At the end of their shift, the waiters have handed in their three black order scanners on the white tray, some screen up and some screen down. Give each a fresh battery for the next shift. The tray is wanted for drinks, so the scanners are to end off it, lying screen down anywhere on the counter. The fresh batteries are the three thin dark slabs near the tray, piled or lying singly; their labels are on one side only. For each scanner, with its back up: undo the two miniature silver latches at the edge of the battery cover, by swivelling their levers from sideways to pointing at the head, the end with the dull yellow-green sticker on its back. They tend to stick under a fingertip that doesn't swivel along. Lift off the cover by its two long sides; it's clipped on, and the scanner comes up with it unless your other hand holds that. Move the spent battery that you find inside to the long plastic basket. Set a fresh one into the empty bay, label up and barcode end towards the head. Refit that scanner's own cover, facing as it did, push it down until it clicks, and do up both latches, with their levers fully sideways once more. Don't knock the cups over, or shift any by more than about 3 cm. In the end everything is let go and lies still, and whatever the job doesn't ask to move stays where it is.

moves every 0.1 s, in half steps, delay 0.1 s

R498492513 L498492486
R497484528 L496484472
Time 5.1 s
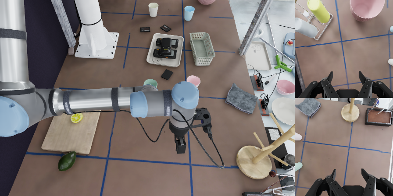C555 R530698339503600499508499400087 L546699733491600500479498402088

R491462566 L489464434
R486444599 L483444400
R479428642 L477428360
R476418672 L470414330
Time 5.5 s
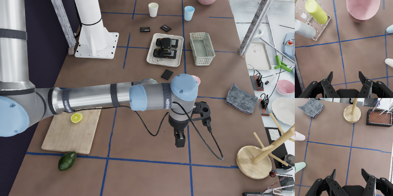C555 R529693348503600499508499400087 L545694724491600500479498402088

R471424698500502500500 L468418303501498498500
R469434714500504500500 L465426286
R467450728500506500500 L464444275500496497500
R465464736502508501500 L461460266501494496500
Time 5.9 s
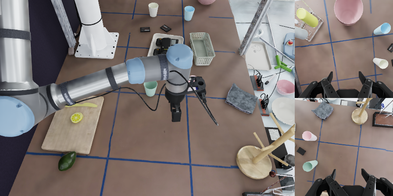C555 R526685368502600499507499400087 L542686704491600500479498402088

R464474748500510503500 L459472262499492494500
R462478757500510503500 L459478259499492494500
R462482757500510503500 L458482256499492494500
R461482756502510501500 L458484256499492494500
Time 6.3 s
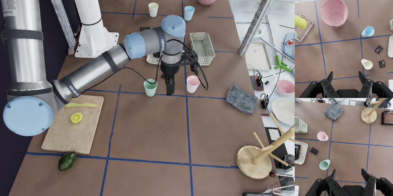C555 R523682397501600499503499400087 L537682676493600500482499402088

R461484751502510501500 L458486253499492494500
R463484750502510501500 L458486253499492494500
R461484748502510501500 L458486253499490494500
R462484747502510501500 L458486253500490493500
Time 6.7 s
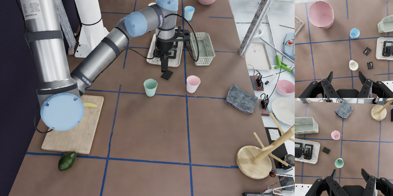C555 R518680432501600499498500400087 L532680643495600500486499401088

R463484735502510501500 L457486255500490493500
R467486720502510501500 L457484255500492493500
R471488678500508500500 L459486269499492494500
R477490640 L462486281499492494500
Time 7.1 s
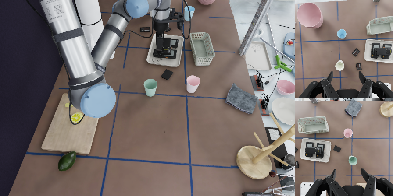C555 R515678456500600500495500400087 L528679617498600500489500401088

R484494591 L468490323500494497500
R491496556 L475492361
R494498531 L484494408
R498498516 L489496444
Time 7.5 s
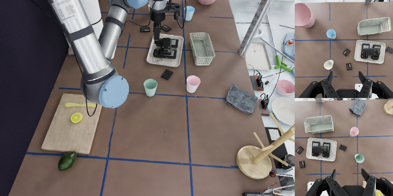C555 R512677469500600500493500400087 L524678594499600500492500400088

R498500509 L494498471
R499500504 L496498485
L498500493
L498500496
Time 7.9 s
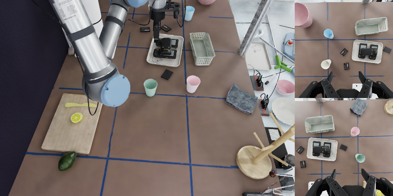C555 R512677471500600500493500400087 L523677589499600500492500400088

hold
hold
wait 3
L505514486500512500495
L506528472500524500495
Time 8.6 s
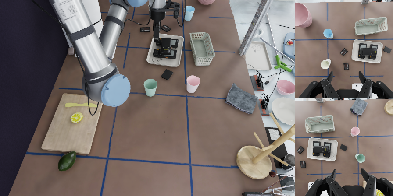C555 R512677471500600500493500400087 L523677589499600500492500400088

L514562435500554500495
L519590402498580499490
L524614378498602499500
L525628364498614499500
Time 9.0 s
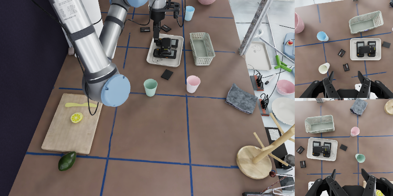C555 R512677471500600500493500400087 L524684582499600500474500404083

L526638352500624500500
L527646345501630498504
L529650339501634498505
L530652337500636500505
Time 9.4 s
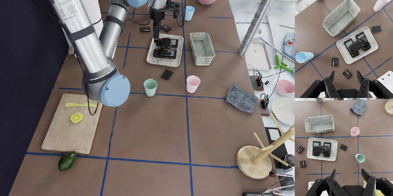C555 R512677471500600500493500400087 L528700565500600500430500428078

L529648342500630500505
L527644348500626500500
L520630373500606500500
L518616396500588500500
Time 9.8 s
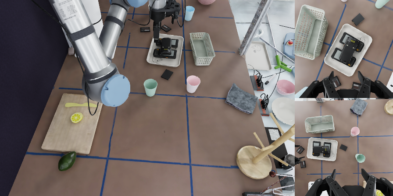C555 R512677471500600500493500400087 L531718546500600501403500475083

L510588430500560500500
L507564458498536499500
L504540475498520499500
L502522487498510499500
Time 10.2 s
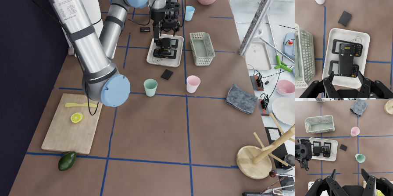C555 R512677471500600500493500400087 L533730537500600501400500504083

L500512493
L501506496
hold
hold
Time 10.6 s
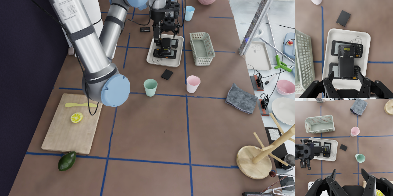C555 R512677471500600500493500400087 L533732536500600500400500507083

hold
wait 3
L498506493
L496514485
L493528472
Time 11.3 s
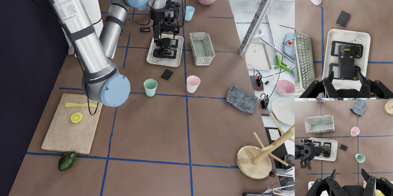C555 R512677471500600500493500400087 L533732535501600500400501507083

L492542461500502503500
L492552464
L493558470
L494554481
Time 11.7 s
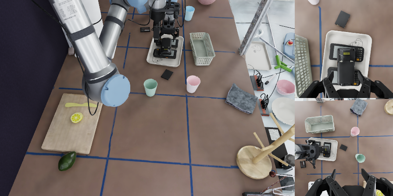C555 R512677471500600500493500400087 L532737531500600500400500508083

L497546488
L498536493
L498526496
L498518499
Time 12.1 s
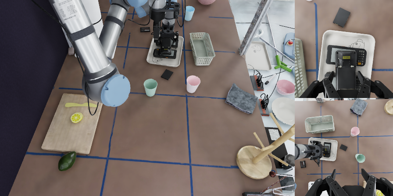C555 R512677471500600500493500400087 L532743529499600500400499508083

L500512500
L500506500
hold
L500502500500500500460
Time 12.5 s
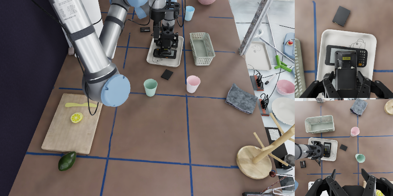C555 R512677471500600500493500400087 L532744529499600500400499508083

L500500500500500500460
L500500500500500500460
hold
L500500500500500500460
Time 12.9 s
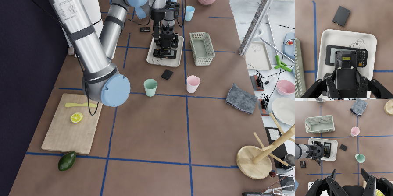C555 R512677471500600500493500400087 L532744529499600500400499508072

L500498500500500500460
L500498500500500500460
L500496500
hold
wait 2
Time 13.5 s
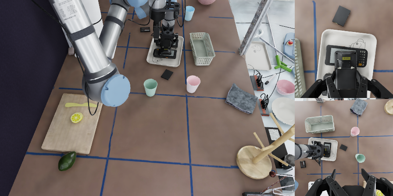C555 R512677471500600500493500400087 L532744529499600500400499508072

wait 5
R494512511502492497500 L502488501
R489524522505484494500 L502476501
R475558554515460484500 L496452505500488500490
R460590580522440474500 L492432507500478500490
R449616604528424466500 L475438516500440500490
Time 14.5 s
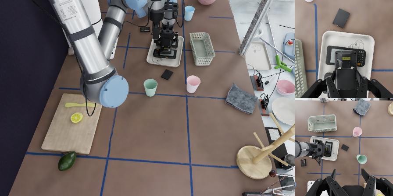C555 R511682475504600503503503400087 L531740529499600500400499506072

R441630618533412460500 L458448523497408500490
R434642631534404455500 L442466531496372502490
R429650637536400452500 L428482536496348502490
R427650638536398452500 L417494538495334504490
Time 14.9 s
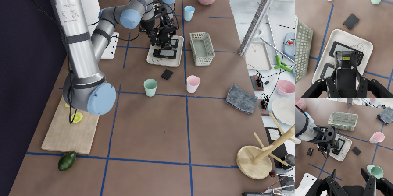C555 R504698489517596521541512410087 L526733532499600498406499466072

R425650636538400453500 L414500541495326504490
R424652638538398453500 L412502541495320504490
R423654640538396453500 L409504542495314504490
R426650635535402454500 L406504545495308504490
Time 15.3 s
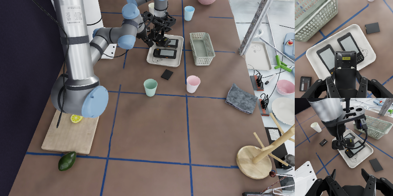C555 R496716507521588544577513438087 L517733536500600496447497415072

R430646630534406455500 L404504545495304504490
R445630616528424463500 L400504547494294505490
R460618603522442471500 L394504551494284505490
R474590578513462482500 L392504551494278505490
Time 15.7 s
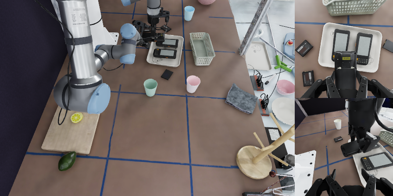C555 R489731520516578560595505468087 L509733540502600495503495400072

R487568558508478489500 L390504553492272504490
R492542537504488495500 L396514549494282505490
R497524520502494497500 L401524548495294504490
R499512512 L418552539495328504490
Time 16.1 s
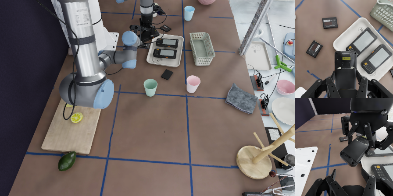C555 R487740528513575565598500480087 L500734544504600495564494424072

R498506506 L437576530496364502490
R499504502 L456592522497402500490
L472598514497438500490
L484584508500468500490
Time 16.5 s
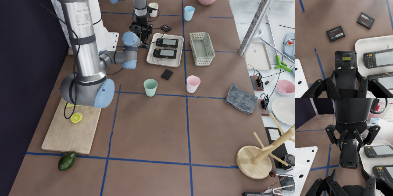C555 R487741529513574566598500481087 L492740547505600496595494471072

L491566506500484500490
L495548504500494500490
L496534502
L499524502
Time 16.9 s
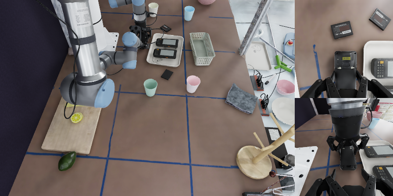C555 R487742529513574566598500481087 L491749548506600496598493480072

L499516502
L499510502
L499508502
L499506502
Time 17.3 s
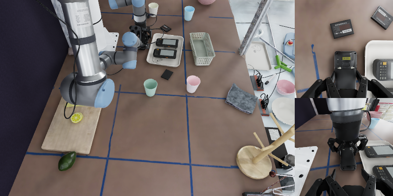C555 R487742529513574566598500481087 L491750548506600496598493480072

L499504502
hold
hold
hold
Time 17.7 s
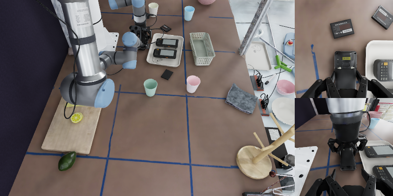C555 R487742529513574566598500481087 L491751548506600496598493480072

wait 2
L500500500500500500514
L500498500500500500511
L500498500500500500511
L500498500500500500511
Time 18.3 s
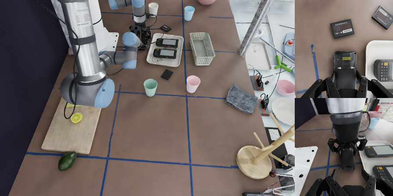C555 R487742529513574566598500481087 L491751548506600496598493480073

L498488499500500500509
L497480500
L498462503500492500500
L495450506502484501500
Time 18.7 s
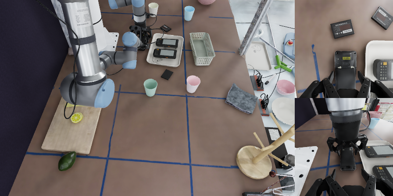C555 R487742529513574566598500481087 L491750548506600496598493481083

L492448517501448506460
L491452526501416508460
L489462534501388508460
L487472538502370511490
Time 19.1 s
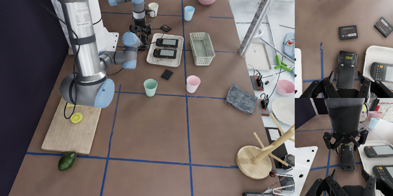C555 R487742529513574566598500481087 L490744550505600497600495498076

L488480536503380510460
L490486530501396508460
L494492521501428506460
L498494513500454503460
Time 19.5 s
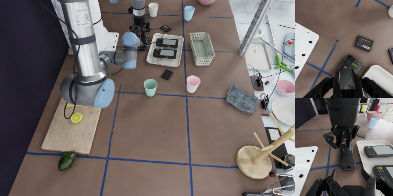C555 R487742529513574566598500481087 L488742554501600500589499546038

L501496508500476503467
L502498504502488501481
L503498502500494500494
hold
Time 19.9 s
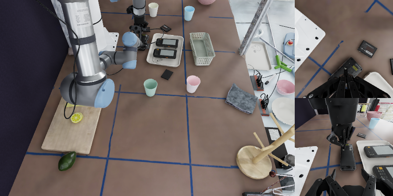C555 R487742529513574566598500481087 L487741555500600500581500558000

hold
hold
hold
hold
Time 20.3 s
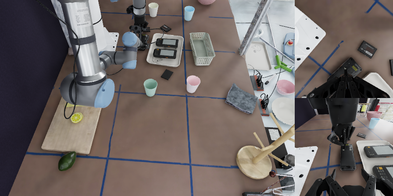C555 R487742529513574566598500481087 L488741555500600500581500559000

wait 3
L500508500
L499516502
L499520502
L499524502
L497522500
L497520500
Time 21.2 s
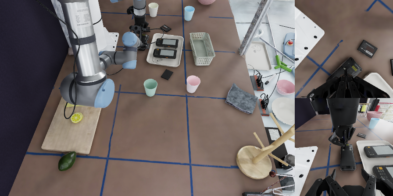C555 R487742529513574566598500481087 L488743555501600500581500559000

L494518501
L494514501
L494510501
L496508499
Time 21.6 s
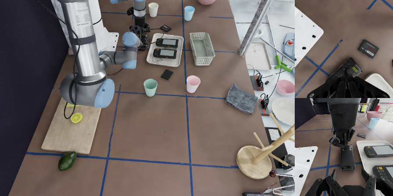C555 R487742529513574566598500481087 L488744555501600500581500559000

L497506500
L497504500
hold
hold
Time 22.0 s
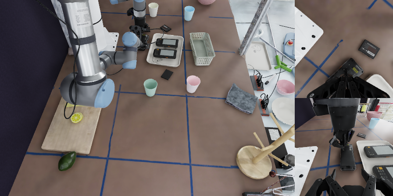C555 R487742529513574566598500481087 L488745555500600500581500559000

hold
hold
hold
hold
L500500500
hold
hold
hold
hold
hold
L500502500
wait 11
L500502500502518501500
L500502500502536501500
L500502500502562501500
L500502503502580501500
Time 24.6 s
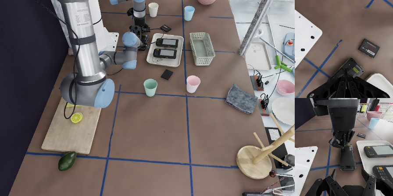C555 R487742529513574566598500481087 L488745555500600500584500554000

L500502503500594500500
L500502503500602500500
L500502503500604500500
L500502503500606500500
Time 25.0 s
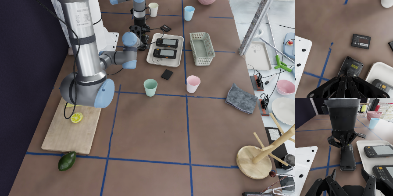C555 R487742529513574566598500481087 L488745555500600500598500520000

L502502504500606500500
L502502504501608498500
L502502504501608498500
L502502504501608498500
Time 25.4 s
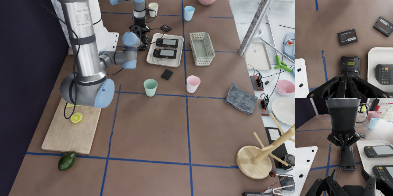C555 R487742529513574566598500481087 L488745555500600499597500475000

L501502506501606498500
L499502504502604501500
L499502504502596501500
L499500504502588501500
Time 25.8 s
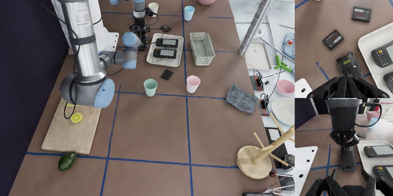C555 R487742529513574566598500481087 L488745555500600499573500432000

L499494504502564501500
L501488506500542500500
L520482500501524498500
L539474494500512500500
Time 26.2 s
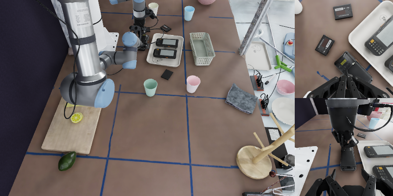C555 R487742529513574566598500481087 L487745555500600500555500416000

L557474490
L568476486
L556484489
L540488493
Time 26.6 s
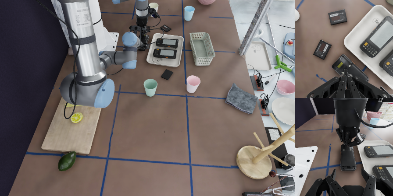C555 R487742529513574566598500481087 L494743554500600500551500414000

L525492496
L514494498
L508496499
L506496499
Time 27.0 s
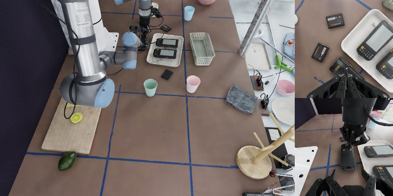C555 R487742529513574566598500481087 L496742554499600500551500414000

L504498498
hold
hold
hold
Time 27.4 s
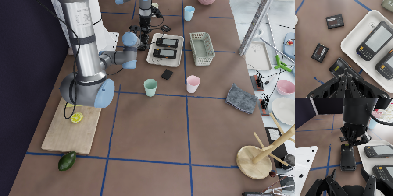C555 R487742529513574566598500481087 L497742553500600500551500414000

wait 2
L500506500
L501512498
L501518498
L500520497
L500518497
L500518497
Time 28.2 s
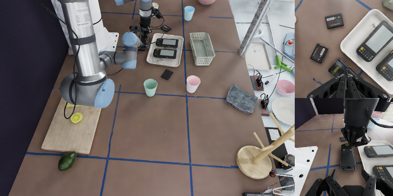C555 R487742529513574566598500481087 L497743553500600500551500414000

L497514498
L497512498
L497508498
L497506498
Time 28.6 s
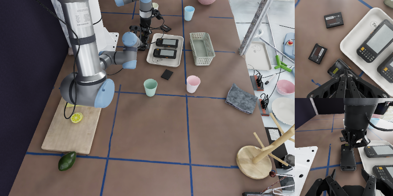C555 R487742529513574566598500481087 L497745553500600500551500414000

L497504498
L496502499
L496502499
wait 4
L497500500500480500500
L499500502500462500500
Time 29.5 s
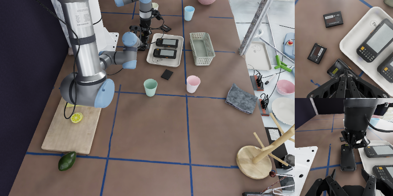C555 R487742529513574566598500481087 L497745553500600500552500414000

L499500502500438500500
L499500502500420500500
L499500502500406500500
L499500502500400500500
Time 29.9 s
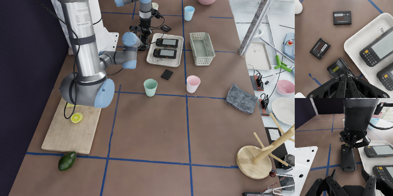C555 R487742529513574566598500481087 L497746553500600500569500428000

L499500502500396500500
L499500502500394500500
R502508507 L499500502500392500500
R506514512 L499500502502392501500
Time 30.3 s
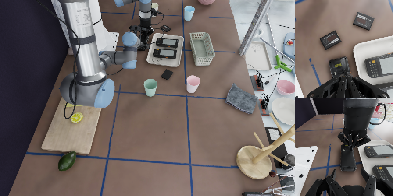C555 R487742529513574566598500481087 L497746553500600500595500469000

R509528524 L499500502502392501500
R514540535 L499500502502392501500
R512542537 L499500502500394500500
R511540536 L500500503500396500500
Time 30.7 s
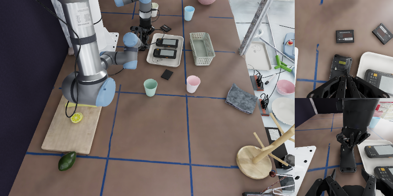C555 R488745531513575565598500481087 L497745553500600500600500508000

R506530529 L500500503500404500500
R502522524 L500500503500412500500
R500514517 L500496503500436500500
R499510512 L500492503500458500500
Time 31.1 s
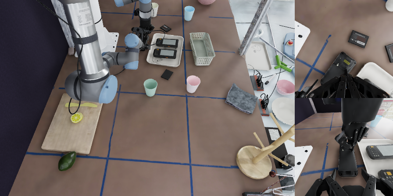C555 R489749535513575565598500481087 L497745553500600500586500550000

R498504509502500501460 L497482498500486500540
R498502506502500501460 L495474494500508500540
R498500503502500501460 L487470480500544500540
L480470467500576500540
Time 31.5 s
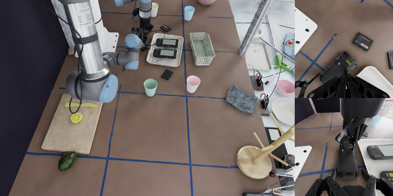C555 R489750535513574566598500481081 L497744553500600500583500556006

R499500502500500500460 L469470454500606500540
R499500502500500500460 L464472445500628500540
R499500502500500500460 L466476449500620500538
R499500502500500500460 L469478454500606500538
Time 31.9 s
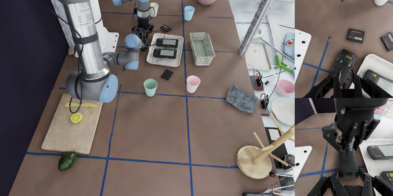C555 R489750536513574566598500481072 L493741548500600500598500520045

L478484469500574500527
L487490480500546500514
L493494490500526500500
L496496495500512500500
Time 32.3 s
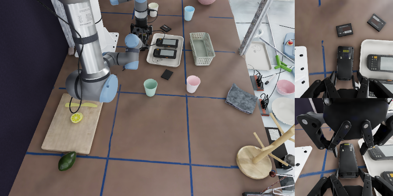C555 R489750536513574566598500481072 L491739543500600500599500485077

L500498497500506500500
hold
hold
hold
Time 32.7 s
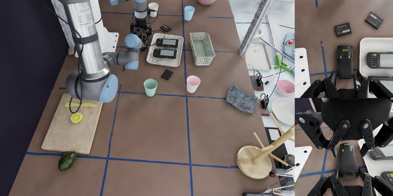C555 R489750536513574566598500481072 L490739543500600500598500481078

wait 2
L499512502
L499524502
L499540502
L499552502
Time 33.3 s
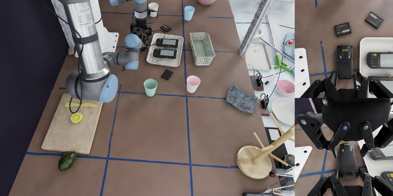C555 R489750536513574566598500481072 L490739543500600500598500480078

L499552502
L499548502
L499538502
L499528502
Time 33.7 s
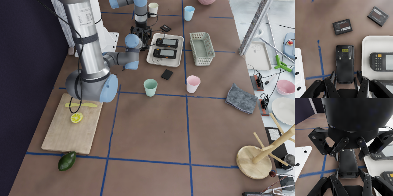C555 R489750536513574566598500481072 L490746543500600500598500481078

L499520502
L499514502
L499510502
L499506502
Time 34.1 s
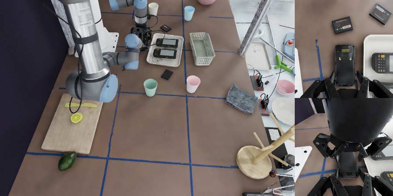C555 R489750536513574566598500481072 L490748543500600500598500481078

L499504502
hold
hold
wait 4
L500498500500498500460
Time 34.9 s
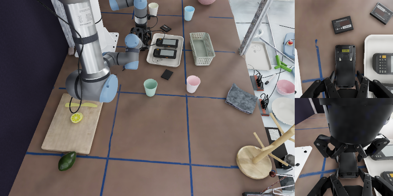C555 R489750536513574566598500481072 L490748543500600500598500481078

L500498500500498500460
L500498500500498500460
hold
L500498500500500500460
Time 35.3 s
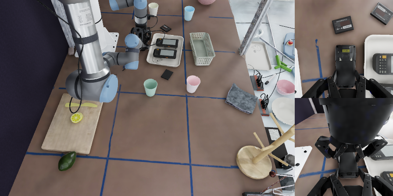C555 R489750536513574566598500481072 L490748543500600500598500481066

L500496500500500500460
L500496500500500500460
L500496500
hold
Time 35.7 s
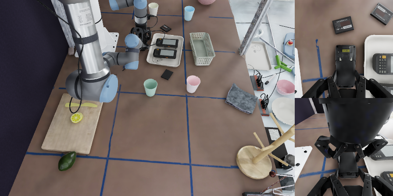C555 R489749536513574566598500481072 L490748543500600500598500481066

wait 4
L500498500
L500496500
L500492500
L500486500
R500500500500500500514 L502478504
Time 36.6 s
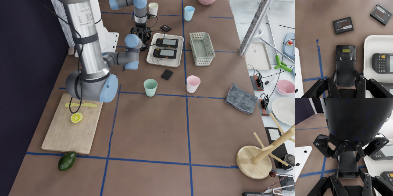C555 R489750536513574566598500481072 L490747543500600500598500481066

R500500500500500500514 L504468508
R500500500500500500514 L506462522
R500498500500500500514 L508460536
R499490492500500500513 L496452559
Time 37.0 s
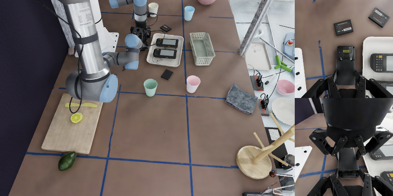C555 R489750536513574566598500481079 L490744544500600500598500481066

R496482485 L481444578
R494464468 L451448606
R491450456 L425456626
R490448453 L408490636
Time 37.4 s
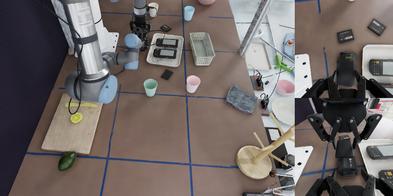C555 R488748534513574566598500481086 L488738553500600500598500481066

R491450456 L399522637
R493462470 L414556618
R496476479 L428582596
R497486490 L452584564
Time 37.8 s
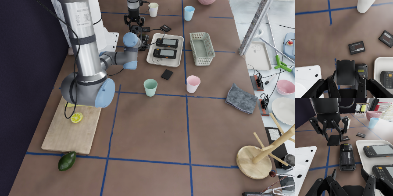C555 R487742529513574566598500480086 L477739569500600500598500482066

R499492494 L468580539
R500496497 L483566522
L492552511
L496538505
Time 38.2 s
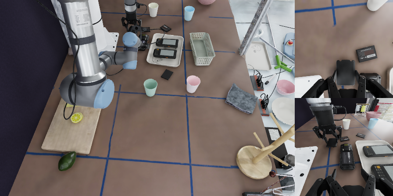C555 R487741528513574566598500480086 L472748575500600500598500481066

L498528503
L499518502
L499512502
L500508500
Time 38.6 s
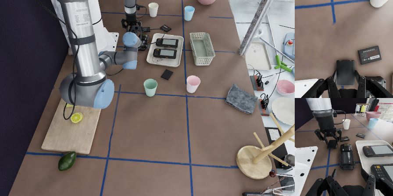C555 R487740528513574566598500481086 L472751575500600500598500481066

L498506499
L498504499
hold
hold
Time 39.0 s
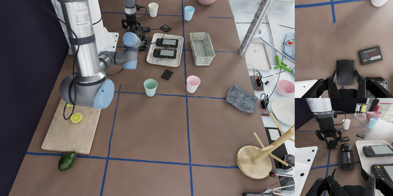C555 R487740528513574566598500481086 L472752575500600500598500481066

hold
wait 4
R504488488494500501500 L502500501500500500514
R512478474489498502500 L502500501500500500511
R528456433473496502500 L502500501500500500512
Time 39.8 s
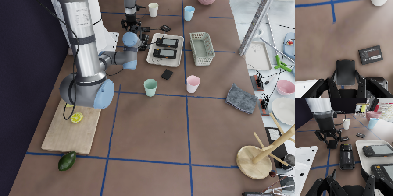C555 R487740528513575565598500481086 L472752575500600500598500481066

R542440394461494506500 L502498501500500500511
R558430356447492508500 L502492501500500500510
R567424330436490509500 L502484501
R574418308427488510500 L504462495
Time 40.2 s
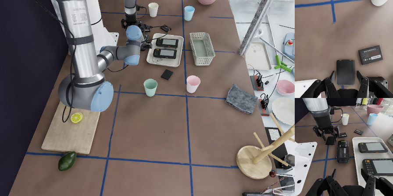C555 R492734517510584554599499483086 L472752575500600500598500481077

R579414292423488512500 L508442489
R577414290423488512500 L522424464500500500480
R575416294426488512500 L536412439500500500480
R563426330437490510500 L558426399500500500480
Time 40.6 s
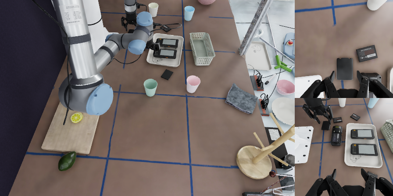C555 R502725493505597525599498488086 L473746573500600500598500481077

R550440360450492507500 L577440368
R532458407466496505500 L587464350500500500492
R518472443480498503500 L592484344
R510484470490498503500 L580504367
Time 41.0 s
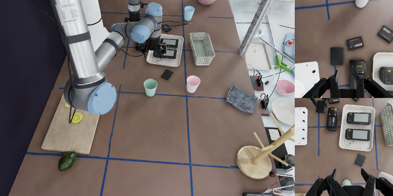C555 R509717475500600502600500492086 L482738557500600500598500481057

R505492486 L566518392
R502496494 L544522428
R501496498 L528522456
R501498498 L516516475
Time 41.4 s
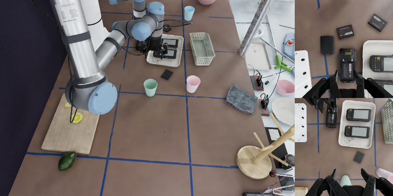C555 R510716473500600500600500493086 L489740546500600500598500481057

L510512487
L505506494
L502504497
hold
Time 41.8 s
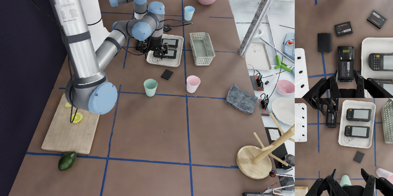C555 R510716473499600500600501493086 L490742543500600500598500481057

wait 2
L501508498
L501516498
L501526498
L501532498
L500532500
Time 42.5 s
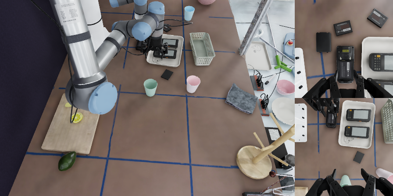C555 R510716473500600500600500493086 L490744543500600500598500481057

L498530499
L496524499
L496518499
L496514499
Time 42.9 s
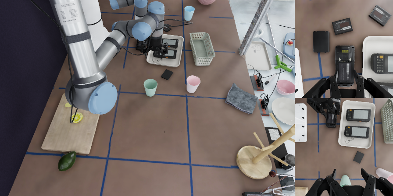C555 R510716473500600500600500493086 L491747543500600500598500481057

L496510499
L496506499
L497504500
L497502500
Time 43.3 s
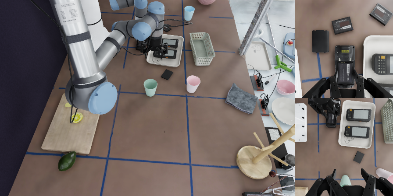C555 R510716473500600500600500493086 L491748543500600500598500481057

hold
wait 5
L499500502500500500494
L499500502500500500494
L499500502500500500494
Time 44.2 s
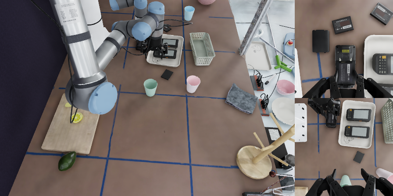C555 R510716473500600500600500493086 L490748543500600500598500481057

hold
L500498500
L500496500
L500494500500500500460
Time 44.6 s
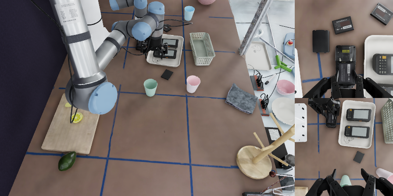C555 R510716473500600500600500493086 L490748543500600500598500481052

L501492498500500500460
L501492498500500500460
L501492498
L501492498
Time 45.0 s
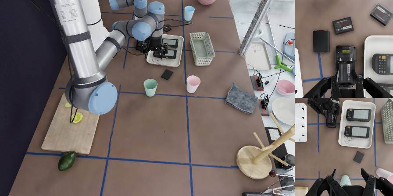C555 R510716473500600500600500493086 L490748543500600500598500481052

L501494498
L501496498
L501496498
hold
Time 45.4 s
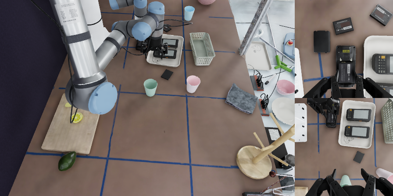C555 R510716473500600500600500493086 L490747543500600500598500481052

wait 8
L500498500
L500494500
L503478500500502500490
L506462499
L530434497500512497490
L555410494499520494490
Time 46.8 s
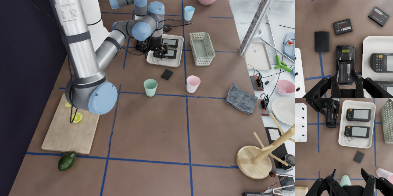C555 R510716473500600500600500493086 L491745543500600500598500481052

L590384490499534492490
L620364487498544489490
L646368485496554485490
L666376482498562483490
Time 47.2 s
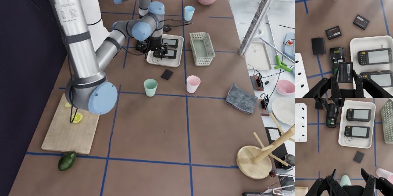C555 R510716473500600500600500493086 L500732542503600499595497469052

L693410480497572480490
L712438477497580478490
L725466477495584476490
L732482474495586476490
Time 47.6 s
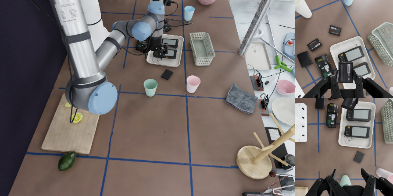C555 R510716473500600500600500493086 L522720539510599496582489443052

L734492475495586476490
L734496475496586475490
L732498477496586475490
L731498476496586475490
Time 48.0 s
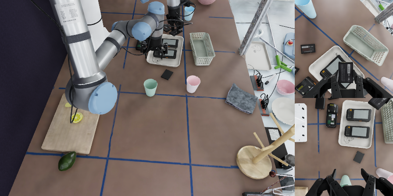C555 R510716473500600500600500493086 L554718535518598488551480416052

L720508477497582478490
L708518479497578478490
L669528485498562483490
L631534488498548486490
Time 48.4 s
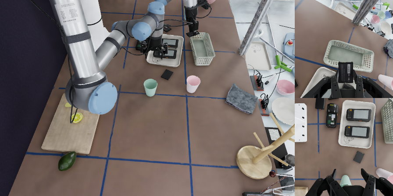C555 R510716473500600500600500493086 L577719533521596480522476405052

L585526494499530492490
L550518497499518494490
L526510499500510497490
L513506500
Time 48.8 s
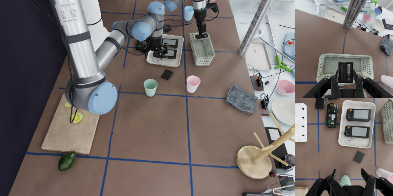C555 R510716473500600500600500493086 L589723531522595476506475403052

L507504500
L504502501
hold
hold
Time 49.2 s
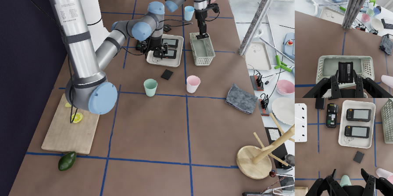C555 R510716473500600500600500493086 L590723531522595476504474403052

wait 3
L498512496
L498524493
L499554484
L498582476
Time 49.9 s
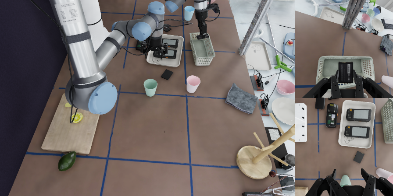C555 R510716473500600500600500493086 L591724532522595476504474403052

L497602470
L498612469
L497604470
L498592473
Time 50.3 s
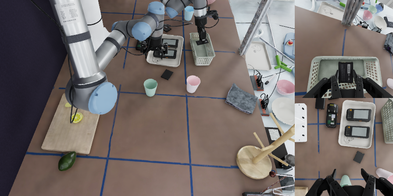C555 R510716473500600500600500493086 L591735529522595476504474403052

L497574478
L496558482
L495540486
L494528491
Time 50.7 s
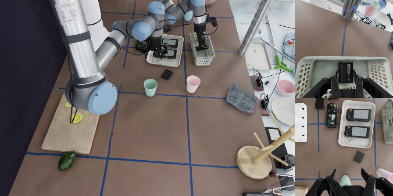C555 R510716473500600500600500493086 L592745526522595476504474403052

L495518494
L494512495
L494508495
L494506495
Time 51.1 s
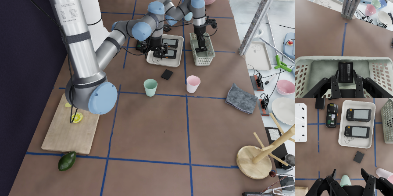C555 R510716473500600500600500493086 L592746526522595476504474403052

L495504496
L495502496
hold
hold
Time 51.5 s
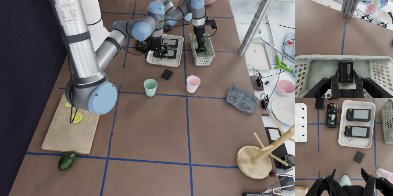C555 R510716473500600500600500493086 L591747525522595476504474403052

hold
hold
hold
L502502504
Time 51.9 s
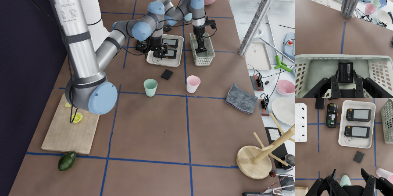C555 R510716473500600500600500493086 L591747525522595476504474403052

L501502506
L501502506
L502502504
hold
hold
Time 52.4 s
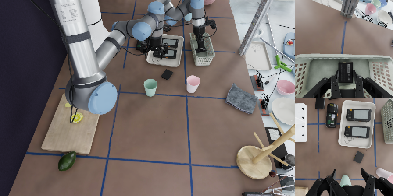C555 R510716473500600500600500493086 L591747525522595476504474403052

hold
hold
L502496497
L501496496
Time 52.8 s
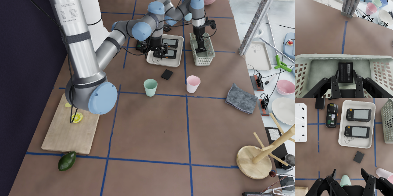C555 R510716473500600500600500493086 L591747526522595476504475403052

L501496498
hold
hold
hold
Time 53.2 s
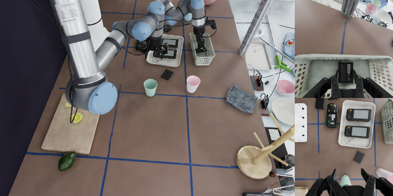C555 R510716473500600500600500493086 L591747525522595476504474403052

hold
L499504504
L499504504
L500504503
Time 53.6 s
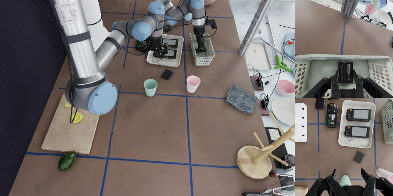C555 R510716473500600500600500493086 L591747525522595476504474403052

hold
hold
hold
L499498494
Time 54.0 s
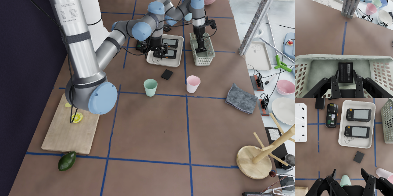C555 R510716473500600500600500493086 L591747526522595476504475403052

L499496494
L499496494
L500498497
hold
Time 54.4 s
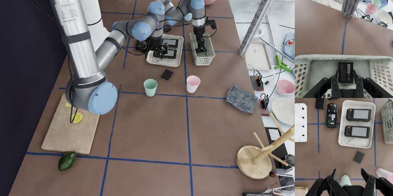C555 R510716473500600500600500493086 L591747525522595476504474403052

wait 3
L500500500500502500514
L499500502500502500509
L499500502500502500509
L499500502500500500509
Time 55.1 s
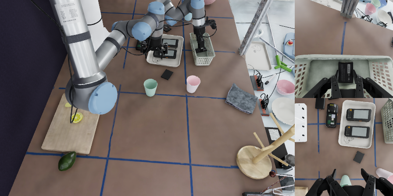C555 R510716473500600500600500493086 L591747525522595476504474403052

L497488508500500500507
L493476512
L487444520
L482412527
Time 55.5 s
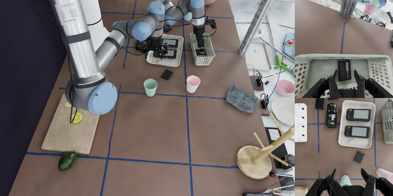C555 R510716473500600500600500493086 L590745525522594475503474403061

L474390535500496500500
L468374543500494500500
L452392561498466506500
L436416579497440510500
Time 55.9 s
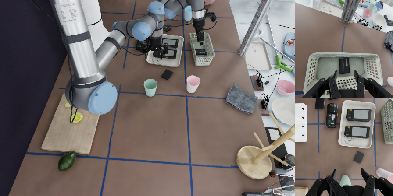C555 R510716473500600500600500493086 L588733528522594476504474404061

L415456604496402519500
L400488623495370524500
L382514637491344528500
L369532647492326531500
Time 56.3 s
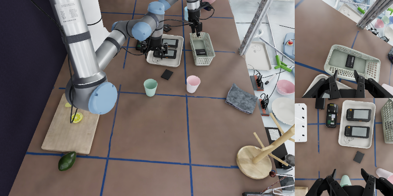C555 R510716473500600500600500493086 L577726542523596483547474415061

L366538652492320531500
L365540654492318531500
L365542654492318531500
L365542654492316531500
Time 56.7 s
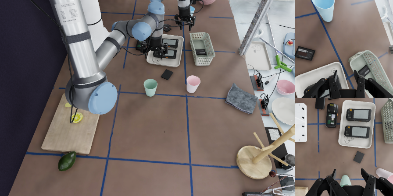C555 R510716473500600500600500493086 L564730557519598494590480461061

L365546649492320531500
L368548646492322531500
L389552622494350528500
L408556599496378522500
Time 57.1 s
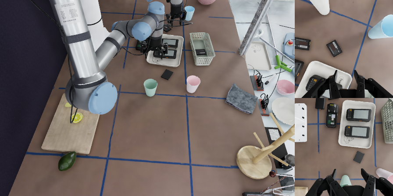C555 R510716473500600500600500493086 L549735574508600500595492532061

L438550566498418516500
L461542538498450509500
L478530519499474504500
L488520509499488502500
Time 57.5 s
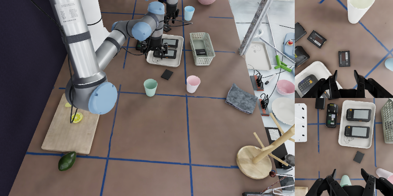C555 R510716473500600500600500493086 L541741584501600500574499568061

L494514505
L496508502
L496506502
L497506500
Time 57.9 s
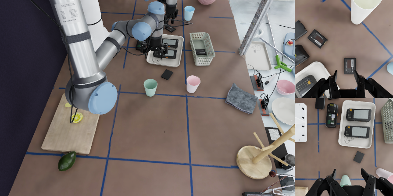C555 R510716473500600500600500493086 L540742585501600500572500569061

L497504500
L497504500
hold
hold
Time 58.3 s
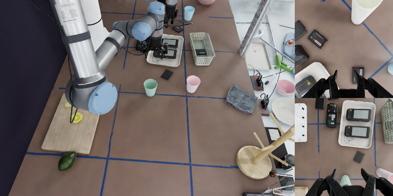C555 R510716473500600500600500493086 L540742585500600500572500569061

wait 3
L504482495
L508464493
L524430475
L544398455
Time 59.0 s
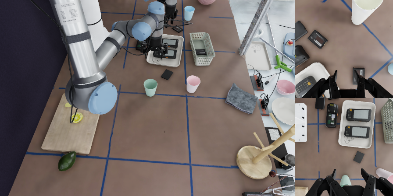C555 R510716473500600500600500493086 L540741585500600500572500569061

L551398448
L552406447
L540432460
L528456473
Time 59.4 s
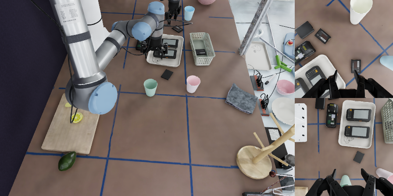C555 R510716473500600500600500493086 L545731579500600500572500569061

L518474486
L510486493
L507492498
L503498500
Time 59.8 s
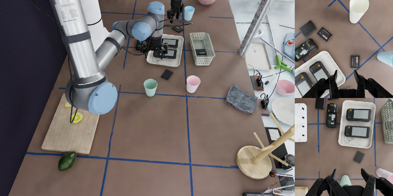C555 R510716473500600500600500493086 L548726576500600500572500569061

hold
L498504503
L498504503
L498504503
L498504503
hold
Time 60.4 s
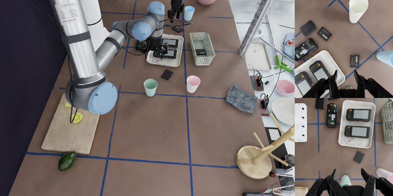C555 R510716473500600500600500493086 L548726577500600500572500569061

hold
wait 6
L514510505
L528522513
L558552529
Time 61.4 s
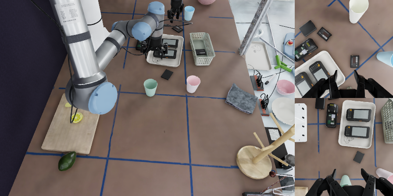C555 R510716473500600500600500493086 L548727577500600500572500569061

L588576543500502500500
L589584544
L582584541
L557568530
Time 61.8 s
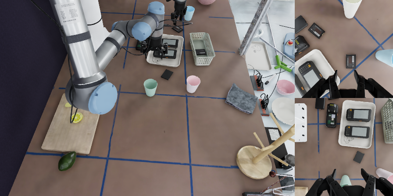C555 R510716473500600500600500493086 L557736581500600500573500569061

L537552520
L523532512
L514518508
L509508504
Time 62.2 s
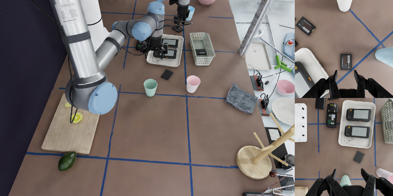C555 R510716473500600500600500493086 L560742583500600500573500569061

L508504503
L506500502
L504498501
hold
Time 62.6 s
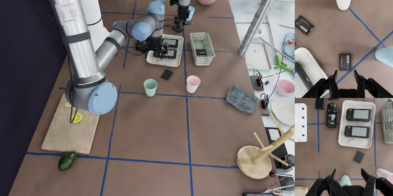C555 R510716473500600500600500493086 L561743584500600500573500569061

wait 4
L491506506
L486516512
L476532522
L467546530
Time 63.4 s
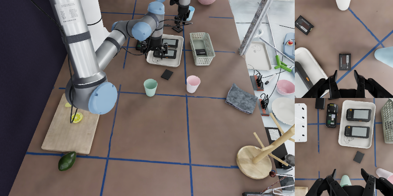C555 R510716473500600500600500493086 L561743584500600500573500569061

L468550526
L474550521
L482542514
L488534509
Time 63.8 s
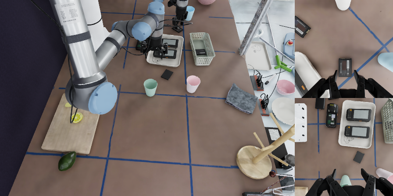C555 R510716473500600500600500493086 L558748587500600500573500569061

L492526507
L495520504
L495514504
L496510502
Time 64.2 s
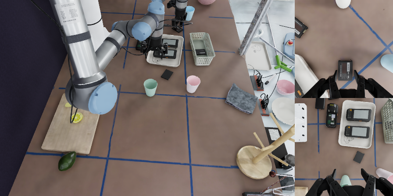C555 R510716473500600500600500493086 L558750588500600500573500569061

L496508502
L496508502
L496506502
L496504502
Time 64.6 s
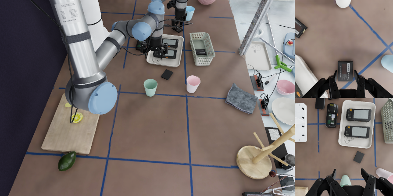C555 R510716473500600500600500493086 L557751588500600500573500569061

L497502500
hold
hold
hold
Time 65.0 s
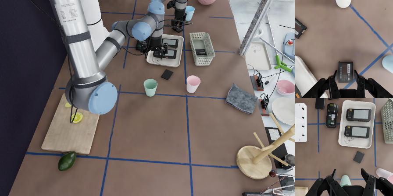C555 R510716473500600500600500493086 L557752588500600500573500569061

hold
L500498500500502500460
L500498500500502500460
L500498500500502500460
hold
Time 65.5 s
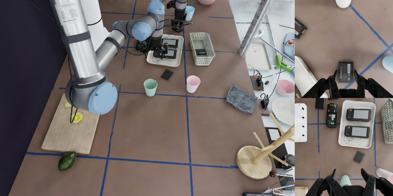C555 R510716473500600500600500493086 L557751588500600500573500568056

L500498500500500500460
L502498501500500500460
L502498501500500500460
L502496501
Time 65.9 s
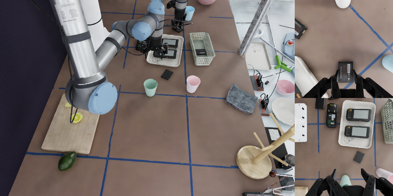C555 R510716473500600500600500493086 L557751588500600500573500568052

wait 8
L500494500
L500486500
L492462494500502500490
L484442488500506500490
L456420469500518500490
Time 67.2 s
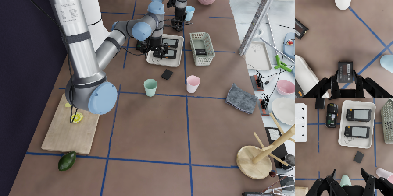C555 R510716473500600500600500493086 L557748588500600500574500568052

L429404452500528500490
L391414428500544500490
L358432409502554501490
L335456393502564501490
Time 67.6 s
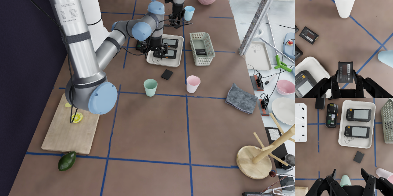C555 R510716473500600500600500493086 L548737581500600500582500558052

L321476385502570501490
L313488379500574500490
L309494374500576500490
L308496373499576502490
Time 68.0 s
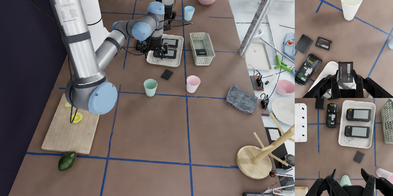C555 R510716473500600500600500493086 L530735570500600501593500535052

L306498372499578502490
L312508377499574502490
L320518380500572500490
L353538402500558500490
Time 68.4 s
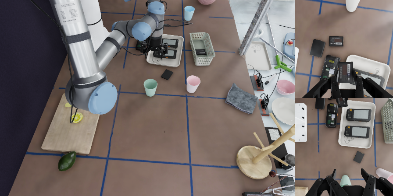C555 R510716473500600500600500493086 L507735555500600501600500504052

L383556422500546500490
L423558450500530500490
L451556468500518500490
L472540481500510500490
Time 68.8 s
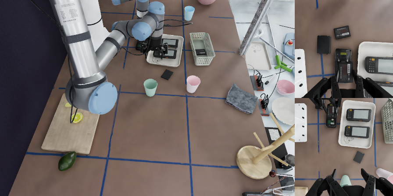C555 R510716473500600500600500493086 L492741545500600501599500483052

L483526490
L490514493
L494508495
L495504496
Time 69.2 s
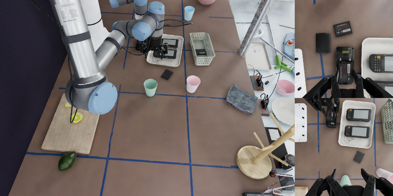C555 R510716473500600500600500493086 L491744544500600501598500481052

L495502496
L495502496
L497500498
hold
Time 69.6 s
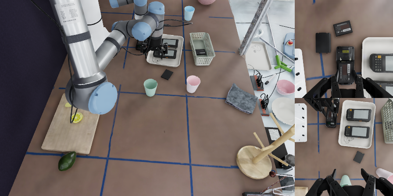C555 R510716473500600500600500493086 L490744544500600501598500481052

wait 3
L500504500
L500508500
L500512500
L500516500
L500514500
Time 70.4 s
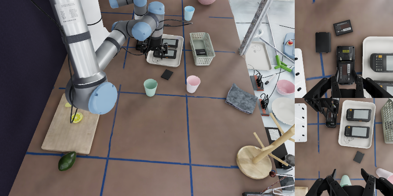C555 R510716473500600500600500493086 L490745543500600501598500481052

L500512500
L500510500
L500510500
L500510500
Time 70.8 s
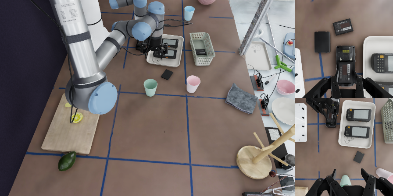C555 R510716473500600500600500493086 L490746543500600501598500481052

L502510501
L502508501
L502508501
L499506502
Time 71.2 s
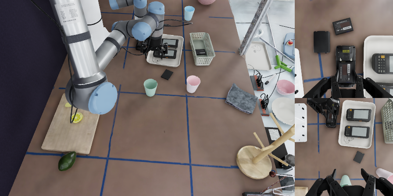C555 R510716473500600500600500493086 L490747543500600501598500481052

L499504502
hold
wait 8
R508506513500488500500 L501500498500500500514
R516512525500476500500 L501500498500500500509
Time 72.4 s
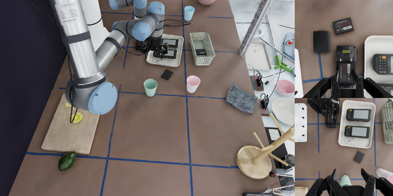C555 R510716473500600500600500493086 L490748544500600501598500481052

R541526558500442500500 L501500498500500500509
R561540588500412500500 L501498498500500500509
R580552617500384500500 L501494498500500500507
R592560637500364500500 L501492498
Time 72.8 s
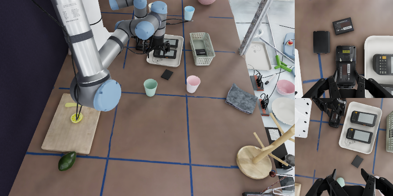C555 R515720480500600500598500519086 L490748544500600501598500481061

R601564648500352500500 L500482500
R605566654500346500500 L501472498
R603568652500348500500 L501454498497500500517
R599568647500354500500 L502440497497500500517
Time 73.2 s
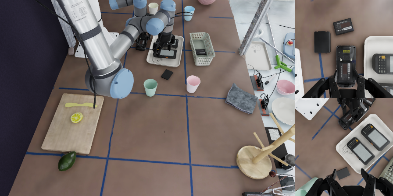C555 R526727495500600500575500567086 L490747544500600501598500481061

R580564620500380500500 L502434497498500499517
R561560596500406500500 L502434497500502500517
R539548564500440500500 L504450498500502500505
R523538540500464500500 L504464498
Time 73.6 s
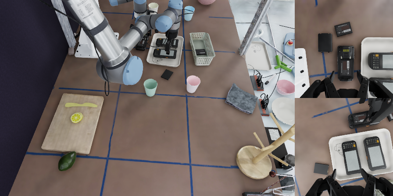C555 R537735511500600499528501596086 L490739543500600500598500480078

R510526523502480501500 L503478500
R503516512502490501500 L503488500
R500508507 L503492500
R498504506 L503494500
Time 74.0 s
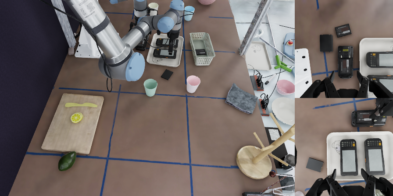C555 R539738513500600500520500598086 L490737543500600500598500480078

R498502503 L503496500
R498502503
hold
hold
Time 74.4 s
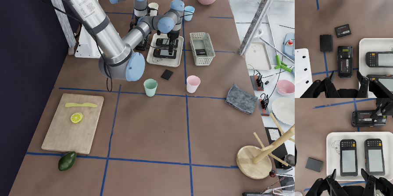C555 R539738514499600500519500598086 L490736543500600500598500480078

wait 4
L485502516
L473502532
L446504569
L422506601500498500500
L402514627
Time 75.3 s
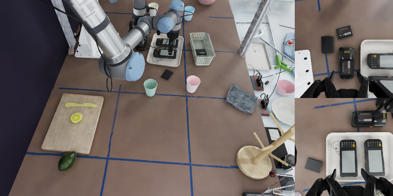C555 R539738514499600500519500598086 L487736546500600500598500480078

L389522644
L404532625
L420542603
L447540568
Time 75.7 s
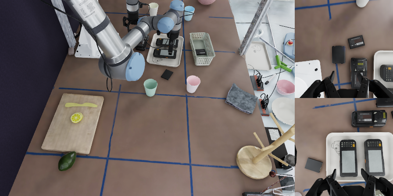C555 R539738514499600500519500598086 L476738562500600500598500481078

L467538540
L482526521
L490518510
L495512506
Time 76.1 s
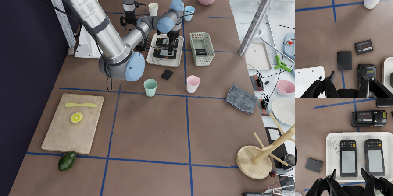C555 R539738514499600500519500598086 L471742568500600500598500481078

L496508505
L498504503
L496504502
L496502502
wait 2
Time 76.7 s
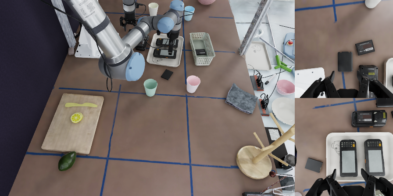C555 R539738514499600500519500598086 L471744568500600500598500481078

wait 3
L503508510
L504514518
L507530530500498500500
L510542543
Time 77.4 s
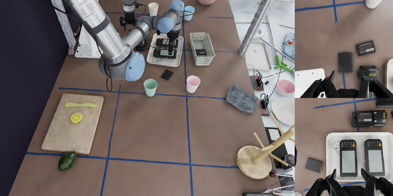C555 R539738514499600500519500598086 L470744570500600500598500481078

L511546538
L510544530
L508536519
L506528509
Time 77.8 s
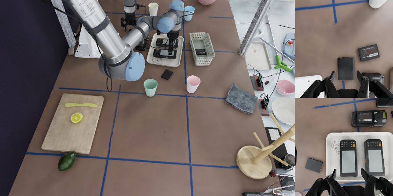C555 R539738514499600500519500598086 L471749574500600500598500481078

L504520505
L503512502
L503508502
L503504500
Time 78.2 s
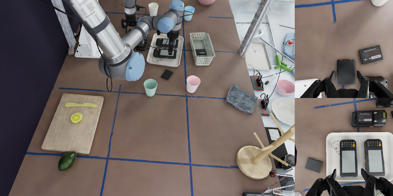C555 R539738514499600500519500598086 L471752575500600500598500482078

hold
hold
hold
hold
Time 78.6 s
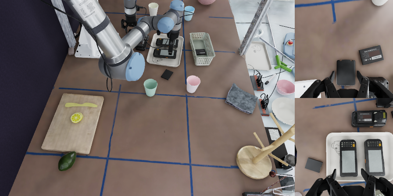C555 R539738514499600500519500598086 L472753575500600500598500482078

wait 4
L499500502500500500460
L499500502500500500460
L499500502500500500460
hold
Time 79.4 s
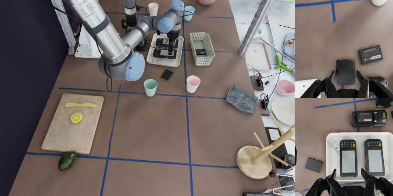C555 R539738514499600500519500598086 L472753575500600500598500482072

L499498502500500500460
L500498500500500500460
L500496500500500500460
hold
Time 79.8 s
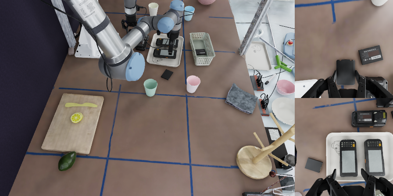C555 R539738514499600500519500598086 L472752575500600500598500482066

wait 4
L500492500
L500484500
L504466495
L506450492
L522444464
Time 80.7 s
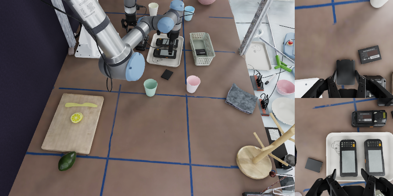C555 R539738514499600500519500598086 L472750575500600500598500482066

L535442436
L560456393
L580470357
L589486342500502500490
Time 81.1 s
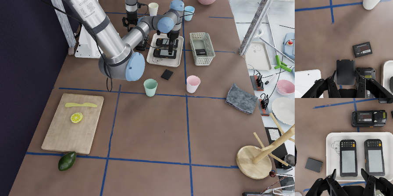C555 R539738514499600500519500598086 L476744568500600500598500482066

L593494337
L576504365
L562512394
L540516430
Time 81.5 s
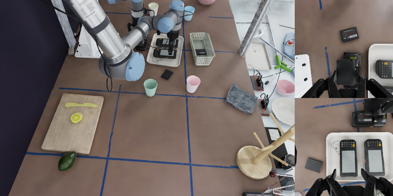C555 R539738514499600500519500598086 L486743550500600500598500481066

L524516458
L515512476
L508508489
L505504494
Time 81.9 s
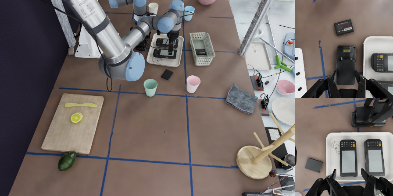C555 R539738514499600500519500598086 L489745543500600500598500481066

L502502497
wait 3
L501504498
L502508501
L502512501
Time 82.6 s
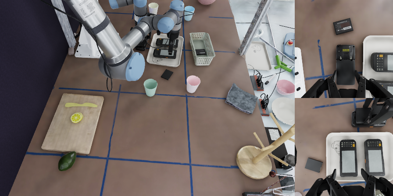C555 R539738514499600500519500598086 L490745543500600500598500481066

L502516501
L502516501
L499516502
L499514502
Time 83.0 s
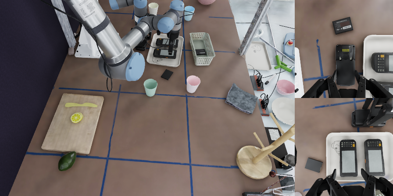C555 R539738514499600500519500598086 L490747543500600500598500481066

L499512502
L499510502
L497506500
L496504502
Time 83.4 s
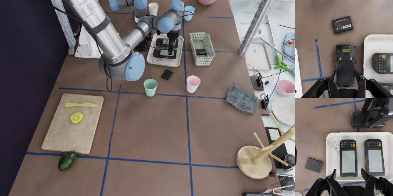C555 R539738514499600500519500598086 L490748543500600500598500481066

L496502502
L496502502
L496502502
L496502502
L496502502
L496500502
L496498502
L496496502
L496492502
L497492500
L497494500
L499496502
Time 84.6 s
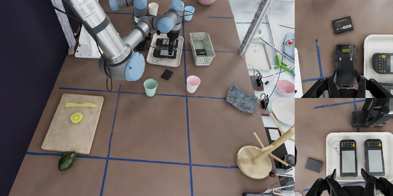C555 R539738514499600500519500598086 L490748543500600500598500481066

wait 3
L500502500
L500504500
L500504500500502500514
L500504500500502500512
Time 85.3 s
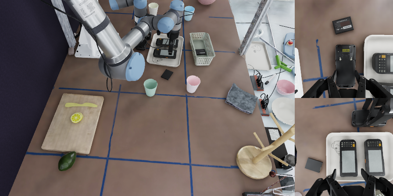C555 R539738514499600500519500598086 L490748543500600500598500481066

L500504500500500500512
L500502500500500500512
L500496500500500500510
L500492500
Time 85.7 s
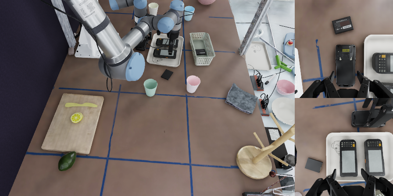C555 R539738514499600500519500598086 L490748543500600500598500481079

L499482504500508500500
L498474509500516500500
L495470526500550500460
L495470544500582500460
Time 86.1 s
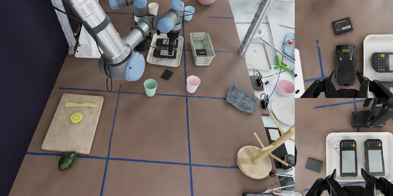C555 R539738514499600500519500598086 L490746543500600500597500477078

L493472560500612500460
L491476568500630500490
L492480564500620500460
L494484555500604500460
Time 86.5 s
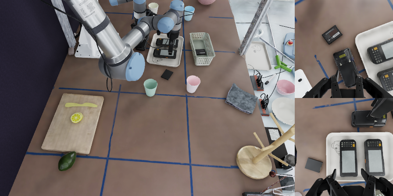C555 R539738514499600500519500598086 L488743549500600500580500440045

L498490539500572500462
L499494524500544500462
L502496514500524500472
L502496507500512500486
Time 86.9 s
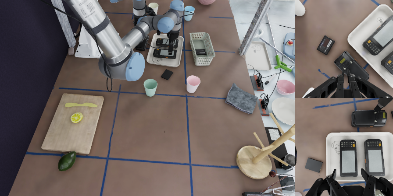C555 R539738514499600500519500598086 L487742554499600500555500417008

L503496502
L503498502
hold
hold
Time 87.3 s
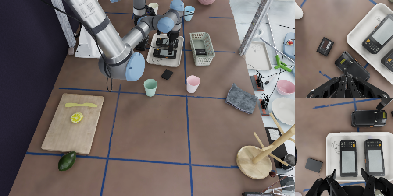C555 R539738514499600500519500598086 L488742555499600500552500414000

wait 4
L500506497
L500512497
L500516497
L500520497
L498520496
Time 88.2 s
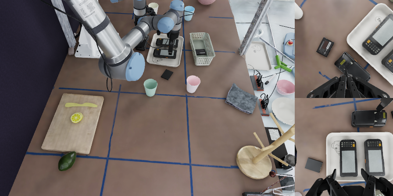C555 R539738514499600500519500598086 L488743555499600500552500415000

L497518498
L495516496
L495512496
L497508498
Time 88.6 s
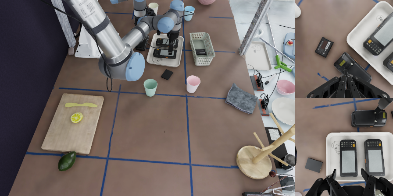C555 R539738514499600500519500598086 L488745555500600500552500415000

L497506498
L497504498
L497502498
hold
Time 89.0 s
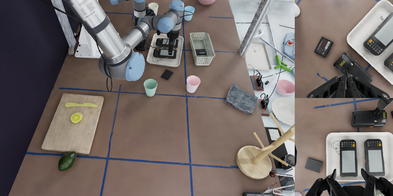C555 R539738514499600500519500598086 L488745555500600500552500415000

hold
hold
L500502500
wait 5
L500500503501482498500
L500500503501464498500
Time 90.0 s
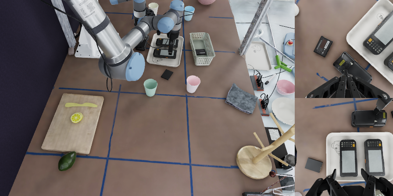C555 R539738514499600500519500598086 L488746555499600500552500415000

L500500503501440498500
L500500503500420500500
L500500503500406500500
L499500502500398500500
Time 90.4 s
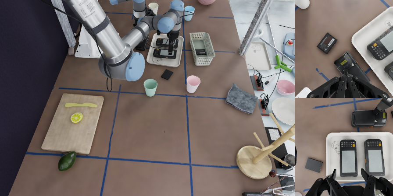C555 R539738514499600500519500598086 L488746555500600500569500428000

L499500502500394500500
L500500503500394500500
L500500503500392500500
L500500503500392500500
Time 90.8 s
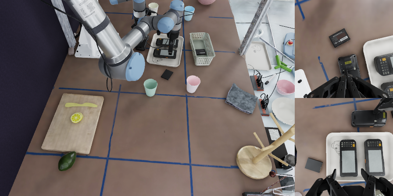C555 R539738514499600500519500598086 L488746555500600500595500468000

L500500503500392500500
L500500503500392500500
L500500503500394500500
L500500503500396500500
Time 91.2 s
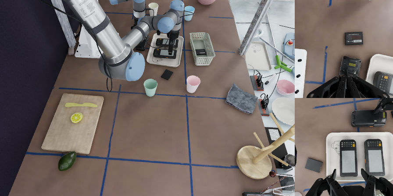C555 R539738514499600500519500598086 L488746555500600500600500507000

L500500503500404500500
L502500501500410500500
L502492501500436500500
L502486501500456500500
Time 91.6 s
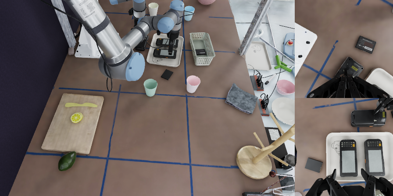C555 R539738514499600500519500598086 L488746555500600500589500546000

L520480497500476500500
L539474494500488500500
L557476490
L568478486
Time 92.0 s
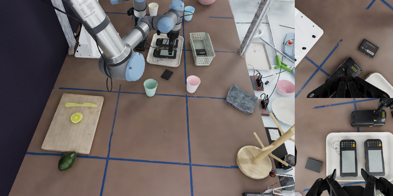C555 R539738514499600500519500598086 L489744554500600500581500558000

L557486490
L540490493
L525492496
L516496499
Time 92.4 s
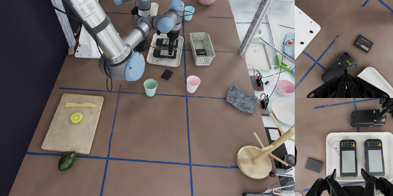C555 R539738514499600500519500598086 L496742553500600500581500559000

L510496500
L507498500
L504498501
hold
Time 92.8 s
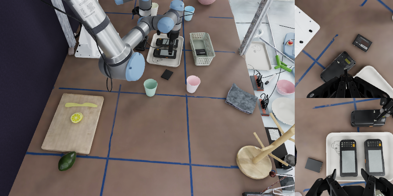C555 R539738514499600500519500598086 L497742553500600500581500559000

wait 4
L496506499
L491512498500498500500
L491516498
L491522498
L493522500
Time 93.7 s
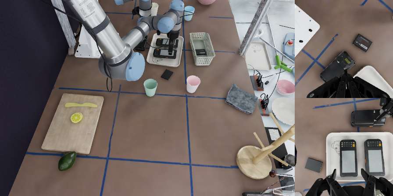C555 R539738514499600500519500598086 L497743553500600500580500559000

L496520499
L496518499
L496514499
L496512499
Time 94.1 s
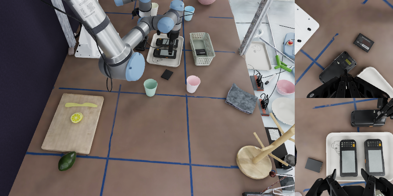C555 R539738514499600500519500598086 L496744553500600500580500560000

L496508499
L496506499
L496504499
L497504500
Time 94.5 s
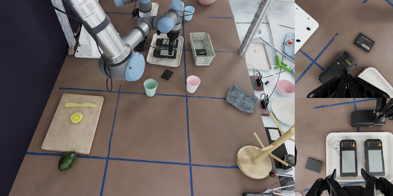C555 R539738514499600500519500598086 L496745553500600500580500560000

L497502500
hold
hold
hold
L499502502
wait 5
R493506502 L499502502500518500500
R486510505 L499502502500536500500
R473526510500498497500 L499502502500560500500
R459538514 L499502502500580500500
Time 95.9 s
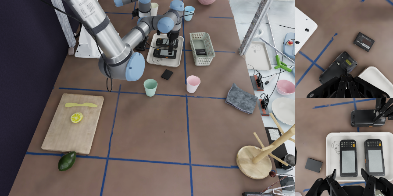C555 R538739514499600500519500598086 L496746552500600500584500554000

R460550513 L500502503500592500500
R467556510 L500502503500600500500
R477550508 L500502503502604501500
R486544502 L500502503502606501500
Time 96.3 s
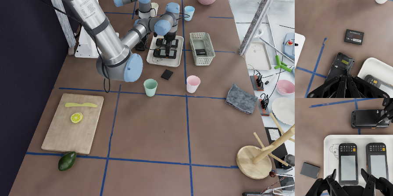C555 R534745515501600500519500598086 L496746552500600500599500516000

R492534501 L500502503502608501500
R494524501 L499502504502608501500
R497518500 L500502503500608500500
R497512500 L500502503500608500500
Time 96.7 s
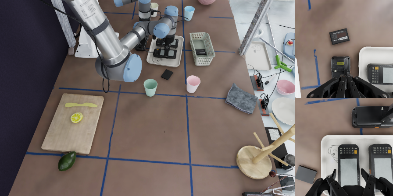C555 R533748515501600500519500598086 L496746552500600500597500476000

R497508500 L500502503500606500500
R497506500 L502502504501604498500
R497504500499498502460 L501502506501596498500
R499502502499498502460 L501500506501588498500
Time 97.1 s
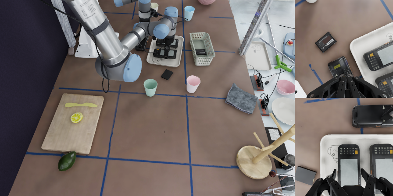C555 R533749515501600500519500598086 L496746552500600500577500437000

R499500502500500500460 L501496506501564498500
L499492504502542501500
R499498502502500501460 L497484500502514501540
R499496502502500501460 L495474494500492500540
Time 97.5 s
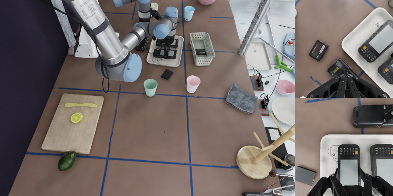C555 R533749515500600500518500598073 L496745553500600500556500417000

R499496502502500501460 L487470478500454500540
R500494503 L480466463500424500540
R503494500 L472468451500394500540
R504496498 L466468442500372500540
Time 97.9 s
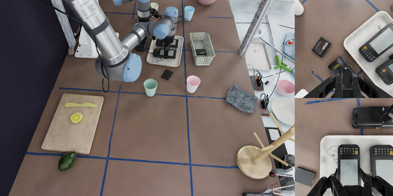C555 R532749516499600500518500598073 L494743551500600500567500426033

R504498498 L468472446500380500538
R505498496 L472476451500394500538
R505500496 L480484467500426500527
R502500497 L488490479500454500514
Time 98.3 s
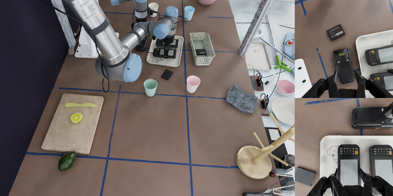C555 R532749516500600500518500598073 L490739544500600500594500466070

L494494488500474500500
L498496493500488500500
L500496497500494500500
hold
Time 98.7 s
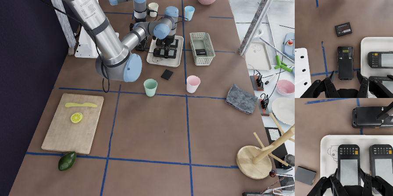C555 R533749516500600500518500598073 L489739543500600500598500481078

hold
hold
hold
R499490502 L506482499488504496505
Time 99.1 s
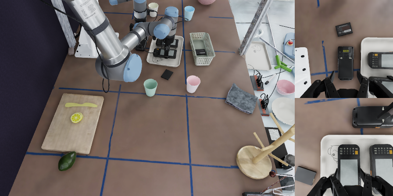C555 R533749515500600500518500598073 L489739543500600501598501482078

R499482502 L513468500478508493505
R498454503503500500490 L528428503448518486505
R498430503506502502490 L542392507423526480505
R493402512525508506490 L557354508399536474500
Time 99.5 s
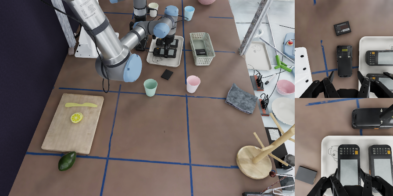C555 R533746516500600501518500598073 L490735542502600491598496478082

R487384520542514511490 L564326511382542471500
R479368534568524519490 L568306513371544468500
R474358545588530523490 L567294518367546468500
R466344552604536528490 L569286522361548465500
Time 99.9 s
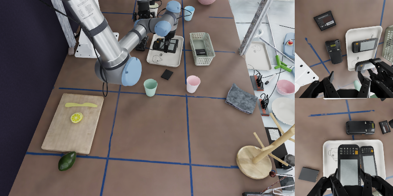C555 R531734518496599517524485596073 L498717542507585448592474471082

R470376540585528524490 L555326524387540470500
R467372540589528524490 L557316528378542469500
R474406525566520519490 L544352531402534474500
R473396530574522521490 L546352529400536473500
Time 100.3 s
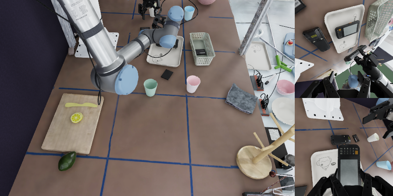C555 R528718525492584554540453579073 L505697542504551414584451475082

R470384533585526524490 L546346525398536473500
R467366540597530528490 L540368513412532477500
R463352542607534530490 L532392504427526480500
R461342546615536534490 L520428497452518487500
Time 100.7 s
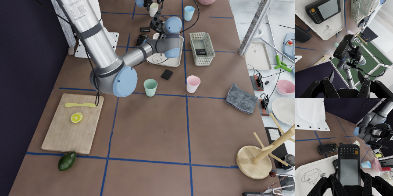C555 R526705529494561579552435555073 L510679543494513401575435487082

R457334550622538534490 L512458491472510491500
R462354541604532531490 L506478492485506496500
R467380530586524525490 L504490495492502497500
R478418516557516518490 L504496498
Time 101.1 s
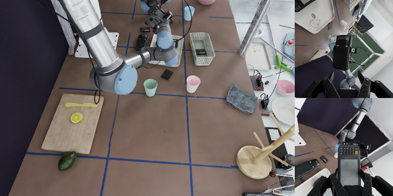C555 R522687535503520598566426513073 L511672542488498401571430493082

R487452510534508511490 L504498501
R492474507518504506490 L504500501
R496488505510502503490
R496494505
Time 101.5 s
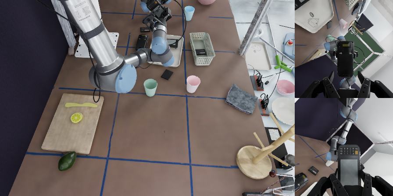C555 R520680536507502600570429496073 L511671542488497401571430494082

R498496503
R498498503
hold
hold
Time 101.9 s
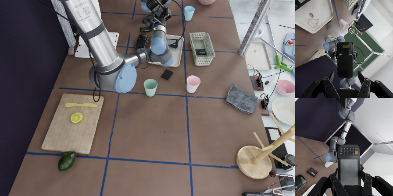C555 R519679537508500600570429494073 L512672542488497401571430494082

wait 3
L502504491
L507508480
L510512460
L510514443
L507512440
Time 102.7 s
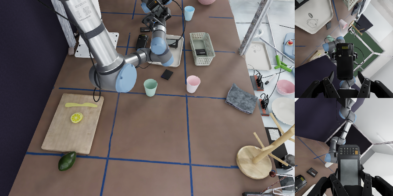C555 R519679537507500600570429495073 L513672540489497401571430494082

L500510443
L498506456
L496504465
L495502476
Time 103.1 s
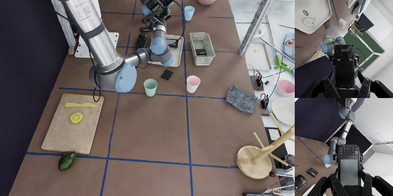C555 R519679537507500600570429495073 L514673534489497401571429494082

L495502484
L496502489
L496502492
L496502495499500502460
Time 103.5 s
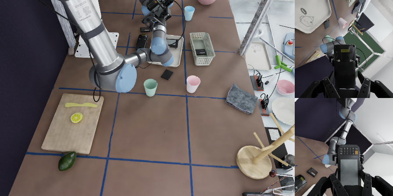C555 R519679537507500600570429495073 L514673532489497401571430494082

L497502498499498502460
L498502499499498502460
hold
L500500503500500500460
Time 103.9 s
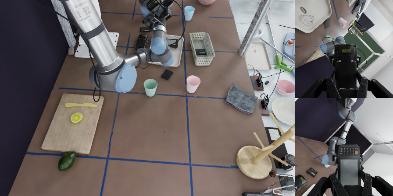C555 R519679537508500600570429494073 L513674531489496401571430495072

L500498503500500500460
L500498503500500500460
L502498504
L502498504
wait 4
R500500500500500500514
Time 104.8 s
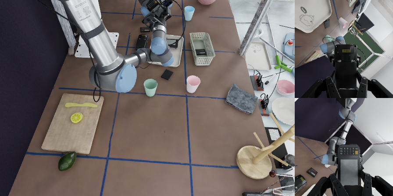C555 R519679537508500600570429495073 L513674531489496401571430495072

R500500500500500500511
R500500500500500500511
R498500499500500500511
R498500489500500500511 L503500512
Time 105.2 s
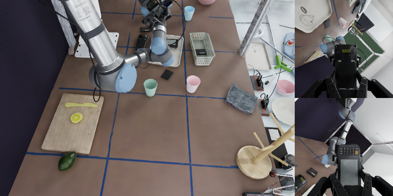C555 R519679537508500600570429495079 L513674531489496401571430495072

R497500480 L503500522
R500510470496502505500 L508508546507498500490
R502518464494504508500 L512518567512496501490
R514552491480510523500 L525556586536488509490
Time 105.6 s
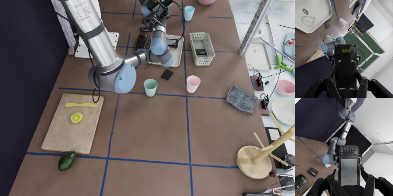C555 R519679535508500600571430495084 L513674534489497401571430495072

R524586521468518536500 L536590602559482514490
R536622559456526552500 L546624609580474520490
R538652589448532563500 L552646614596468525490
R542666604443534570500 L557664620607464528490
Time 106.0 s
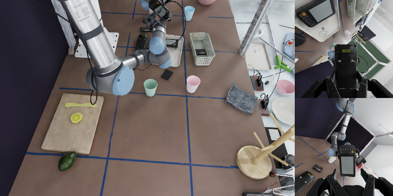C555 R522688537513513598579439497084 L517683545496517402576436485072

R543670612442536571500 L558676626616462529490
R544672618439536572500 L558678629617462530490
R544678621438538573500 L557678630617462530490
R543678622438538573500 L555678634617462530490
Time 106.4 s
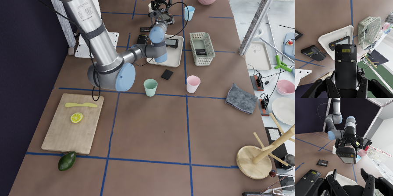C555 R528711552519544588594467496084 L526707560506565424587459472072

R543678622439538572500 L555678636620460530490
R536660612450532560500 L552670634617462530490
R529642602458526549500 L551658628616462529490
R520608580473516532500 L542644611598468526490
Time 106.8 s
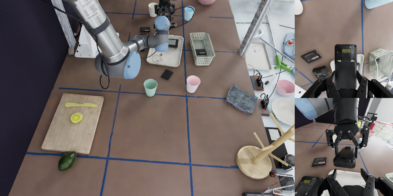C555 R533729565516566573599490488084 L532726574506591460594482472072

R513580562483510520500 L533634592582474521490
R507550540492504511500 L519612564556482515490
R502526527496502505500 L508596539534490508490
R501514516 L503572520518494506490
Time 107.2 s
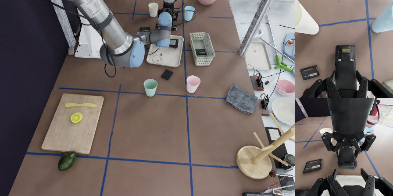C555 R535740573512574566598499483084 L537743586500600494598499480072

R500506507 L498556509509498502490
R499502504 L498538503
L498528499
L497518498
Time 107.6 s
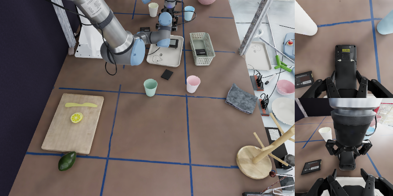C555 R535742574512574566598500483084 L537750588499600500598501482072

L497512498
L497508498
L497506498
L497504498
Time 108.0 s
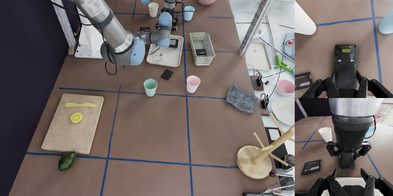C555 R535742574512574566598500482084 L537751588499600500598501482072

L497504498
hold
hold
hold
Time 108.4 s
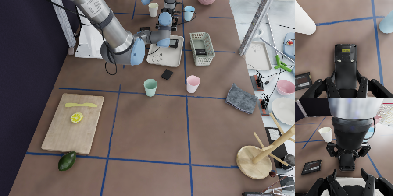C555 R535741574512574566598500482084 L537752587499600500598501482072

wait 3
L500498503500500500514
L500498503500500500511
L500498503500500500511
L500498503500500500511
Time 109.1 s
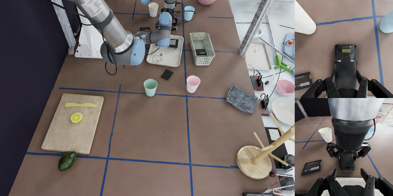C555 R535741574512574566598500482084 L537752587499600500598501482073

L502488501500500500509
L502478501
L502462504500492500500
L503448510500484500500
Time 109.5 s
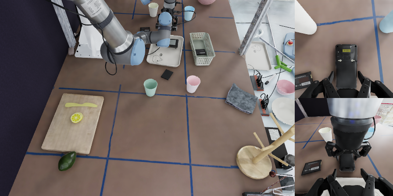C555 R535741574512574566598500482084 L536751587498600500598502482083

L500446527500448500500
L495450544501416498500
L491462558501388498460
L490472567501370496460
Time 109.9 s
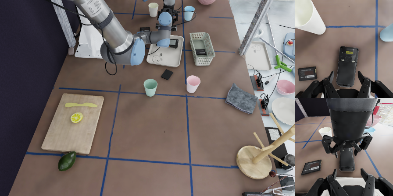C555 R535741574512574566598500482084 L536745590498600500600502499083

L490480563501380496460
L492486554500394497490
L497490538500428497460
L500492523501454498460
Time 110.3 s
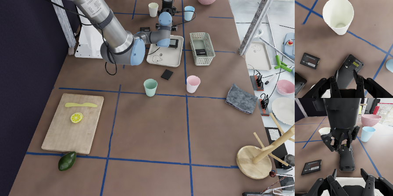C555 R535741574512574566598500482084 L534742597499600500588500547050

L502496514500476500460
L502496507500488500460
L502498504500494500467
L503498502500496500481
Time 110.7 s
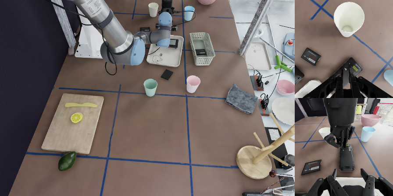C555 R535741574512574566598500482084 L534742600500600500581500559006

L504498501500498500494
hold
hold
hold
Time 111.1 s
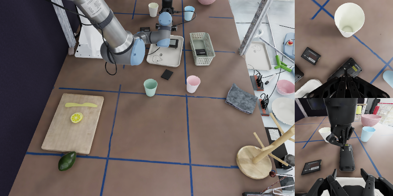C555 R535742574512574566598500482084 L535742600500600500580500560000

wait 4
L498508499
L498514499
L498518499
L497522498
L497522498
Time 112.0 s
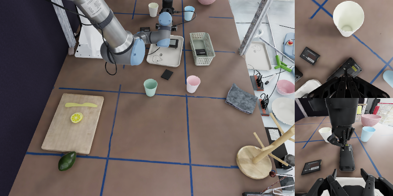C555 R535742574512574566598500482084 L535743600500600500580500560000

L497520498
L497516498
L497512498
L496508499
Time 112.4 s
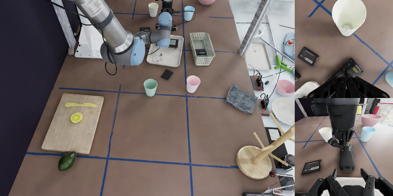C555 R535742574512574566598500482084 L535745600500600500580500560000

L496506499
L496504499
L497502500
L497502500
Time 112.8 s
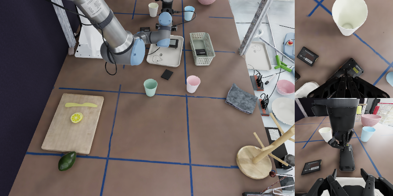C555 R535742574512574566598500482084 L535746599500600500580500560000

hold
hold
hold
L499502502
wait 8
L499502502500518500500
L499502502500536500500
L499502502500562500500
L499502502500580500500
L499502502500594500500
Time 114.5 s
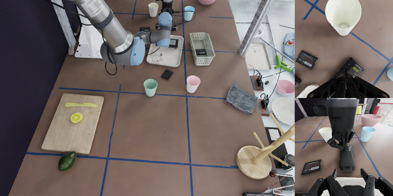C555 R535742574512574566598500482084 L535746599500600500589500546000

L499502502500602500500
L499502502501606498500
L499502502501606498500
L499502502501608498500
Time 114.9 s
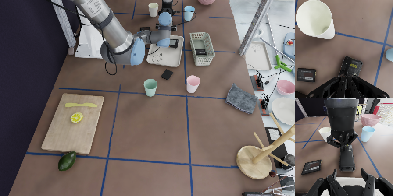C555 R535742574512574566598500482084 L535746599500600499599500510000

L498502503502608501500
L499502504502608501500
L499502504502608501500
L499502504502606501500
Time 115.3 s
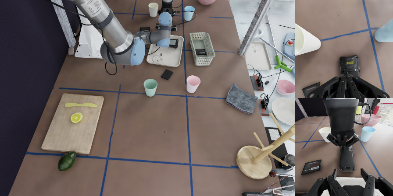C555 R535742574512574566598500482084 L535746599500600500594500465000

L499502504502604501500
L499502504500596500500
L499500504500588500500
L500494503500564500500
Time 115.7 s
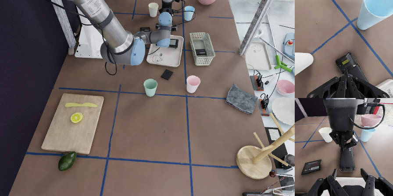C555 R535742574512574566598500482084 L535746599500600499567500426000

L499488504500542500500
L519482502502524501500
L538476496500512500500
L557474490
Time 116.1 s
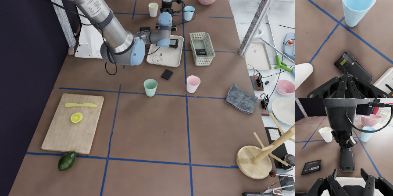C555 R535741574512574566598500482084 L535745599500600500554500416000

L568476489
L556482492
L542488494
L525492496
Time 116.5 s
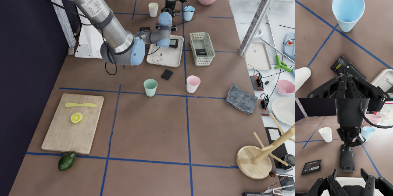C555 R535741574512574566598500482084 L542743598500600500552500415000

L516494499
L510494500
L507494500
L504496501
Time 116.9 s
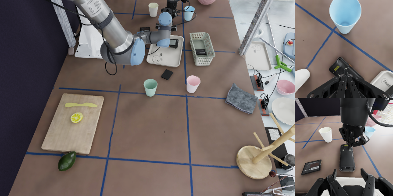C555 R535741574512574566598500482084 L543742598500600500552500415000

L503496500
hold
hold
hold
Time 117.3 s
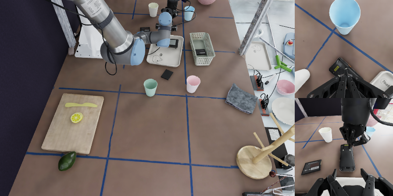C555 R535741574512574566598500482084 L544742598500600500552500415000

hold
L498506499
L500512497
L500518497
L500524497
L497524498
L497522498
L497518498
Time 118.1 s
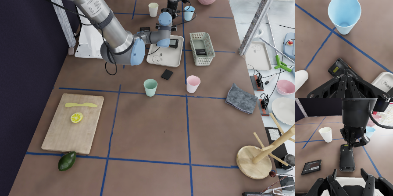C555 R535741574512574566598500482084 L544744598500600499552500415000

L497516498
L497512498
L497508500
L497506500
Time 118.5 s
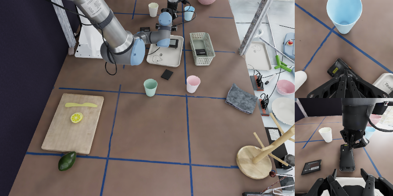C555 R535741574512574566598500482084 L544745598500600499552500415000

L497506500
L497504500
L497504500
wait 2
L497502500502482501500
L497502500502464501500
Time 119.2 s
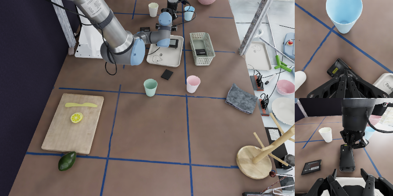C555 R535741574512574566598500482084 L544746597500600499553499415000

L497502500502438501500
L497502500502420501500
L497502500500406500500
L497502500500398500500
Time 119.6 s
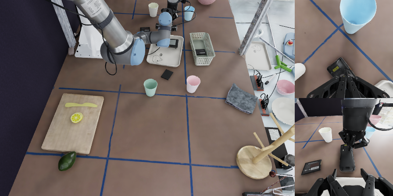C555 R535741574512574566598500482084 L544746597500600500570500428000

L499502502500396500500
L497502500500394500500
R500508507 L497502500502394501500
R500516513500502500500 L496502502502392501500
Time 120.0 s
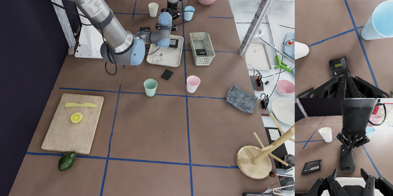C555 R535742574512574566598500482084 L544746597500600500593499464000

R502530524 L496502502502392501500
R502542537 L496502502500392500500
R500542537 L497502500500394500500
R501538536 L497502500499396502500
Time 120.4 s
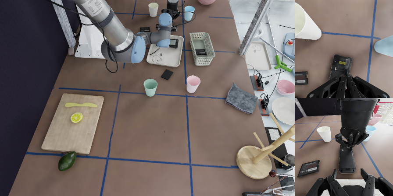C555 R536744576512575566598500482084 L544746597501600500600499509000

R500530527 L497500500499404502500
R499522522 L496500502499412502500
R498516516 L498496503502436501500
R496510512 L499492504502458501500
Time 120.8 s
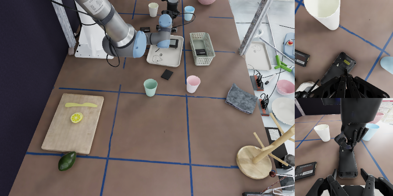C555 R536748579513575566598500481084 L544746597500600500588500547000

R496506509500502500460 L497484500502486501540
R495504506500502500460 L494474495500508500540
R495502504500500500460 L487470480500544500540
R495502504 L480468467500574500540
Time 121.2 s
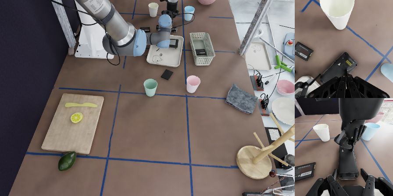C555 R536749580513574565598500481078 L543745597500600500583500556006

R496500502500500500460 L474468455500606500540
R496500502500500500460 L465470444500628500540
R496500502500500500460 L466472445500620500538
L470476453500606500538
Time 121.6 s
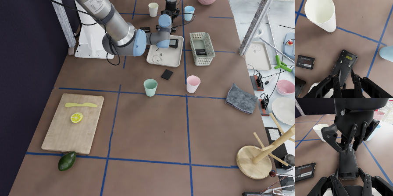C555 R536749580513574565598500481072 L540741592500600500598500520045

L478484466500574500527
L487488478500546500514
R502502497 L492492487500526500500
R502502497 L498494493500514500500
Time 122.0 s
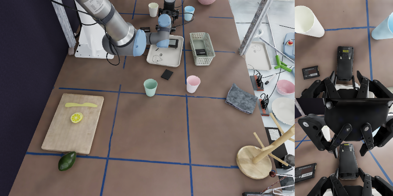C555 R535749581513574566598500481072 L537739588500600500599500485077

L498496496500506500500
L500496497
hold
hold
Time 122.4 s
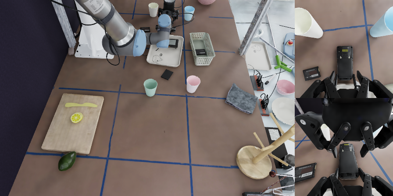C555 R535749581513574566598500481072 L537739587500600501598500481078

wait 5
L502512501
L500524500
L500542500
L498554499
L498554499
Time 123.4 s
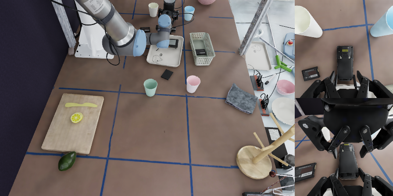C555 R536749580513574566598500481072 L537741587500600500598500482078

L498548499
L498538499
L497528500
L497520500
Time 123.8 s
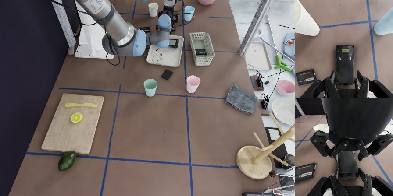C555 R536749580513574566598500481072 L537747587500600500598500482078

L499514502
L500510500
L500506500
L500504500
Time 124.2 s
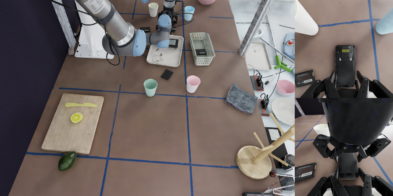C555 R536749580513574566598500481072 L537748587500600500598500482078

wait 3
L498504499
L498502499
hold
L500500500500498500460
L500500500500498500460
L500500500500498500460
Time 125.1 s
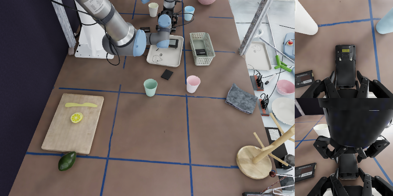C555 R536749580513574566598500481072 L537749587500600500598500481078

hold
L500498500500500500460
L499492504500500500460
L500492503500500500460
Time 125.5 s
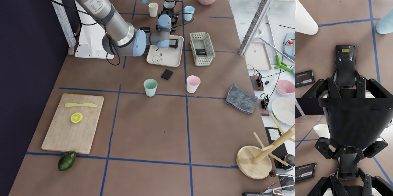C555 R536749580513574566598500481072 L537749587500600501598500482066

L500490503
L500492503
L500494503
L500496503
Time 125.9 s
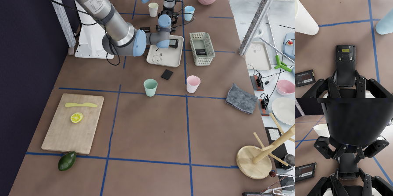C555 R535749580513574566598500481072 L537748587500600501598500482066

L500498503
L500498503
L502498504
L502498504
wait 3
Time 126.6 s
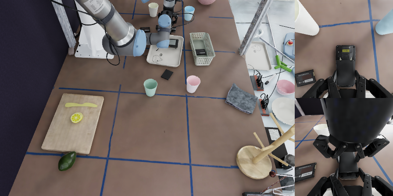C555 R535749580513574566598500481072 L537747587500600500598500482066

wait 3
L500498500
L500492500
L498486499
R500500500500500500514 L500476503
R500500500500500500514 L501470506
R500500500500500500514 L507466518
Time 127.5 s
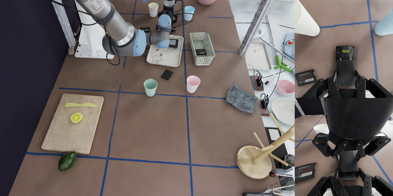C555 R535749580513574566598500481072 L537746588500600501598500482066

R500500500500500500514 L512466531
R499490492500500500513 L539474522
R498480486 L564484511
R496462469 L603500482
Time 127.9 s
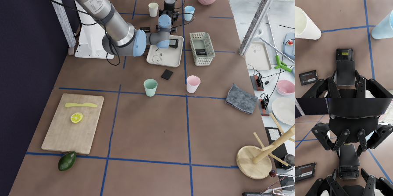C555 R535749580513574566598500481086 L539742590500600501598500482066

R492448457 L635512456
R492446454 L631526448
R491448456 L618536449
R492462467 L583544462
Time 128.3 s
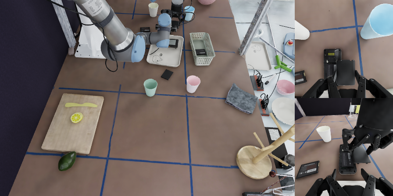C555 R535744576513574566598500481086 L552744587500600501598500482066

R496476479 L552550474
R497486488 L529544484
R499492494 L514538491
R500496497 L505528494
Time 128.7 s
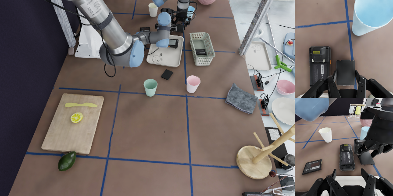C555 R534741573513574566598500481086 L561750584500600501598500482066

L499522494
L498516493
L496512495
L496508495
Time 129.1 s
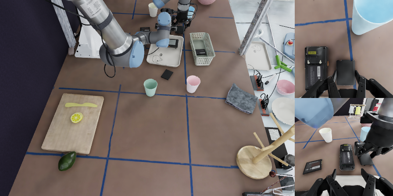C555 R534740572513574566598500481086 L561752584500600501598500482066

L496504495
L496502495
L498502493
L498502493
L496502495
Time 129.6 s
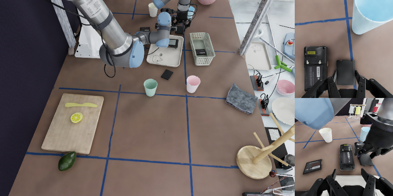C555 R534740572513574566598500481086 L561752584500600501598500482066

L498500496
hold
hold
hold
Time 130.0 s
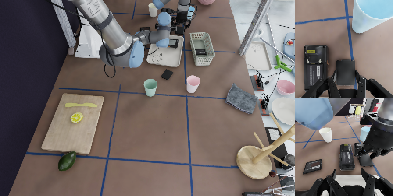C555 R534740572513574566598500481086 L561753583500600500598500482066

hold
R495488486497500500500 L500500503500500500514
R492478474494500501500 L500498503500500500512
R481464426485498504500 L500498503500500500512
R472454384475496504500 L500498503500500500512
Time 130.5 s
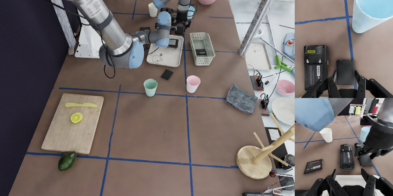C555 R534739571513575565598500481086 L561753583500600500598500482067

R462450341466494505500 L500492503500500500510
R453448312461494506500 L500486503
R448450293458494506500 L495468504
R443450282455494506500 L489454504
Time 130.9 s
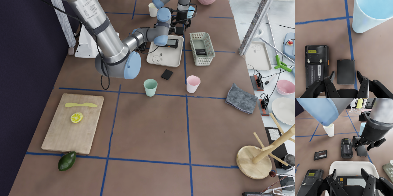C555 R530734555510583555599499483086 L560752583500600500598500482078

R443452277454494508500 L452442511500500500479
R442452274452492507500 L415434516500500500480
R442452274452492507500 L383438522500500500479
R442452274452492507500 L359446524
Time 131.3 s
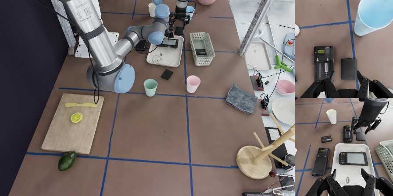C555 R524728529507592539599499486086 L556745584500600500598500482071

R442450274452492507500 L373468522500500500492
R442450274452494507500 L396486519
R443450277455494506500 L430502513
R445452281455494506500 L457510508
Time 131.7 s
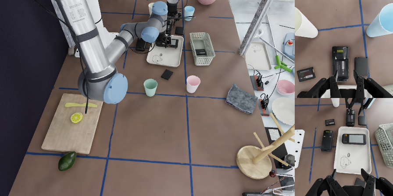C555 R517722502503598520599499490086 L541741587500600500598500482057

R454460315464494505500 L478512503
R461466348469496504500 L487508500
R472476397479496504500 L494506498
R482486437486498502500 L497504498
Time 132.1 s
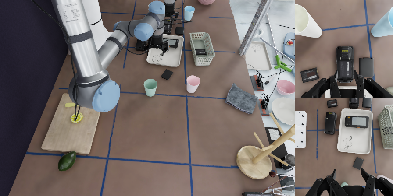C555 R511717479501600504600500492086 L537742588500600500598500482057

R489492464492498501500
R496496482
R497498490
R499498494
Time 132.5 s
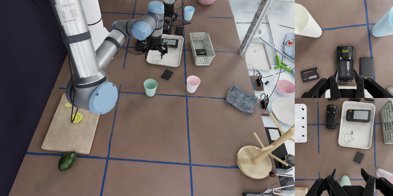C555 R510716473500600500600500493086 L537742588500600500598500482057

hold
hold
hold
hold
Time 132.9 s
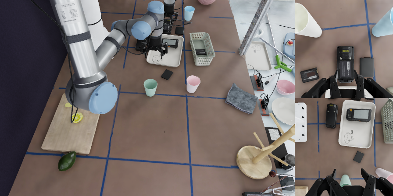C555 R510716473500600499600500493086 L537742588500600500598500482057

hold
L500506500
L500514500500498500500
L501524498
L501532498
L501532498
L500530500
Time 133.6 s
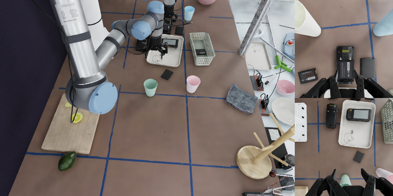C555 R510716473500600500600500493086 L537745587500600500598500482057

L500522500
L500518500
L500512500
L500508500
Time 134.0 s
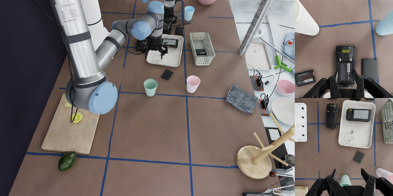C555 R510716473500600500600500493086 L537748587500600500598500483057

L500504500
hold
hold
hold
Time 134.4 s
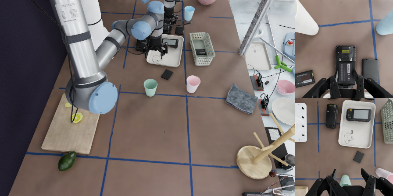C555 R510716473500600500600500493086 L537748587500600500598500483057

hold
L500500500500500500495
L500500500500500500495
L500500500500500500495
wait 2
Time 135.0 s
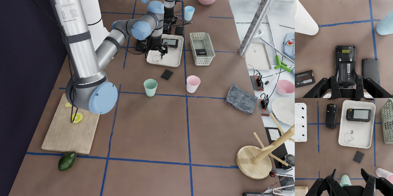C555 R510716473500600500600500493086 L537748587500600500598500483053

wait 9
L500498500
L500494500500500500460
L500492500500500500460
L500490500500500500460
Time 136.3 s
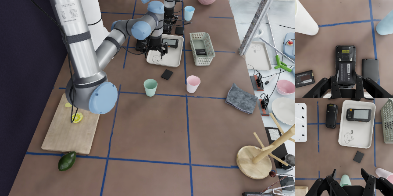C555 R510716473500600500600500493086 L537748587500600500598500483052

L500490500
L502492501
L502494501
L503496502
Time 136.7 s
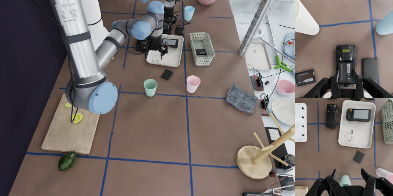C555 R510716473500600500600500493086 L537747587500600500598500482052

L503498502
L503498502
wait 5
L498496499
L498492499
L501476498
L502462497500502500490
L524430478501518498490
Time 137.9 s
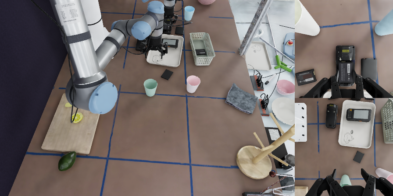C555 R510716473500600500600500493086 L537746587500600500598500483052

L544404458504532498490
L570376430508552496490
L590358410509566494490
L608368393513582492490
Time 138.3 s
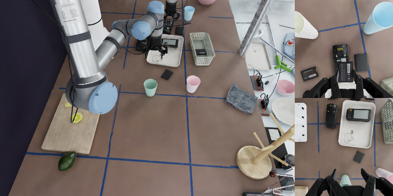C555 R510716473500600500600500493086 L542736583501600502596500471052

L622380381515590494490
L636416369516602492490
L647444358519610492490
L659466345520618490490
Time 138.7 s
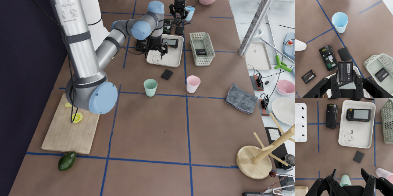C555 R510716473500600500600500493086 L556722569505600506579500439052

L668480336520624490490
L663498340520620490490
L656512349520616490490
L624522378516592492490
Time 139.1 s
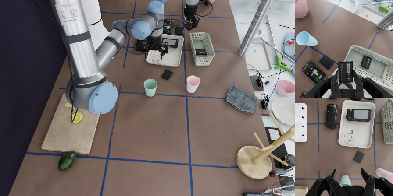C555 R510716473500600500600500493086 L578720548515598510534504406052

L595530406512572494490
L560524440508546496490
L535516464504526498490
L516510479501514498490
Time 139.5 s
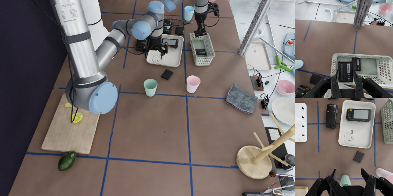C555 R510716473500600500600500493086 L589723538520598510507509401052

L507506488500506500490
L502502491
L500502493
L498500493
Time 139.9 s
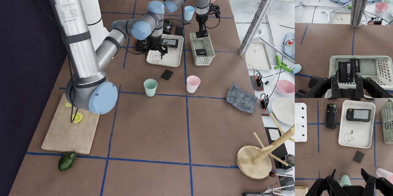C555 R510716473500600500600500493086 L590724537520598509504509400052

L498500496
hold
hold
hold
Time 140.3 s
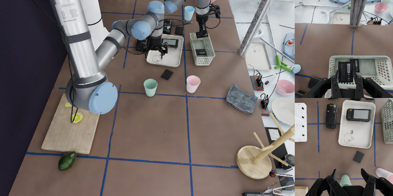C555 R510716473500600500600500493086 L589723536520598509504508400052

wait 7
L500514503
L500526503
L503558502
L504586505
L506602505
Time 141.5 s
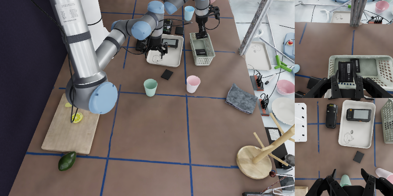C555 R510716473500600500600500493086 L590728538520598510504509400052

L506610502
L505600504
L505590504
L503568502
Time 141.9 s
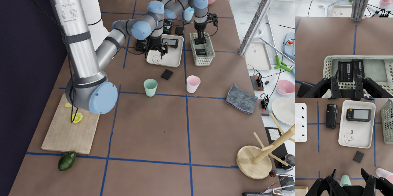C555 R510716473500600500600500493086 L590740538520598510504509400052

L503552500
L501536498
L501522498
L501512496
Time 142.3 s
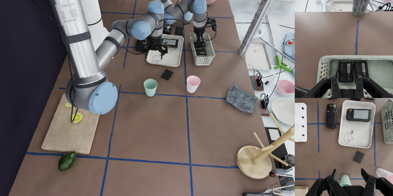C555 R510716473500600500600500493086 L591747539520598510504509400052

L501506496
L501502496
L501500496
L501498496
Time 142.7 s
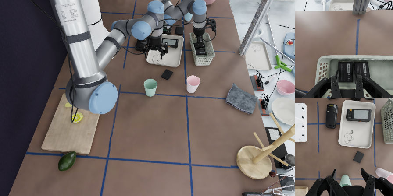C555 R510716473500600500600500493086 L591748539520598510504509400052

L501498496
L501498496
hold
hold
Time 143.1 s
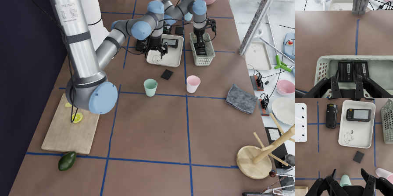C555 R510716473500600500600500493086 L591748539520598509504509400052

hold
hold
hold
L499500502500502500514
L499500502500502500509
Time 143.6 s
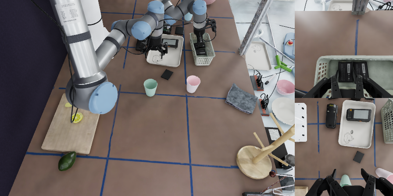C555 R510716473500600500600500493086 L591748538520598509504509400052

L499500502500502500509
L499502504500500500509
L496488502500500500507
L493472500
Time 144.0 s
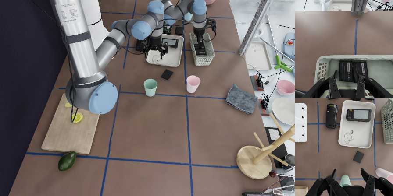C555 R510716473500600500600500493086 L591748538520598509503508400061

L486436495
L480404493
L473380492
L468364496
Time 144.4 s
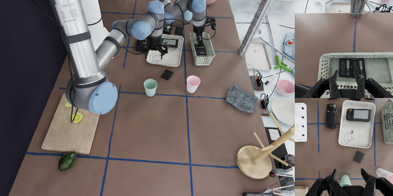C555 R510716473500600500600500493086 L588740537520598509503508400060

L442384514499498502500
L417408530
L381448556498498506500
L349478574496496509500
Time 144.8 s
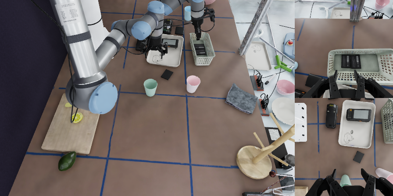C555 R510716473500600500600500493086 L582728538520598509503508400060

L322504587494496511500
L308516596493496512500
L302522601493496512500
L299524604495496514500
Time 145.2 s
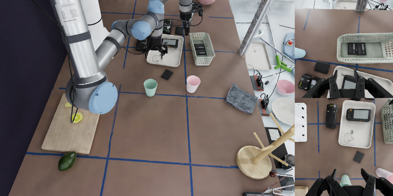C555 R510716473500600500600500493086 L563727548516599507504506400060

L296526605495496514500
L296526605495496514500
L298526603493498512500
L298526603493498512500
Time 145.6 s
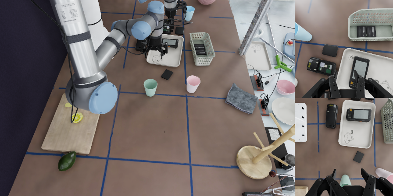C555 R510716473500600500600500493086 L535731562509599505505504400060

L304526601494498511500
L308526599494496511500
L314528595494496511500
L316530595494496511500
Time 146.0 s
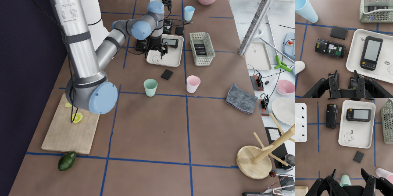C555 R510716473500600500600500493086 L511735575504600502506502400060

L347538577496498509500
L376544562497498508500
L418540539496498505500
L450536523
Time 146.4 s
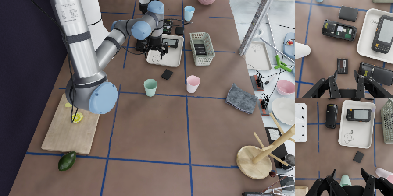C555 R510716473500600500600500493086 L495739583501600501507501400060

L474524511
L489516504
L496510502
L500506500
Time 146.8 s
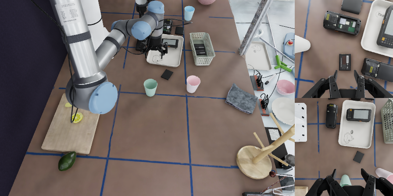C555 R510716473500600500600500493086 L490742585500600500507500400060

L501504498
hold
hold
hold
hold
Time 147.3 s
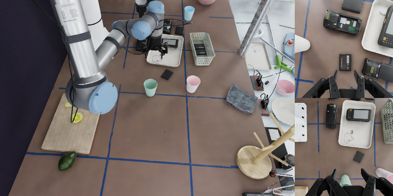C555 R510716473500600500600500493086 L490743585500600500508500400060

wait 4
L508508503
L515516504
L528530506
L540542507
L537544508
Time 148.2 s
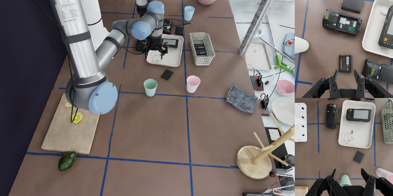C555 R510716473500600500600500493086 L491744585500600500508500400060

L529544504
L519536504
L510528503
L506518502
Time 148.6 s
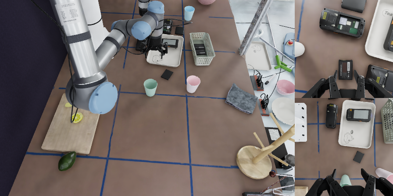C555 R510716473500600500600500493086 L495750586500600500508500400060

L504512501
L503506500
L502504501
hold
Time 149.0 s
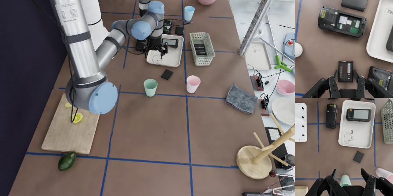C555 R510716473500600500600500493086 L495751586500600500508500400060

hold
hold
L502500501502502501460
L502500501502502501460
L502500501502502501460
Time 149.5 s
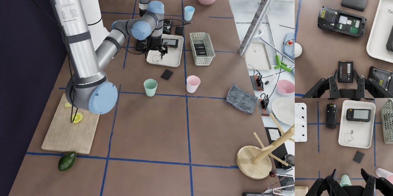C555 R510716473500600500600500493086 L495752586500600500507500400060

hold
L500498500500500500460
L500496500500500500460
L500496500500500500460
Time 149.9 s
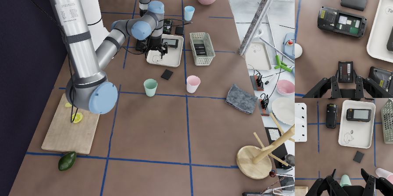C555 R510716473500600500600500493086 L496752586500600500507500400052

L500496500
L498496499
L500496497
L500496497
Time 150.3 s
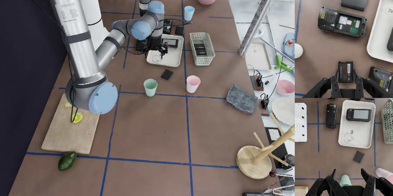C555 R510716473500600500600500493086 L496751586499600500507501400052

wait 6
L500494500
L500488500
L507468500500492500490
L513448502500486500490
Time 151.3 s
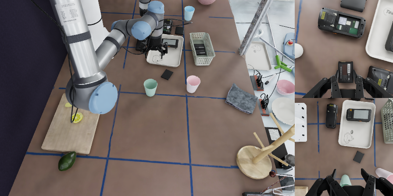C555 R510716473500600500600500493086 L496750586500600500507500400052

L542426504500460500490
L566410505500438500490
L605414504500404500490
L635424504500376500490
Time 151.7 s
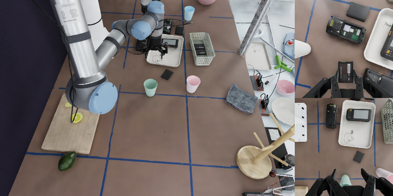C555 R510716473500600500600500493086 L500742586500600500521500402052

L654448505500358500490
L665470507500346500490
L661498506500350500490
L655518507500356500490
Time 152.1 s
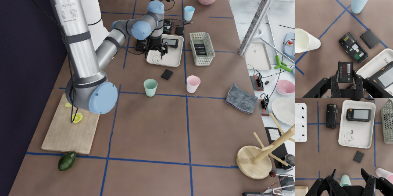C555 R510716473500600500600500493086 L517735587500600500570500428052

L626544505500384500490
L599562504500410500490
L564560505500442500490
L538554503500466500490
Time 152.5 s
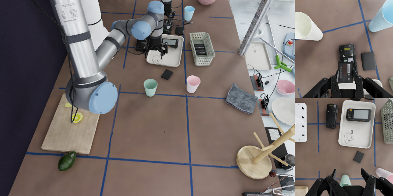C555 R510716473500600500600500493086 L533739587500600500596500472052

L519536502500482500490
L509524502500492500490
L504512501
L502508501
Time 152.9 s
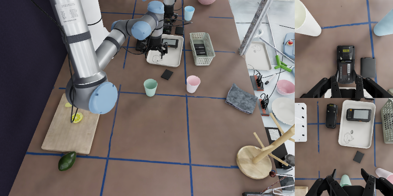C555 R510716473500600500600500493086 L537744587500600500598500483052

L500504500
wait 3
L500508500
L499512502
L497516500
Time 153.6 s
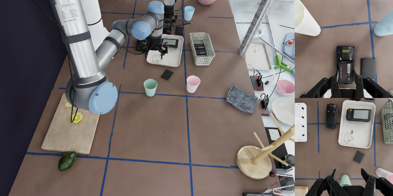C555 R510716473500600500600500493086 L537745587500600500599500483052

L497516500
L498514499
L498512499
L498510499
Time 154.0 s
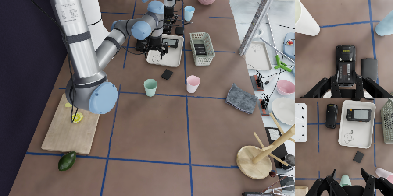C555 R510716473500600500600500493086 L537747588500600500599500483052

L498508499
L498508499
L500508500
L500506500
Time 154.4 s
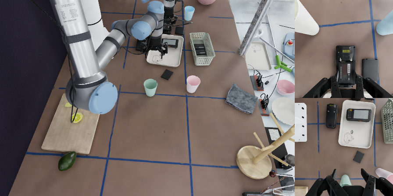C555 R510716473500600500600500493086 L537748587500600500599500483052

hold
hold
hold
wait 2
R508506519500490500500 L497500500500500500514
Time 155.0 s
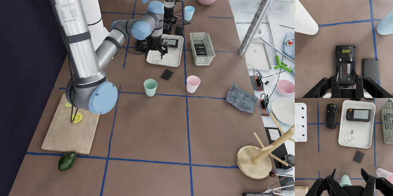C555 R510716473500600500600500493086 L537748587500600500598500483052

R518510536500480500500 L497500500500500500509
R540522580500452500500 L497500500500500500509
R558532619500428500500 L497498500500500500509
R576542655500406500500 L497496500502500501507
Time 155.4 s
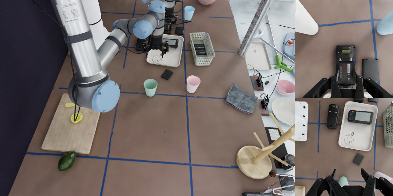C555 R512717477500600500600500502086 L537748587500600500599500483058

R588546676500392500500 L499492502
R594550691500384500500 L499480502
R598550699502380501500 L501468498
R600550703500378500500 L527460488500500500517
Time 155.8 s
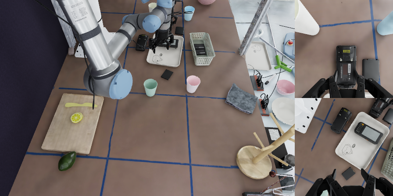C555 R522723497500600500590500543086 L536748588500600500599500483061

R599550704500376500500 L554454478498500499517
R599550702500378500500 L597460458498500499517
R597550698500380500500 L633468442500502500517
R581550666500400500500 L637484441500502500505
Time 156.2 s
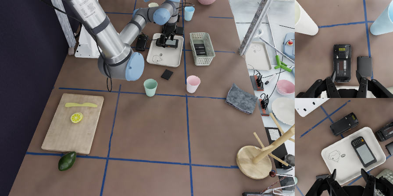C555 R536730523500600500552500585086 L543743584500600500598500483078

R565550636500418500500 L629498444
R543544592500444500500 L594508461
R526536559502466501500 L561514476
R513524532502482501500 L535512486
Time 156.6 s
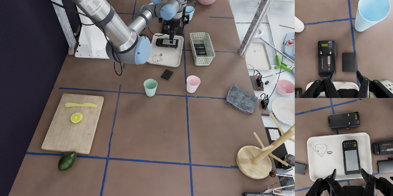C555 R543735537500600499525500597086 L556743578500600500598500482078

R507514518502490501500 L519508494
R502508511 L511504498
R500504507 L507500500
R499502504 L504498501
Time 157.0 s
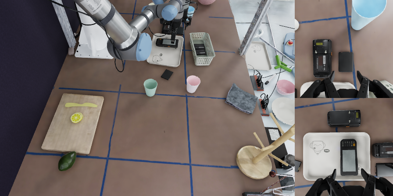C555 R544738540500600500519500598086 L559744577500600500598500482078

R499500504 L504498501
R499498504
hold
hold
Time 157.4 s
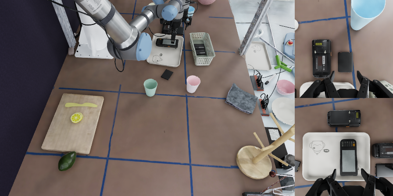C555 R544738540499600500518500598086 L560744577500600500598500482078

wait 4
L501508508
L502516517
L504530531
L506544545
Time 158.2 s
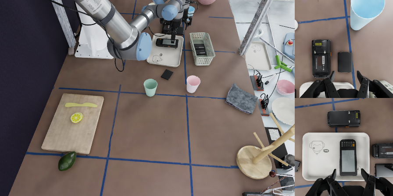C555 R544738541499600500518500598086 L560745577500600500598500482078

L506548542
L505548534
L503538522
L502530514
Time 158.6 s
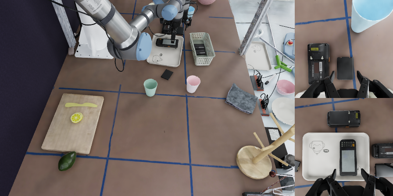C555 R544738541499600500518500598086 L561750582500600500598500482078

L498522509
L496518505
L496512502
L496510502
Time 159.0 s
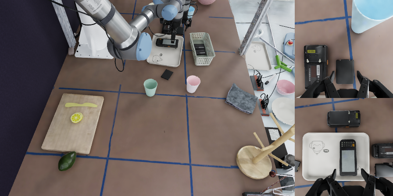C555 R544738541499600500518500598086 L561752583500600500598500482078

L496508502
L494506501
L496504499
L497504500
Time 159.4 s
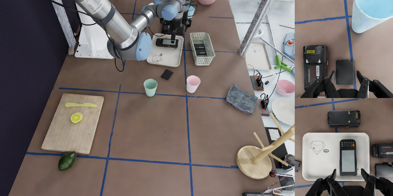C555 R544738541499600500518500598086 L561753583500600500598500482078

hold
hold
hold
hold
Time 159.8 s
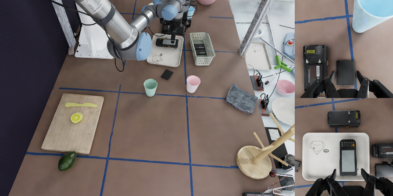C555 R544738541499600500518500598086 L561753583500600500598500482078

hold
L500496500500500500460
L500496500500500500460
L500496500500500500460
L500496500
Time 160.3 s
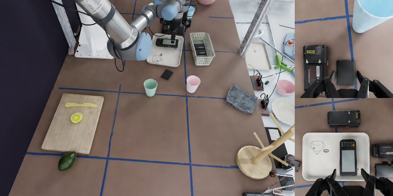C555 R544738541499600500518500598086 L561753583500600500598500482072

L500496500500500500460
L502496501500500500460
L502496501500500500460
L503496500
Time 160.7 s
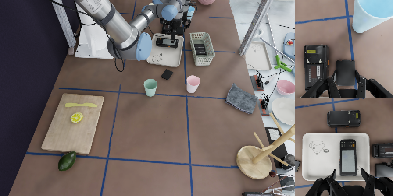C555 R544738541499600500518500598086 L561753583500600500598500482066

L503496500
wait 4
L501492498
L500484500
L496466499
L489450502
L454446511
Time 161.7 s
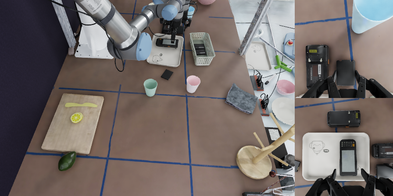C555 R544738541499600500518500598086 L561750583500600500598500482066

L418444519
L382460524
L354478528
L365498524
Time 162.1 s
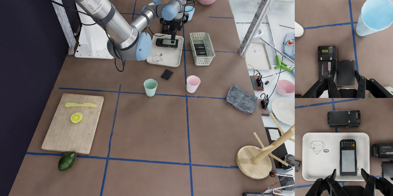C555 R544738541499600500518500598086 L551743585500600500598500482066

L387512520
L422518514
L451520508
L472516504
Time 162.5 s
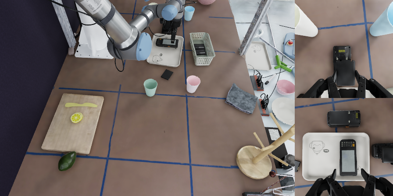C555 R544738541499600500518500598086 L539744587500600500598500482066

L484512501
L490508500
L493506500
L496504499
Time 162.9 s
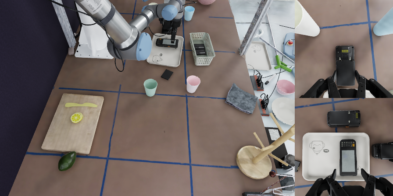C555 R544738541499600500518500598086 L537745587500600500598500482066

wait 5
L502502501
L502506501
L502512501
L502514501
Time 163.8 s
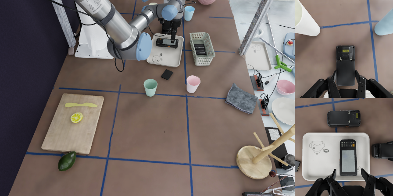C555 R544738541499600500518500598086 L537746587500600500598500482066

L500516500
L500516497
L500514497
L498512499
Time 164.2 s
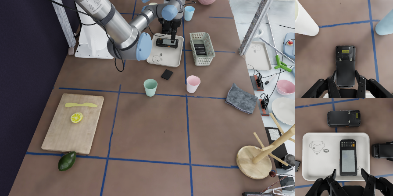C555 R544738541499600500518500598086 L537748587500600500598500482066

L499510502
L500506500
hold
hold
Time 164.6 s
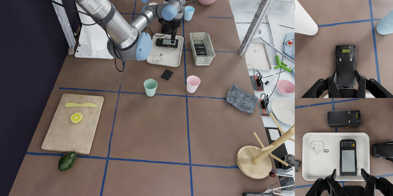C555 R544738541499600500518500598086 L537749587500600500598500482066

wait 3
L499498502
L499496502
L499494502
L499490502
L499490502
L500492500
L500492500
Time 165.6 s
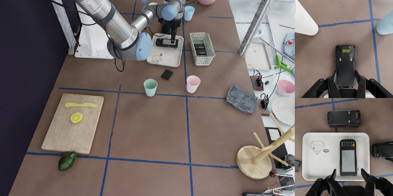C555 R544738541499600500518500598086 L537748587500600500598500482066

L500494500
L502496501
L502496501
hold
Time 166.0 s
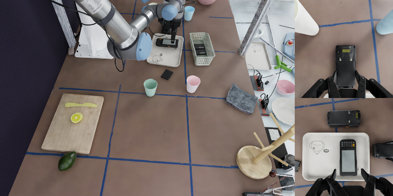C555 R544738541499600500518500598086 L536748587500600500598500482066

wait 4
L500504500
L500506500
L500510500
L500512500
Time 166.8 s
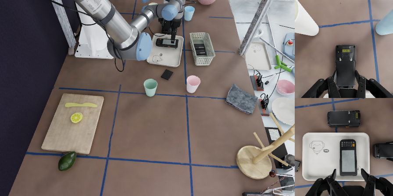C555 R544738541499600500518500598086 L537748588500600500598500482066

L498510499500498500514
L500506497500498500512
L498504496500500500512
L496502495500500500512
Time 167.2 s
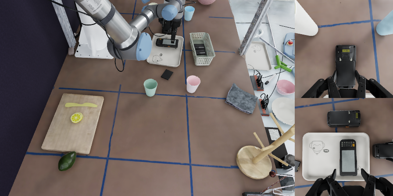C555 R544738541499600500518500598086 L537749588500600500598500482067

L496496495500500500510
L497492498
L496482502500508500500
L495472506500516500500
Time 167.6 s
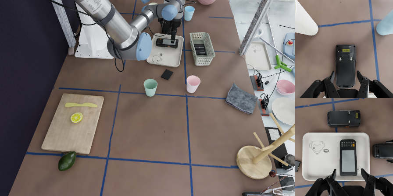C555 R544738541499600500518500598086 L537748588500600500598500482078

L494470525500552500500
L491468546500584500500
L492470561500612500460
L489474572500632500460
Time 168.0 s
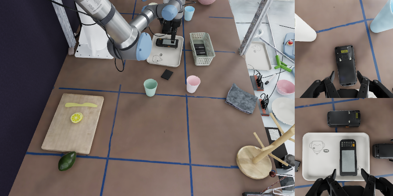C555 R544738541499600500518500598086 L536745590500600500594500465078

L491478566500622500460
L491482558500606500490
L494488541500572500460
L498492526500546500460
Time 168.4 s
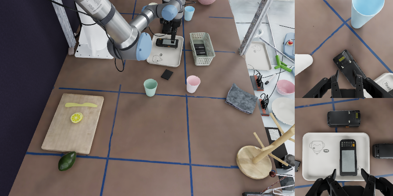C555 R544738541499600500518500598086 L535743597500600500565500424045

L499494514500524500462
L501496508500512500462
L501496506500506500472
L500496503500502500486
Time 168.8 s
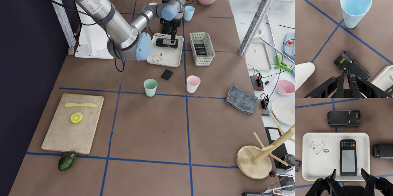C555 R544738541499600500518500598086 L534742599500600500553500415002

L500498503
hold
hold
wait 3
L503506500
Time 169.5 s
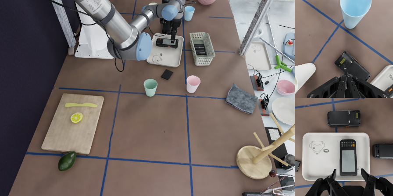C555 R544738541499600500518500598086 L534742600500600500553500415000

L504512501
L504518501
L503520500
L501520498
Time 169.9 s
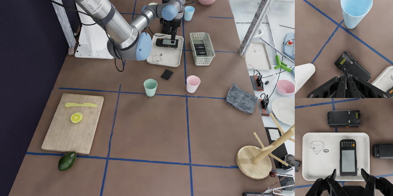C555 R544738541499600500518500598086 L535743600500600500553500415000

L500520497
L497516498
L497514498
L497510498
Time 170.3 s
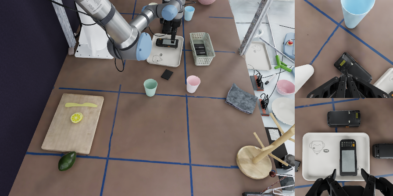C555 R544738541499600500518500598086 L535745600500600500553500415000

L498508496
L498506496
L498504496
L498504496
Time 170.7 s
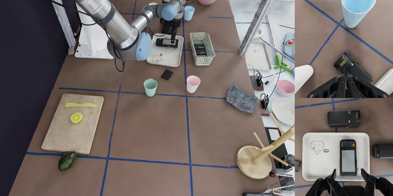C555 R544738541499600500518500598086 L535746600500600500553500415000

L497502498
L497502498
L497502498
L497502498500482500500
L497502498500464500500
L497502498500438500500
L497502498500420500500
L497502498500406500500
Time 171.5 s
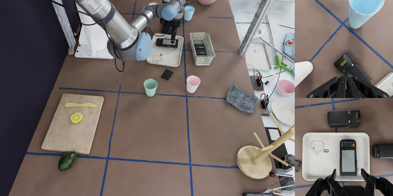C555 R544738541499600500518500598086 L535746600500600500567500426000

L497502498500400500500
L496502499500396500500
L496502499500394500500
L496502499500394500500
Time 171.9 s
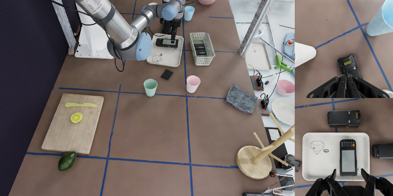C555 R544738541499600500518500598086 L535746600500600500592500460000

L496502499500392500500
L497502500499392502500
L497502500499392502500
L497502500499396502500
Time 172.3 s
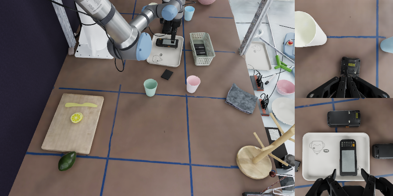C555 R544738541499600500518500598086 L535746600500600500600500499000

L497502500500398500500
L499502502500404500500
L499502502500412500500
L499494502500436500500
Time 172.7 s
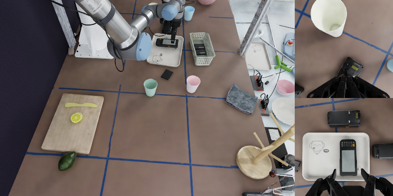C555 R544738541499600500518500598086 L535746600500600500591500541000

L499488502500458500500
L517482498502476501500
L536476495500488500500
L554478491
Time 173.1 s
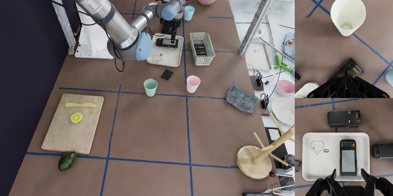C555 R544738541499600500518500598086 L535745600500600500581500559000

L567480488
L554486491
L539490494
L522494497
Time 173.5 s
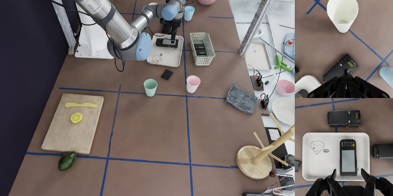C555 R544738541499600500518500598086 L542742599500600500579500561000

L511498498
L506500499
hold
hold
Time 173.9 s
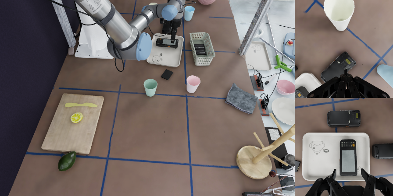C555 R544738541499600500518500598086 L544742598500600500579500561000

hold
L496500499
hold
hold
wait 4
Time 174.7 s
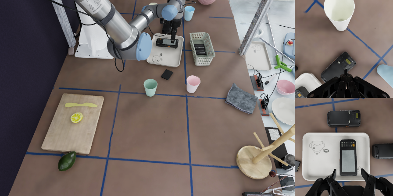C555 R544738541499600500518500598086 L544742598500600500579500561000

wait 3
L502506501
L501512498
L501518498
L501520498
L501520498
L501518498
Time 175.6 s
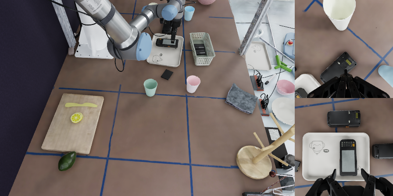C555 R544738541499600500518500598086 L544744598500600500579500561000

L501514498
L501512498
L501508498
L501506498
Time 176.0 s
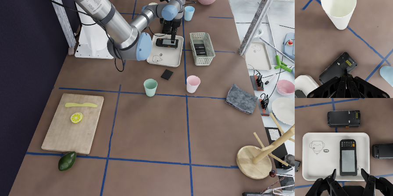C555 R544738541499600500518500598086 L544745598500600500579500561000

hold
hold
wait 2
R492506501 L499502502502518501500
R485512504 L499502502502536501500
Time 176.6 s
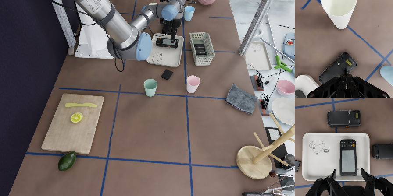C555 R544738541499600500518500598086 L544746598500600500580500560000

R468528509 L499502502502562501500
R455546514 L499502502502580501500
R458554513 L499502502500594500500
R464560511 L499502502500600500500
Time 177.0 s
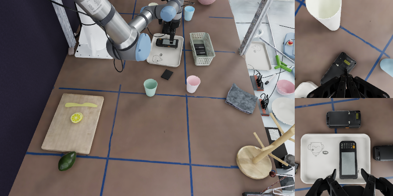C555 R541741542500600500518500598086 L544746598500600500593500537000

R475554506 L499502502500604500500
R483546502 L499502502500606500500
R490536500 L499502502500608500500
R493528500 L499502502500608500500
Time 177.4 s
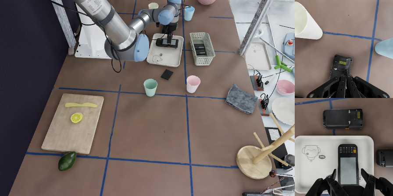C555 R539746543500600500518500598086 L544746598500600500600500500000

R496520499 L499502502500608500500
R496516499 L499502502500608500500
R496510499 L499502502500606500500
R496506502 L499502502500604500500
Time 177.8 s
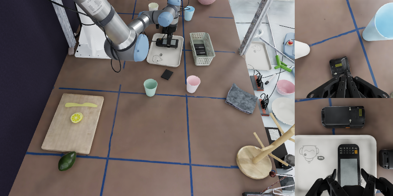C555 R538749542500600500519500598086 L544746598500600500587500451000

R496504502500500500460 L499502502500596500500
R496504502500500500460 L499500502502588501500
R496502502500500500460 L499496502502564501500
L499492502502542501500
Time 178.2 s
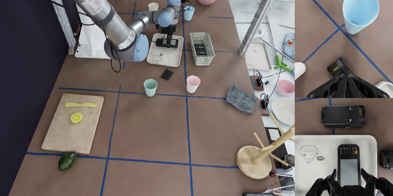C555 R538749543500600500519500598079 L544746598500600500565500424000

R498500499500500500460 L497484498500514500540
R498498499500500500460 L494476491500492500540
R498498499500500500460 L487470478500456500540
R498496499 L480470467500424500540
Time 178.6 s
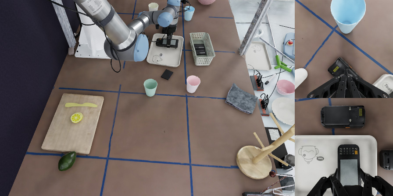C555 R538749543500600500519500598073 L543744598500600500557500418006

L472470454500394500540
L466472442500372500540
L468476446500380500538
L472480451500394500538
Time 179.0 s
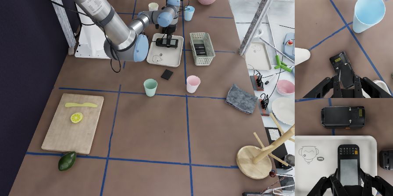C555 R538749543500600500519500598073 L540741593500600500584500446045

L481486466500426500527
L487490478500454500514
L492494487500476500500
L496496492500488500500
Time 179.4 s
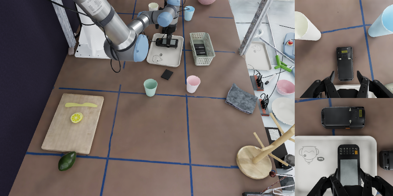C555 R537749543500600500519500598073 L538739588499600500598501478078

L498498496
hold
hold
hold
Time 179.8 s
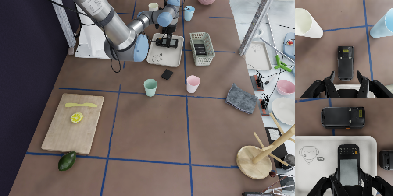C555 R538749543500600500519500598073 L537739588499600500598501482078

hold
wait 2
R499490502 L496482489488504499505
R499480502 L490466477475506496505
R499454502502500501490 L474424451446512492505
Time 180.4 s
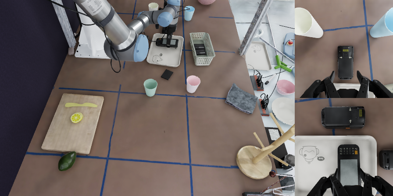C555 R538748542500600500519500598073 L537738587500600499598500482078

R497432500506502502490 L464386431420516490505
R487404498524512511490 L453350410398522486500
R479382494544522518490 L444324398384524485500
R466364492570534530490 L436308392374528485500
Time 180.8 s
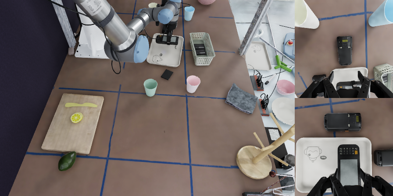C555 R537741543498600504520497598073 L533727578503595470597490477082

R457350490591544538490 L433300392371528486500
R451344488603548542490 L427290390364530485500
R446340485606550545490 L425280386356532485500
R444340481606550545490 L422278387355534483500
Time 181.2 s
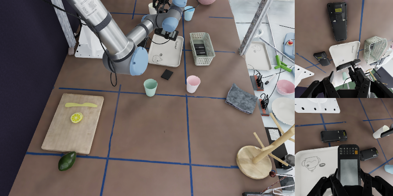C555 R533723543489589544542464583073 L526703563502565424593470477082

R453372480584538538490 L434320411382528487500
R452372477587538538490 L432318411380528487500
R461402478567530530490 L447364438409522492500
R458390479578534533490 L456388442425518494500
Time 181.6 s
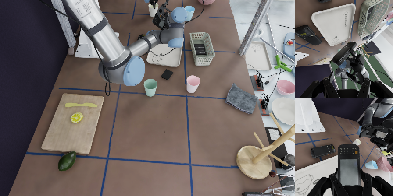C555 R529709541487568572560447560073 L520684552496527404588456484082

R457376478588540539490 L465412444441514496500
R456364479596544542490 L474440451460510497500
R451358478602546544490 L484460458474506498500
R456374479590540540490 L490478473486502499500
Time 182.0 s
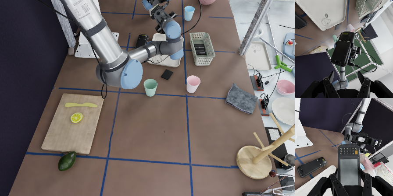C555 R525695539494538592575441529073 L515672545490500400586451491082

R462394481578532533490 L495490484493500500500
R474428485554522525490 L499496492
R482454491534512515490
R489474494518506509490
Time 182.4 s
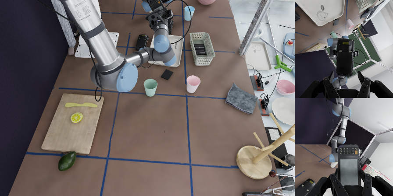C555 R520681537506504600585448497073 L514670543490495401586450493082

R493488500509502504490
R494494501
R496498502
R496500502
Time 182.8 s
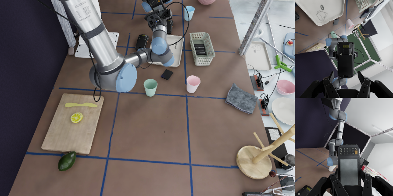C555 R520679537507500600586450494073 L514670542490495401586450493082

hold
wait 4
L502506491
L503512482
L506516462
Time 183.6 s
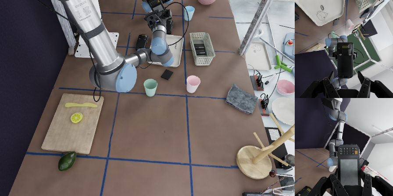C555 R519679537507500600586450494073 L514670542490495401586450493082

L506518445
L504514441
L502508444
L500504457
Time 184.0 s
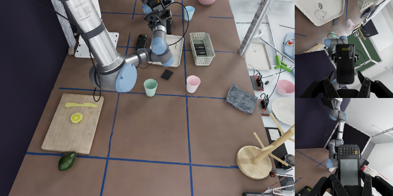C555 R519680537507500600586450494073 L515672537490495401586450493082

L500502467
L500502477
L499500484
L500500490
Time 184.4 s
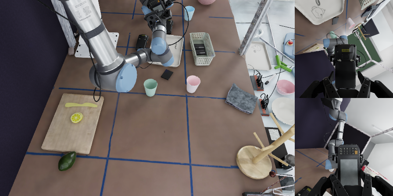C555 R519680537507500600586450494073 L515672533490495401586450493082

L499500494
L500500497499500502460
L500502500499500502460
L500500500499500502460
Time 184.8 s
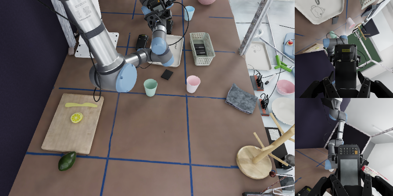C555 R519679537507500600586450494073 L515672532490495401586450493082

hold
L500500500500500500460
L500500500500498500460
L502500501500498500460
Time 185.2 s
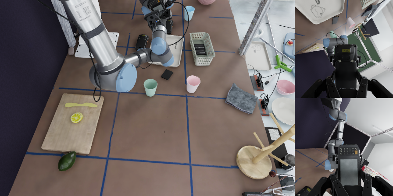C555 R519679537507500600586450494073 L515672532490495401587450494072

hold
hold
hold
hold
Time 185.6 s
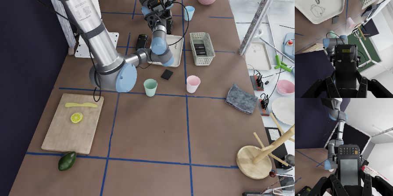C555 R519679537507500600586450494073 L515672532490495401587450494072

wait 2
R500500500500500500514
R500500500500500500511
R498500499500500500511
R498500499500500500511
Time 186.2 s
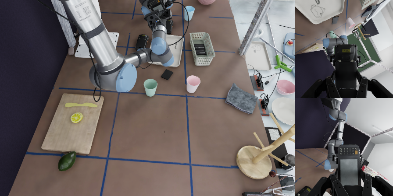C555 R519679537507500600586450494073 L515672532490495401587450494072

R498500489500500500511 L500502513
R500502480 L500500523
R496514472495502504500 L503512550507500500490
R494524465491504506500 L505522574514498501490
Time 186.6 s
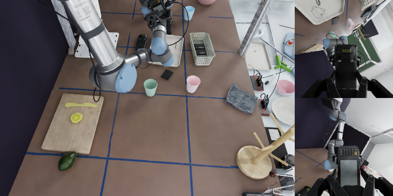C555 R519679536507500600586450494084 L515673533491495401587451494072

R488560499477508518500 L504562598541492506490
R485594534462512527500 L501600616564486511490
R479630574450516537500 L497642630591478516490
R475656604442520544500 L493670642611474518490
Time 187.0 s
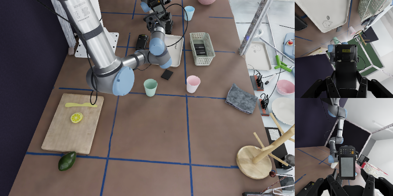C555 R518686537510511599590456496084 L515682545495514401588455489072

R472666617437520548500 L491686648623472520490
R470670623434522548500 L487690653627470520490
R468672629433522550500 L486690655629470522490
R468676633433522550500 L482692657628470523490
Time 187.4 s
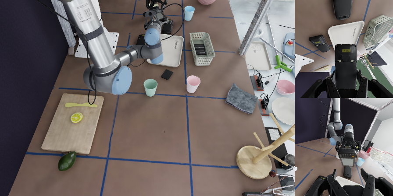C555 R516704549514535593596471497084 L515701559503554416593468482072

R466676635433522550500 L479690657630470523490
R466676635434522548500 L480690660632470524490
R472660621444518541500 L480680650623472522490
R477644610456514532500 L480670640614474521490
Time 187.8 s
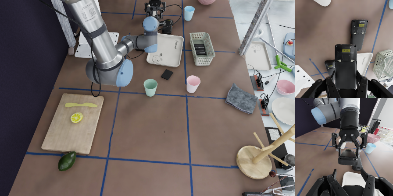C555 R513724565512562578599490493084 L514724576504589455597486482072

R485610586470508523500 L482648607586482515490
R491582566482506514500 L486628575560488510490
R493552542490502507500 L490598543535492506490
R495532524495502504500 L494572521519496504490
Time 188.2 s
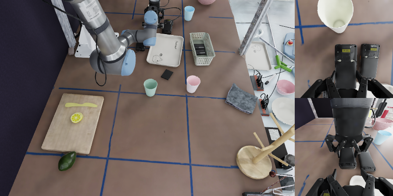C555 R511739576508573568599499490084 L512743590500600493599499488072

R496518512 L497550508509498502490
R497510508 L498532503
R498506503 L498520499
R498504503 L500512497
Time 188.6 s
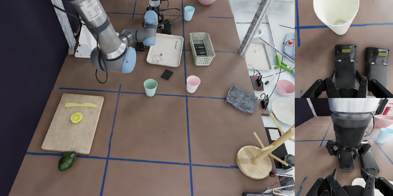C555 R511741578508574567599500489084 L512750593499600499599501489072

R496502502 L500508497
L500504497
L498502496
hold
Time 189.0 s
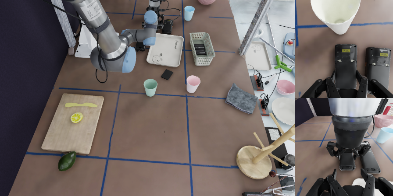C555 R510742579507574566599500489084 L512752593499600499599501489072

hold
hold
hold
hold
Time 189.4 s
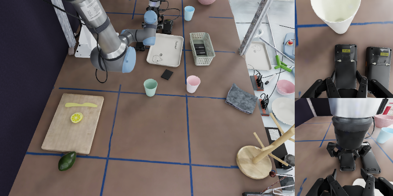C555 R510741579507574566599500489084 L512752592499600499599501489072

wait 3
L502500501500500500514
L502500501500500500511
L502500501500500500511
L502498501500500500511
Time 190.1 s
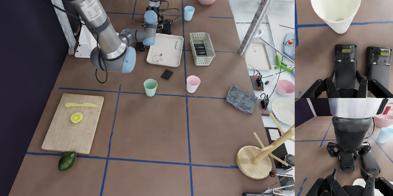C555 R510741579507574566599500489084 L512752592499600499599501489073

L502488501500500500509
L502480501
L501462506500492500500
L500448510500484500500
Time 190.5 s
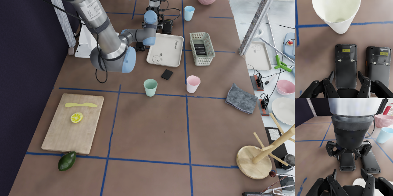C555 R510742579507574566599500489084 L511751592499600499599501489083

L497448528500450500460
L492452544503418500460
L487462558503388500460
L484472568503370500490
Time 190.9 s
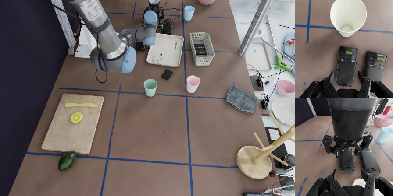C555 R510742579507574566599500489084 L511744596499600499599501512070

L485482564503380500460
L486488555501396498460
L492492537501428498460
L496494522501456498460
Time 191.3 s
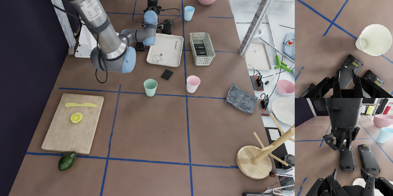C555 R510742579507574566599500489084 L509742602499600500585501553038

L499496512501476498467
L501496506500488500481
L500498503500494500494
hold
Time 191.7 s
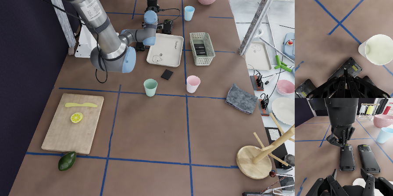C555 R510742579507574566599500489084 L508742604500600500576500565002

hold
hold
hold
hold
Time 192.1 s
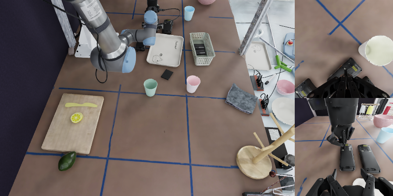C555 R510742579507574566599500489084 L509742604500600500575500566000

L500506500
L501512498
L501518498
L500522500
L498522499
L497522498
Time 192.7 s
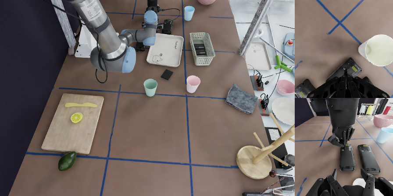C555 R510742579507574566599500489084 L509743605500600500575500566000

L497518498
L497514498
L497510498
L497508498
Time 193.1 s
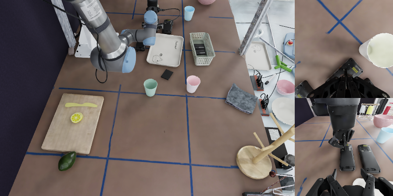C555 R510742579507574566599500489084 L509745605500600500576500566000

L498506499
hold
L500500500
hold
L500498500
L500496500
L499496502
L500496503500518500500
L500498503500536500500
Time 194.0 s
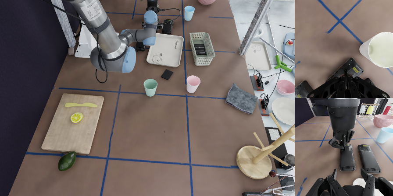C555 R510742579507574566599500489084 L509745604500600500576500565000

L499498502500560500500
L500498500500580500500
L500498500500594500500
L500498500500602500500
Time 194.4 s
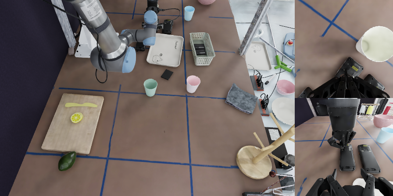C555 R510742579507574566599500489084 L509745604500600500588500548000

L500498500500604500500
L500496500500606500500
L500496500500608500500
L500496500500608500500
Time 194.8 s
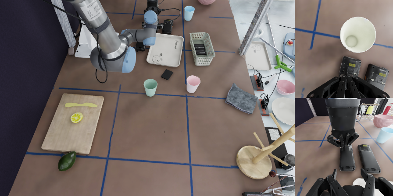C555 R510742579507574566599500489084 L509746604500600500600500501000

L500496500500608500500
L500498500500608500500
L499498502500606500500
L499498502500604500500
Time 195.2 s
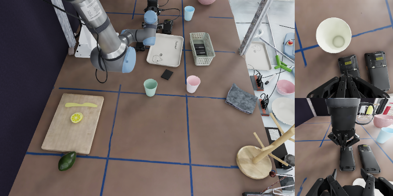C555 R510742579507574566599500489084 L509745604500600500590500457000

L499498502500596500500
L497496500500588500500
L498490499500564500500
L498482499500542500500
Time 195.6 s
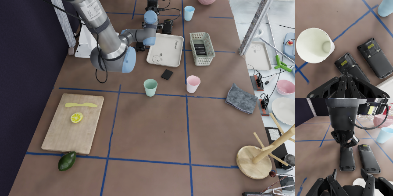C555 R510742579507574566599500489084 L509745604500600500567500426000

L516478499500524500500
L532476497500512500500
L552476497
L565480494
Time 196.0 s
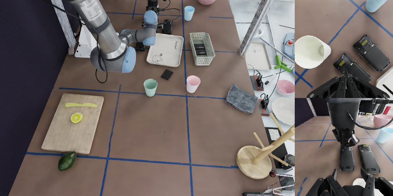C555 R510742579507574566599500489084 L510743604500600500559500420000

L555486496
L540490497
L523494500
L513496500
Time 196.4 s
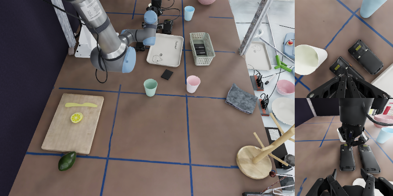C555 R510742579507574566599500489084 L516742603500600500559500419000

L506496502
L504498501
hold
hold
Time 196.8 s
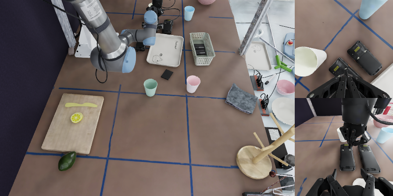C555 R510742579507574566599500489084 L518741603500600500559500419000

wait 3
L497508500
L496514499
L496520499
L494524498
L496522499
L496520499
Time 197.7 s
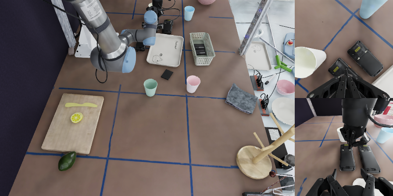C555 R510742579507574566599500489084 L518744603500600500559500419000

L497516498
L497514498
L498510499
L498506499
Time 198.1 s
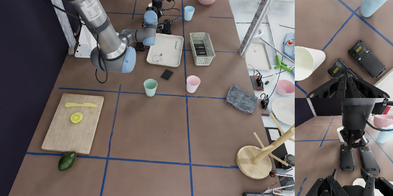C555 R510742579507574566599500489084 L518745603500600500559500419000

L498504499
L497502498
L497502498
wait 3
L498502499500482500500
L498502499500464500500
L498502499500440500500
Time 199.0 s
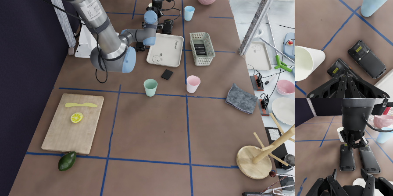C555 R510742579507574566599500489084 L518746603500600500562500421000

L497502500500420500500
L497502500500406500500
L497502500500398500500
L497502500500396500500
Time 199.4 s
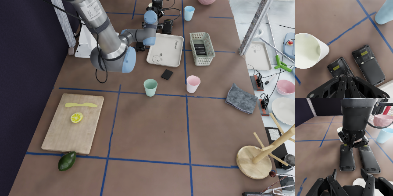C555 R510742579507574566599500489084 L518746603500600500581500442000

L497502500500394500500
R501508506 L497502500500394500500
R500514513 L497502500499392502500
R502528524 L497502500499392502500
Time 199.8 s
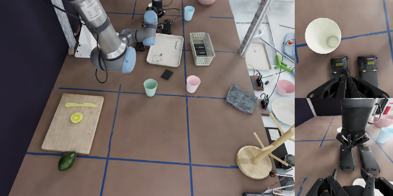C555 R510742579507574566599500489084 L518746603501600500599499488000

R502540534 L497502500499392502500
R500542537 L499502502500394503500
R501540536 L498502503502396501500
R500532527 L498502503502404501500
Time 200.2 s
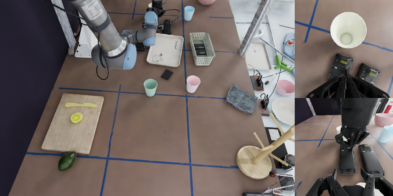C555 R511746583508574566599500489084 L518746603500600500595500532000

R499524522 L498500503502412501500
R499516514 L498496503500436500500
R498512509 L498492503500458500500
R498508506500500500460 L497484498500486500540
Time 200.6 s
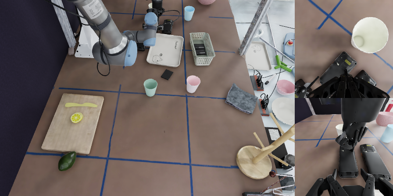C555 R511749585508574566599500489084 L518746603500600500580500560000

R498504503500500500460 L493474492500508500540
R499502502500500500460 L487470478500544500540
L481470466500576500540
R499502502500500500460 L474470451500606500540
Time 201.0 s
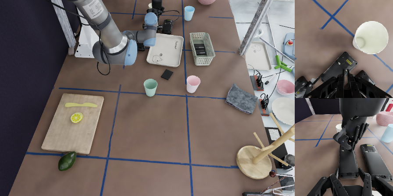C555 R511749585508574566599500489072 L517743602500600500581500558019

R497502500500500500460 L467472440500628500540
R497502500500500500460 L469476444500620500538
R498502499 L473478450500606500538
L481484466500574500527
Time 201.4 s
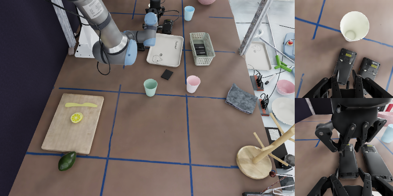C555 R511749586508574566599500489072 L513740596500600500599500515057

L487490478500548500514
L492494487500526500500
L496496492500514500500
L498498496500506500500
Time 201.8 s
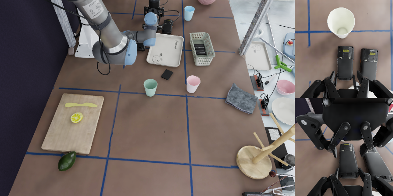C555 R511749586508574567599500489072 L512739593500600500600500491077

hold
hold
hold
hold
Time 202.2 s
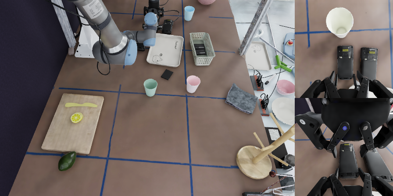C555 R511749586508574567599500489072 L511739593500600500599500488078

hold
L498500506500486500500
L498502513500472500500
L492508531500440500460
L487512548500410500460
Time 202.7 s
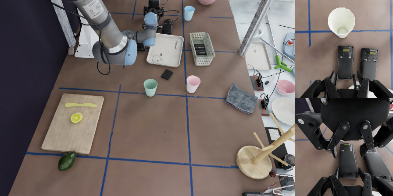C555 R511749586508574567599500489072 L511739593500600500600500494078

L484516561500386500460
L482518567500370500490
L484516561500384500460
L487514550500402500460
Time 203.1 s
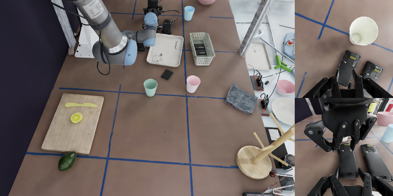C555 R511749586508574567599500489072 L510740599500600500593500536044

L491510536500434500462
L494506521500460500462
L496504512500478500472
L498502506500490500486
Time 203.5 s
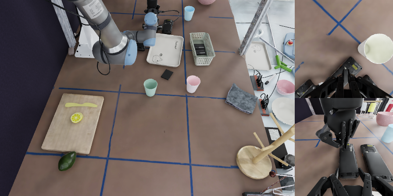C555 R511749586508574567599500489072 L508742604500600500577500564008

hold
hold
hold
hold
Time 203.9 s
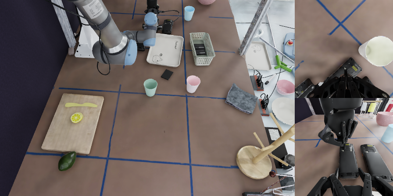C555 R511749586508574567599500489072 L508742605500600500575500566000

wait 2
L500506500
L501512498
L500518500
L500522500
L501520498
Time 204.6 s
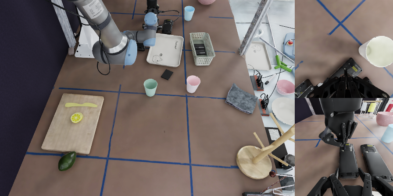C555 R511749586508574567599500489072 L508743605500600500575500566000

L501518498
L501516498
L500512500
L500508500
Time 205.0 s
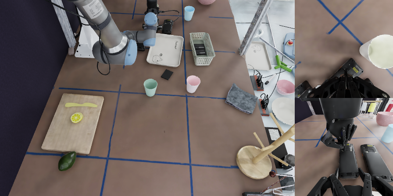C555 R511749586508574567599500489072 L508745605500600500575500566000

L500506500
hold
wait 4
L500502500499518502500
L500502500499536502500
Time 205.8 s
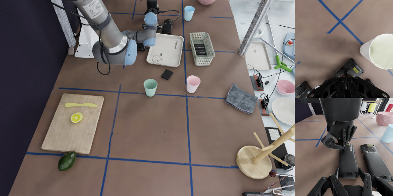C555 R511749586508574567599500489072 L508746604500600500575500566000

L500502500500560500500
L499502502502580501500
L500502503502592501500
L500502503502600501500
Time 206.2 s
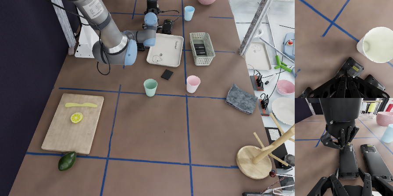C555 R511749586508574567599500489072 L508746604500600500590500544000

L500502503500604500500
L500502503500606500500
L500502503500608500500
L500502503500608500500
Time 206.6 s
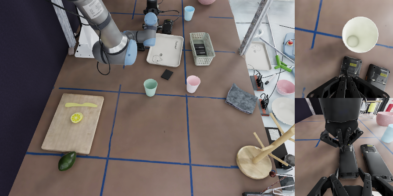C555 R511749586508574567599500489072 L508746604500600500600500507000

L500502503500608500500
L500502503501608498500
L500502503501606498500
L502502504501604498500
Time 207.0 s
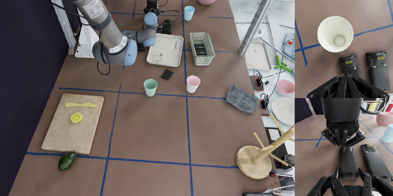C555 R511749586508574567599500489072 L508746604500600499593500462000

L501500506501596498500
L501500506503588500500
L501496506502564501500
L499492504502542501500
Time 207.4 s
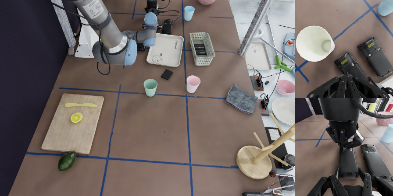C555 R511749586508574567599500489072 L508746604500600499570499429000

L501484498502512501540
L503474492500490500540
L510470477500454500540
L514468461500424500540
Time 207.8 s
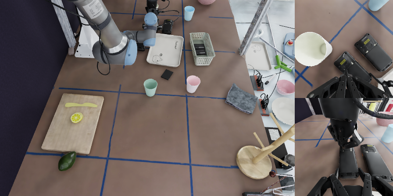C555 R511749586508574567599500489072 L508744604500600500564500423012

L518470446500394500540
L521470436500372500540
L520474440500380500538
L518480449500392500538
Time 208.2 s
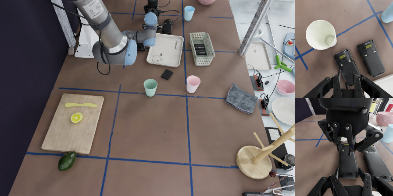C555 R511749586508574567599500489072 L510741598500600500588500452045

L514486465500426500527
L510490480500452500514
L507494490500474500500
L505496496500488500500
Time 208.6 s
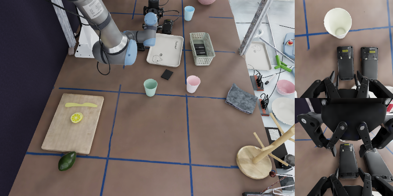C555 R511749586508574567599500489072 L511739593500600500599500487077

L504498498500494500500
L503498500
hold
hold
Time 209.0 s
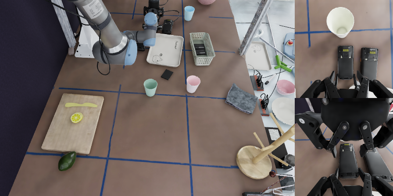C555 R511749586508574567599500489072 L511739593500600500599500489078

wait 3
L500512500
L500524500
L501540498
L500552497
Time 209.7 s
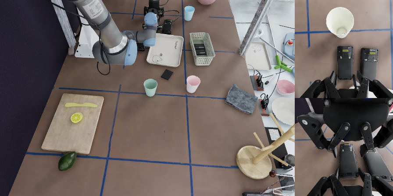C555 R511749586508574567599500489072 L512740593500600500599500490078

L497552498
L497548498
L497538498
L497528498
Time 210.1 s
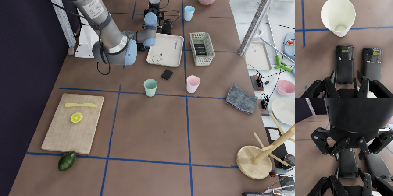C555 R511749586508574567599500489072 L512745593500600500599500489078

L497520498
L497514498
L497508498
L497506498
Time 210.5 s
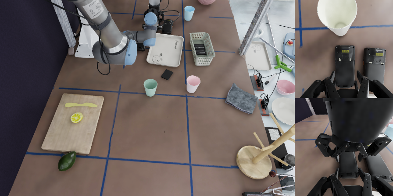C555 R511749586508574567599500489072 L512748593500600500599500489078

L497504498
L497502498
L497502498
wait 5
L500498500501500498460
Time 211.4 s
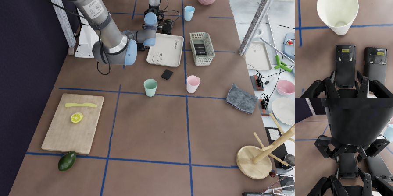C555 R511749586508574567599500489072 L512749593500600500599500489078

L500498500501500498460
L500498500500500500460
hold
L500498500500500500460
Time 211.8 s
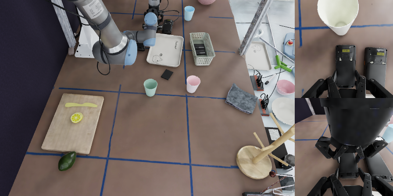C555 R511749586508574567599500489072 L512748593500600500599500489066

L500498500500500500460
L500496500500500500460
L500496500
L500496500
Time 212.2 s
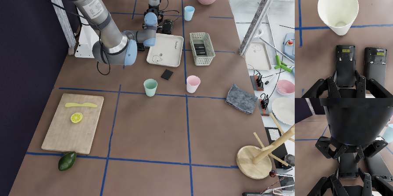C555 R511749586508574567599500489072 L512748593500600500599500489066

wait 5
L500498500
L500496500
L500490500
L500486500
R501500498500500500514 L502476504
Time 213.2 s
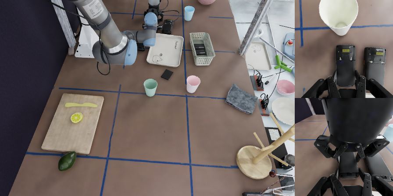C555 R511749586507574567599500489072 L511747592500600500599500489066

R501500498500500500514 L503468510
R501500498500500500514 L503466522
R501500498500500500514 L501466536
R500492490500500500514 L472476537
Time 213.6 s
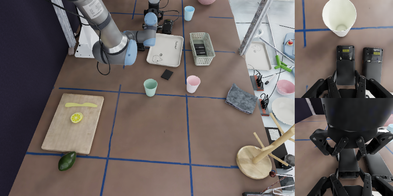C555 R511749585507574566599500489079 L511744593500600500599500489066

R499480484 L442486534
R498462469 L401500518
R498446456 L363514502
R500444453 L363530492
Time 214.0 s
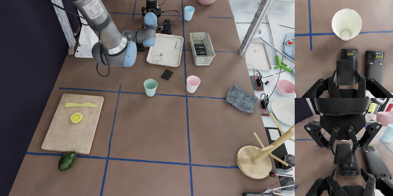C555 R510748584507574566599500489086 L505741597500600500599500489066

R501446456 L370542487
R501460468 L406550489
R503472480 L438554493
R504482488 L465548496
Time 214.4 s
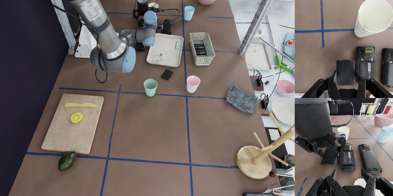C555 R509742579507574566599500489086 L490745595500600500599500489066

R505490494 L482544501
R504494498 L490534503
L496528502
L499520502
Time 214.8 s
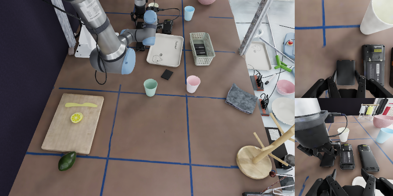C555 R510740577507574566599500489086 L487750595500600500599500489066

L499514502
L499510502
L499506502
L499506502
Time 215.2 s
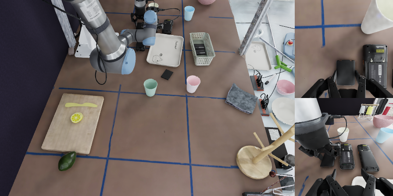C555 R510741577507574566599500489086 L487752595500600500599500489066

L499504502
L499504502
hold
hold
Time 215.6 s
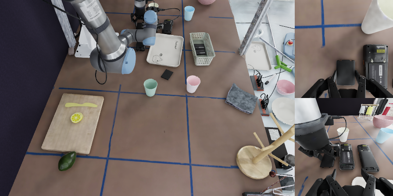C555 R510740577508574566599500489086 L487752595500600500599500489066

hold
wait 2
R502492484496502502478 L500498500500500500514
R504484468493504502478 L500498500500500500512
R516482419484510505478 L500498500500500500512
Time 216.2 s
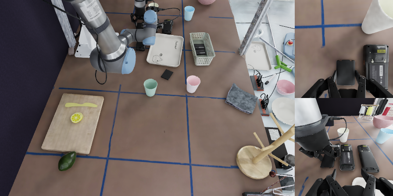C555 R510740577507574566599500489086 L487753595500600500599500489066

R526482375477514508490 L500498500500500500512
R538486326467518510489 L500492500500500500510
R545492291460522513500 L500484500
R546498272458524513500 L508468499
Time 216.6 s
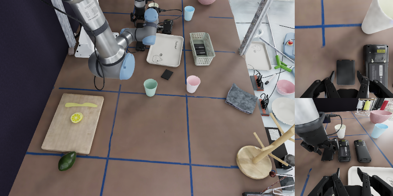C555 R512738565508580559599502484064 L487752595500600500599500489078

R548500263456526515500 L516454499
R548502263456526515500 L556442495500500500479
R548502263456526515500 L593434492500500500479
R548502263456526515500 L624438488500500500479
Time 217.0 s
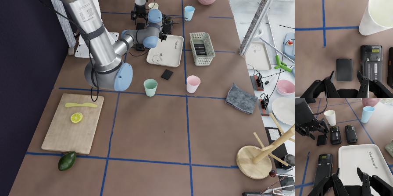C555 R518738538508590543596504474063 L489748595500600500599500489078

R548502263456524515500 L645444487
R545502264456524515500 L628466489500500500492
R545502264455524514500 L609484492
R546502262455526514500 L574498495
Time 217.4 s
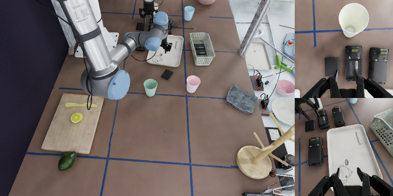C555 R524738506506597523593503462063 L506741593500600500599500489057

R545502261455526514500 L545508496
R538510296462522511500 L526510499
R532518331469518512500 L514508498
R521522386480512507500 L508504499
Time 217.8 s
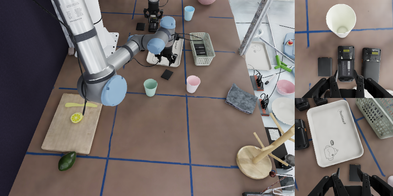C555 R528739483503600507589501454063 L511741593500600500599500489057

R514524428486508505500 L506502499
R508520459493504502500 L504500501
R505514476 L504500501
R504508485
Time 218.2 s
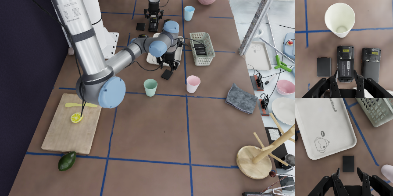C555 R530741473500600501587500451063 L511742593500600500599500489057

R504504491
R503502492
R502502494
R502500497
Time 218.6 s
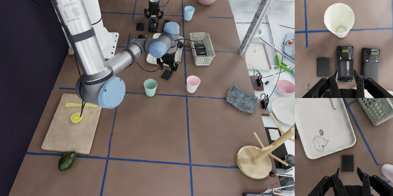C555 R530742472500600500587500451063 L512742593500600500599500489057

hold
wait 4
R503508510 L498508499
R507516518 L498516499
R513530530 L498526499
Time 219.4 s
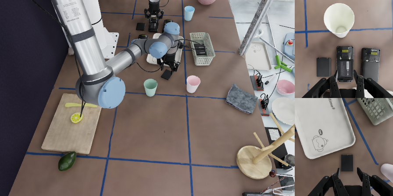C555 R531742471500600500587500450063 L512742593500600500599500489057

R517542540 L497536498
R514546538 L496534499
R510546530 L496532499
R506538519 L497526500
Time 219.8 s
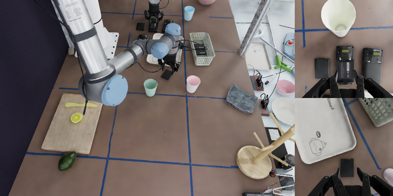C555 R533746475500600500587500450063 L512745593500600500599500489057

R502530514 L498520499
R500520507 L498514499
R498514506 L498510499
R498508506 L498506499
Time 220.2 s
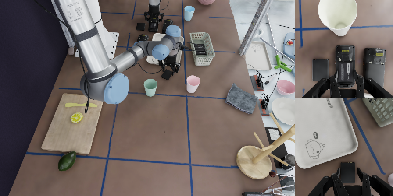C555 R533750476500600500587500450063 L512748593500600500599500489057

R498504506 L498504499
R498502503 L498504499
R498502503
R498502503
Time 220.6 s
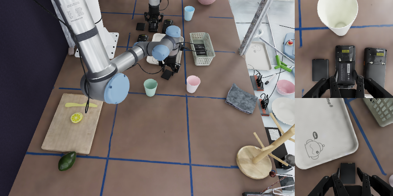C555 R533751477500600500587500450063 L512748593500600500599500489057

hold
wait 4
L500498500500500500494
L500496500500500500494
R500498500500502500460 L500498500500500500494
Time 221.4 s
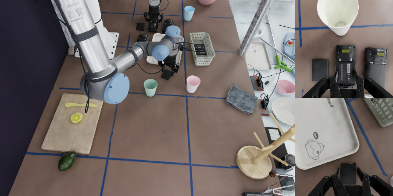C555 R533751477500600500587500451063 L512749593500600500599500489057

R500498500500502500460
R500498500500502500460 L499498502
L499496502
R500498500500500500460 L499494502500500500460
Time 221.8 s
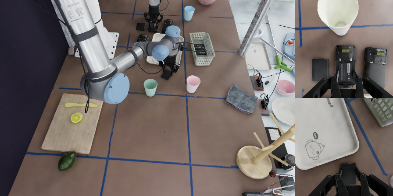C555 R533751477500600500587500450051 L512748593500600500599500489052

R501498498500500500460 L500492500500500500460
R501496498500500500460 L502492501500500500460
L502492501
L502494501
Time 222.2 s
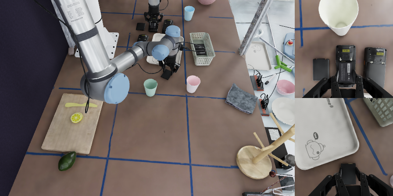C555 R533751477500600500586500450051 L511748593500600500599500489052

L502494501
L503496502
L503498502
hold
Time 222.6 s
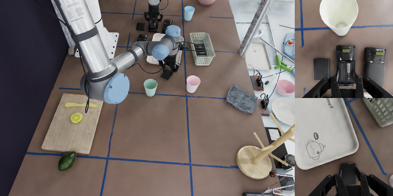C555 R533750477500600500586500450051 L512747593500600500599500489052

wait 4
R500492500 L498496499
R499486502 L498492499
R497462510506504505490 L501476498
R494440521512508507490 L502462497
R488412549532520517490 L522438484500510497490
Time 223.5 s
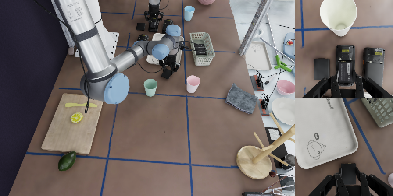C555 R533748477500600501586501449051 L512746593500600500599500489052

R481390576550530527490 L537418470500520497490
R472368607571542538490 L567390448499536494490
R467350630588552546490 L590368430499548492490
R462338644599558552490 L612364414498560489490
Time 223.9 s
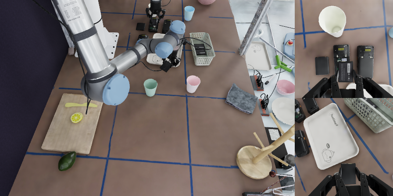C555 R531734488490596525577523440051 L517735589501600500598499479052

R463338642599558554490 L628366403498568489490
R464366611581546546490 L602400424499554492490
R466368609579544544490 L616430415498560489490
R470396583562534537490 L585458436499544492490
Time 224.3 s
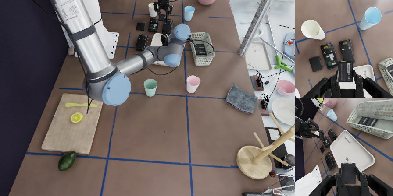C555 R528719503484580558557556440051 L530722579505600498590495458052

R468384596572538541490 L606474422500554490490
R467372608579544544490 L625484406498566489490
R465358624590550547490 L650490387498578486490
R462346634598554553490 L668494373498588486490
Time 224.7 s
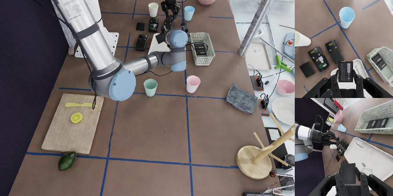C555 R525705514485556581537579452051 L542718570509600496578491438052

R461338638604556555490 L678496366498594483490
R466356619591548548490 L678496366498594483490
R471378598576540542490 L674496368498592483490
R479416564551526528490 L668506373498588486490
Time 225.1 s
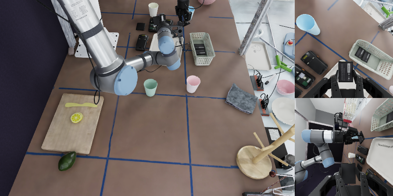C555 R521688530499518598511598482051 L563718555512599491549486414052

R486448539531516518490 L661516379498584486490
R490470523517508510490 L629526402498570489490
R493484512509504504490 L600532423497554490490
R496492509 L564524451499536494490
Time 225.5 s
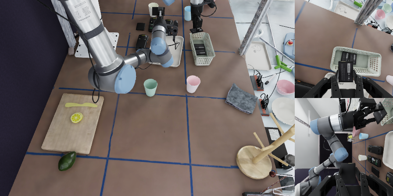C555 R520680536507502600501600498051 L582720541514598486516483403052

R496494505 L538516469498520496490
R496496505 L520508483500510497490
L510502490
L506500495
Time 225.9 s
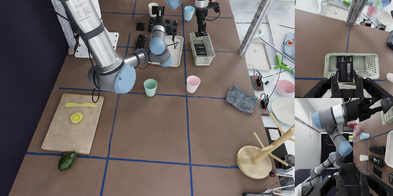C555 R519679537507500600500600500051 L588723536514598483504483402052

L502498497
hold
hold
hold
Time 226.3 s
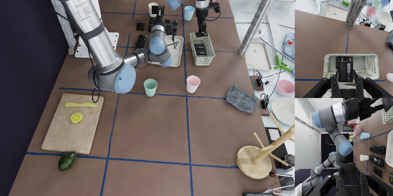C555 R519679537507500600500600500051 L588722536515598483504483402052

hold
L500512497
L501524496
L502556491
L502586487
L499606482
L500616480
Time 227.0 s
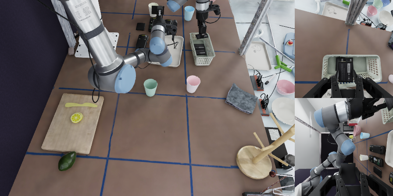C555 R519679537507500600500600500051 L590729535515597483504483402052

L497606480
L498596483
L495576486
L496560489
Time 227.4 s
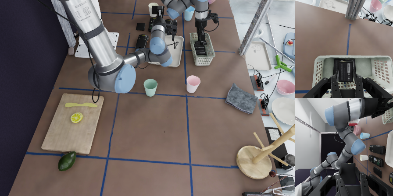C555 R519679537507500600500600500051 L590740533515597483504483402052

L493542492
L495530494
L494520495
L494514498
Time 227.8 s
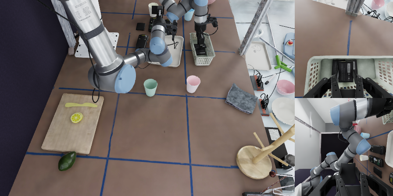C555 R519679537507500600500600500051 L590745532515597483504483402052

L494510498
L494508498
L494506498
L494504498
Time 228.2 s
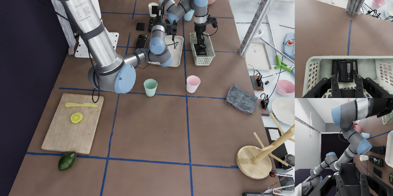C555 R519679537507500600500600500051 L590746532515597483504483402052

L494504498
L494504498
L496502499
hold
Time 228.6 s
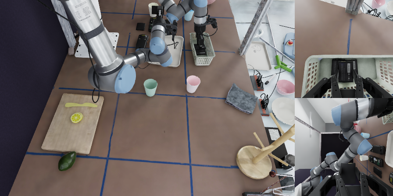C555 R519679537507500600500600500051 L590746532515598483504483402052

hold
hold
L502502504
hold
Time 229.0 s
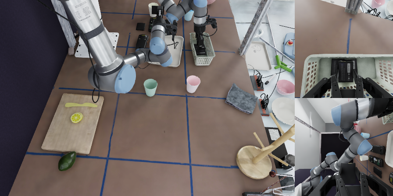C555 R519679537507500600500600500051 L589747532514598483504483402052

hold
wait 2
L501498498500502500514
L502496497500502500509
L502494497500502500509
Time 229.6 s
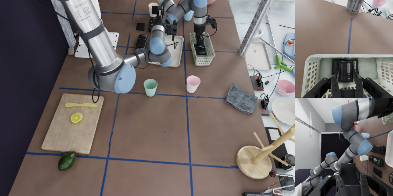C555 R519679537507500600500600500051 L589747532514598484504483402052

L502494497500500500509
L499482502500500500507
L498468506
L490434513
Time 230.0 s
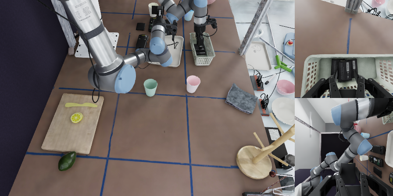C555 R519679537507500600500600500051 L589745531514598483503483402061

L486408522
L477382528497500500500
L469364532494500501500
L438362533476502502500
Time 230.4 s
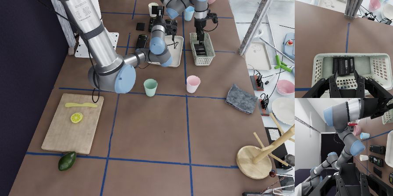C555 R519679537507500600500600500051 L588734533514597483503482402061

L408366536460504503500
L368374536438508506500
L337380537421512508500
L311380538406514509500
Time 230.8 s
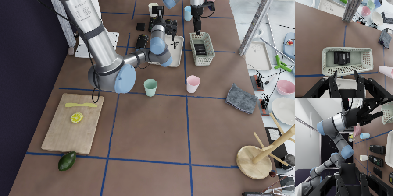C555 R519679537507500600500600500051 L579720536513594468502468405061

L292378541396516509500
L285378543392516511500
L279380541392518511500
L279382544393518512500
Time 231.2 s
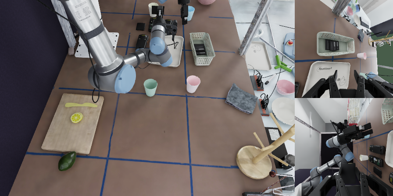C555 R519679537507500600500600500051 L553703540507569428498428431061

L282384544393518512500
L288386543396518512500
L293388542396516512500
L326406529412514511500
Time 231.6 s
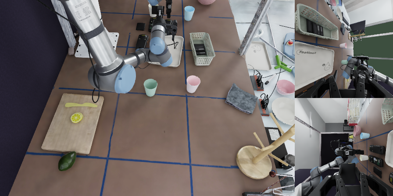C555 R519679537507500600500600500051 L531691543499536407497407464061

L357424517427512510500
L404450505452508507500
L439472494471504506500
L466486492485502504500
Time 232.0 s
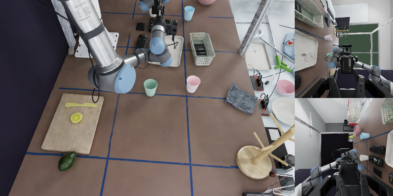C555 R519679537507500600500600500051 L513681545493505400499400495061

L480496493493502502500
L489498494
L494502498
L496502499
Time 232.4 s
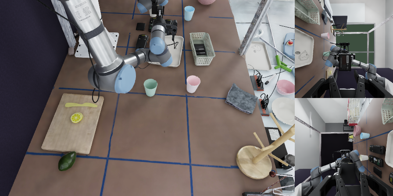C555 R519679537507500600500600500051 L510679544493500400499400500061

L496504499
L496502499
L497502500
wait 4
L505500494
L511500486
L517500470
L522500457
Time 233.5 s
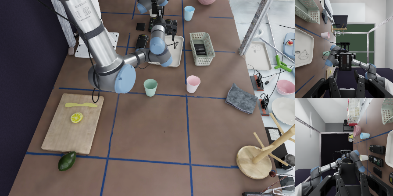C555 R519679537507500600500600500051 L510680543492500400500400500061

L520500457
L517498460
L511498468
L508498476
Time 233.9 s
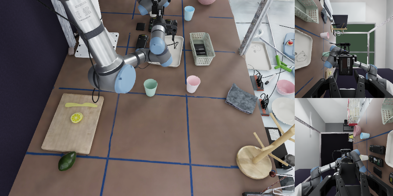C555 R519679537507500600500600500051 L512680539492500400500400500061

L505498484
L504500488
L503500492
L502500494
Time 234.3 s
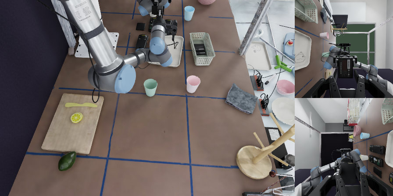C555 R519679537507500600500600500051 L512680537492500400500400500061

L501500496500498500460
L501500498500498500460
L501500498500500500460
hold
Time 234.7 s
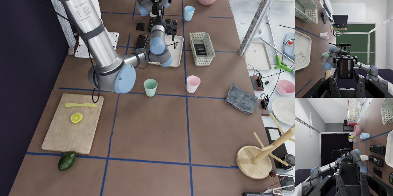C555 R519679537507500600500600500051 L512680536493500400500400500056

L500500500498500499460
L499500502498500499460
L500498503500500500460
hold
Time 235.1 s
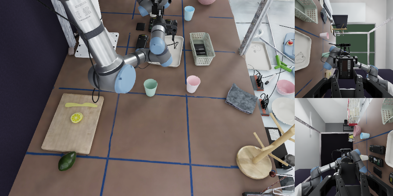C555 R519679537507500600500600500051 L512680536493500400500400500052

hold
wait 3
R501502498500500500514
R501502498500500500511
R501502498500500500511
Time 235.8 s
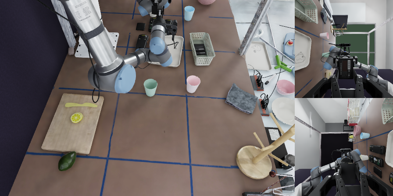C555 R519679537507500600500600500051 L512680536493500400500400500052

R501502498500500500511
R500500490500500500510 L502500511
R499500482 L503500522
R497502460497496498500 L506512549506494505490
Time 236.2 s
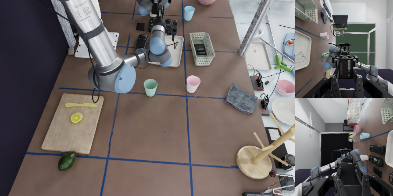C555 R519679537507500600500600500062 L512680537493500400500400500052

R497504440494494495500 L506522572513488510490
R492518424480482483500 L506560595536466529490
R489530412468472473500 L506594609557448548490
R487542408456460462500 L503630620578428566490
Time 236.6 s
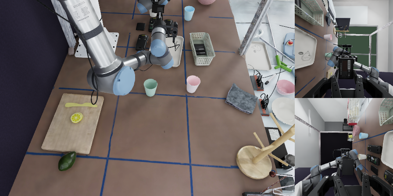C555 R518680531504503600503600497062 L513683544498506400505400494052

R484552405448452456500 L498654626594414578490
R483558402443446450500 L495674636607404588490
R483562400440442447500 L492686647615396594490
R484564395436440445500 L489690652618394596490
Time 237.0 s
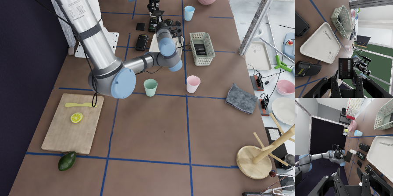C555 R516686520488525596523595479062 L514700558521544413541415467052

R482564394435438444500 L485694656621392598490
R482562391434436445500 L483692660623390600490
R482558397437440448500 L480690663624388601490
R484544415450450460500 L482646631600410580490
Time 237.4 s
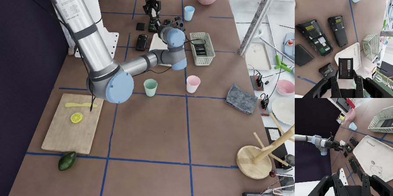C555 R515696507475557578554575462062 L513723574523587456583459462052

R484546415450450460500 L486626615585422566490
R486536429461460468500 L488586583561444546490
R484542421455456464500 L489578564548456536490
R485546416452452461500 L494560541530472523490
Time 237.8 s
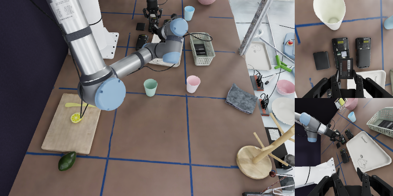C555 R513700500472573563570560461062 L511737586507599489597490480052

R484552408446448455500 L496552525519482514490
R480558400439442452500 L500536513510490507490
R479560394437440448500 L501524506505494504490
R479560392434438448500 L502514504
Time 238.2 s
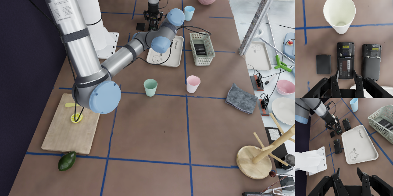C555 R512707489479591537588534468062 L511743590500600500599500489052

R482558391434438448500 L502508501
R484548408444448455500
R489538424453456462500
R493524450469470474500
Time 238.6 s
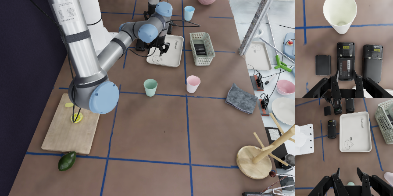C555 R510714477493599509599508485062 L511744590500600500599500489052

R496514469481482486500
R498506483489490492500
R497502490495496496500
R498500496
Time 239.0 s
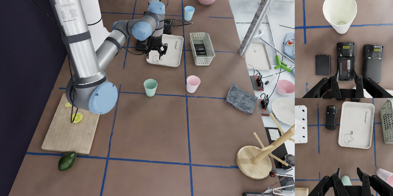C555 R510716473499600501600501492062 L511745590500600500599500490052

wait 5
L500504500
L500508500
L500512500
L500516500
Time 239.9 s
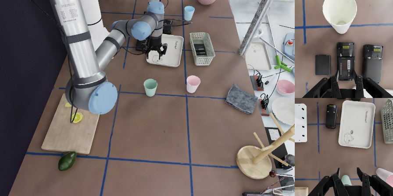C555 R510716473500600500600500492062 L511745590500600500599500490052

L500516500
L498514499
L496512499
L496510499
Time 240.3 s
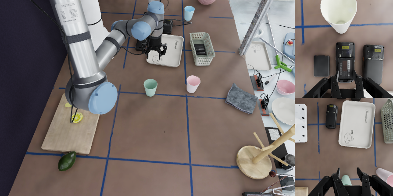C555 R509716473500600500600500492062 L511746590500600500599500490052

L496510499
L496510499
L496510499
L496510499
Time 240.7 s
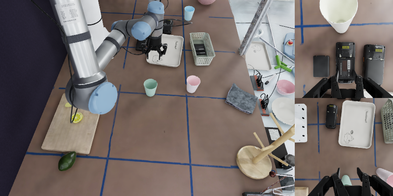C555 R509716473500600500600500492062 L511747590500600500599500490052

L496508499
L498508499
L498506499
L498504499
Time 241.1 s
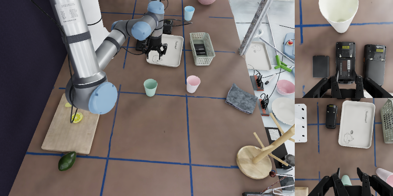C555 R510716473500600500600500492062 L511748590500600500599500490052

L497504498
L496502499
L496502499
hold
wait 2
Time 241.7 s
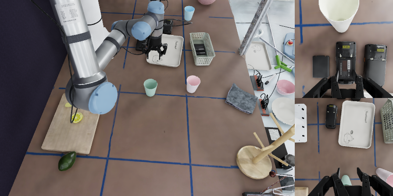C555 R510716473500600500600500492062 L511748590500600500599500490052

hold
hold
L502500501500500500514
L502500501500500500509
L502498501500500500509
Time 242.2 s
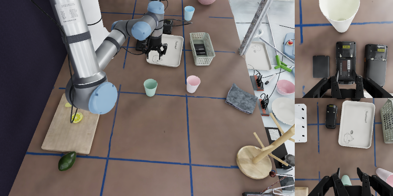C555 R510716473500600500600500492062 L511748590500600500599500490052

L502498501500500500509
L502496501500500500507
L501492498
L501480498
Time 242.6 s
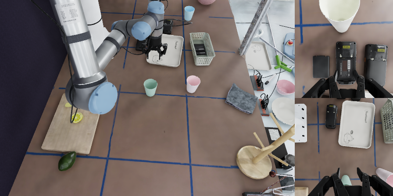C555 R510716473500600500600500492062 L511748590500600500599500489061

L502470501
L478462499500500500517
L454458498500500500517
L401462498500500500517
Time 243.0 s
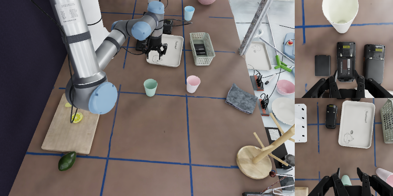C555 R510716473500600500600500492062 L510745590500600500599500489061

L354470495500500500517
L352486497500500500505
L365500496
L404510498
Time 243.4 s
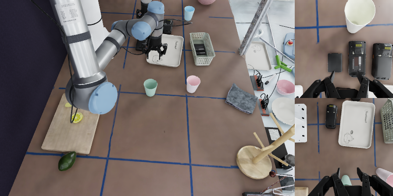C555 R510716473500600500600500492062 L496742589500600500599500489078

L441516498
L467514498
L484510498
L491506498
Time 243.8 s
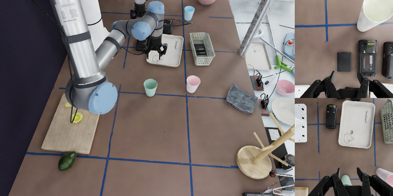C555 R510716473500600500600500492062 L487743589500600500599500489078

L496504499
L497504500
hold
hold
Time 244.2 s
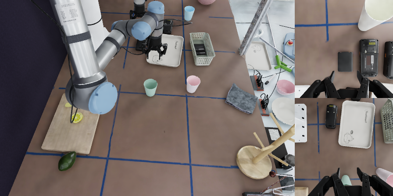C555 R510716473500600500600500492062 L487743589500600500599500489078

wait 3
L501506508
L502514517
L503530532
L505542544
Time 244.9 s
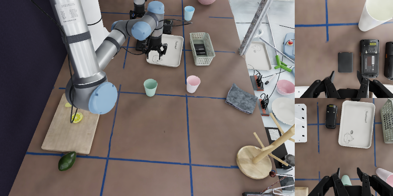C555 R510716473500600500600500492062 L486744590500600500599500489078

L506544539
L504544531
L504536521
L504528511
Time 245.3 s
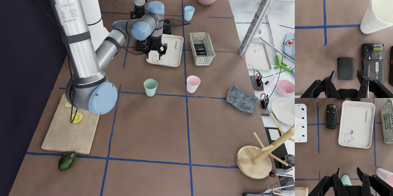C555 R510716473500600500600500492062 L487750594500600500599500489078

L501518506
L500512503
L500506500
hold
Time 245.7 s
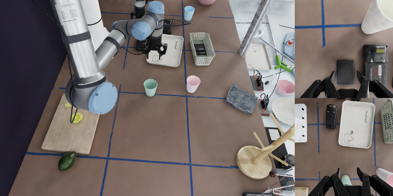C555 R510716473500600500600500492062 L487752595500600500599500489078

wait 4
L500500500
hold
hold
L500500500500500500460
L500500500500500500460
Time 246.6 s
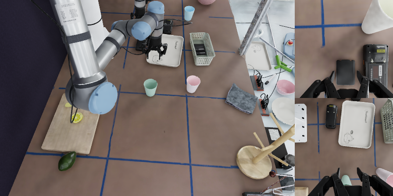C555 R510716473500600500600500492062 L487753595500600500599500489078

L500500500500500500460
hold
L500500500500500500460
L500498500500500500460
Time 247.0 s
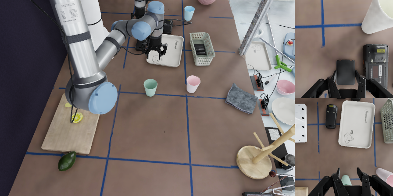C555 R510716473500600500600500492062 L487752595500600500599500489066

L500498500500500500460
L500496500
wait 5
L502492501
L502484501
L506466499
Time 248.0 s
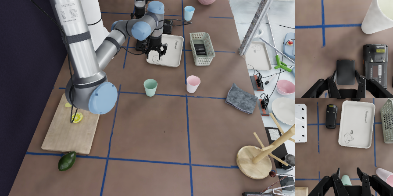C555 R510716473500600500600500492062 L487752595500600500599500489066

L513450500
L548444496
L583442492
L620458487
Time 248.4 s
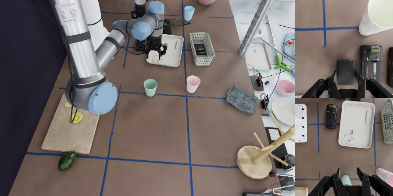C555 R510716473500600500600500492062 L490746595500600500599500489066

L645472484
L631494486
L611508488
L576514492
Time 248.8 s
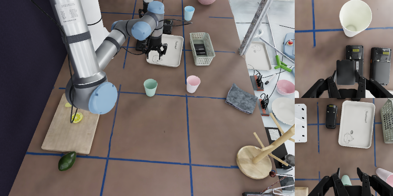C555 R510716473500600500600500492062 L505743593500600500599500489066

L546516495
L527512498
L514508498
L508504499
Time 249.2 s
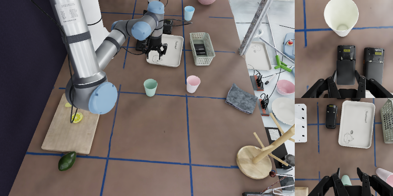C555 R510716473500600500600500492062 L511745593500600500599500489066

L506502499
hold
hold
hold
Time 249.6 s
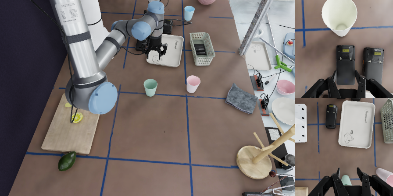C555 R510716473500600500600500492062 L511745593500600500599500489066

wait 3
L498504499
L498508499
L498514499
L497518500
L497518500
L496518499
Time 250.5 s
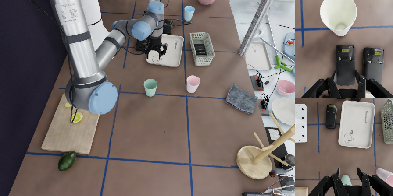C555 R510716473500600500600500492062 L512746593500600500599500489066

L496516499
L497514500
L497510500
L497508500
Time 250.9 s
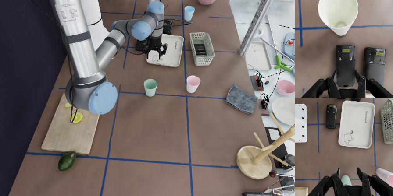C555 R510716473500600500600500492062 L512748593500600500599500489066

L497506500
L498504499
L498504499
L497504500
L497504500
L497502500
L497500500
L497498500
L497494500
L497492500
L497492500
L497494500
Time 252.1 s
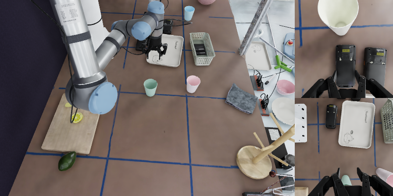C555 R510716473500600500600500492062 L512748593500600500599500490066

L497496500
hold
hold
hold
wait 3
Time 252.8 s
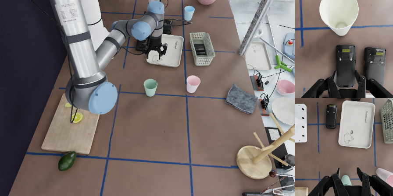C555 R510716473500600500600500492062 L511747593500600500599500489066

L500502500
L500504500
L500506500
L500508500
L500508500500500500514
L500504500500500500512
L501502498500500500512
L501500498500500500512
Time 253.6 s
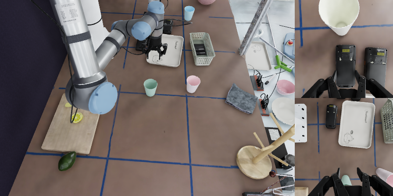C555 R510716473500600500600500492062 L511748593500600500599500489067

L501496498500500500510
L500490500
L499482504500508500500
L498472509500516500500
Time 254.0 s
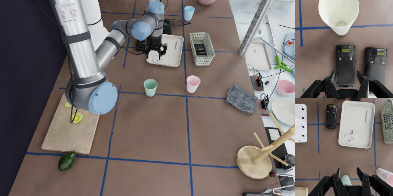C555 R510716473500600500600500492062 L511748593500600500599500489078

L494468528500550500460
L491468546500582500460
L487472560500612500460
L484476568500630500490
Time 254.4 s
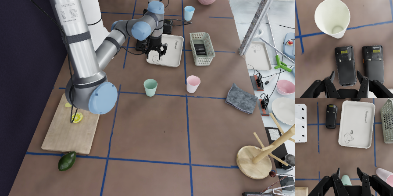C555 R510716473500600500600500492062 L510745595500600500596500472071

L486480562501620498460
L489484554500604500460
L494488538500572500462
L496492525500546500462
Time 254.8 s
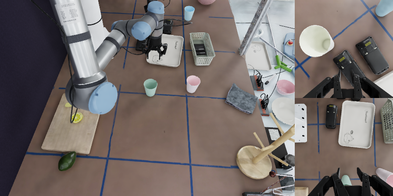C555 R510716473500600500600500492062 L508743603500600500567500426027

L499494514500524500472
L500496507500512500486
L502496504
L503496502
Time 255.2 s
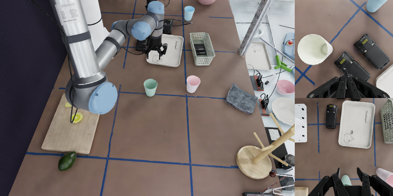C555 R510716473500600500600500492062 L508742604499600500560501420000

L503496502
hold
hold
hold
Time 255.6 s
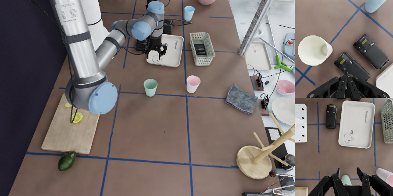C555 R510716473500600500600500492062 L508742605500600500559500419000

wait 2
L498508499
L498514499
L498520499
L497524498
L497522498
L497520498
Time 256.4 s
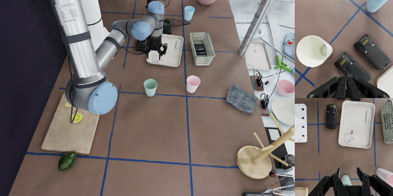C555 R510716473500600500600500492062 L508743605500600500559500420000

L497518498
L497514498
L497510498
L497508498
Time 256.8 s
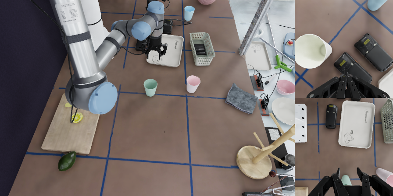C555 R510716473500600500600500492062 L508745605500600500559501420000

L497506498
L497504498
L498504499
hold
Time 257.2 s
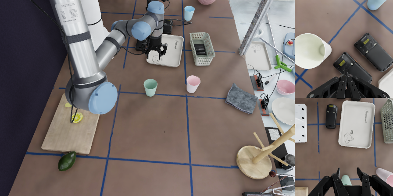C555 R510716473500600500600500492062 L508746604500600500559500419000

hold
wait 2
L498502503500482500500
L498502503500464500500
L498502503500440500500
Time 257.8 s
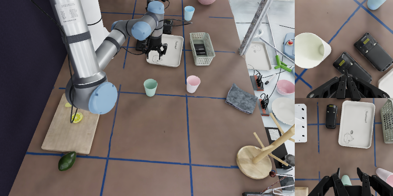C555 R510716473500600500600500492062 L508746604500600500561500421000

L498502503500420500500
L498502503500408500500
L498502503502400501500
L498502503502396501500
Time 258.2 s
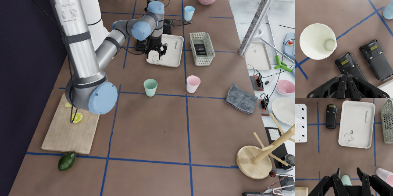C555 R510716473500600500600500492062 L508746604500600499582499442000

L498502503502394501500
L496500502502392501500
L496502502502392501500
L496502502502392501500
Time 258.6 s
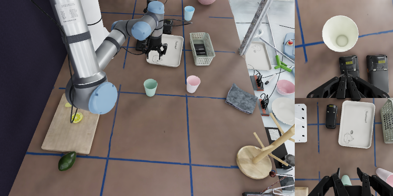C555 R510716473500600500600500492062 L508746604500600500598500483000

L496502502500392500500
L496502502500394500500
L496502502500396500500
L496500502500404500500
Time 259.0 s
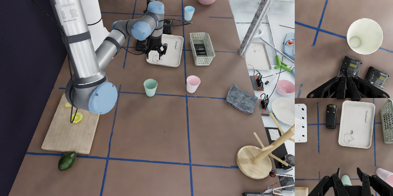C555 R510716473500600500600500492062 L508746604501600500596499528000

L495500504499412502500
L495494504500436503500
L496486502500458503500
L516480499502476501500
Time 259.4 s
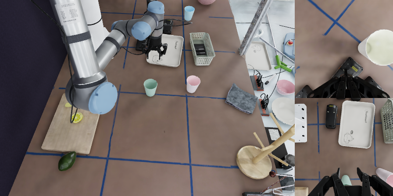C555 R510716473500600500600500492062 L508746604500600500578500562000

L537476498500488500500
L556476495
L568478493
L555486496
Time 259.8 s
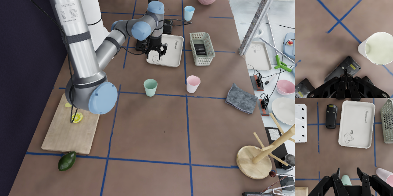C555 R510716473500600500600500492062 L511743604500600500575500566000

L540490497
L523494500
L513496500
L506498502
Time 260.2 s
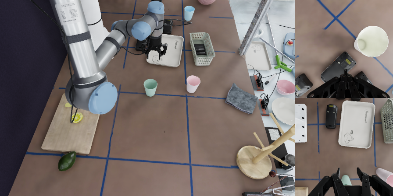C555 R510716473500600500600500492062 L517742603500600500575500566000

hold
hold
hold
L496500499
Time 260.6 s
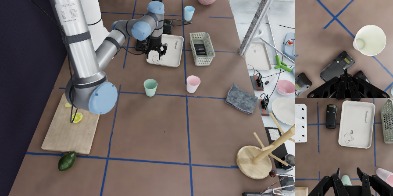C555 R510716473500600500600500492062 L517742604500600500575500566000

L496500499
L496500499
hold
hold
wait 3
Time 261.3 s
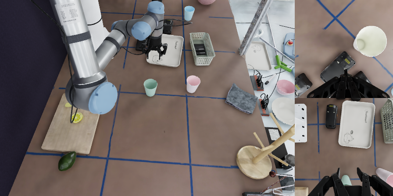C555 R510716473500600500600500492062 L517742604500600500575500566000

hold
L498506499
L495512496500496500500
L495518496
L496522499
L498520499
L498518499
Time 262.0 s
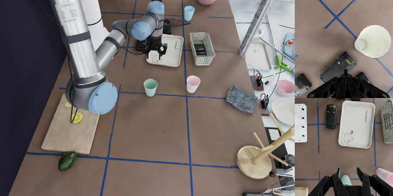C555 R510716473500600500600500492062 L516744603500600500574500567000

L500516500
L500512500
L500508500
L500506500
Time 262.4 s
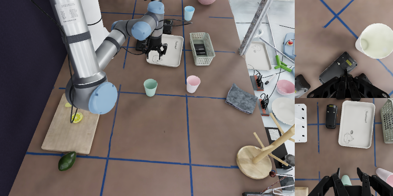C555 R510716473500600500600500492062 L516745603500600500574500567000

hold
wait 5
L499502502502518501500
L499502502502536501500
L499502502502562501500
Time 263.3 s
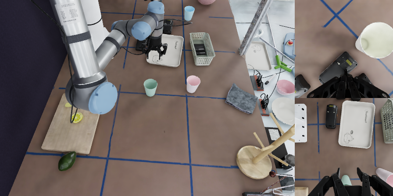C555 R510716473500600500600500492062 L516746603500600500575500566000

L499502502502580501500
L499502502500594500500
L500502503500602500500
L500502503500604500500
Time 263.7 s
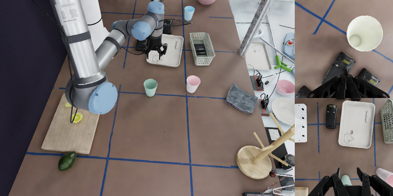C555 R510716473500600500600500492062 L516746603500600500591500540000

L500502503500606500500
L499502504500608500500
L499502504500608500500
L499502504501608498500
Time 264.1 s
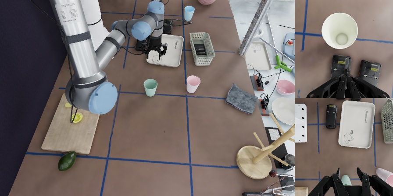C555 R510716473500600500600500492062 L516746603500600499600500497000

L499502504501608498500
L499502504503606500500
L499502504503604500500
L499502504502596501500
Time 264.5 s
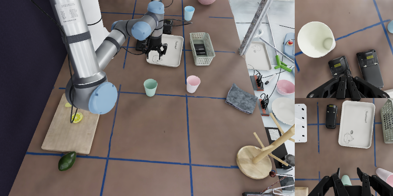C555 R510716473500600500600500492062 L516746603500600499589500454000

L501500506502588501500
L500496503502564501500
L500500500500500500500
L500500500500500500500
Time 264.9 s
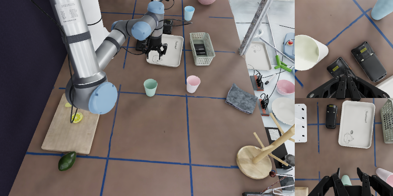C555 R510716473500600500600500492062 L516746603500600500571500429000

L500500500500492500500
L500500500500494500500
hold
hold
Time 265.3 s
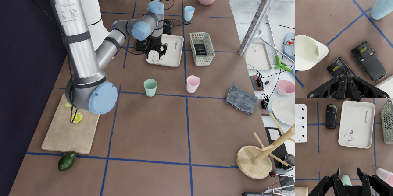C555 R510716473500600500600500492062 L516746603500600500572500430000

hold
L500494500
L502490501
L496480492500480500540
L490470480500460500540
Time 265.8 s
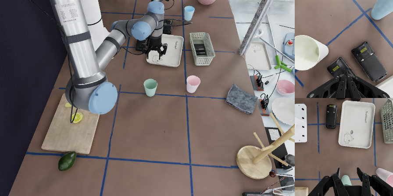C555 R510716473500600500600500492062 L516745603500600500572500431000

L480464460500422500540
L472462441500390500540
L470468437500386500540
L471472438500390500540
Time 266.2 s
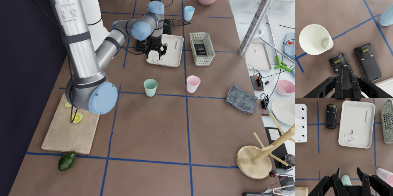C555 R510716473500600500600500492062 L514742599500600500588500453033

L479480454500420500538
L486486469500448500538
L492492484500472500527
L496494492498486499514
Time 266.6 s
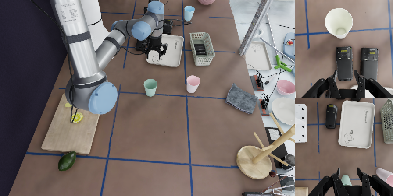C555 R510716473500600500600500492062 L511739593500600500599500488069

L498496496498494499500
hold
hold
hold
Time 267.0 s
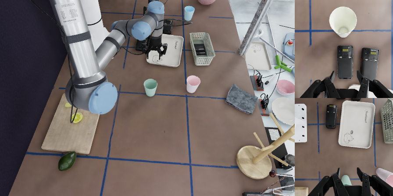C555 R510716473500600500600500492062 L511739592500600500600500493077

hold
hold
L500486500502502501510
L501472498502500501510
L507434488502500501510
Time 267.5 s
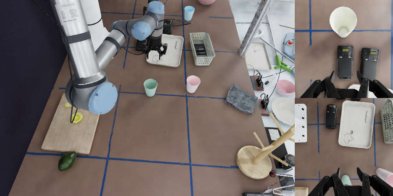C555 R510716473500600500600500492062 L511738592500600500600500492078

L514400475500500500510
L527364448
L537338428
L544326411
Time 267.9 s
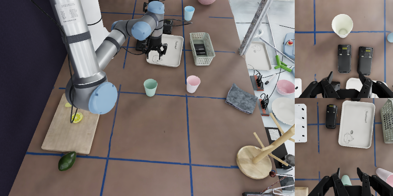C555 R510716473500600500600500492062 L512728589500600500600500492088

L547322400
L547326400
L547332400
L540360417
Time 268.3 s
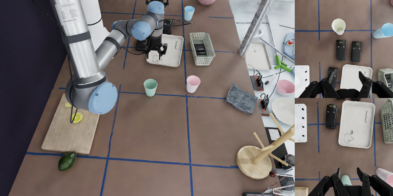C555 R510716473500600500600500492062 L517707578500600500600500492088

L532386434
L522424457
L514454475
L510476487
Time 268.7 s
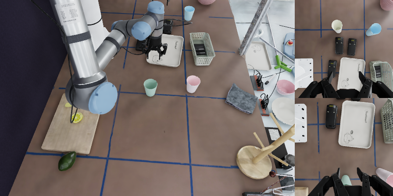C555 R510716473500600500600500492062 L521693569500600500600500492088

L506488495
L504494498
L504496501
L503498500
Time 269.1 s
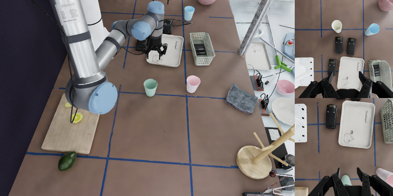C555 R510716473500600500600500492062 L521691568500600500600500492088

hold
hold
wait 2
R500500500500500500525
R500500500500500500525
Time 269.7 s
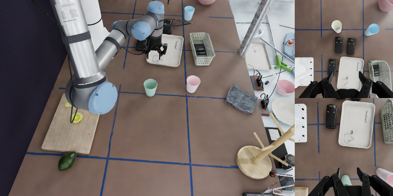C555 R510716473500600500600500492062 L522691568500600500600500492088

R500500500500500500525
R500500500500500500525
R500500500500500500513
hold
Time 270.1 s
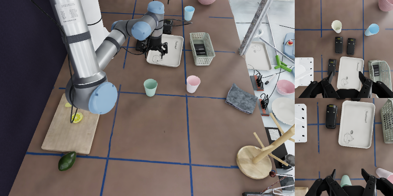C555 R510716473500600500600500492087 L522691568500600500600500492088

hold
hold
hold
hold
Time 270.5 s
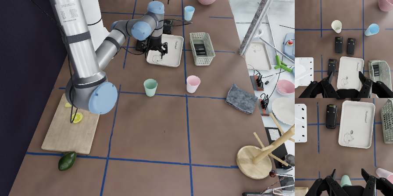C555 R510716473500600500600500492087 L522691568500600500600500492088

hold
hold
hold
hold
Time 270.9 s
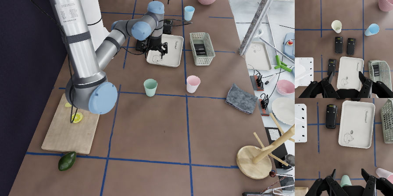C555 R510716473500600500600500492087 L522691568500600500600500492088

hold
hold
hold
hold
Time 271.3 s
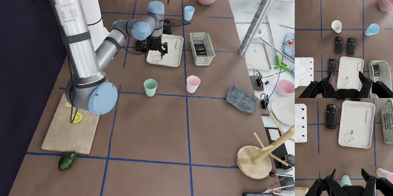C555 R510716473500600500600500492087 L522691568500600500600500492088

done
